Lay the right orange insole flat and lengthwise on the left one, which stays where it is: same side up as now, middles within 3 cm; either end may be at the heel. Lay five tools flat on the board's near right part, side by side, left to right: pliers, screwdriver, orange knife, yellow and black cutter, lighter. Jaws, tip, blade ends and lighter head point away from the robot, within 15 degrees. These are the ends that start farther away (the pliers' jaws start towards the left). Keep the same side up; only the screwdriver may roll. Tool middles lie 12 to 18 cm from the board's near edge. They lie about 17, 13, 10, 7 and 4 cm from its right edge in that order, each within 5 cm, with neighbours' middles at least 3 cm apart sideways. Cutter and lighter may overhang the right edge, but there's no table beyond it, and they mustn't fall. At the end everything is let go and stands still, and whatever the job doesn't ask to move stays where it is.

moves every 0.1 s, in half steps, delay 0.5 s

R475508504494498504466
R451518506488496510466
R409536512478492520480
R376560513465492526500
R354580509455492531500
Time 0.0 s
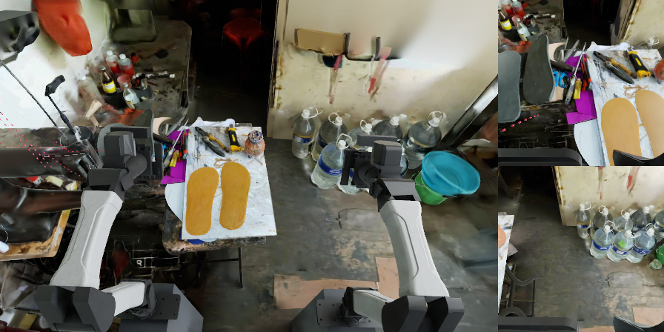C556 R582689369504565576600500495075 L429687372503565576600500496072

R345584506450494533500
R344580503449494535500
R339576504450496537500
R338574501450494539500
R334574500450494539500
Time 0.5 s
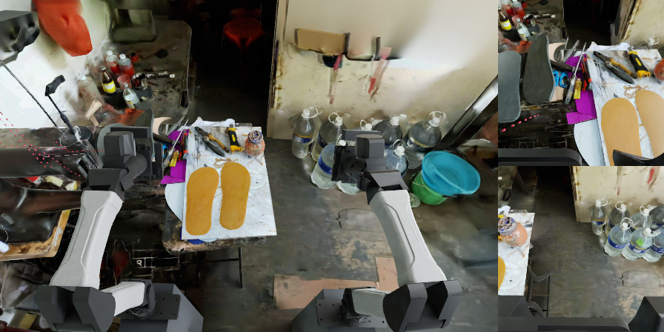C556 R565693373491571570599509504039 L429687372503565576600500496072

R332574499448492539500
R330572498448490539500
R329570496448490539500
R332570495446490538500
R340568491447490536500
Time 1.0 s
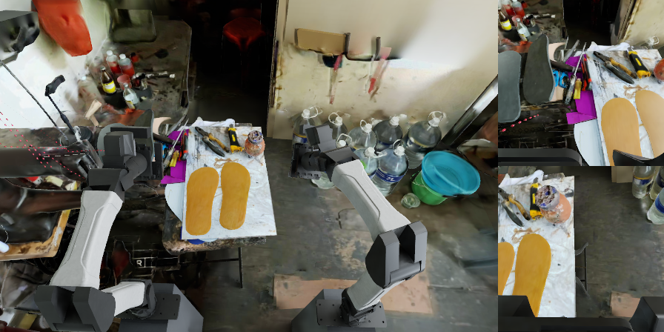C556 R536705378473582551596528506039 L429687372503565576600500496072

R347566487450490533500
R371562479455492524500
R390558475462494518500
R417552472468496512500
R434552472474498508500
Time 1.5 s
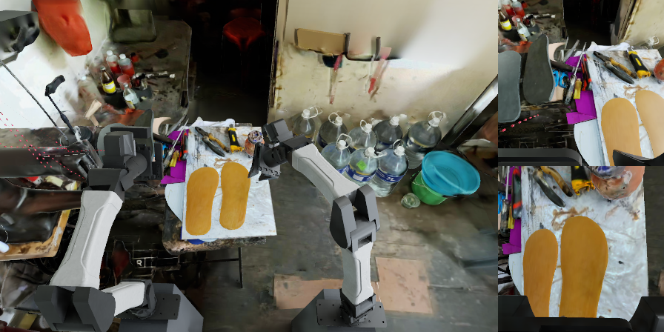C556 R503717383451583527586550503039 L429687372503565576600500496072

R452548474478500503500
R461546478483502500500
R471542481485502499500
R478538484488500498500
R485536488488500498500
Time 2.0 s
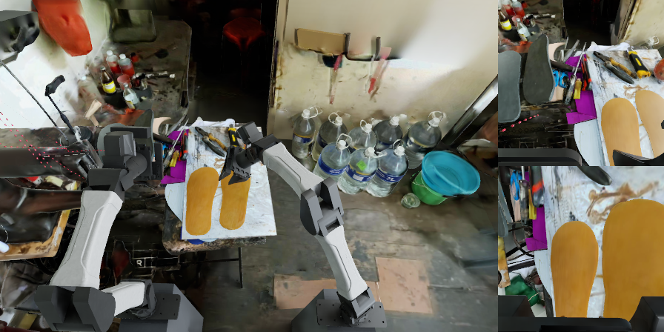C556 R480726384437577511577563499039 L429687372503565576600500496072

R489536490491500497500
R494536487489500496500
R495534485489500496500
R495536485489500496500
R497536486489500496500
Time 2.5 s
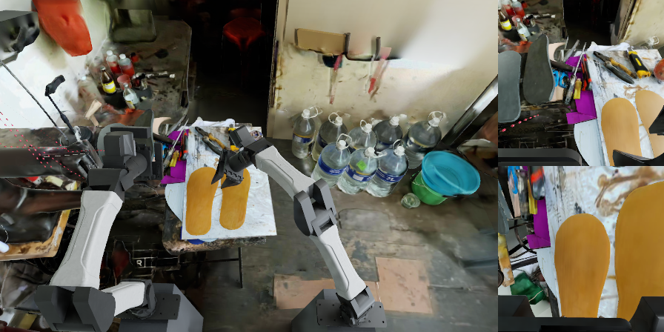C556 R474728382436576508576564496039 L429687372503565576600500496072

R497532486489500496500
R498522489492500497500
R499508491
R499496496
R501494498
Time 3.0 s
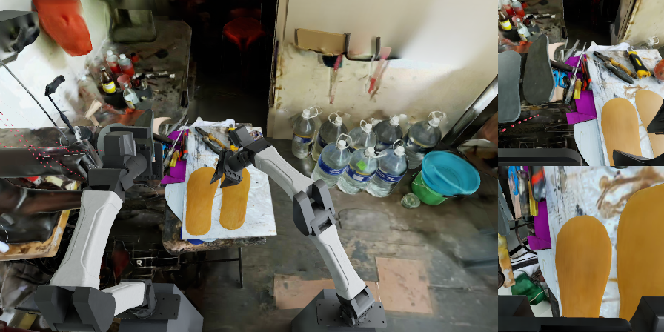C556 R473729382436576508576564496039 L429687372503565576600500496072

R503496499
R503496499
R503496499
R503496499
R503496499
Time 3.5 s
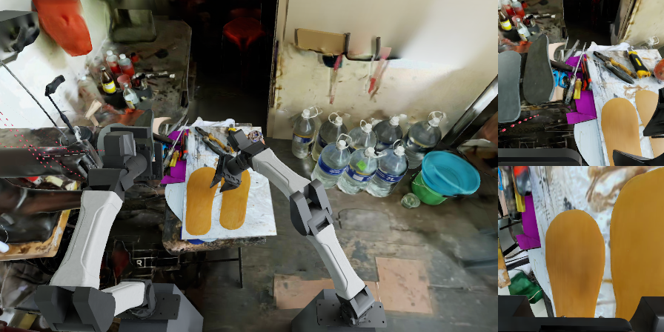C556 R473733381437578505577563493039 L429687372503565576600500496072

R503496499
R502494501
R502494501
R499492502
R499492502
R501490503
R499492502
R499492502
R499492502
R491506501499510504500
R482520498496520505500
R481532500496520505500
R478536507502514505500
R479534516507510505500
R484534520509508503500
R498526518508506501500
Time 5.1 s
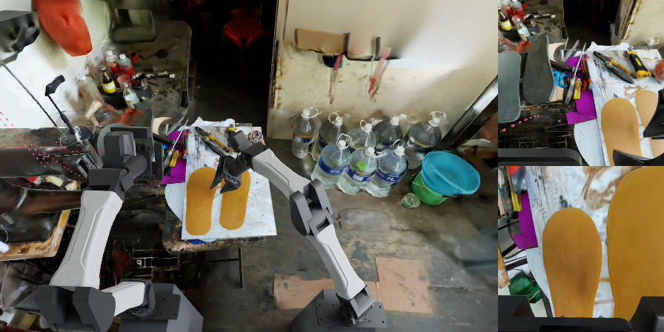C556 R473735380438578505577563490039 L429687372503565576600500496072

R510524519508504501500
R526526518507504498500
R538526518507504498500
R556528516
R575530516502504494500
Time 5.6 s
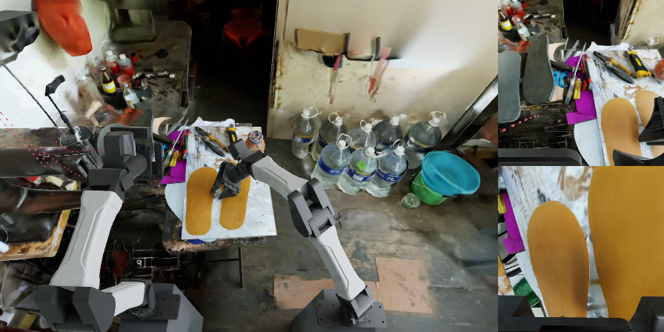C556 R472740378436577506575564483039 L429687372503565576600500496072

R586532516500502494500
R586532516502502494500
R583532511502500494500
R582530508503500492500
R582532508503498492500
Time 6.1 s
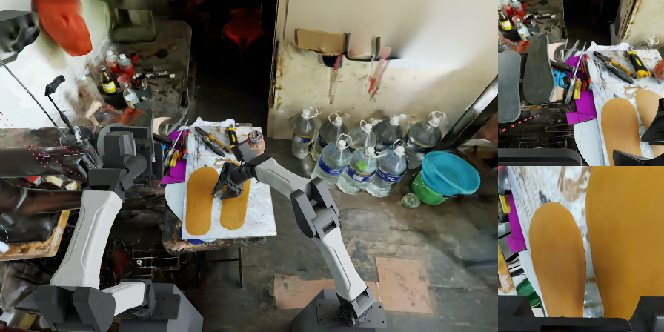C556 R476740378434575508573566484039 L429687372503565576600500496072

R583532506503498492500
R583532506503498492500
R583532505501500492500
R569532504501500492500
R557532501501498492500
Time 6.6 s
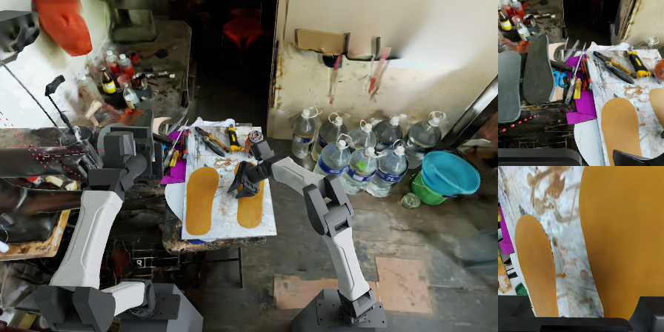C556 R489741379434575509573566483039 L429687372503565576600500496072

R534514500499498491500
R518498498499498491500
R507474498499500491500
R499450502499502491500
R517428512505502498500
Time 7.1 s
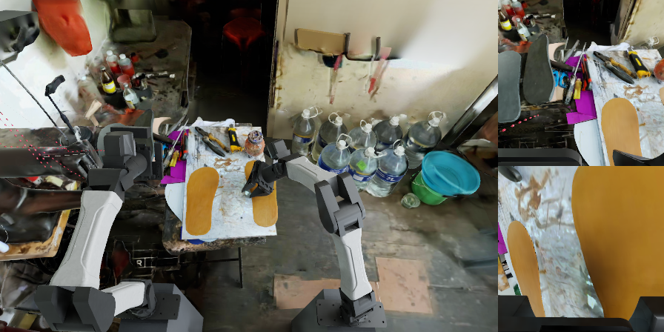C556 R501741381433574510572567484039 L429687372503565576600500496072

R536414517509502503500
R581444518510504519500
R618476526512504532500
R645510527512506543500
R645526527515504546500
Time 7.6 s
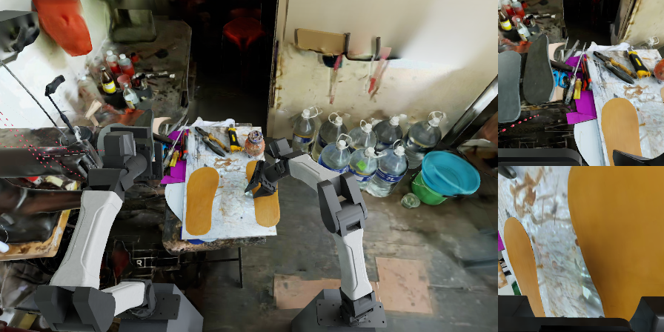C556 R503738379435575507574565483039 L429687372503565576600500496072

R619528524522498551500
R596520524531494556500
R549538518533494556500
R518570509527494554500
R494584500519494547500
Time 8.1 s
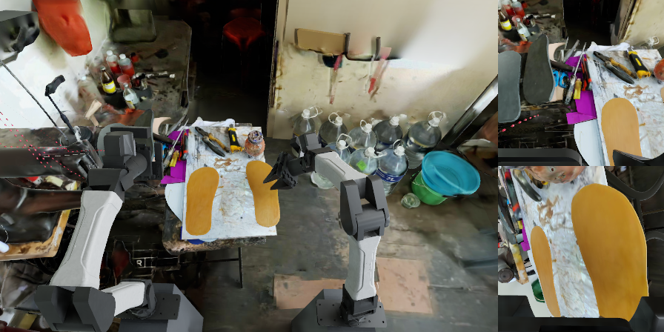C556 R523729383425565515562576480039 L429687372503565576600500496072

R484574503517496542500
R489548513518498532500
R492528516520500526500
R496518516519500519500
R497518508512500515500
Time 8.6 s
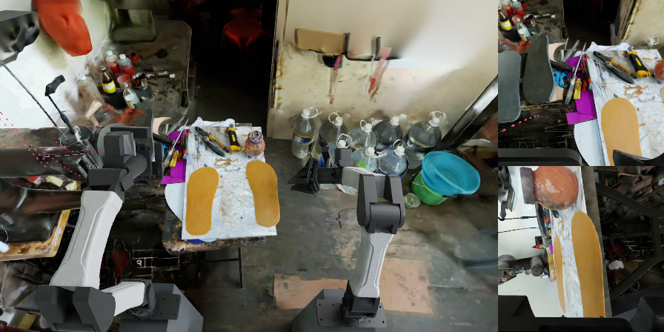C556 R539736385410536525534593489039 L429687372503565576600500496072

R499520502505500510500
R498522499
R499524496
R500528494
R501530492493500502500
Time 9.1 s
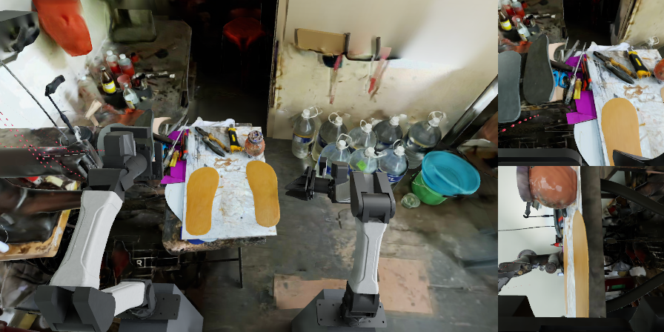C556 R537743386405517527517599497039 L429687372503565576600500496072

R501532492493500502500
R501530492492500499500
R500518494
R501504498
hold
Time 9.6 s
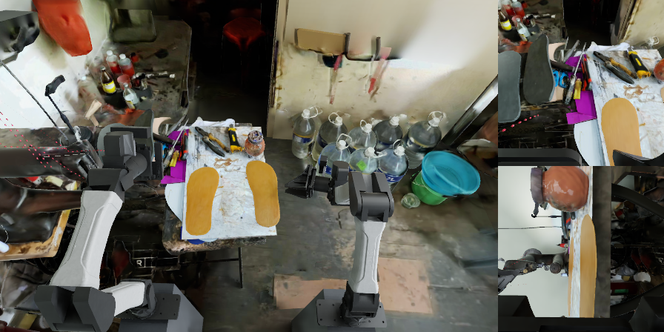C556 R536742387405513528514599501039 L429687372503565576600500496072

hold
R486500503
R472498507502500501500
R472498507
R466500511
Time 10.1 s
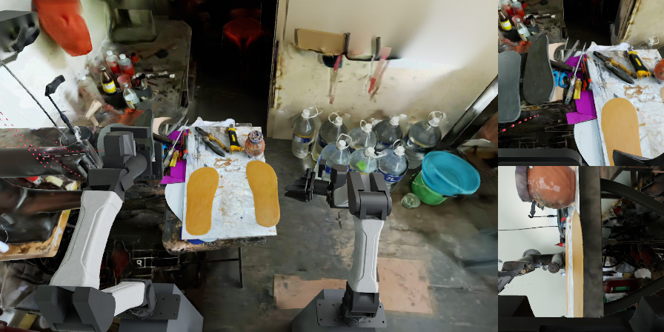C556 R536746386405514527513599497039 L429687372503565576600500496072

R469502514
R470502517
R479500518503506499500
R481498519504506499500
R482496521504506499500
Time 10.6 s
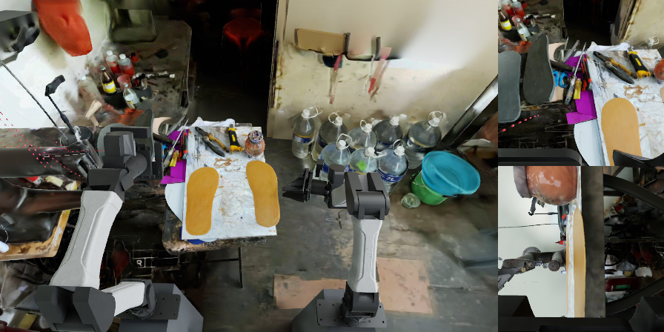C556 R533745385404513525513599498039 L429687372503565576600500496072

R478498520504504499500
R476498519504504499500
R474498520505504498500
R482496519505504498500
R489496519504506499500
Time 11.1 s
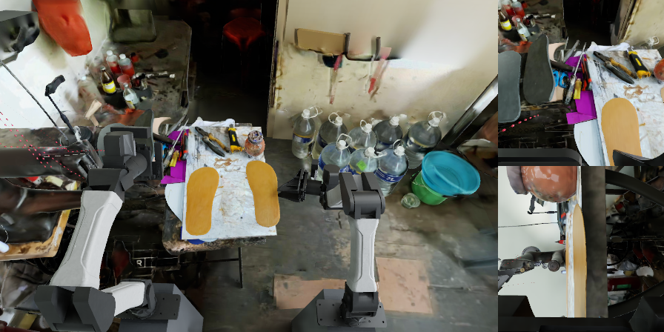C556 R530746385404513525513599498039 L429687372503565576600500496072

R493496519504506499500
R495496519504506499500
R494498517
R495498515
R495496513
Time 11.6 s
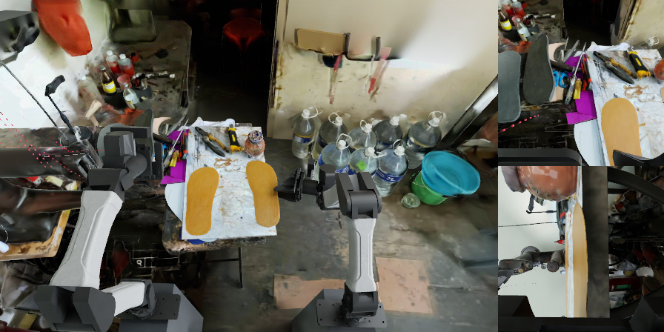C556 R526746385404513524513599498039 L429687372503565576600500496072

R495496509
R498498506
hold
hold
hold
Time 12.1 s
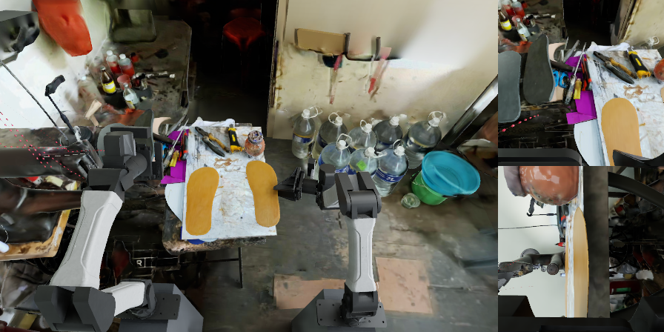C556 R526746387404513526513599499039 L429687372503565576600500496072

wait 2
R501500498498498499492
R501498498498498499492
R501494498498498499483
R501488498500498500483
R501480498500500500485
R501472498502500501495
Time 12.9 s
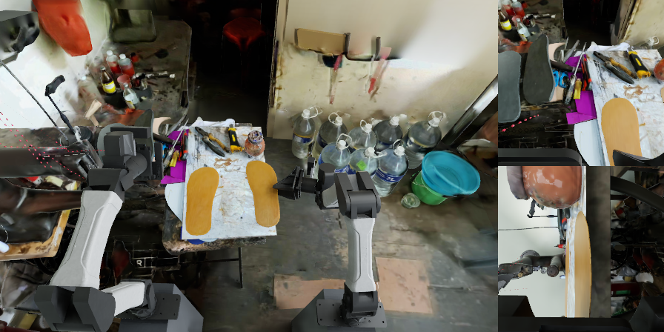C556 R526746388405513527514599500035 L429687372503565576600500496072

R501468498502500501492
R501462498
R503442499
R503424499
R495402496
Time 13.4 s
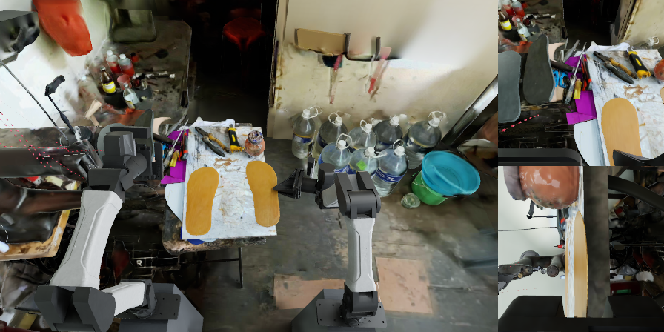C556 R526746388405514527514599498006 L429687372503565576600500496072

R488392493
R446410485500506494500
R407434475497510490500
R377458469495514490500
R369472470493516489500
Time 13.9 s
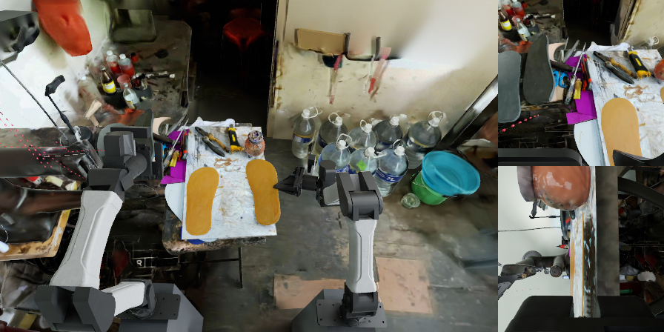C556 R526740389405513527513599499001 L429687372503565576600500496072

R378472479494522487500
R387464489498526487500
R389458494500528487500
R389456494502528488500
R386454497502528490500
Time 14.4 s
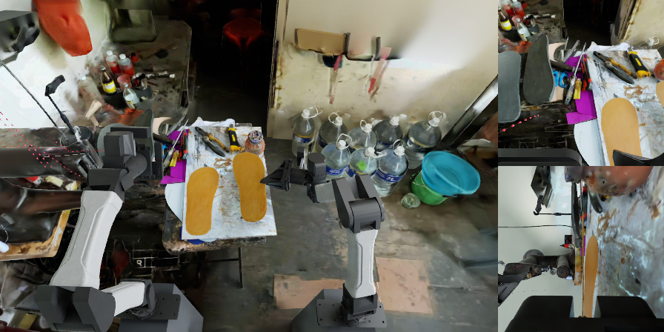C556 R507728383406518528518598500001 L429687372503565576600500496072

R387450500502528490500
R402464505503528491500
R418486509503526492500
R455520513500522494500
R483552517496518494500
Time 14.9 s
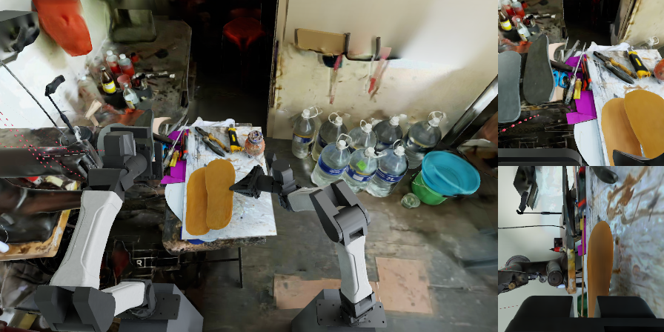C556 R483727378410526534527596497001 L429687372503565576600500496072

R503566516494512494500
R508554513497510497500
R507524511502506501500
R505504508505504504500
R505498508502504505500
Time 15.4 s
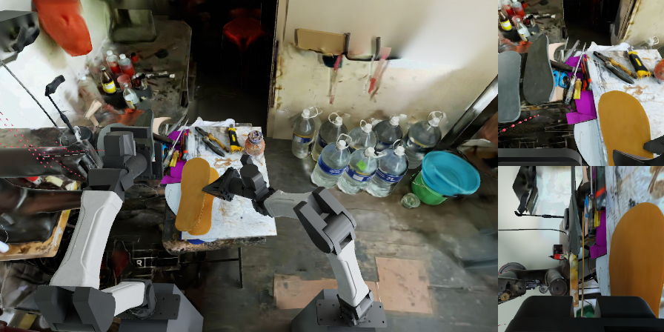C556 R463724374414529543531595498001 L429687372503565576600500496072

R507500505
R509504505
R509506503
R508506503
R508506501
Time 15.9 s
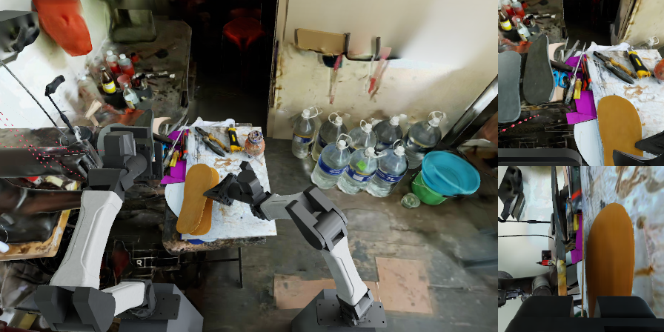C556 R463732376417532545534594495001 L429687372503565576600500496072

R506506500
R506504502
R503500503
R503500503
hold
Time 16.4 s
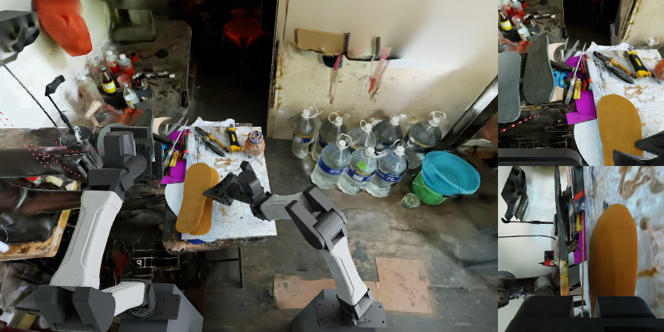C556 R463732376417531546532594495001 L429687372503565576600500496072

hold
hold
hold
hold
R500500500501500498526
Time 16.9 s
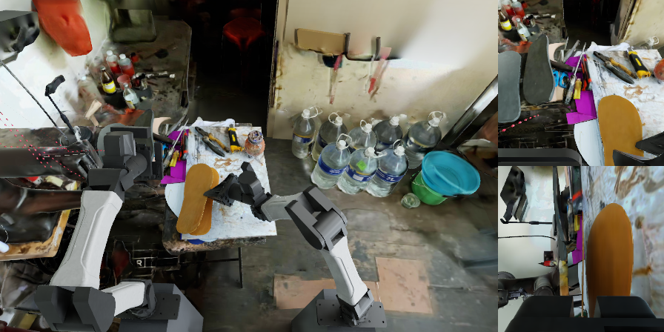C556 R464733376417531546532594494001 L429687372503565576600500496072

R500500500501500498526
R500500500501500498520
hold
hold
hold
R503506499502498484500
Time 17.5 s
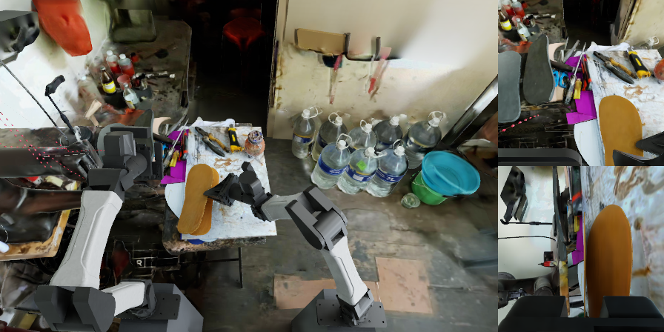C556 R464733376417531546532594494017 L429687372503565576600500496072

R505512498501498468500
R507512498499498455500
R504498501503496450500
R513484500505496451500
R525484494503496450500
R535486485501496451500
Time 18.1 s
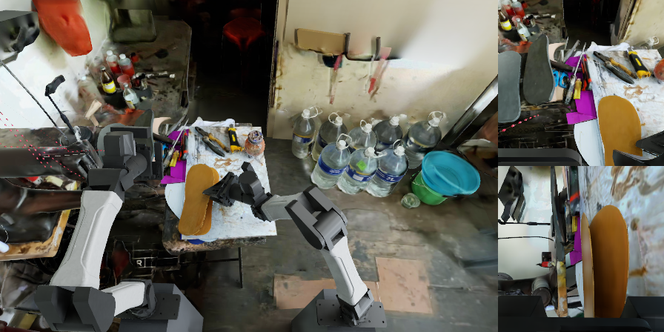C556 R464735376418535546536593493027 L429687372503565576600500496072

R538486484501496451500
R550456486497496467500
R562426488494498481500
R586398493493500495500 L513512517504494501500
R605382504492502504500 L524524534506486502500
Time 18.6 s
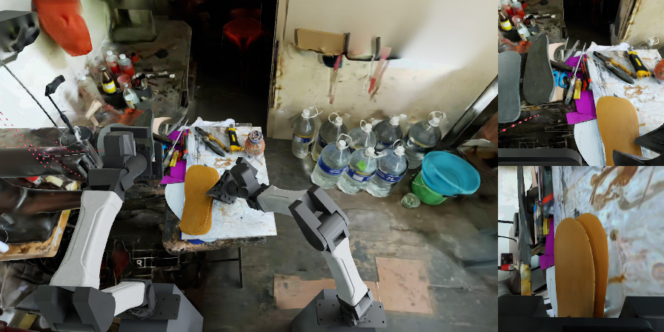C556 R468739378431557545561579493026 L429687372503565576600500496072

R637400503490502509500 L547550566511474506500
R656430492484500509500 L559576589512460507500
R664460476480496508500 L564596610516446508500
R661470471478494507500 L561594620523438508500
R656464469481492510500 L556582628531432509500
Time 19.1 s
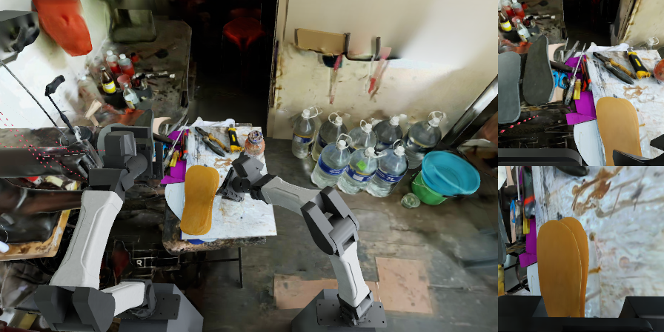C556 R479733377443570543574567489026 L430686373503564577600500496072

R651454469483490513500 L555570630535430508500
R647450470486490514500 L560554634542430509500
R641452468486490514500 L564542634547430506500
R620452469489488513500 L560540622543436505500
R600446476493488514500 L553548606537442505500
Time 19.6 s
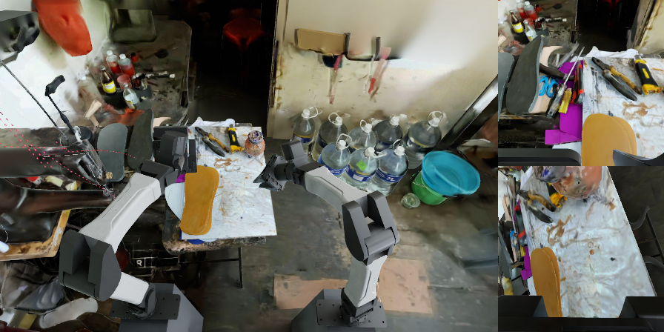C556 R513723381444572541569568476026 L447704389485561578599508513072

R573450480495486513500 L537550581526454505500
R558464481494486511500 L526554558514464507500
R539480480492488510500 L514552537505476508500
R530486481492490510500 L512550526501484509500
R518484485495492509500 L508546513497490509500
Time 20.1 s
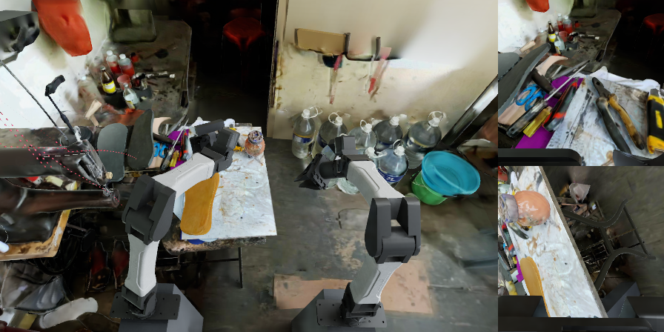C556 R547719380442573536564568465026 L464720416454544577588509547072

R513482492499494508500 L507542511495492507500
R501480496502494507500 L505538504495494507500
R496482499502494507500 L503534499495496507500
R495482502504494506500 L498532493494496506500
R494484504504496506500 L498528493494498506500
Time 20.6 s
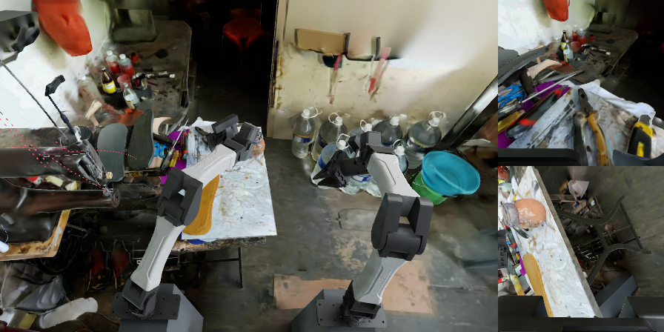C556 R560716379439573532563569463026 L472727430442536573579503562072

R494484504504496506500 L498526493495498507500
R494484504504498506500 L496528492495498507500
R496486505 L496528492495498507500
R497492503 L496528492494498506500
R499494502 L496528492494498504500
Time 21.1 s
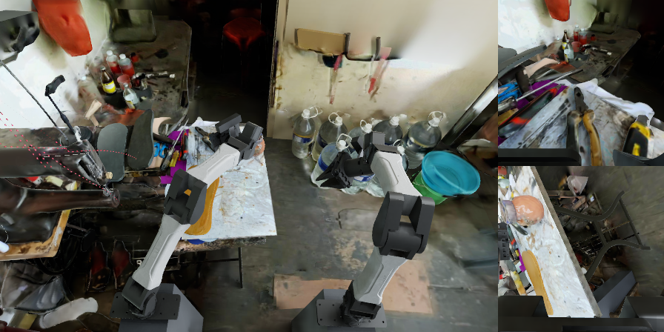C556 R561715378438573530563569463026 L473729432440535572578503563072

L498522493494498504500
L499510496
hold
L501488503
L501488504
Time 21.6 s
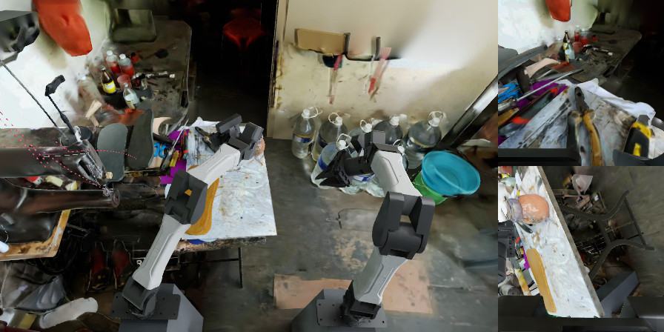C556 R560714378436571530561571465026 L473730432439535571577505563072

L499492502
L499494502
L499496502
L499496502
L499496502
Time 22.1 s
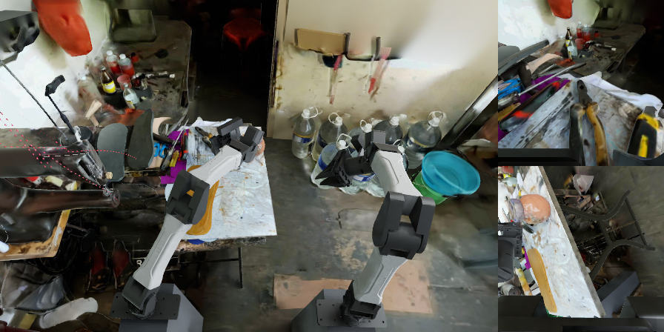C556 R560713378435570530561571465026 L473733430438536570577508564072

L499496502
L499496502
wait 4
L484512520503500499500
L469522538
L471524540
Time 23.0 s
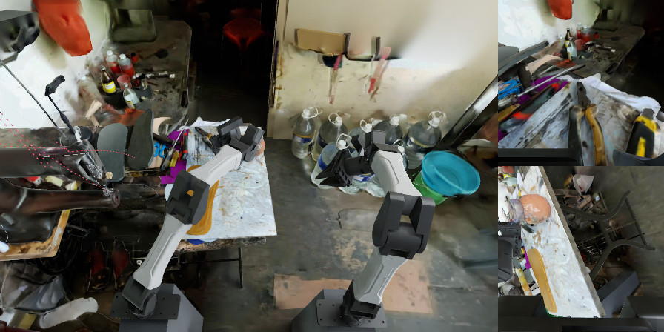C556 R560713378435570530561571465026 L473732431438535570577507564072

L465538543500498500500
L471548540
L481550536
L488546528498504499500
L492538523
L496534522501506496500
L497534520499506496500
L495540515
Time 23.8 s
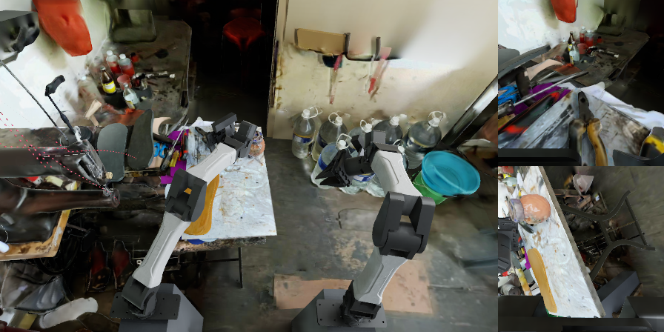C556 R560713378435570530561571465026 L467734437436533569575505566072

L491548512494504500500
L490552511494504500500
L493548508494504500500
L495538507496504501500
L498528506
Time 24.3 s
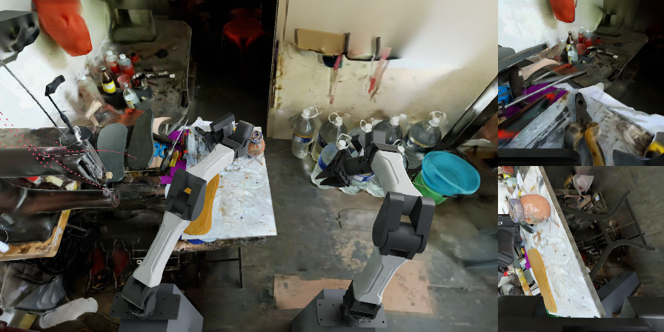C556 R560713378435570530561571465026 L466736441437533570575503566072

L500526506
L499528504
L499528504
L497528501
L496524501
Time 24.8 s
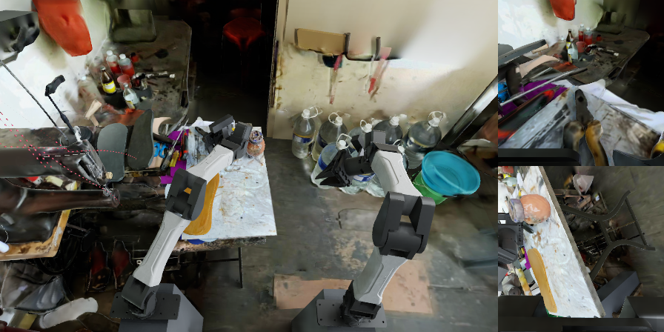C556 R560713378435570530561571465026 L465740441437533570575504566072

L496516499
L498508499
L501504498
L501504498
L499504497
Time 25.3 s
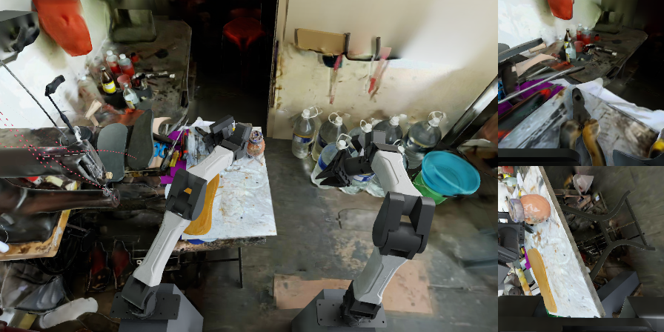C556 R560713378435570530561571465026 L465741442438533571576504565072

hold
L499504497
L499502496
L499502496
L499502496
L499502497
L499502497
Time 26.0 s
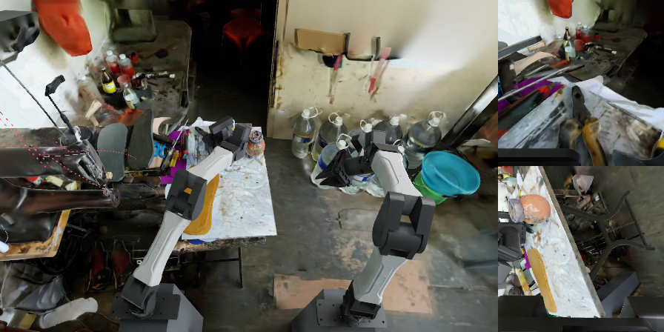C556 R561713378436570530561571465026 L465743442438534571576504565072

L499502497
L499502497
L499502497
L499502497
L499502497
L499502497497500501460
L499502497497500501460
L499502497497500501460
L500500500500500500460
L500500500500500500460
L500500500500500500460
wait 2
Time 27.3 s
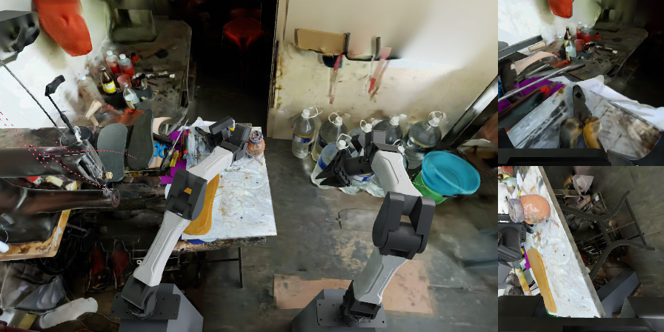C556 R561713378436570530561571465026 L464743442438534571576505565054

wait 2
L500486500
L500472500
L503444492
L504416489501502498490
L507384475503506499490
L511352464505510498490
L523344432512526496490
L536338411520540490490
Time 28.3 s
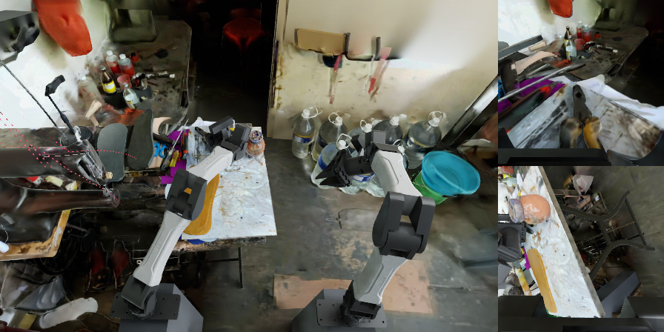C556 R561713378436570530561571465026 L464743442438535570576506565054

L557344395529554485490
L578348407540564476490
L587358417545568469490
L587368417543568469490
L582380421541564468490
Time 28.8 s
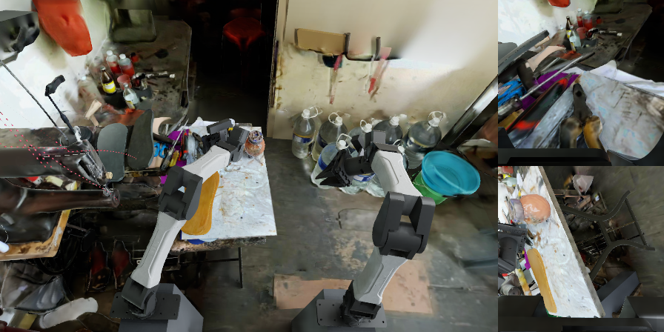C556 R561713378436570530561571465026 L461741428440543567579522557054

L580390425541562470490
L573414445539548469490
L566436464538534471490
L558450491537520473490
L549454505537510473490
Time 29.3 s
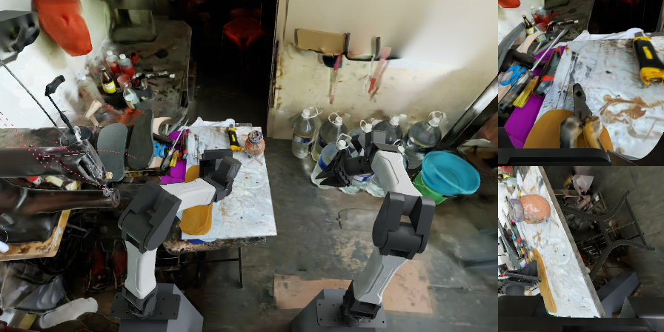C556 R561713378436570530561571465026 L466736395472551582596522519054

L544446518535504472490
L541450521533500474490
L536450524530500477490
L532452522527498478490
L529452521525500479490
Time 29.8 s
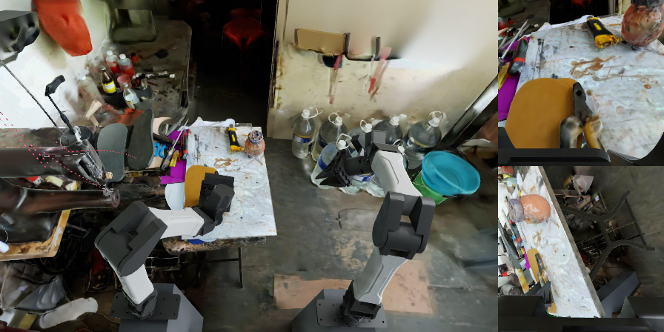C556 R561713378436570530561571465026 L472740378496551586598518494054

L527450520522500480490
L527450520521500482490
L525450520519500481490
L525450520519500481490
L525450520519500481490
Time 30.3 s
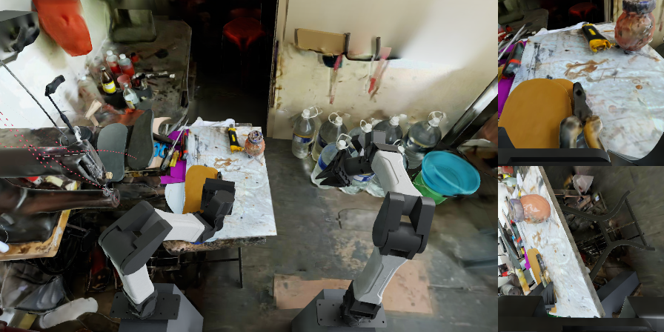C556 R561713378436570530561571465026 L474741377499546589599515493054

L525450520519500481490
L522450521519498483490
L519452519519498483490
L515458518516498486490
L509464516513496488490
L505474510509496493490
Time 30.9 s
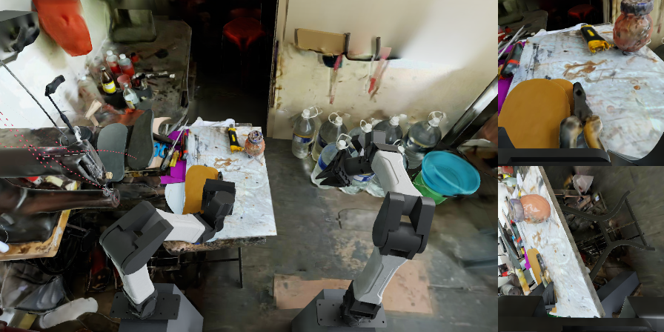C556 R561713378436570530561571465026 L475741377500545589599515493054

L500484506506498496490
L497494503
hold
L496502501
L496504499
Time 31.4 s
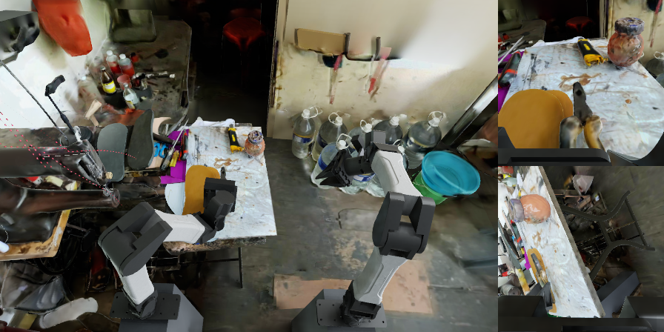C556 R561713378436570530561571465026 L478736379503539592599509493054

L496504499
L498504499
L498504499
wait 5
L500510489498498499490
L502518482497496497490
L500518481499496497490
L503522486
L502524494
L502524501499496496490
L503524499
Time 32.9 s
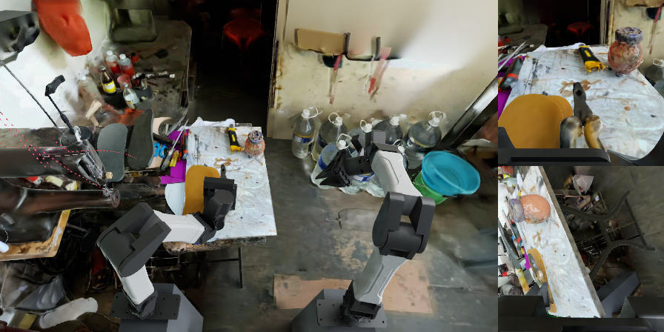C556 R561713378436570530561571465026 L478735379503537593600507494054

L501528498
L501530498
L501534498
L501534496
L501528496
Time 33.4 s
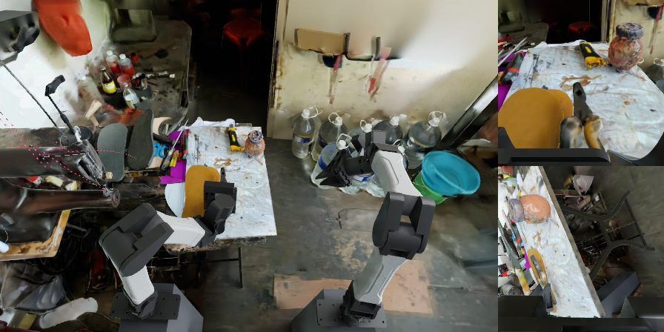C556 R561713378436570530561571465026 L478737377502537593600506495054

L501520498
L503514499
L503514499
L501516496
L501516496
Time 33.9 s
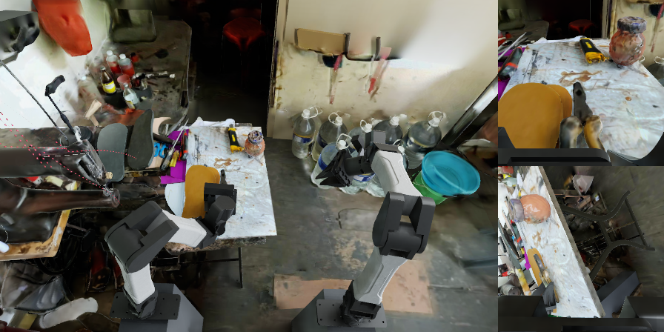C556 R561713378436570530561571465026 L478740377502537593600506496054

L501516496
L501512498
L499508497
L499508497
L499508496
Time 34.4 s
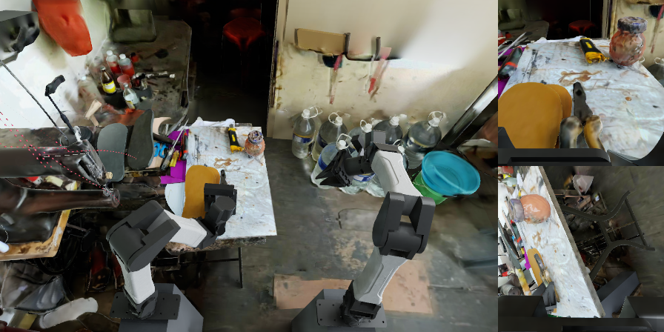C556 R561713378436570530561571465026 L478740377502537593600505496054

L499508497
L499508497
L499508497
L499508496
L499508497
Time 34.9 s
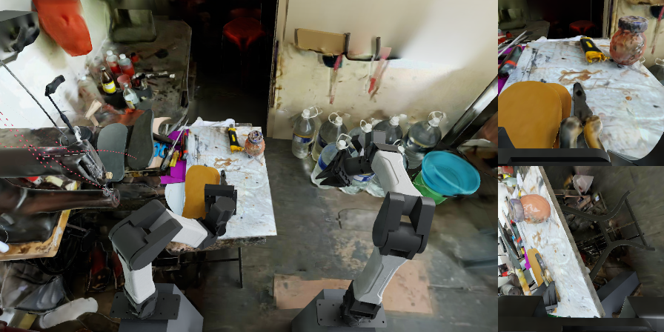C556 R561713378436570530561571465026 L478741378501537593600505497054

L499506497
L499506497
L499506497
L499506497
L499506497
L499504497
L499504497
L499502497
L499502497
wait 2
L499502497499500502520
L499502497499500502520
L499502497499500502520
hold
L496502499
L496502499
L496502499
L496498499
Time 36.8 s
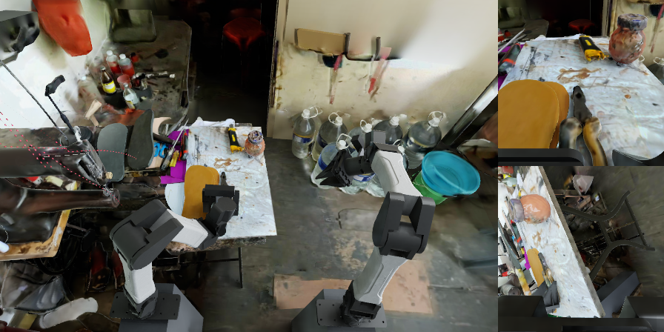C556 R561713378436570530561571465026 L479742377502537593600505496073

L496496499
L496480499
L496466499
L496440501
L501416504
L504398542502500494500
L506392577501500492500
L506422625490502492500
L498456654479504494500
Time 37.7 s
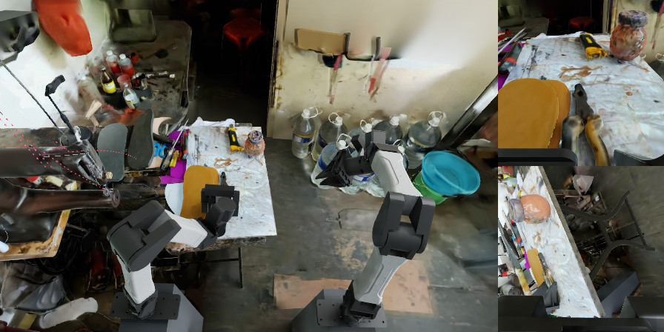C556 R561713378436570530561571465026 L478741376501539592600507496075

L502492665469510497500
L506520655462514499500
L510532625464516500500
L513528607470516500500
L511526581478514501500
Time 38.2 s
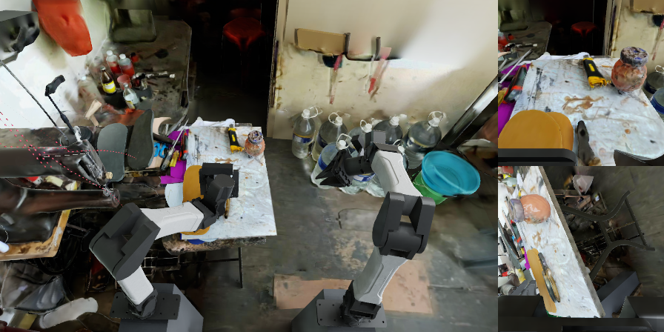C556 R561713378436570530561571465026 L478724390500540592600502499075

L508524567485512501500
L503522550491508501500
L502518543494506500500
L500510534
L500500530
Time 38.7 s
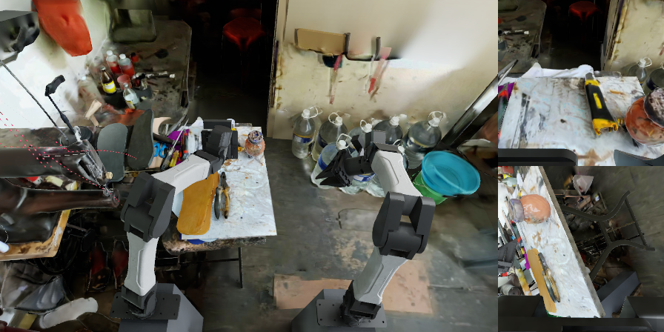C556 R561713378436570530561571465026 L478724422502554584600499498075

L498494523
L500492519
L500492517504504499500
L500492517504504499500
L500492519504504499500
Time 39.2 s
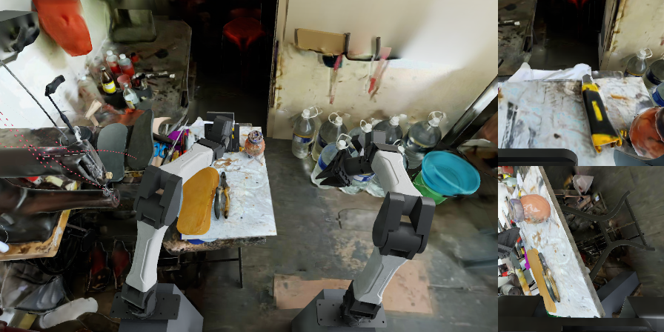C556 R561713378436570530561571465026 L479729429504560580600499496075

L500492519504502499500
L498492516
L498496510
L500498506
L502498505
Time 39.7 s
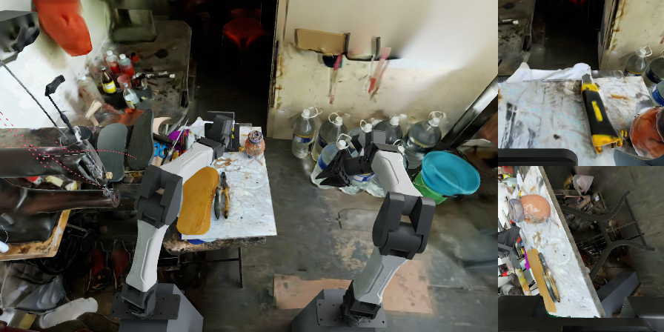C556 R561713378436570530561571465026 L479729430504560580600500495075

L503498503
L503496503
L501494503
L501494503
L501496503
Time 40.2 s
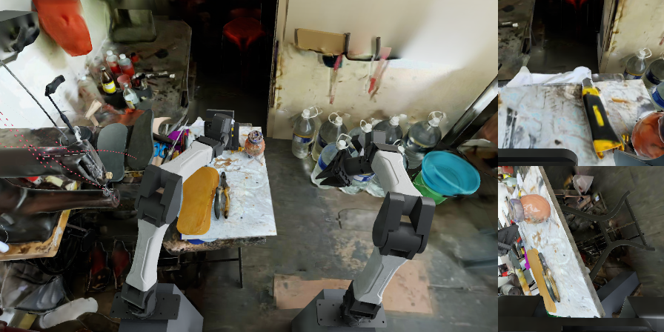C556 R561713378436570530561571465026 L478729432505560580600500494075

L501496503
hold
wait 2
L502506518502500501481
L506514536502500501481
L508522556501502503493
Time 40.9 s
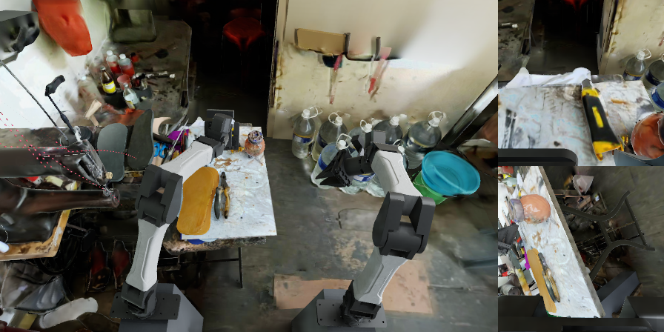C556 R561713378436570530561571465026 L478729432505559580600500494075

L505536561499502504508
L502546554494502506500
L500554542491502507500
L497562520488502509500
L494566500487502508500
L492562487487502506500
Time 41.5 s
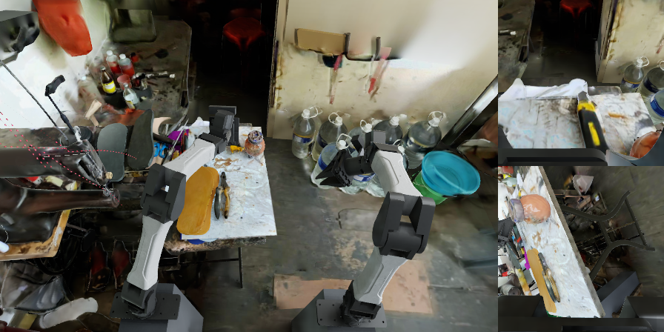C556 R561713378436570530561571465026 L481729440506555583600498494056

L492554487490500505500
L493544489492500504500
L493542489492500504500
L493540489492500504500
L493540489492500504500
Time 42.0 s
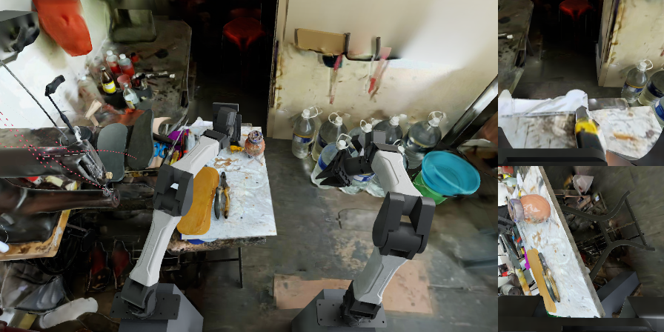C556 R561713378436570530561571465026 L482736449506555583600500493056

L493538489492500504500
L493538489492500504500
L491538488492500504500
L491536488492500504500
L493532489492500504500
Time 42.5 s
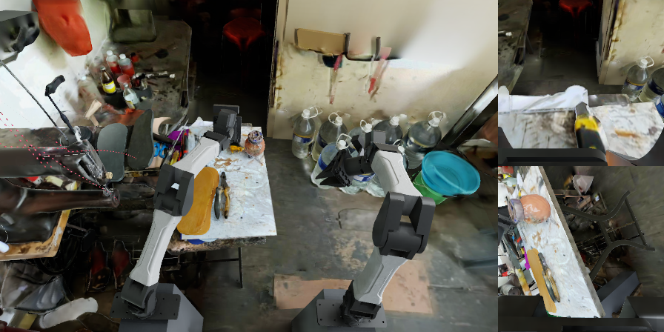C556 R561713378436570530561571465026 L482738449506555583600500493056

L493524491492500504500
L493524489492500504500
L493524491492500504500
L493524491492500504500
L493522491492500504500
L493522491492500504500
L493522491492500504500
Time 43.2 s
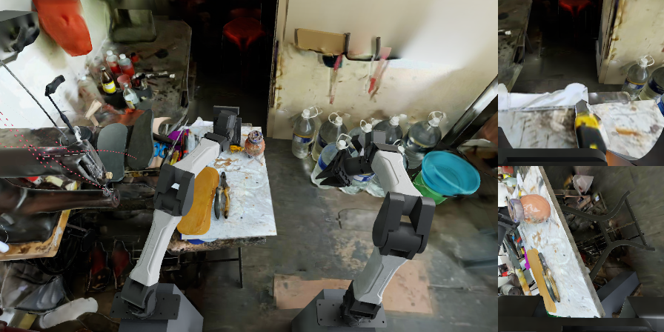C556 R561713378436570530561571465026 L482739449506556583600500493056

L495522492494500504500
L495522492494500504500
L481520489494500504500
L467520486494500504500
L452518480492500504500
L438518478492498505500
L424516475488496509500
L417516472488494510500
L410516472487494512500
L408516471487494512500
L424508475486492514500
L440500476486492514500
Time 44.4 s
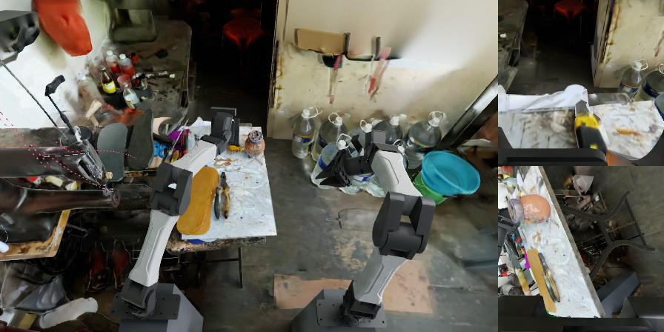C556 R561713378436570530561571465026 L481739448510553584599496490056

L452484479486492514500
L459466477487492512500
L459444477487492512500
L463424480490492511500
L470412483495492509500
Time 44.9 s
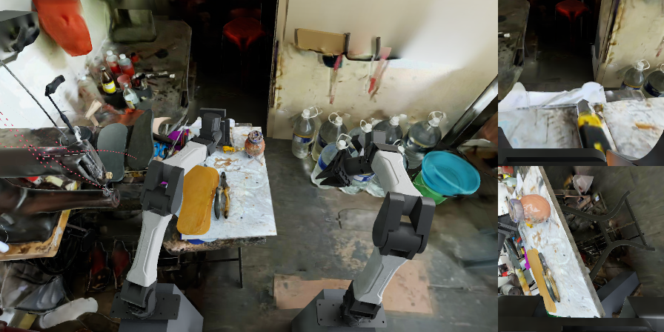C556 R561713378436570530561571465026 L472739447511552584599495489057

L479400488500492506500
L499404478504486506500
L517408470507482505500
L533414463509478503500
L545422457510476502500
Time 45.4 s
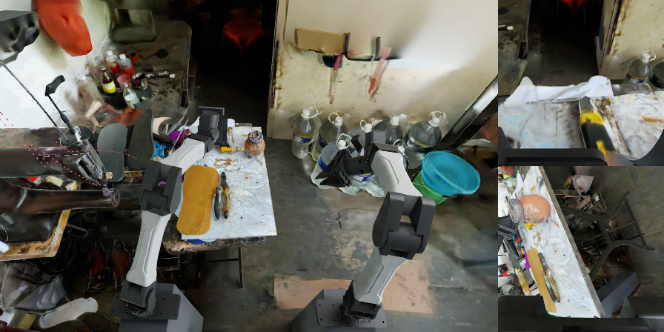C556 R561713378436570530561571465026 L469739445508560580600499490057

L557430453511474498500
L564438451512476496500
L564442451511476493500
L563448450509476493500
L556452456509480493500
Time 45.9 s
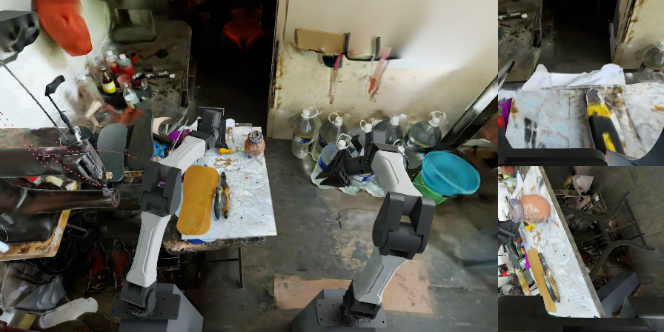C556 R561713378436570530561571465026 L466738440498565576600506498057

L548454460507482492500
L541456468507488492500
L537456475505492491500
L533456480505498491500
L531456484505500491500
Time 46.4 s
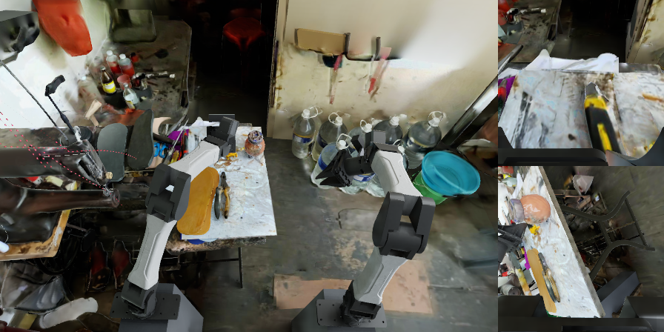C556 R561713378436570530561571465026 L474738432483563576599511513056

L533456486503502491500
L531456486503504491500
L533456486503504492500
L533456486505504493500
L529456489505504493500
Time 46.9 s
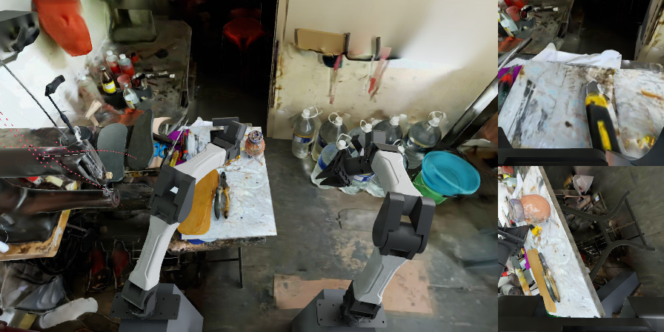C556 R561713378436570530561571465026 L476738429477562575597511521056

L525456496507504492500
L516456510510502491500
L505458521514498490500
L501458526516496491500
L501462526515496493500
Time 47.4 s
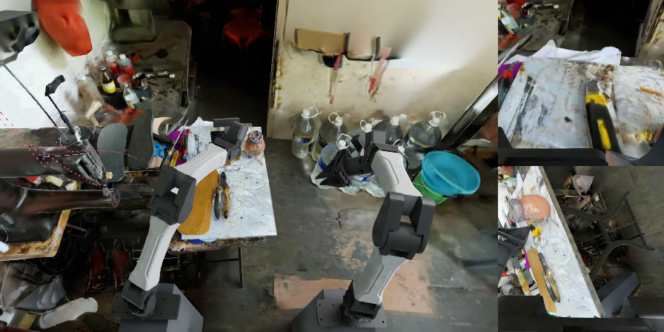C556 R561713378436570530561571465026 L478738426477564573597512520056

L502470524513496494500
L499482521510496495500
L496490516507498498500
L496492511
L495496507
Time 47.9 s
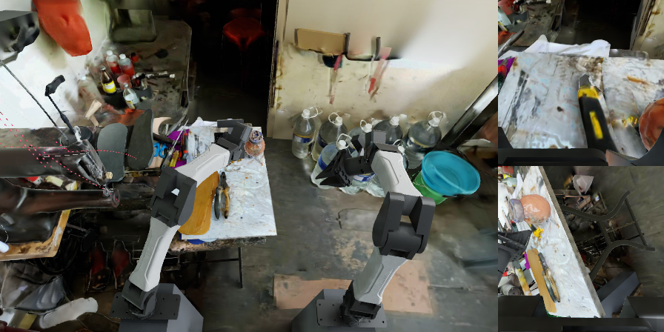C556 R561713378436570530561571465026 L481736424480566573598511517056

L497498503
hold
hold
hold
hold
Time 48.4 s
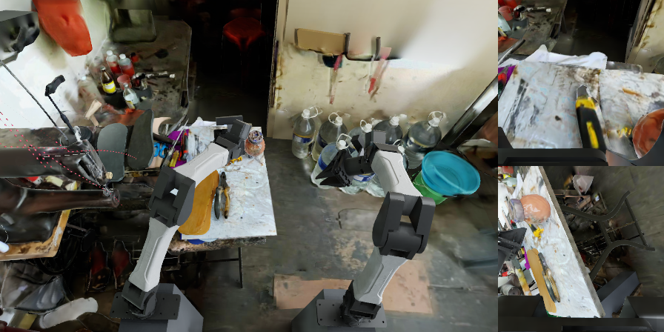C556 R561713378436570530561571465026 L482733426481563576598507518056

hold
L499504497
L515510505510490497500
L531518513520480492500
L531534520518480492500
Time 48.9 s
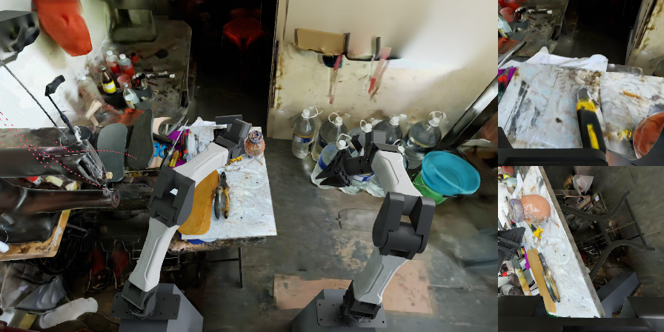C556 R561713378436570530561571465026 L481732427481562576598507519056

L529554519513486494500
L522574514503492497500
L510578508498494499500
L507572505496496501500
L507560505
L506554506
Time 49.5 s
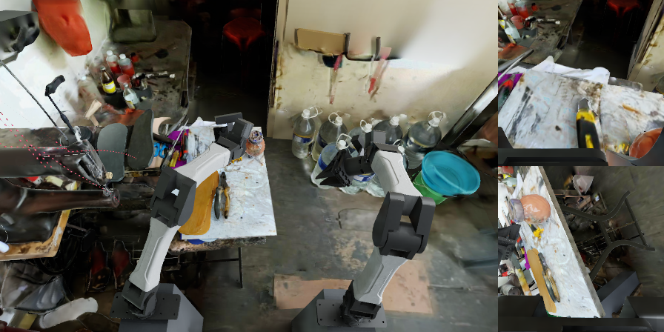C556 R561713378436570530561571465026 L483730430477555580596502527056

L506556506
L504560506
L502564505
L499560502494498500500
L498554499494498500500
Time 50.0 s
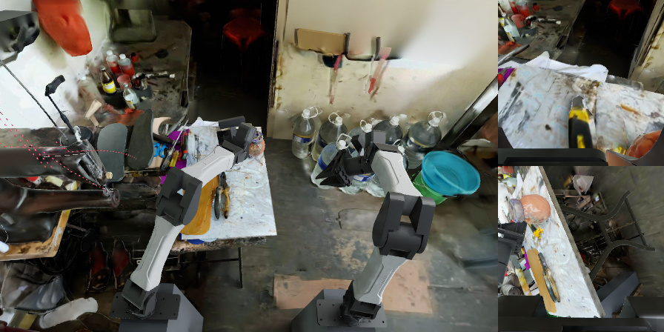C556 R561713378436570530561571465026 L484735431475554580596501529056

L499550497494498500500
L499546497
L499546497
L499548497
L499544497493500502500
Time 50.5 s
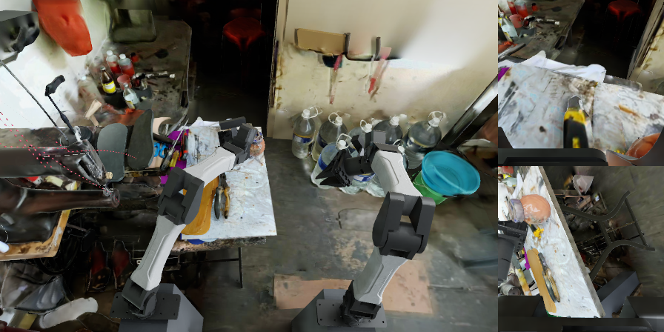C556 R561713378436570530561571465026 L485738433475553581596501529056

L498534495
L499514497
hold
L503496499
L502496501
L502496501
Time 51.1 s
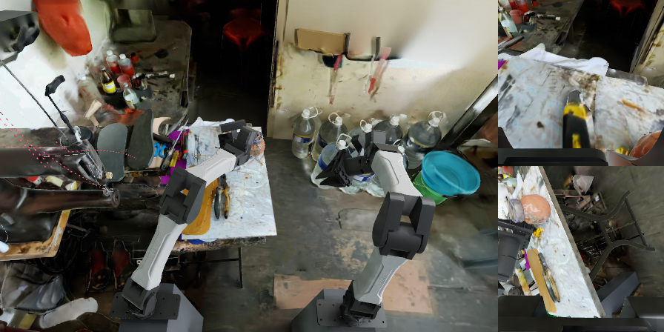C556 R561713378436570530561571465026 L485743433474555580596502530056

L503496499
L503496499
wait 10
L500496500500500500460
L500496500500500500460
L500498500500500500460
L503498499502500501460
L503496499502500501460
L503498499500500500460
hold
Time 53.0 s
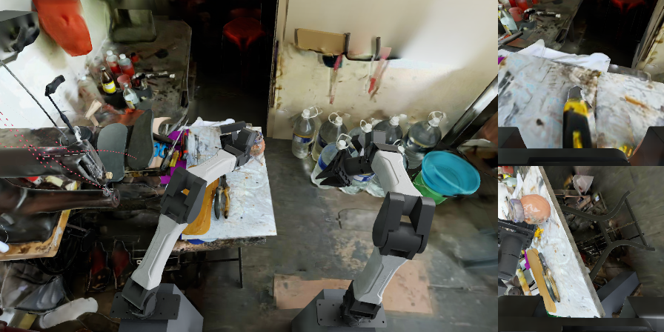C556 R561713378436570530561571465026 L485744432474555579596502529043

hold
L503482499
L501466498
L503438491
L505410485
L517380464505504498490
L531358449510506497490
L555376411512516496490
L571416379510522497490
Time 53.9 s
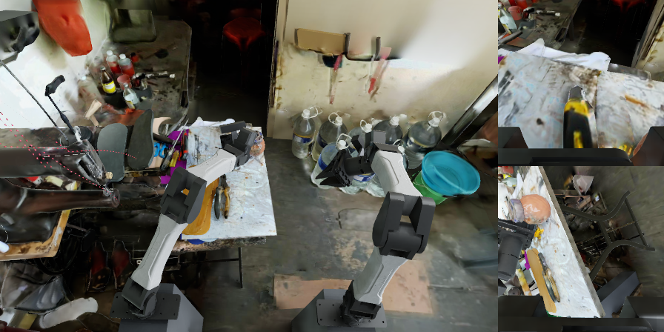C556 R561713378436570530561571465026 L485744432475557578596503529042

L576466355504526501490
L579492358504526501490
L575498370504524499490
L569486380508520496490
L559484407513514492490
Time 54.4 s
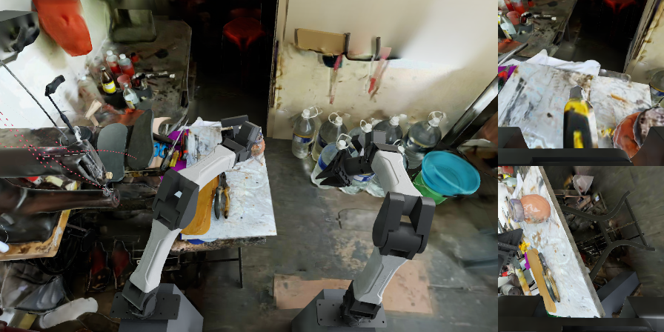C556 R561713378436570530561571465026 L489727421480558579597502523042

L551490425514510490490
L534506453516502491490
L523520472515496495490
L509520493515492495490
L506516502515490495490
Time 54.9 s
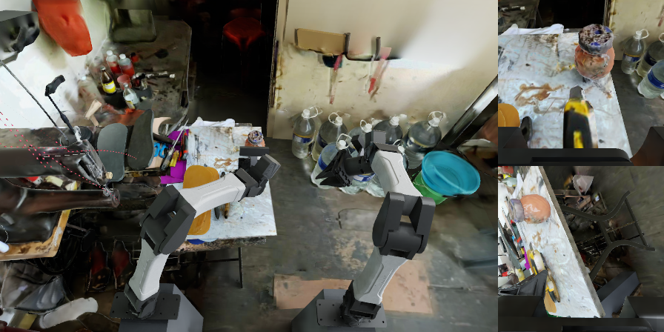C556 R561713378436570530561571465026 L505729388495562578600506501042

L504510508514490497490
L501510509513490498490
L500506511511492500490
L498510510510494502490
L494510511509494503490
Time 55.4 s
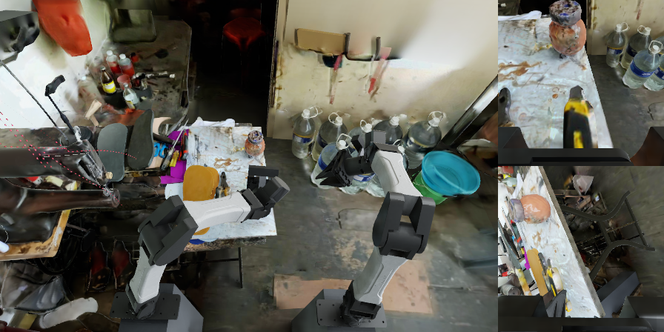C556 R561713378436570530561571465026 L512733376503562579600503494042

L494510511508494503490
L494510511508494503490
L494510511508494503490
L495510509507494505490
L496510505505496504490
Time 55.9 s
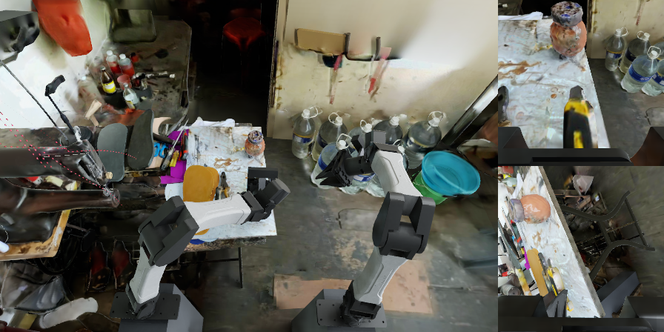C556 R561713378436570530561571465026 L512733376503560580600501495042

L497508501
hold
hold
hold
hold
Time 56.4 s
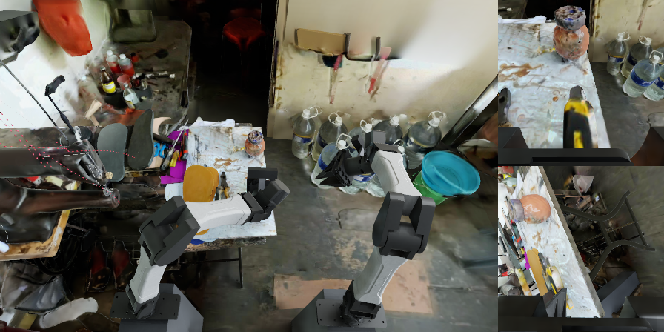C556 R561713378436570530561571465026 L512733377501557582600501498042

hold
L500512489497504501490
L498522482497508501490
L498522482497508501490
L500520487497506501490
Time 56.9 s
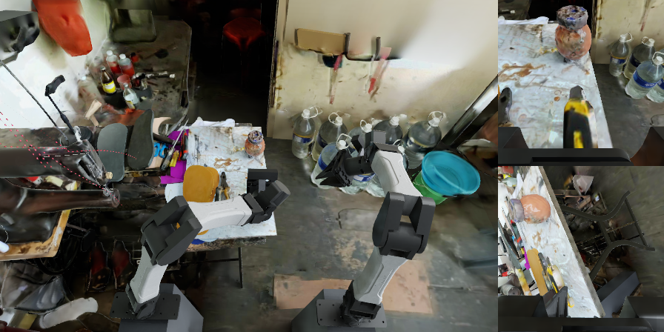C556 R561713378436570530561571465026 L512734377500556583600502499042

L508510496499506497490
L511510500499506496490
L507512498
L506518496
L505522498
L505524498
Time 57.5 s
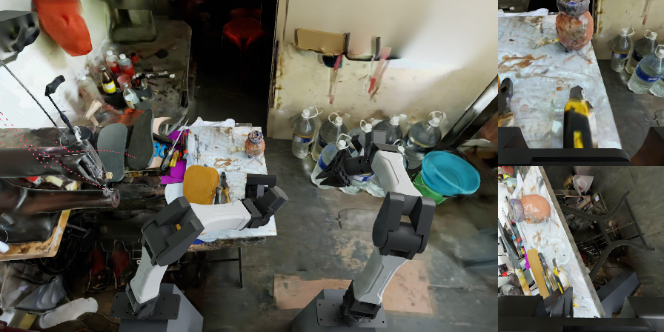C556 R561713378436570530561571465026 L510739374500557582600504497042

L504526495496506501490
L506520496496506501490
L506512496
L507508498
L505506498
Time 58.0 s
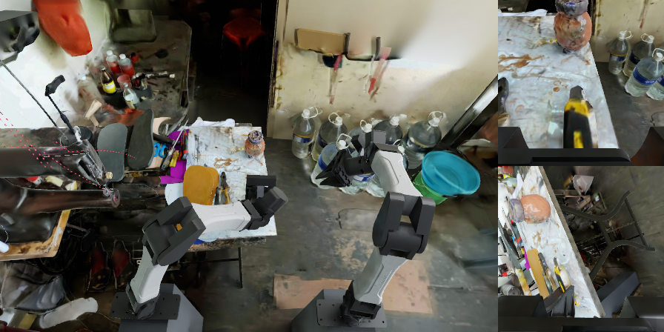C556 R561713378436570530561571465026 L511740375501556583600502497042

L506506496
L504506495496504501490
L503506497
L501506498
L501504498
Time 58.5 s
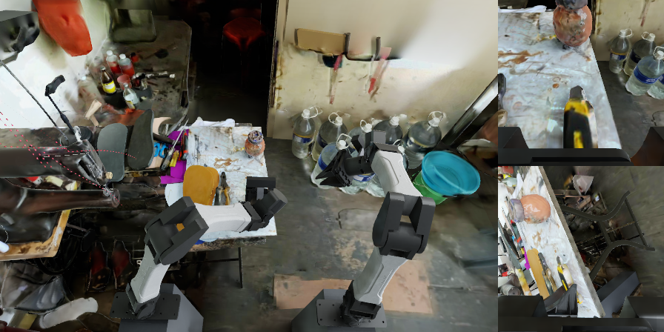C556 R561713378436570530561571465026 L511742375501556583600502497042

hold
hold
hold
L497498501502500501522
L497498501502500501522
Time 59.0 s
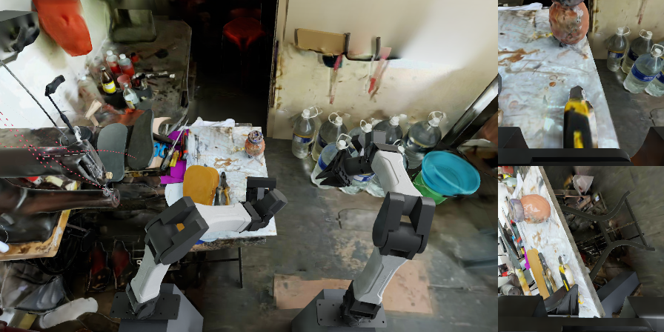C556 R561713378436570530561571465026 L511743374503558582600502496042

L498498499500500500522
hold
hold
hold
hold
hold
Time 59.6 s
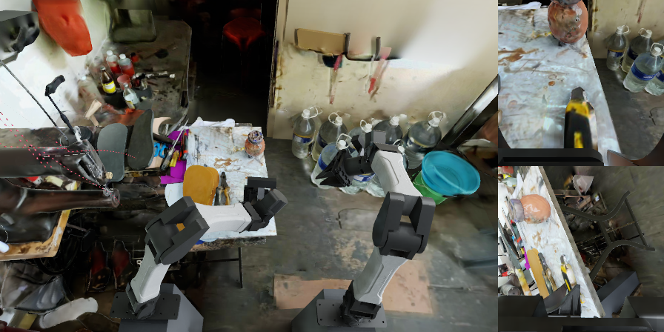C556 R561713378436570530561571465026 L512743374503558582600502495062

hold
L500496500
L500492500
L500478500
L498464499
L500438500
L501410503
L491392524
L476388544504498495500
L425422560499496496500
L378458573497492497500
L348486573494492498500
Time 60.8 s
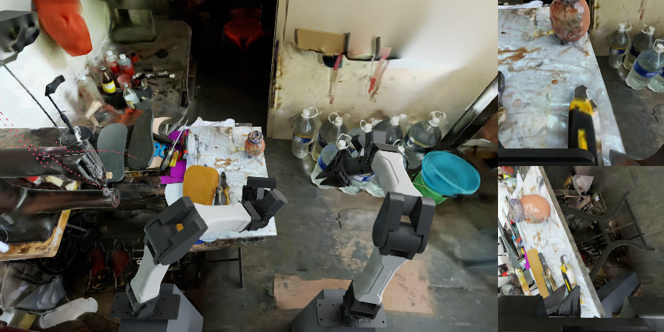C556 R561713378436570530561571465026 L510742373502559581600504495064

L348498568495496496500
L367496569496500492500
L379486571500502489500
L383478577503504486500
L379476576505504487500
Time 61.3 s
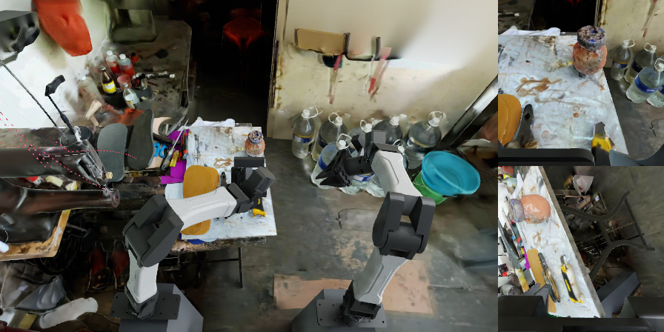C556 R561713378436570530561571465026 L498727384499557582600500501064

L385480571504504489500
L393484566503506491500
L418492557503508492500
L435496557505510493500
L453502553504510495500
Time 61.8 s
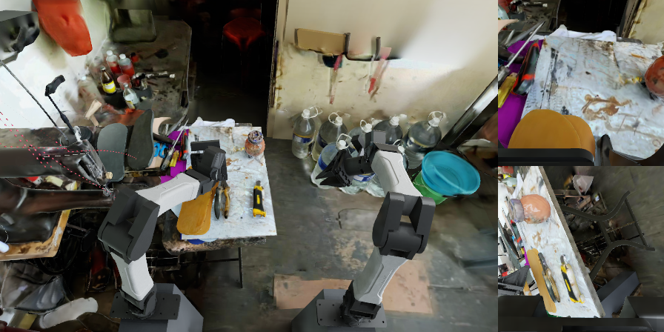C556 R561713378436570530561571465026 L466729399493562578599497511064

L462510546503510497500
L472510537503508499500
L480506533503508499500
L487500529504506499500
L490496528505506498500
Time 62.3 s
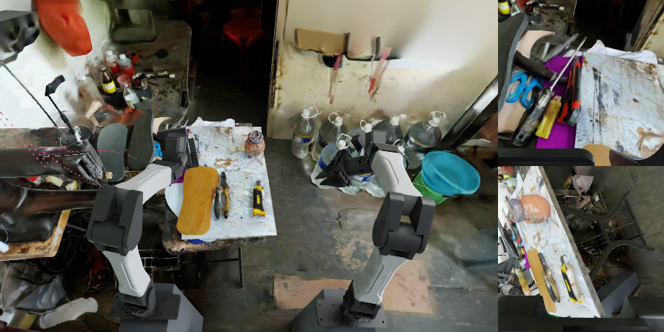C556 R561713378436570530561571465026 L442728409493562578599493515064

L494494523505504498500
L497494520
L500496519
L500496517
L500496517
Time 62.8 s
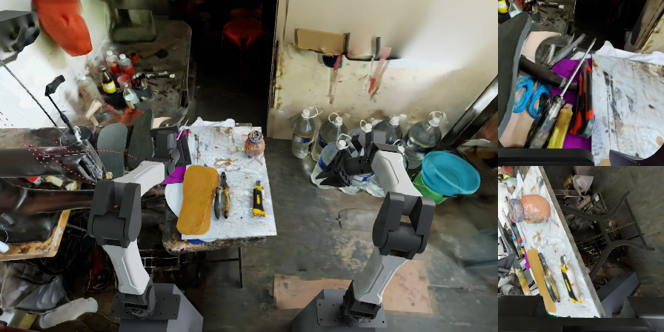C556 R561713378436570530561571465026 L436731413495563578599492513064

L500496517
L499496515
L497498509
L497500503
hold
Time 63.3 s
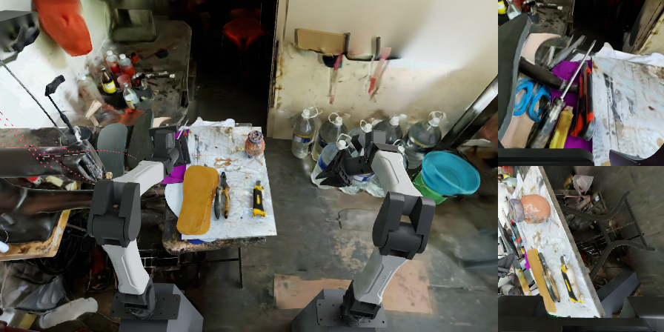C556 R561713378436570530561571465026 L436730414496562578599491512064

hold
hold
L502510524497500501477
L501520549497500501477
L502528566496500501489
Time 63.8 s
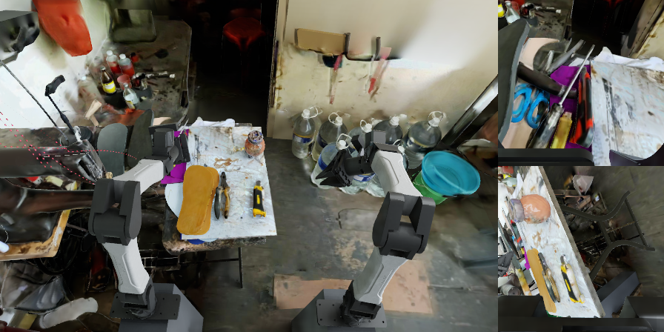C556 R561713378436570530561571465026 L436730416497561579599491511064

L499532557493500502509
L497526533491500501500
L497528520491500501500
L497528514491500501500
L499530515491500501500
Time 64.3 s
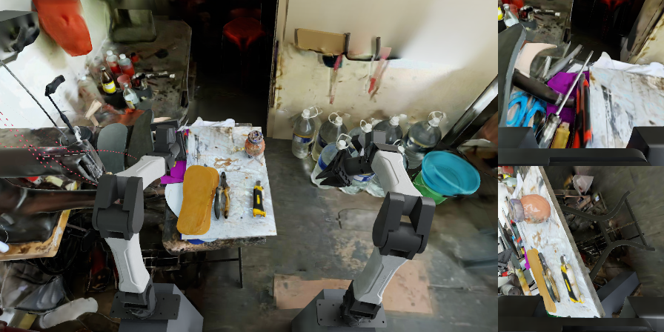C556 R561713378436570530561571465026 L436731422497560580599491511037

L497532508491500501500
L497532501491500501500
L497530497491500501500
L497526497493500502500
L497526497493500502500
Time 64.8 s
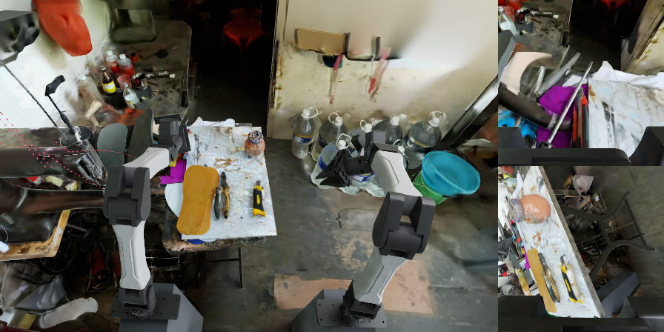C556 R561713378436570530561571465026 L436734432497559580599491511042

L496524499
L498520499
L497514497
L499508497
L499504497
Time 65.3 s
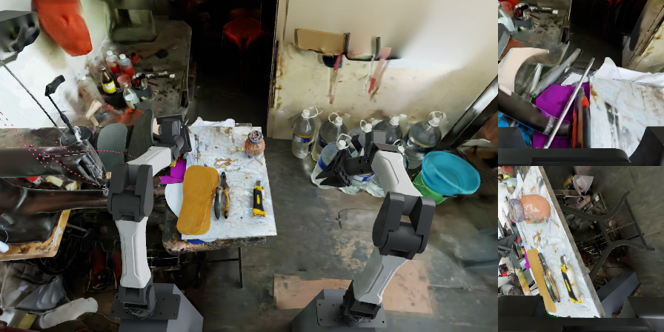C556 R561713378436570530561571465026 L436739434497561579599492511042

L499504497
L497504497
L497504497
L499504497
L499504497
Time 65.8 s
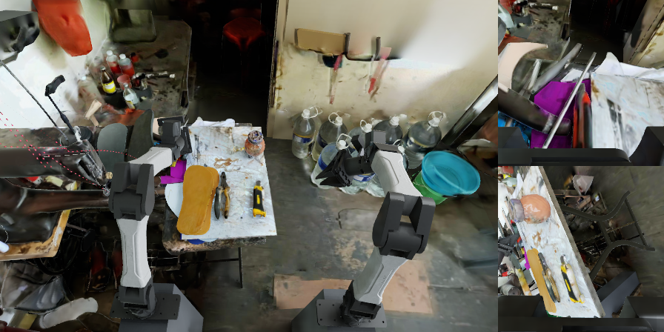C556 R561713378436570530561571465026 L436741434497562578599492511042

L499506496
L500506494
L499506496
L499504496
L499504496
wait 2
L501502498500500500460
L501502498500500500460
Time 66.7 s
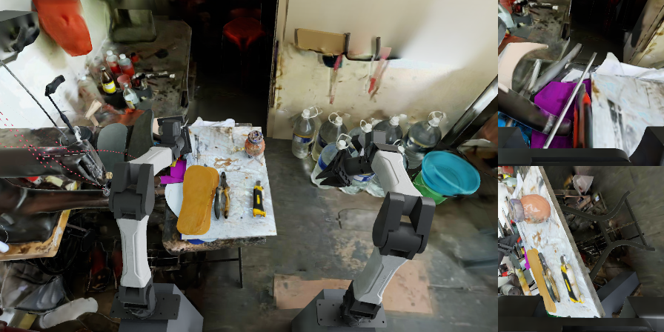C556 R561713378436570530561571465026 L436741434497563578599492511042

L499502497500500500472
L501502498500500500475
L501502498500500500475
L501502498500500500475
hold
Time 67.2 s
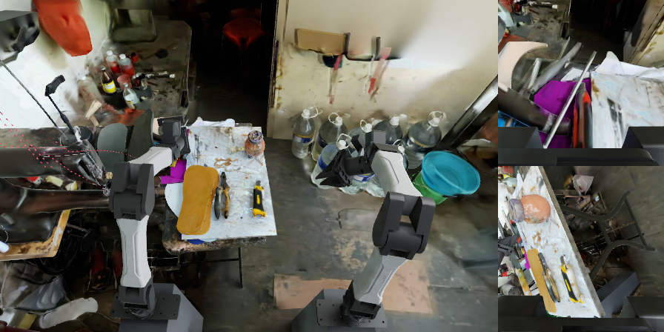C556 R561713378436570530561571465026 L436742434497563578599492510027

hold
L500486500
L500470500
L503448497
L508426496
L527398478
L547372464
L579374441508496503490
L613390424513496505490
L631424403511496506490
L629454396507492505490
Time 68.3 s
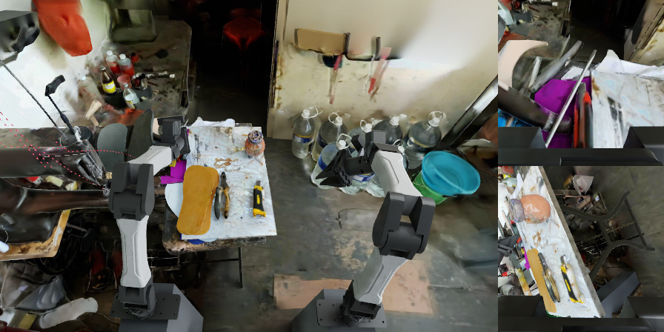C556 R561713378436570530561571465026 L436741433497565576599493511025

L613464398506488506490
L601460402509484505490
L600450406511482504490
L599442408514480503490
L601444409514482503490
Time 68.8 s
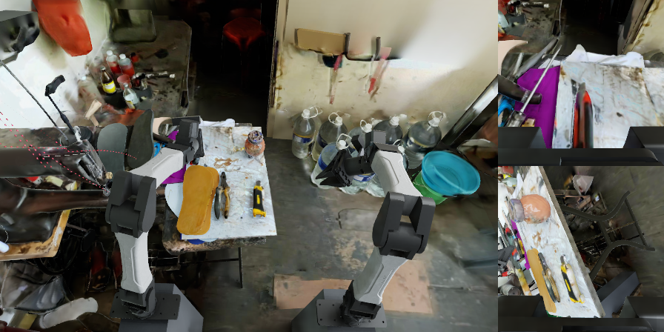C556 R561713378436570530561571465026 L455729418497566575600497507025

L596448409512482502490
L578458426513482500490
L566464445514482497490
L549484464514482497490
L534502476511482498490
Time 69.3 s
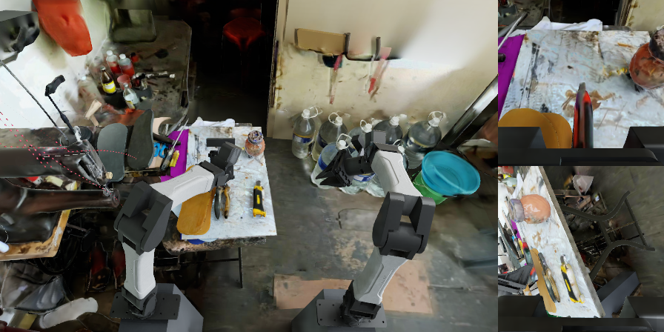C556 R561713378436570530561571465026 L480730395492567574600505506025

L524510487509486499490
L522506493508488496490
L518492502510490495490
L518484504511492493490
L517480506511494493490
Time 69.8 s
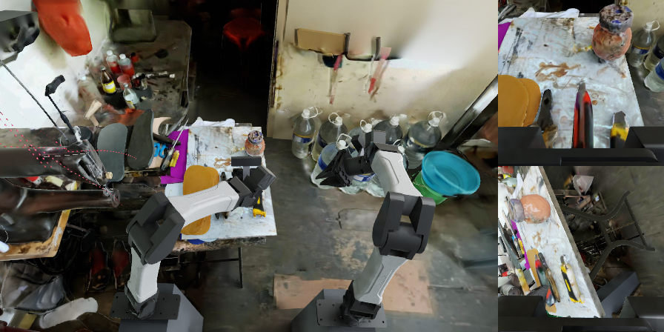C556 R561713378436570530561571465026 L497730379489565575599508509025

L514478509510496495490
L514478509510496495490
L514478509508496495490
L514478509508496495490
L514478509508496495490
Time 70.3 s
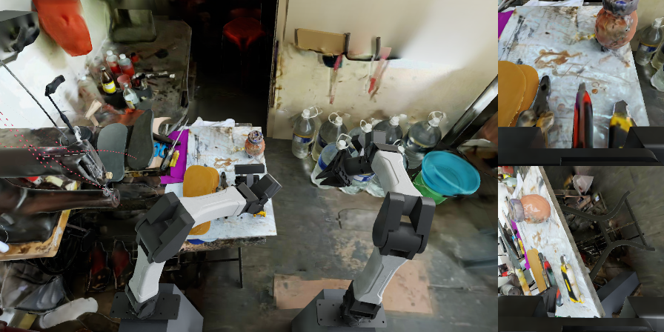C556 R561713378436570530561571465026 L498735376484565574599509513025

L514480509508498496490
L510482508506498496490
L504490506
L501496503
hold
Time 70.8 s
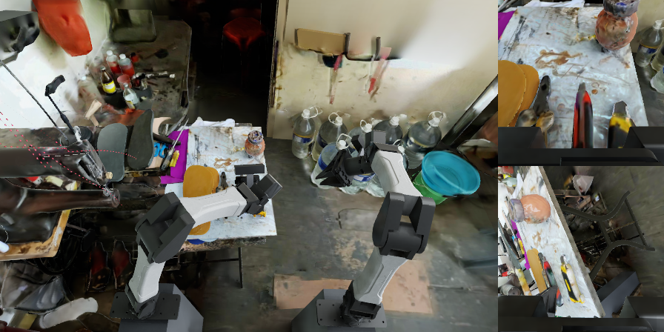C556 R561713378436570530561571465026 L499734376484565575599508514025

hold
L499512502
L497524503499502502490
L497524503
L496534501
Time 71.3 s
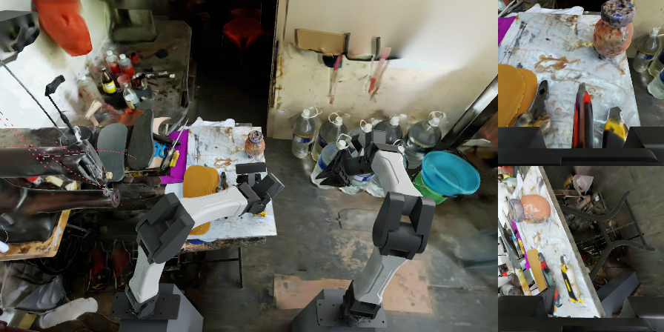C556 R561713378436570530561571465026 L500732377484563576599506515025

L494538498
L493540495
L491534495
L491532495
L493530495
L493534495
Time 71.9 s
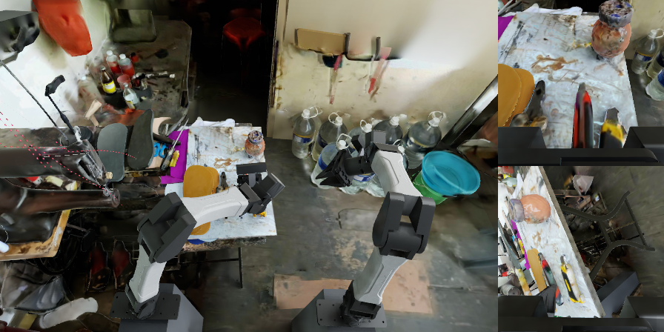C556 R561713378436570530561571465026 L501733378485562577599505515025

L491536495
L491532495
L492526493
L491520495
L491518495
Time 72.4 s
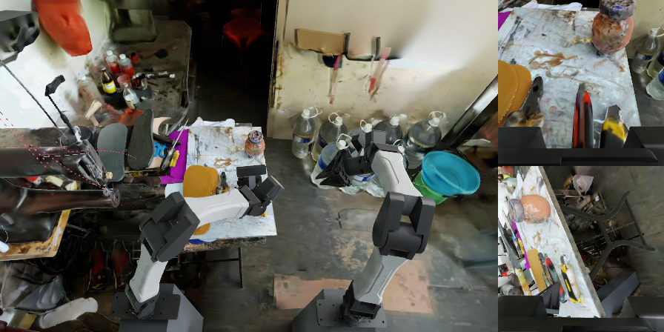C556 R561713378436570530561571465026 L501737378485562577599505515025

L491516495
L492516493
L492514493
L495510496
L498504499
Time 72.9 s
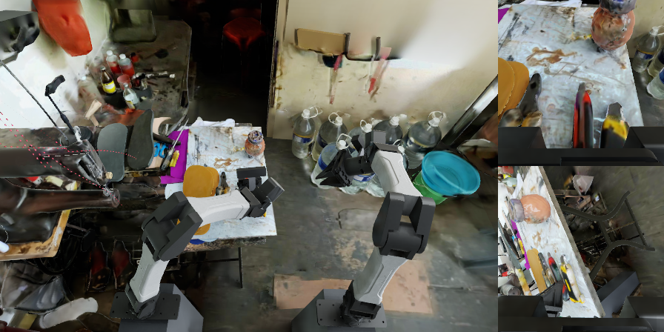C556 R561713378436570530561571465026 L501739378485562577599505515025

hold
hold
hold
hold
L501502498500500500514
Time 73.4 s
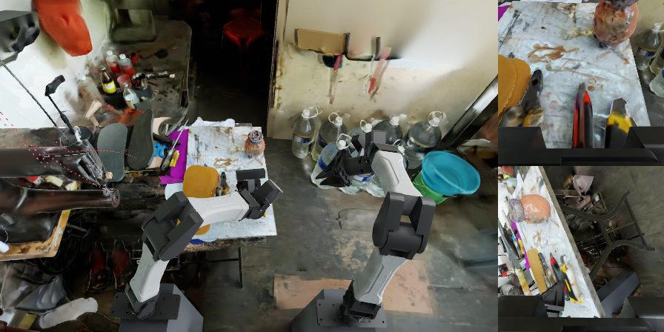C556 R561713378436570530561571465026 L500741377484563576599507515025

L501502498500500500508
L501502498500500500508
hold
L497502497
L496502499
L496502499
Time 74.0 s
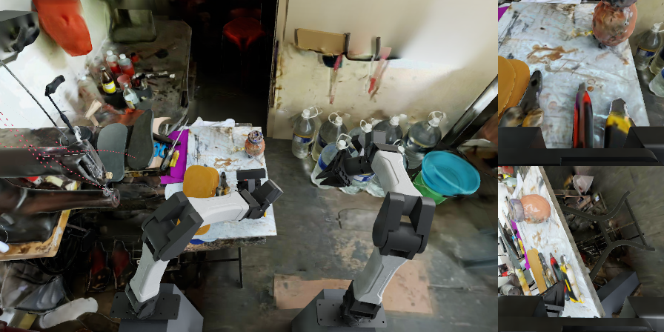C556 R561713378436570530561571465026 L500741377485562577599507514035

L498498499
L499494497
L498480499
L498464499
L498440499
L502412501
L487392523502502494500
L469378544503504492500
L421404561502514490500
L378436573499522491500
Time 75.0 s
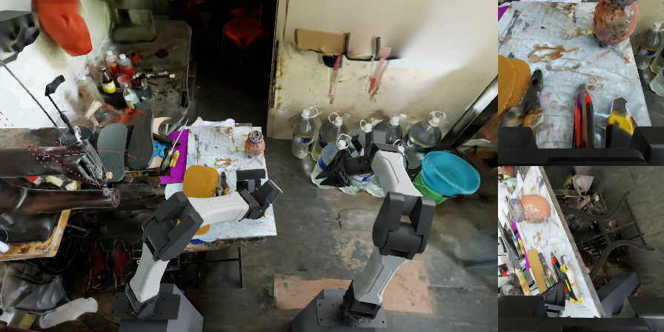C556 R561713378436570530561571465026 L500741377484563576599508514033

L355466573497530490500
L361480573497536490500
L381480576498544487500
L393472578504548484500
L395466579506550483500
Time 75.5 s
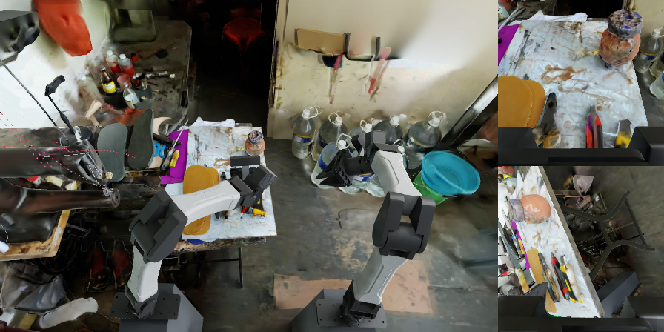C556 R561713378436570530561571465026 L492729383485563576599507513033

L391466578507552486500
L395468573507550488500
L401472573506548489500
L422482568505542491500
L437498552503538492500
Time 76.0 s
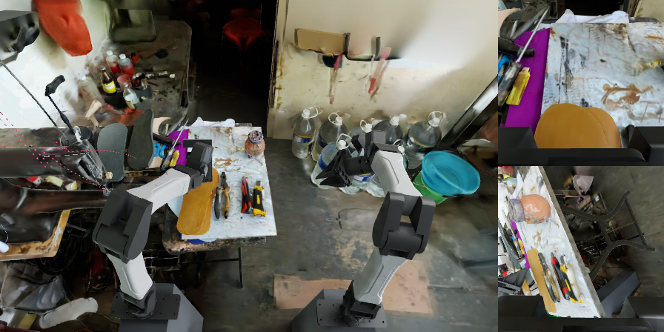C556 R561713378436570530561571465026 L454731398498570571600503501033

L456508533498530493500
L466510524498524495500
L476504519499518496500
L479498518501514496500
L486494514501510496500
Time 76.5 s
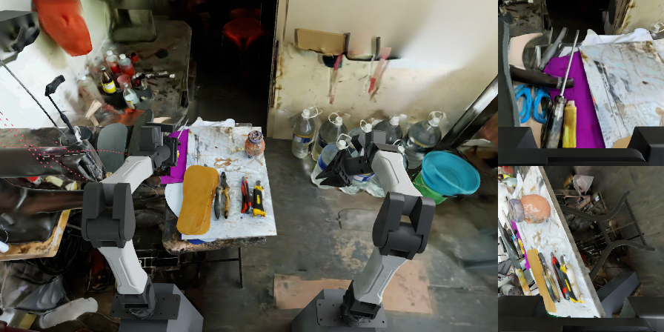C556 R561713378436570530561571465026 L429728412512568572599498486033

L491492514501508498500
L497490509501506498500
L500488506
L499488504
L498488506
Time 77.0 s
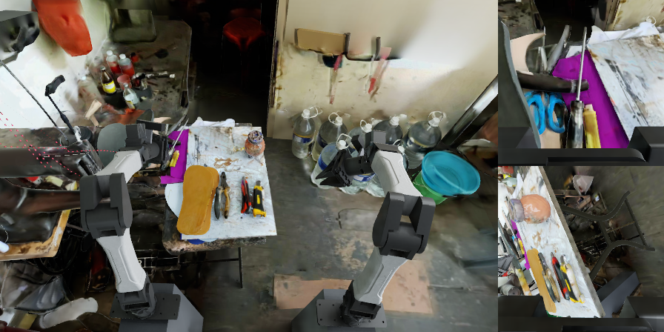C556 R561713378436570530561571465026 L422733416520569570597495476033

L498488506
L498486506
L499488504
L499494502
hold
hold
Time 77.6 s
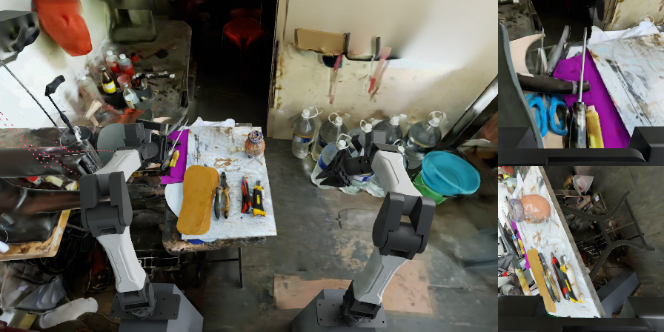C556 R561713378436570530561571465026 L421733416522569569597495474033

hold
hold
hold
L506510530
L511520551502502501500
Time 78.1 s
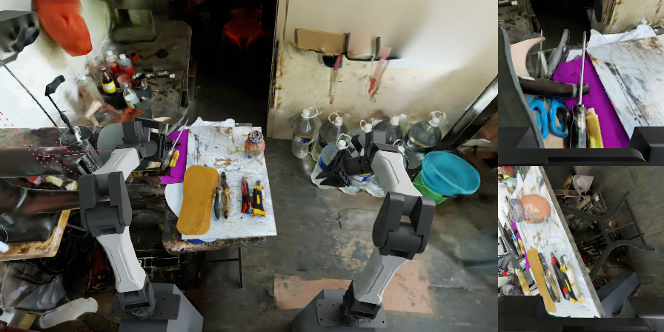C556 R561713378436570530561571465026 L421731417523568569596495473033

L514520550
L516526540
L519520535502502501500
L520514539
L517512536
L513506524
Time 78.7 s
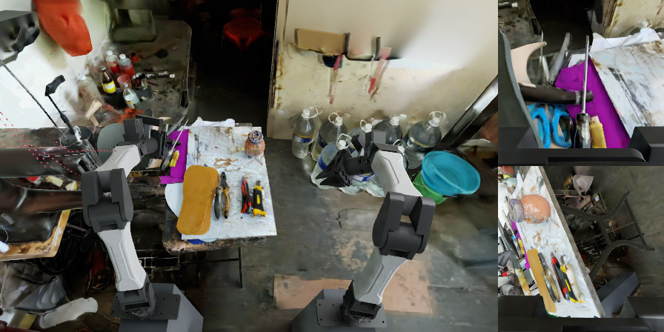C556 R561713378436570530561571465026 L420733422523568570596495473033

L509510516
L507512509
L509516510
L509518512
L510516514506498500500
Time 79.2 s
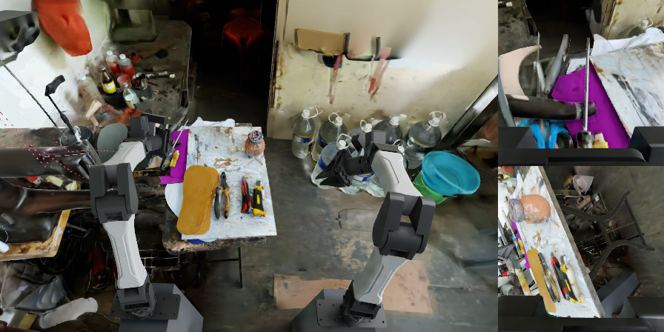C556 R561713378436570530561571465026 L422738429524568569596495471033

L510516514506498500500
L508510513506498500500
L507510509
L509508505
L509508503
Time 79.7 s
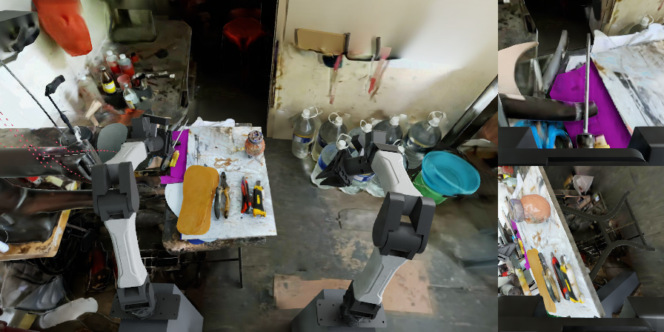C556 R561713378436570530561571465026 L422741429525569568596494471033

L509508503
L508508503
L506510500
L503512497
L501510496
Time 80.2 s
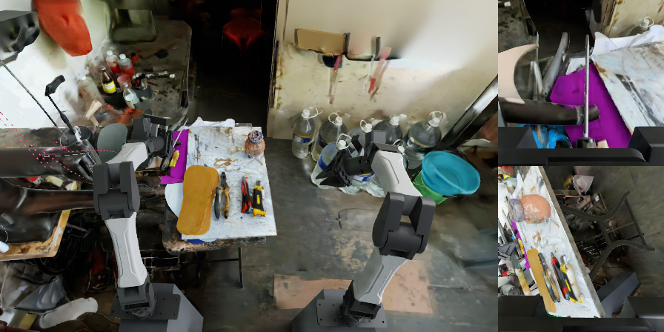C556 R561713378436570530561571465026 L422741430525568569596495471033

L499506497
hold
hold
hold
hold
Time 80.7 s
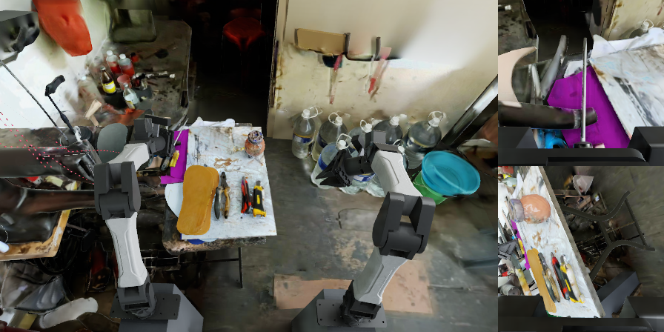C556 R561713378436570530561571465026 L424742431525566571596495471033

hold
L501502498499500502467
L501500498499500502467
L501500498500500500479
L501500496498500499480
L501500496498502499480
hold
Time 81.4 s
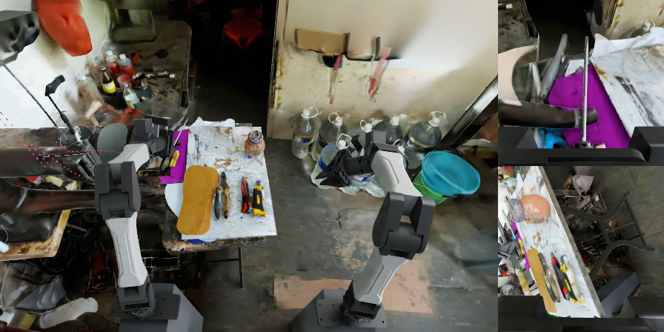C556 R561713378436570530561571465026 L423742431524567571596495472027

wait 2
L501484498
L501470496
L510442491498500499490
L516412485
L541390464501494503490
L563368450505490504490
L591374431509484505490
L606398417511480506490
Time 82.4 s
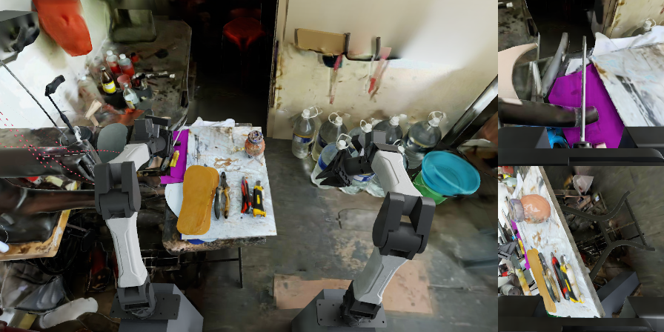C556 R561713378436570530561571465026 L423743431524567570596495472021

L609428405509474505490
L604450406507468505490
L597452414509464505490
L593444419511462504490
L594438417514460503490
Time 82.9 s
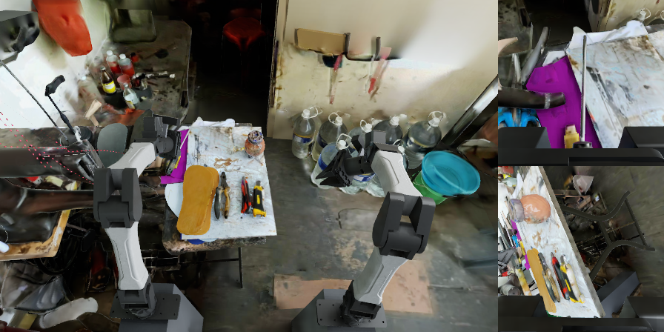C556 R561713378436570530561571465026 L436733419521573565596496474021

L593440412512460502490
L589446411510460502490
L585454412508460503490
L568466423508462503490
L560470441509464499490
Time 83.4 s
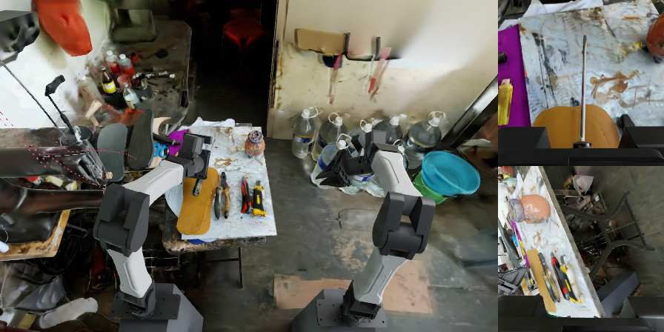C556 R561713378436570530561571465026 L462731395510577562598501482021

L544484467512470496490
L532500482510474495490
L519508494510480497490
L517506500510484495490
L513498505510488495490
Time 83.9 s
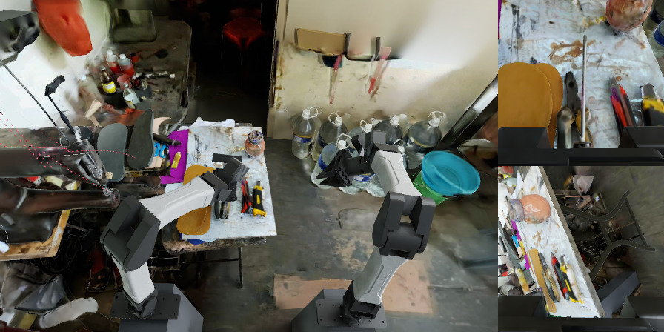C556 R561713378436570530561571465026 L484729372498579562600508494021

L512494507510492495490
L509490510508494495490
L506490513508494495490
L505488515508494495490
L505486515508496495490
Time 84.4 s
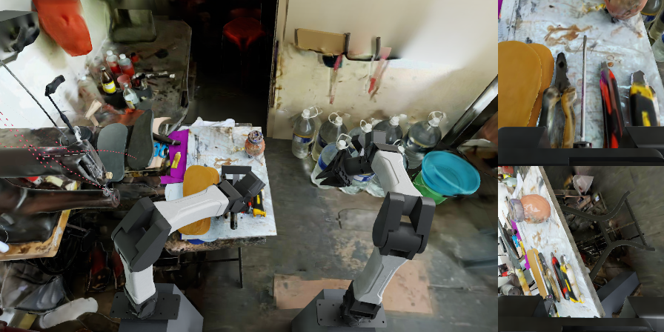C556 R561713378436570530561571465026 L489732366491578562600509504021

L505486515508496495490
L505486515508496495490
L505486515508496495490
L504488512508496496490
L504490508505498498490
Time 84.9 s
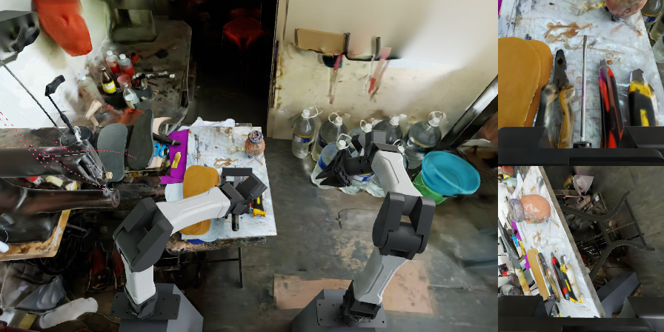C556 R561713378436570530561571465026 L490733365490578562600509505021

L502492505
L503492503
L502494501
L504494501
L502494501
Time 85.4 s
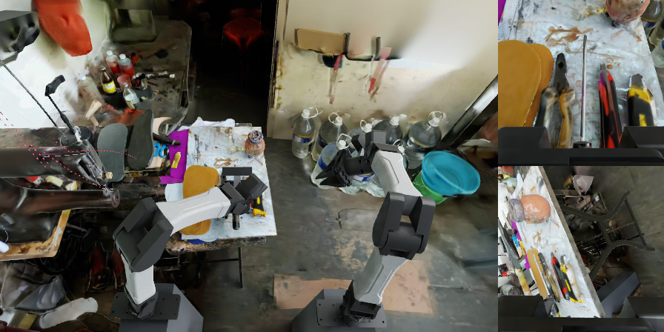C556 R561713378436570530561571465026 L490733367490576564599508507021

L502494501
L502494501
L502494501
L502494501
L502494501
L502494501
L502494501
L502494501
L502494501
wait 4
L498512495
L498524495
L498524495
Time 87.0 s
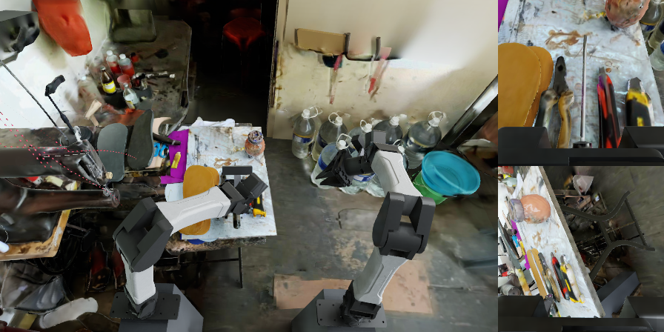C556 R561713378436570530561571465026 L491732367490575565599507507021

L498534493
L498538493
L498540495
L498536495
L497538497
L497542497
L496548494
L496550494
L494546494496500505490
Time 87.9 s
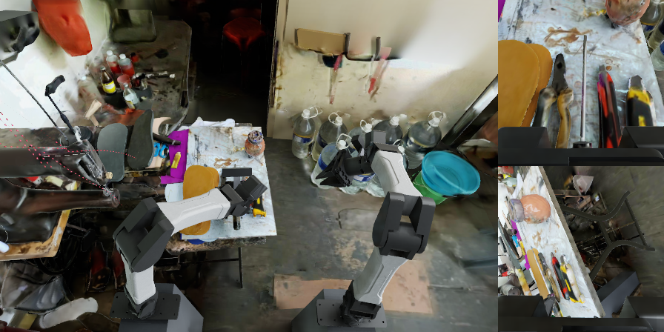C556 R561713378436570530561571465026 L491734367491575565600506507021

L496544494496500505490
L494544494496500505490
L493544491495500507490
L491544490495500507490
L491544490495500507490
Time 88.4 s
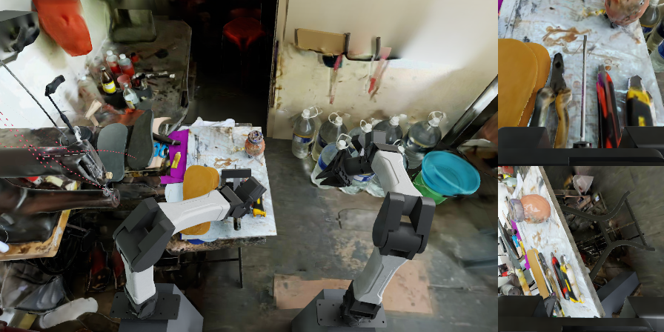C556 R561713378436570530561571465026 L491735367492574566600504507021

L491538490495500507490
L495522496
hold
L505494504
L503494503
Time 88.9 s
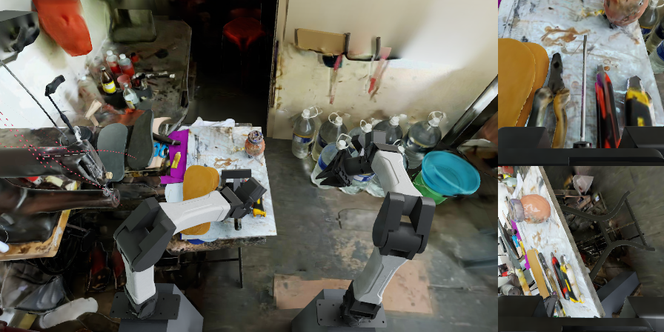C556 R561713378436570530561571465026 L491738367491574566600505507021

L501496503
L500496500
L500496500
L500496500
hold
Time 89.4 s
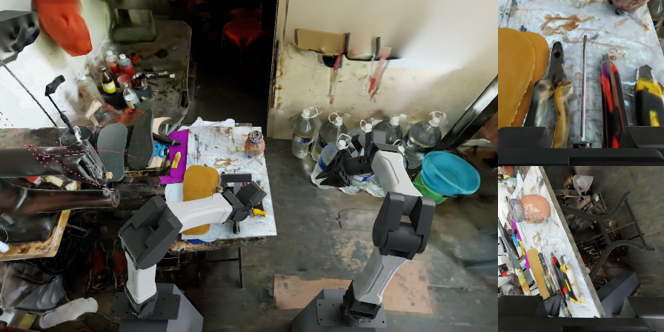C556 R561713378436570530561571465026 L490741366490575565599507507021

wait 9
L500496500500500500514
L500496500500500500508
L500496500500500500508
hold
hold
hold
hold
L500496500
L500494500
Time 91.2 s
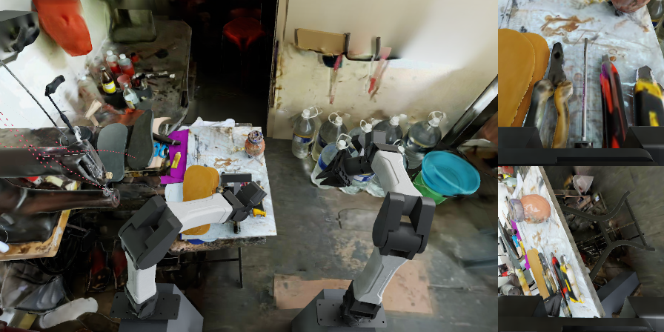C556 R561713378436570530561571465026 L490741366490575565599507508028

L500480500
L500466500
L500446500
L500432500
L481428519
L459432538495502502500
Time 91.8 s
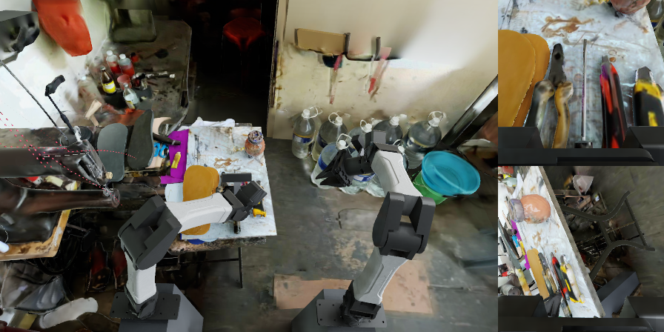C556 R561713378436570530561571465026 L490740366490575565599507508028

L410466561490508503500
L368496578486512503500
L349520582482520502500
L356532580483528500500
L373534580484534498500
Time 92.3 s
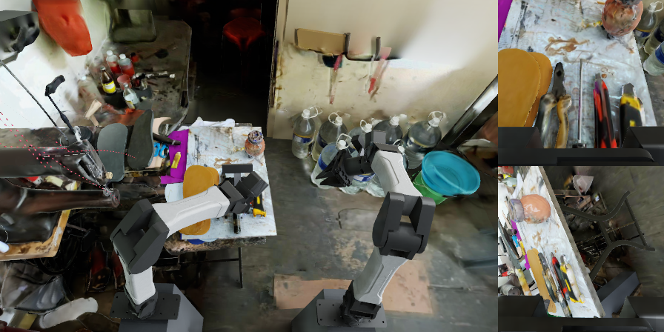C556 R561713378436570530561571465026 L491727369492573567600504508028

L383530583487538495500
L389532585489538494500
L395534590489536494500
L413542581491532495500
L429550568493530495500
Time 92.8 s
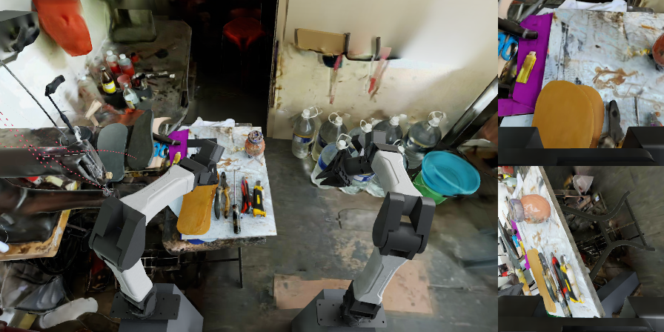C556 R561713378436570530561571465026 L459722387491578562600504509028

L451556548492526497500
L460560539492520497500
L473554533495516496500
L477548530497512497500
L483540524499510497500
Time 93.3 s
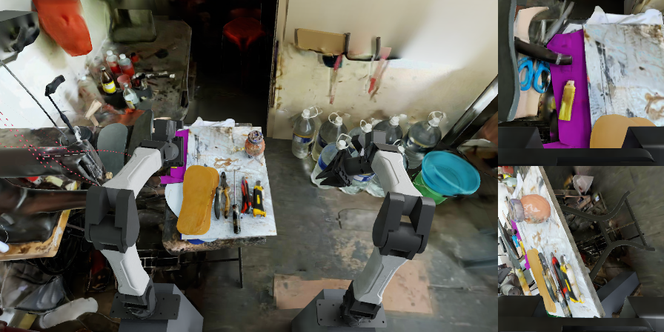C556 R561713378436570530561571465026 L435723403498580560600502500028

L488536521499508497500
L494532517499508497500
L496530516499506497500
L498532512
L496532511
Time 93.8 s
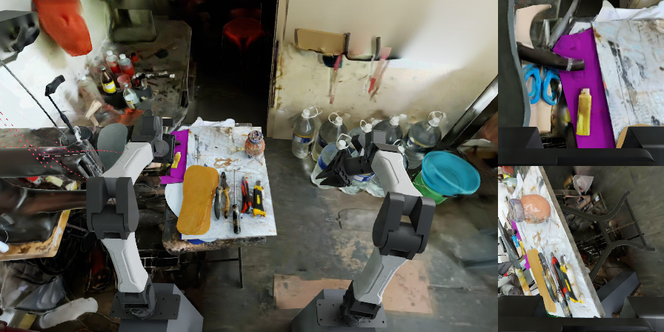C556 R561713378436570530561571465026 L427729408503582557600501493028

L496532511
L497534509
L497530508
L499518504
L499504502
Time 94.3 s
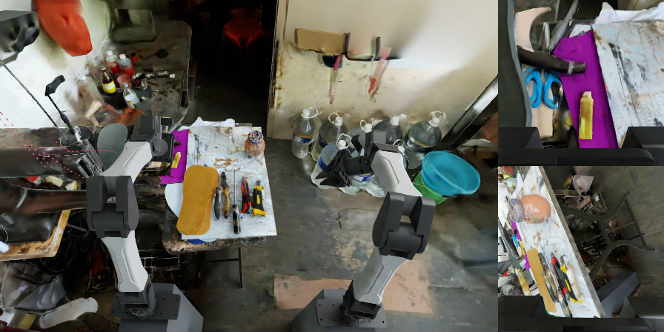C556 R561713378436570530561571465026 L427729409504582558600501492028

hold
hold
hold
hold
hold
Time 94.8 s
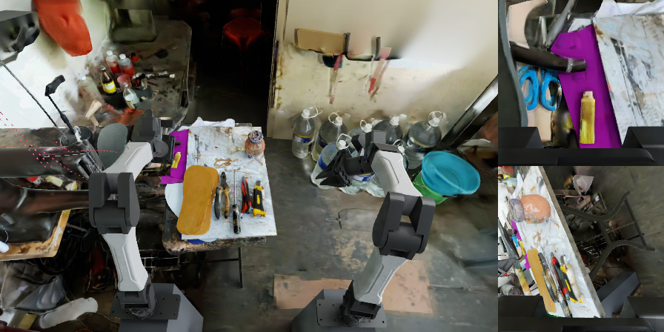C556 R561713378436570530561571465026 L427733410506582556600500490028

L507512522499500502507
L514522539499500502507
L515524541499500502505
L513532534
L516530527
L519526530
L518522528
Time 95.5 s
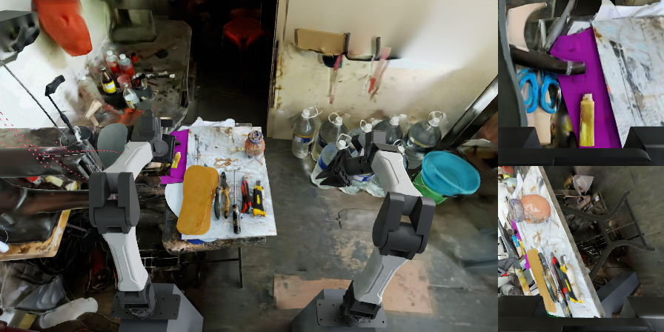C556 R561713378436570530561571465026 L427733412506582557599500490032

L514520520
L510520514
L507520509
L507520509
L508524507
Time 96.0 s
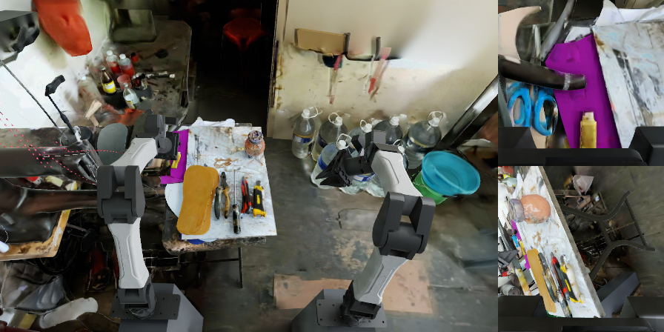C556 R561713378436570530561571465026 L428739419507582557599499489034

L507524505
L508522503
L507518498
L508516496495496502500
L508516496495496502500
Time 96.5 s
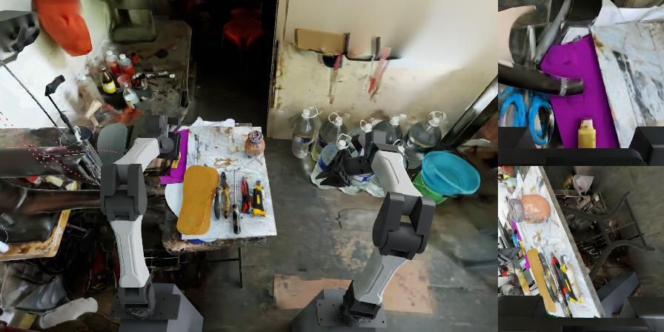C556 R561713378436570530561571465026 L428741421507582557599500488034

L508516496495496502500
L508512496
L503504499
hold
L497496501
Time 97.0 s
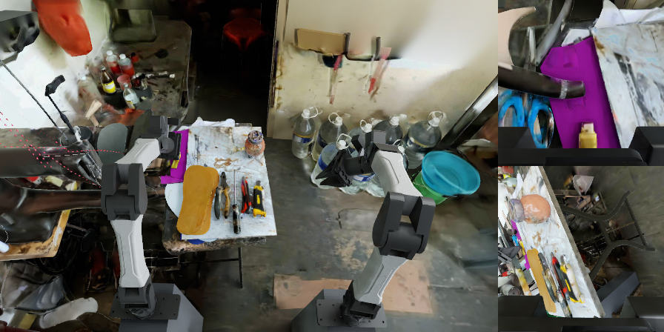C556 R561713378436570530561571465026 L428742422507581558599500489034

hold
L499502496
L499502496
L499502496
hold
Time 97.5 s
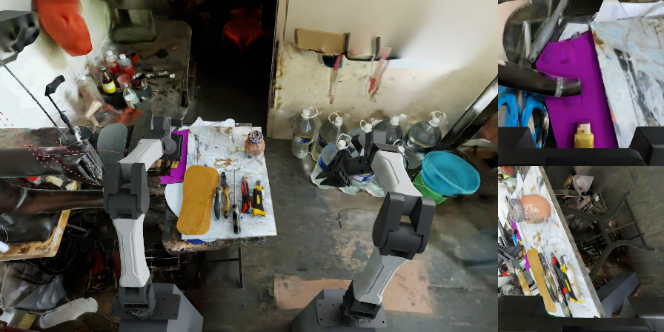C556 R561713378436570530561571465026 L430744422505582557599501490034

hold
hold
L500500500500502500465
L500500500500502500465
L500500500500502500479
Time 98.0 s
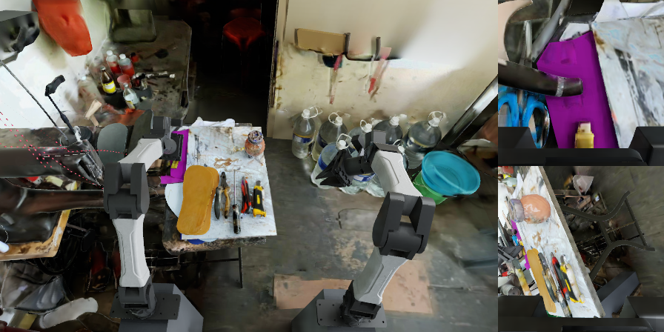C556 R561713378436570530561571465026 L429744422505583556600501490034

L500500500500502500482
L500500500500502500482
L500500500500502500482
hold
hold
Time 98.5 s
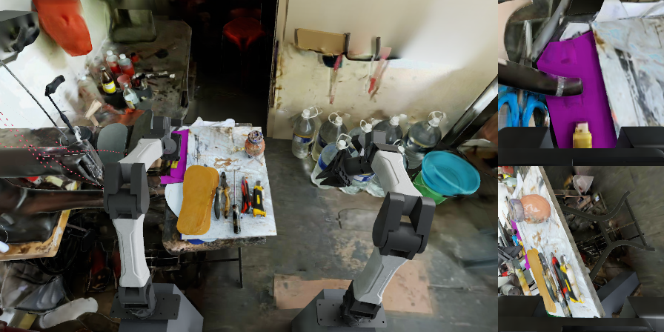C556 R561713378436570530561571465026 L429744421505583556600501490019

L502486501
L502470501
L510444497
L518422496
L545408482502498501490
L570394470504496501490
L610406455506492500490
L632420446508488501490
L641442440508484501490
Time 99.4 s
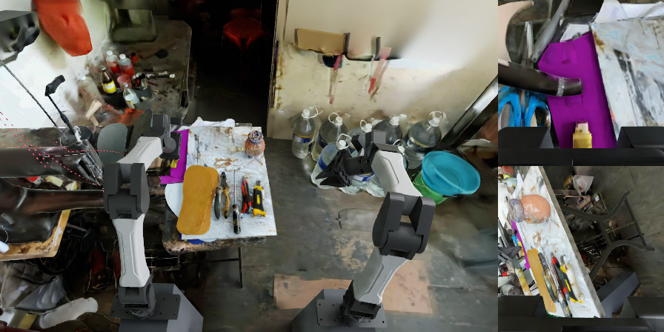C556 R561713378436570530561571465026 L430742421505584555599501490018

L636470430504480501490
L626484428501476503490
L617486429501474503490
L615478433504472501490
L618474438506472502490
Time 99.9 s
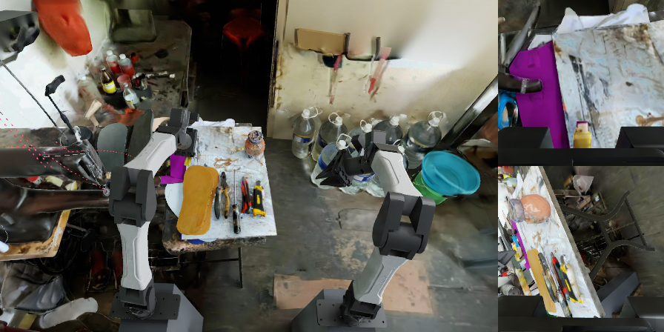C556 R561713378436570530561571465026 L449730415505583555599502487018

L624472445506474500490
L627482448506474500490
L618500445501474503490
L604512442498474506490
L582522449497476508490
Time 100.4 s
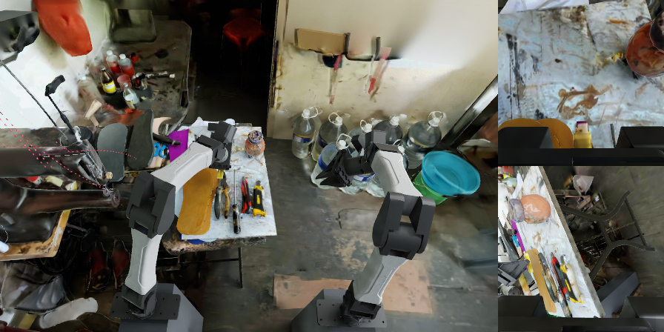C556 R561713378436570530561571465026 L480729400501585553600505491018

L564526457498478506490
L539532467498480506490
L525534477501484504490
L511532487501486504490
L509526493503488503490
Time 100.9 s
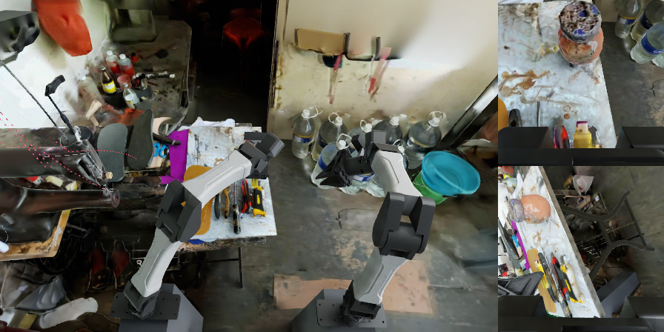C556 R561713378436570530561571465026 L510726390498583556600504498018

L509516499504490499490
L508508503504492499490
L508502503505494498490
L505500504504496499490
L503500503504496499490
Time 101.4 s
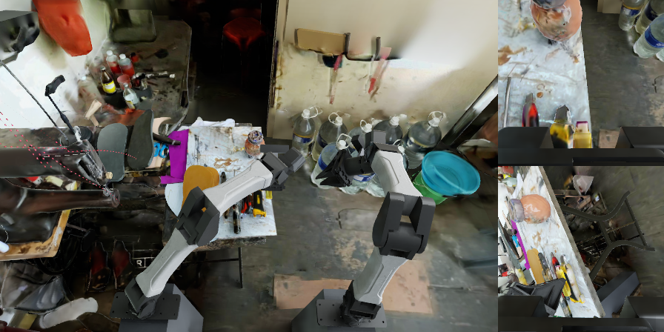C556 R561713378436570530561571465026 L520734383492584554600508504018

L503500503504496499490
L503502503504496499490
L503502503
L503502503
L503502503
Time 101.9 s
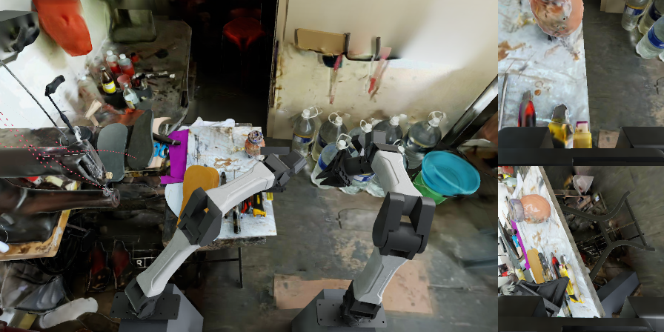C556 R561713378436570530561571465026 L520735383491584554600507505018

L501502503
hold
hold
hold
hold
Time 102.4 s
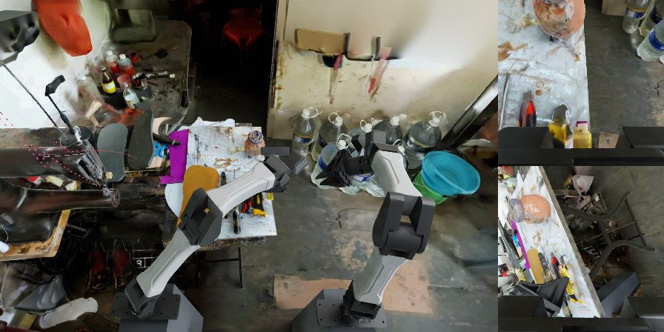C556 R561713378436570530561571465026 L520735383490583555599508507018

hold
hold
hold
L500514494
L503524492499498502490
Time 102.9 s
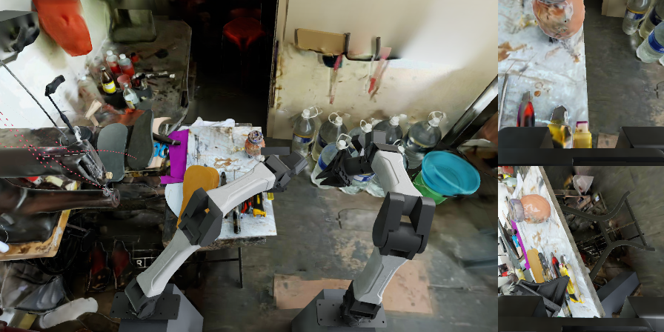C556 R561713378436570530561571465026 L521735383490583556600507507018

L503520492
L508516496
L504520499
L500524500
L499516502
L503514503
L504512506
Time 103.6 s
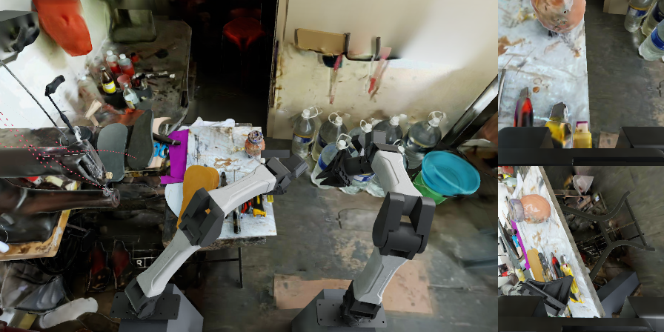C556 R561713378436570530561571465026 L521738382489583555599508507018

L503516503
L501518503
L499514502
L501508503
L501504503
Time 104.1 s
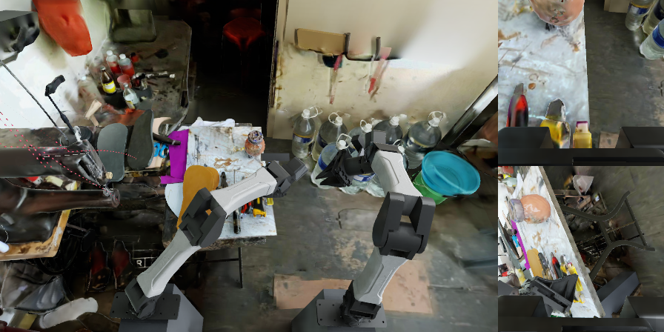C556 R561713378436570530561571465026 L521742382489583555599508508018

hold
hold
hold
hold
hold
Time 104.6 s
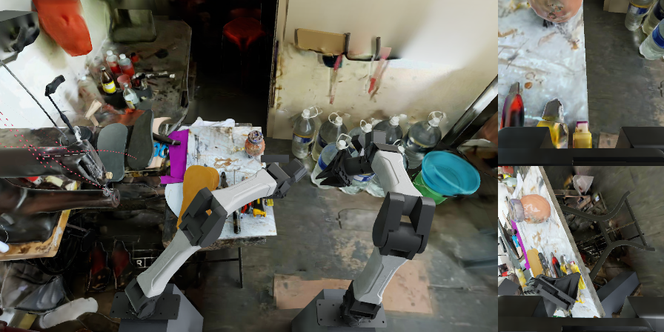C556 R561713378436570530561571465026 L521744382489583555599508508018

L498502499499500502514
L498502499499500502508
L500502500499500502508
hold
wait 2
L502492501
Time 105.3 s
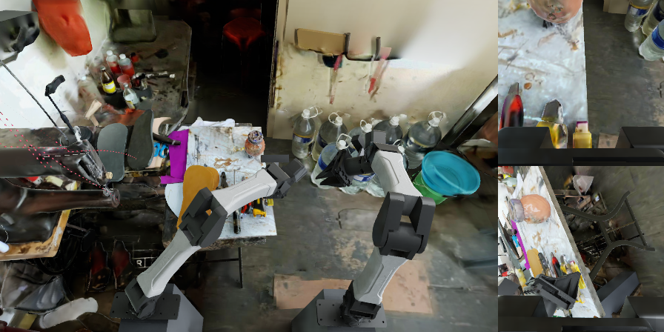C556 R561713378436570530561571465026 L521744382489583555599508508024

L502488501
L502488501
L500476500
L500464500
L501444498
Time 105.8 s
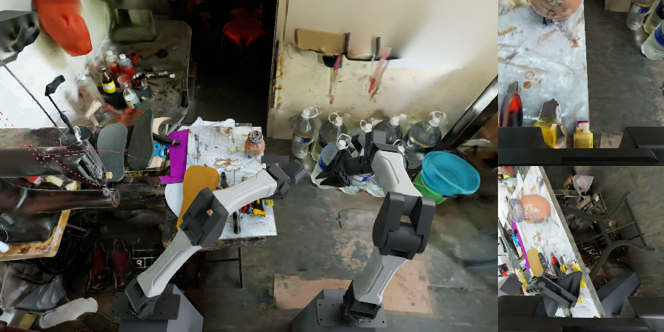C556 R561713378436570530561571465026 L521745382488583555599509508025

L499432497
L479416493
L458408487499502504500
L404420476500506506500
L363412472505510504500
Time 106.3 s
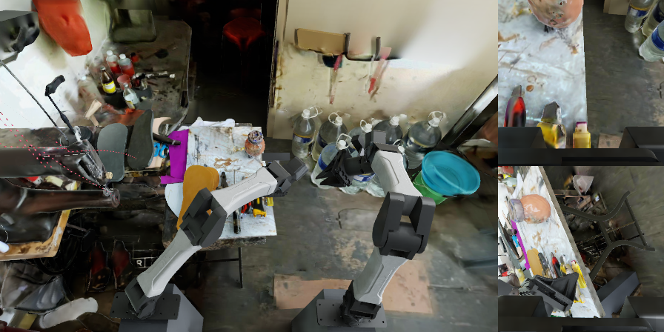C556 R561713378436570530561571465026 L522740382489582556599508508025

L338396482513512494500
L352382510524512481500
L370388519528516476500
L377406511526520480500
L380424502520522486500
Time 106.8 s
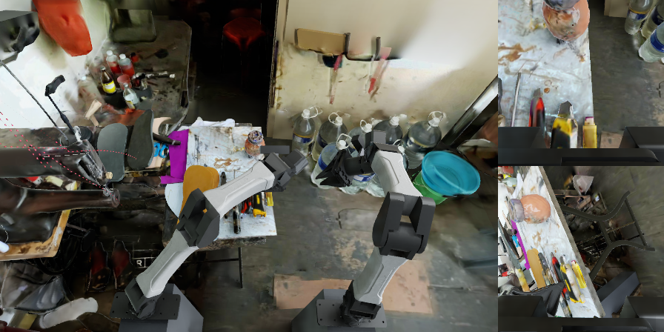C556 R561713378436570530561571465026 L515730379487583554599512507025

L381432495517522489500
L395440496516522491500
L407446494515522493500
L428456493513522494500
L443466492510522495500
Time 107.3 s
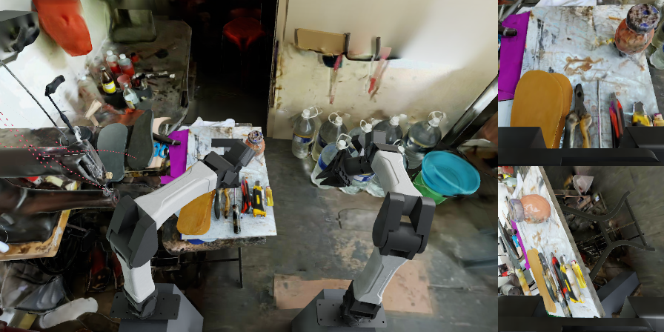C556 R561713378436570530561571465026 L480712376491579561600508505025

L458474491508520496500
L469482491506518496500
L479486493506514496500
L484488492505512498500
L492490493505510498500
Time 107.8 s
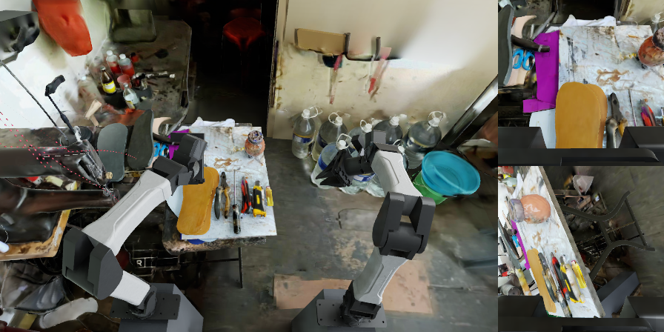C556 R561713378436570530561571465026 L458702375497574567600504501025

L498492495505510498500
L500494494505508498500
L498492495505506498500
L498494495505506498500
L498492495506506496500
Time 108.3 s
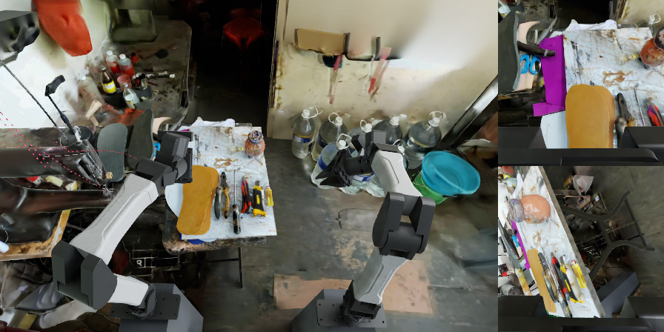C556 R561713378436570530561571465026 L451699375500573568600503496025

L499492497505504498500
L500494500
L503498503
hold
hold
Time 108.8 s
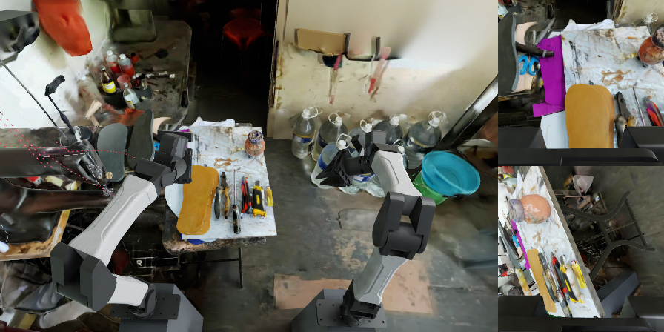C556 R561713378436570530561571465026 L451699374502573568600503494025

hold
hold
hold
hold
hold
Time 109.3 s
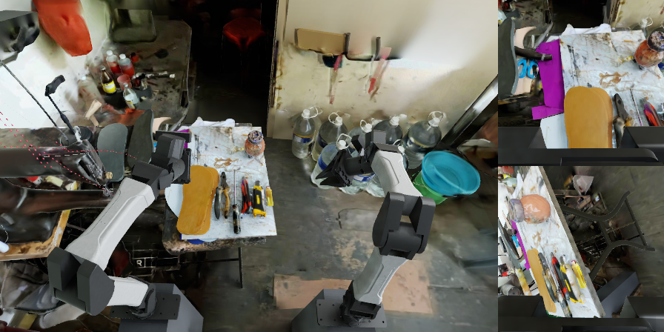C556 R561713378436570530561571465026 L451698374504572570600502493025

hold
hold
hold
hold
hold
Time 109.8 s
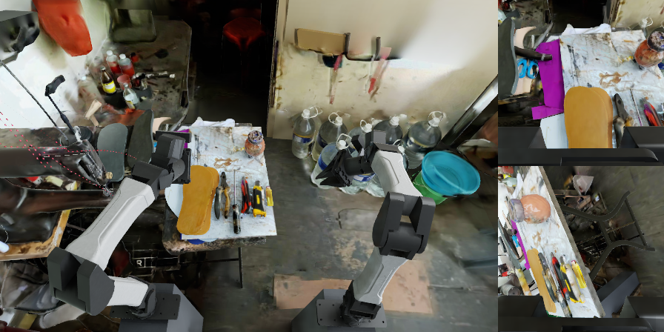C556 R561713378436570530561571465026 L451698374504572570600502493025

hold
hold
hold
hold
hold
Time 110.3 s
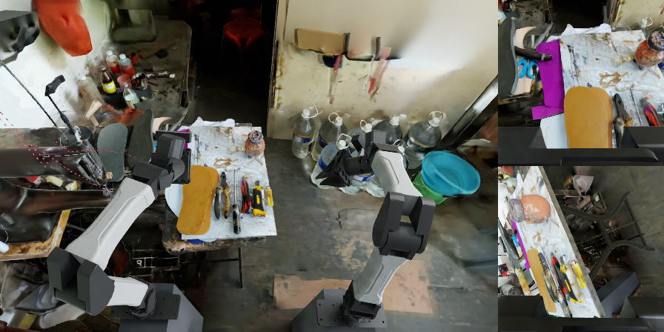C556 R561713378436570530561571465026 L451698374504572570600502493025

done
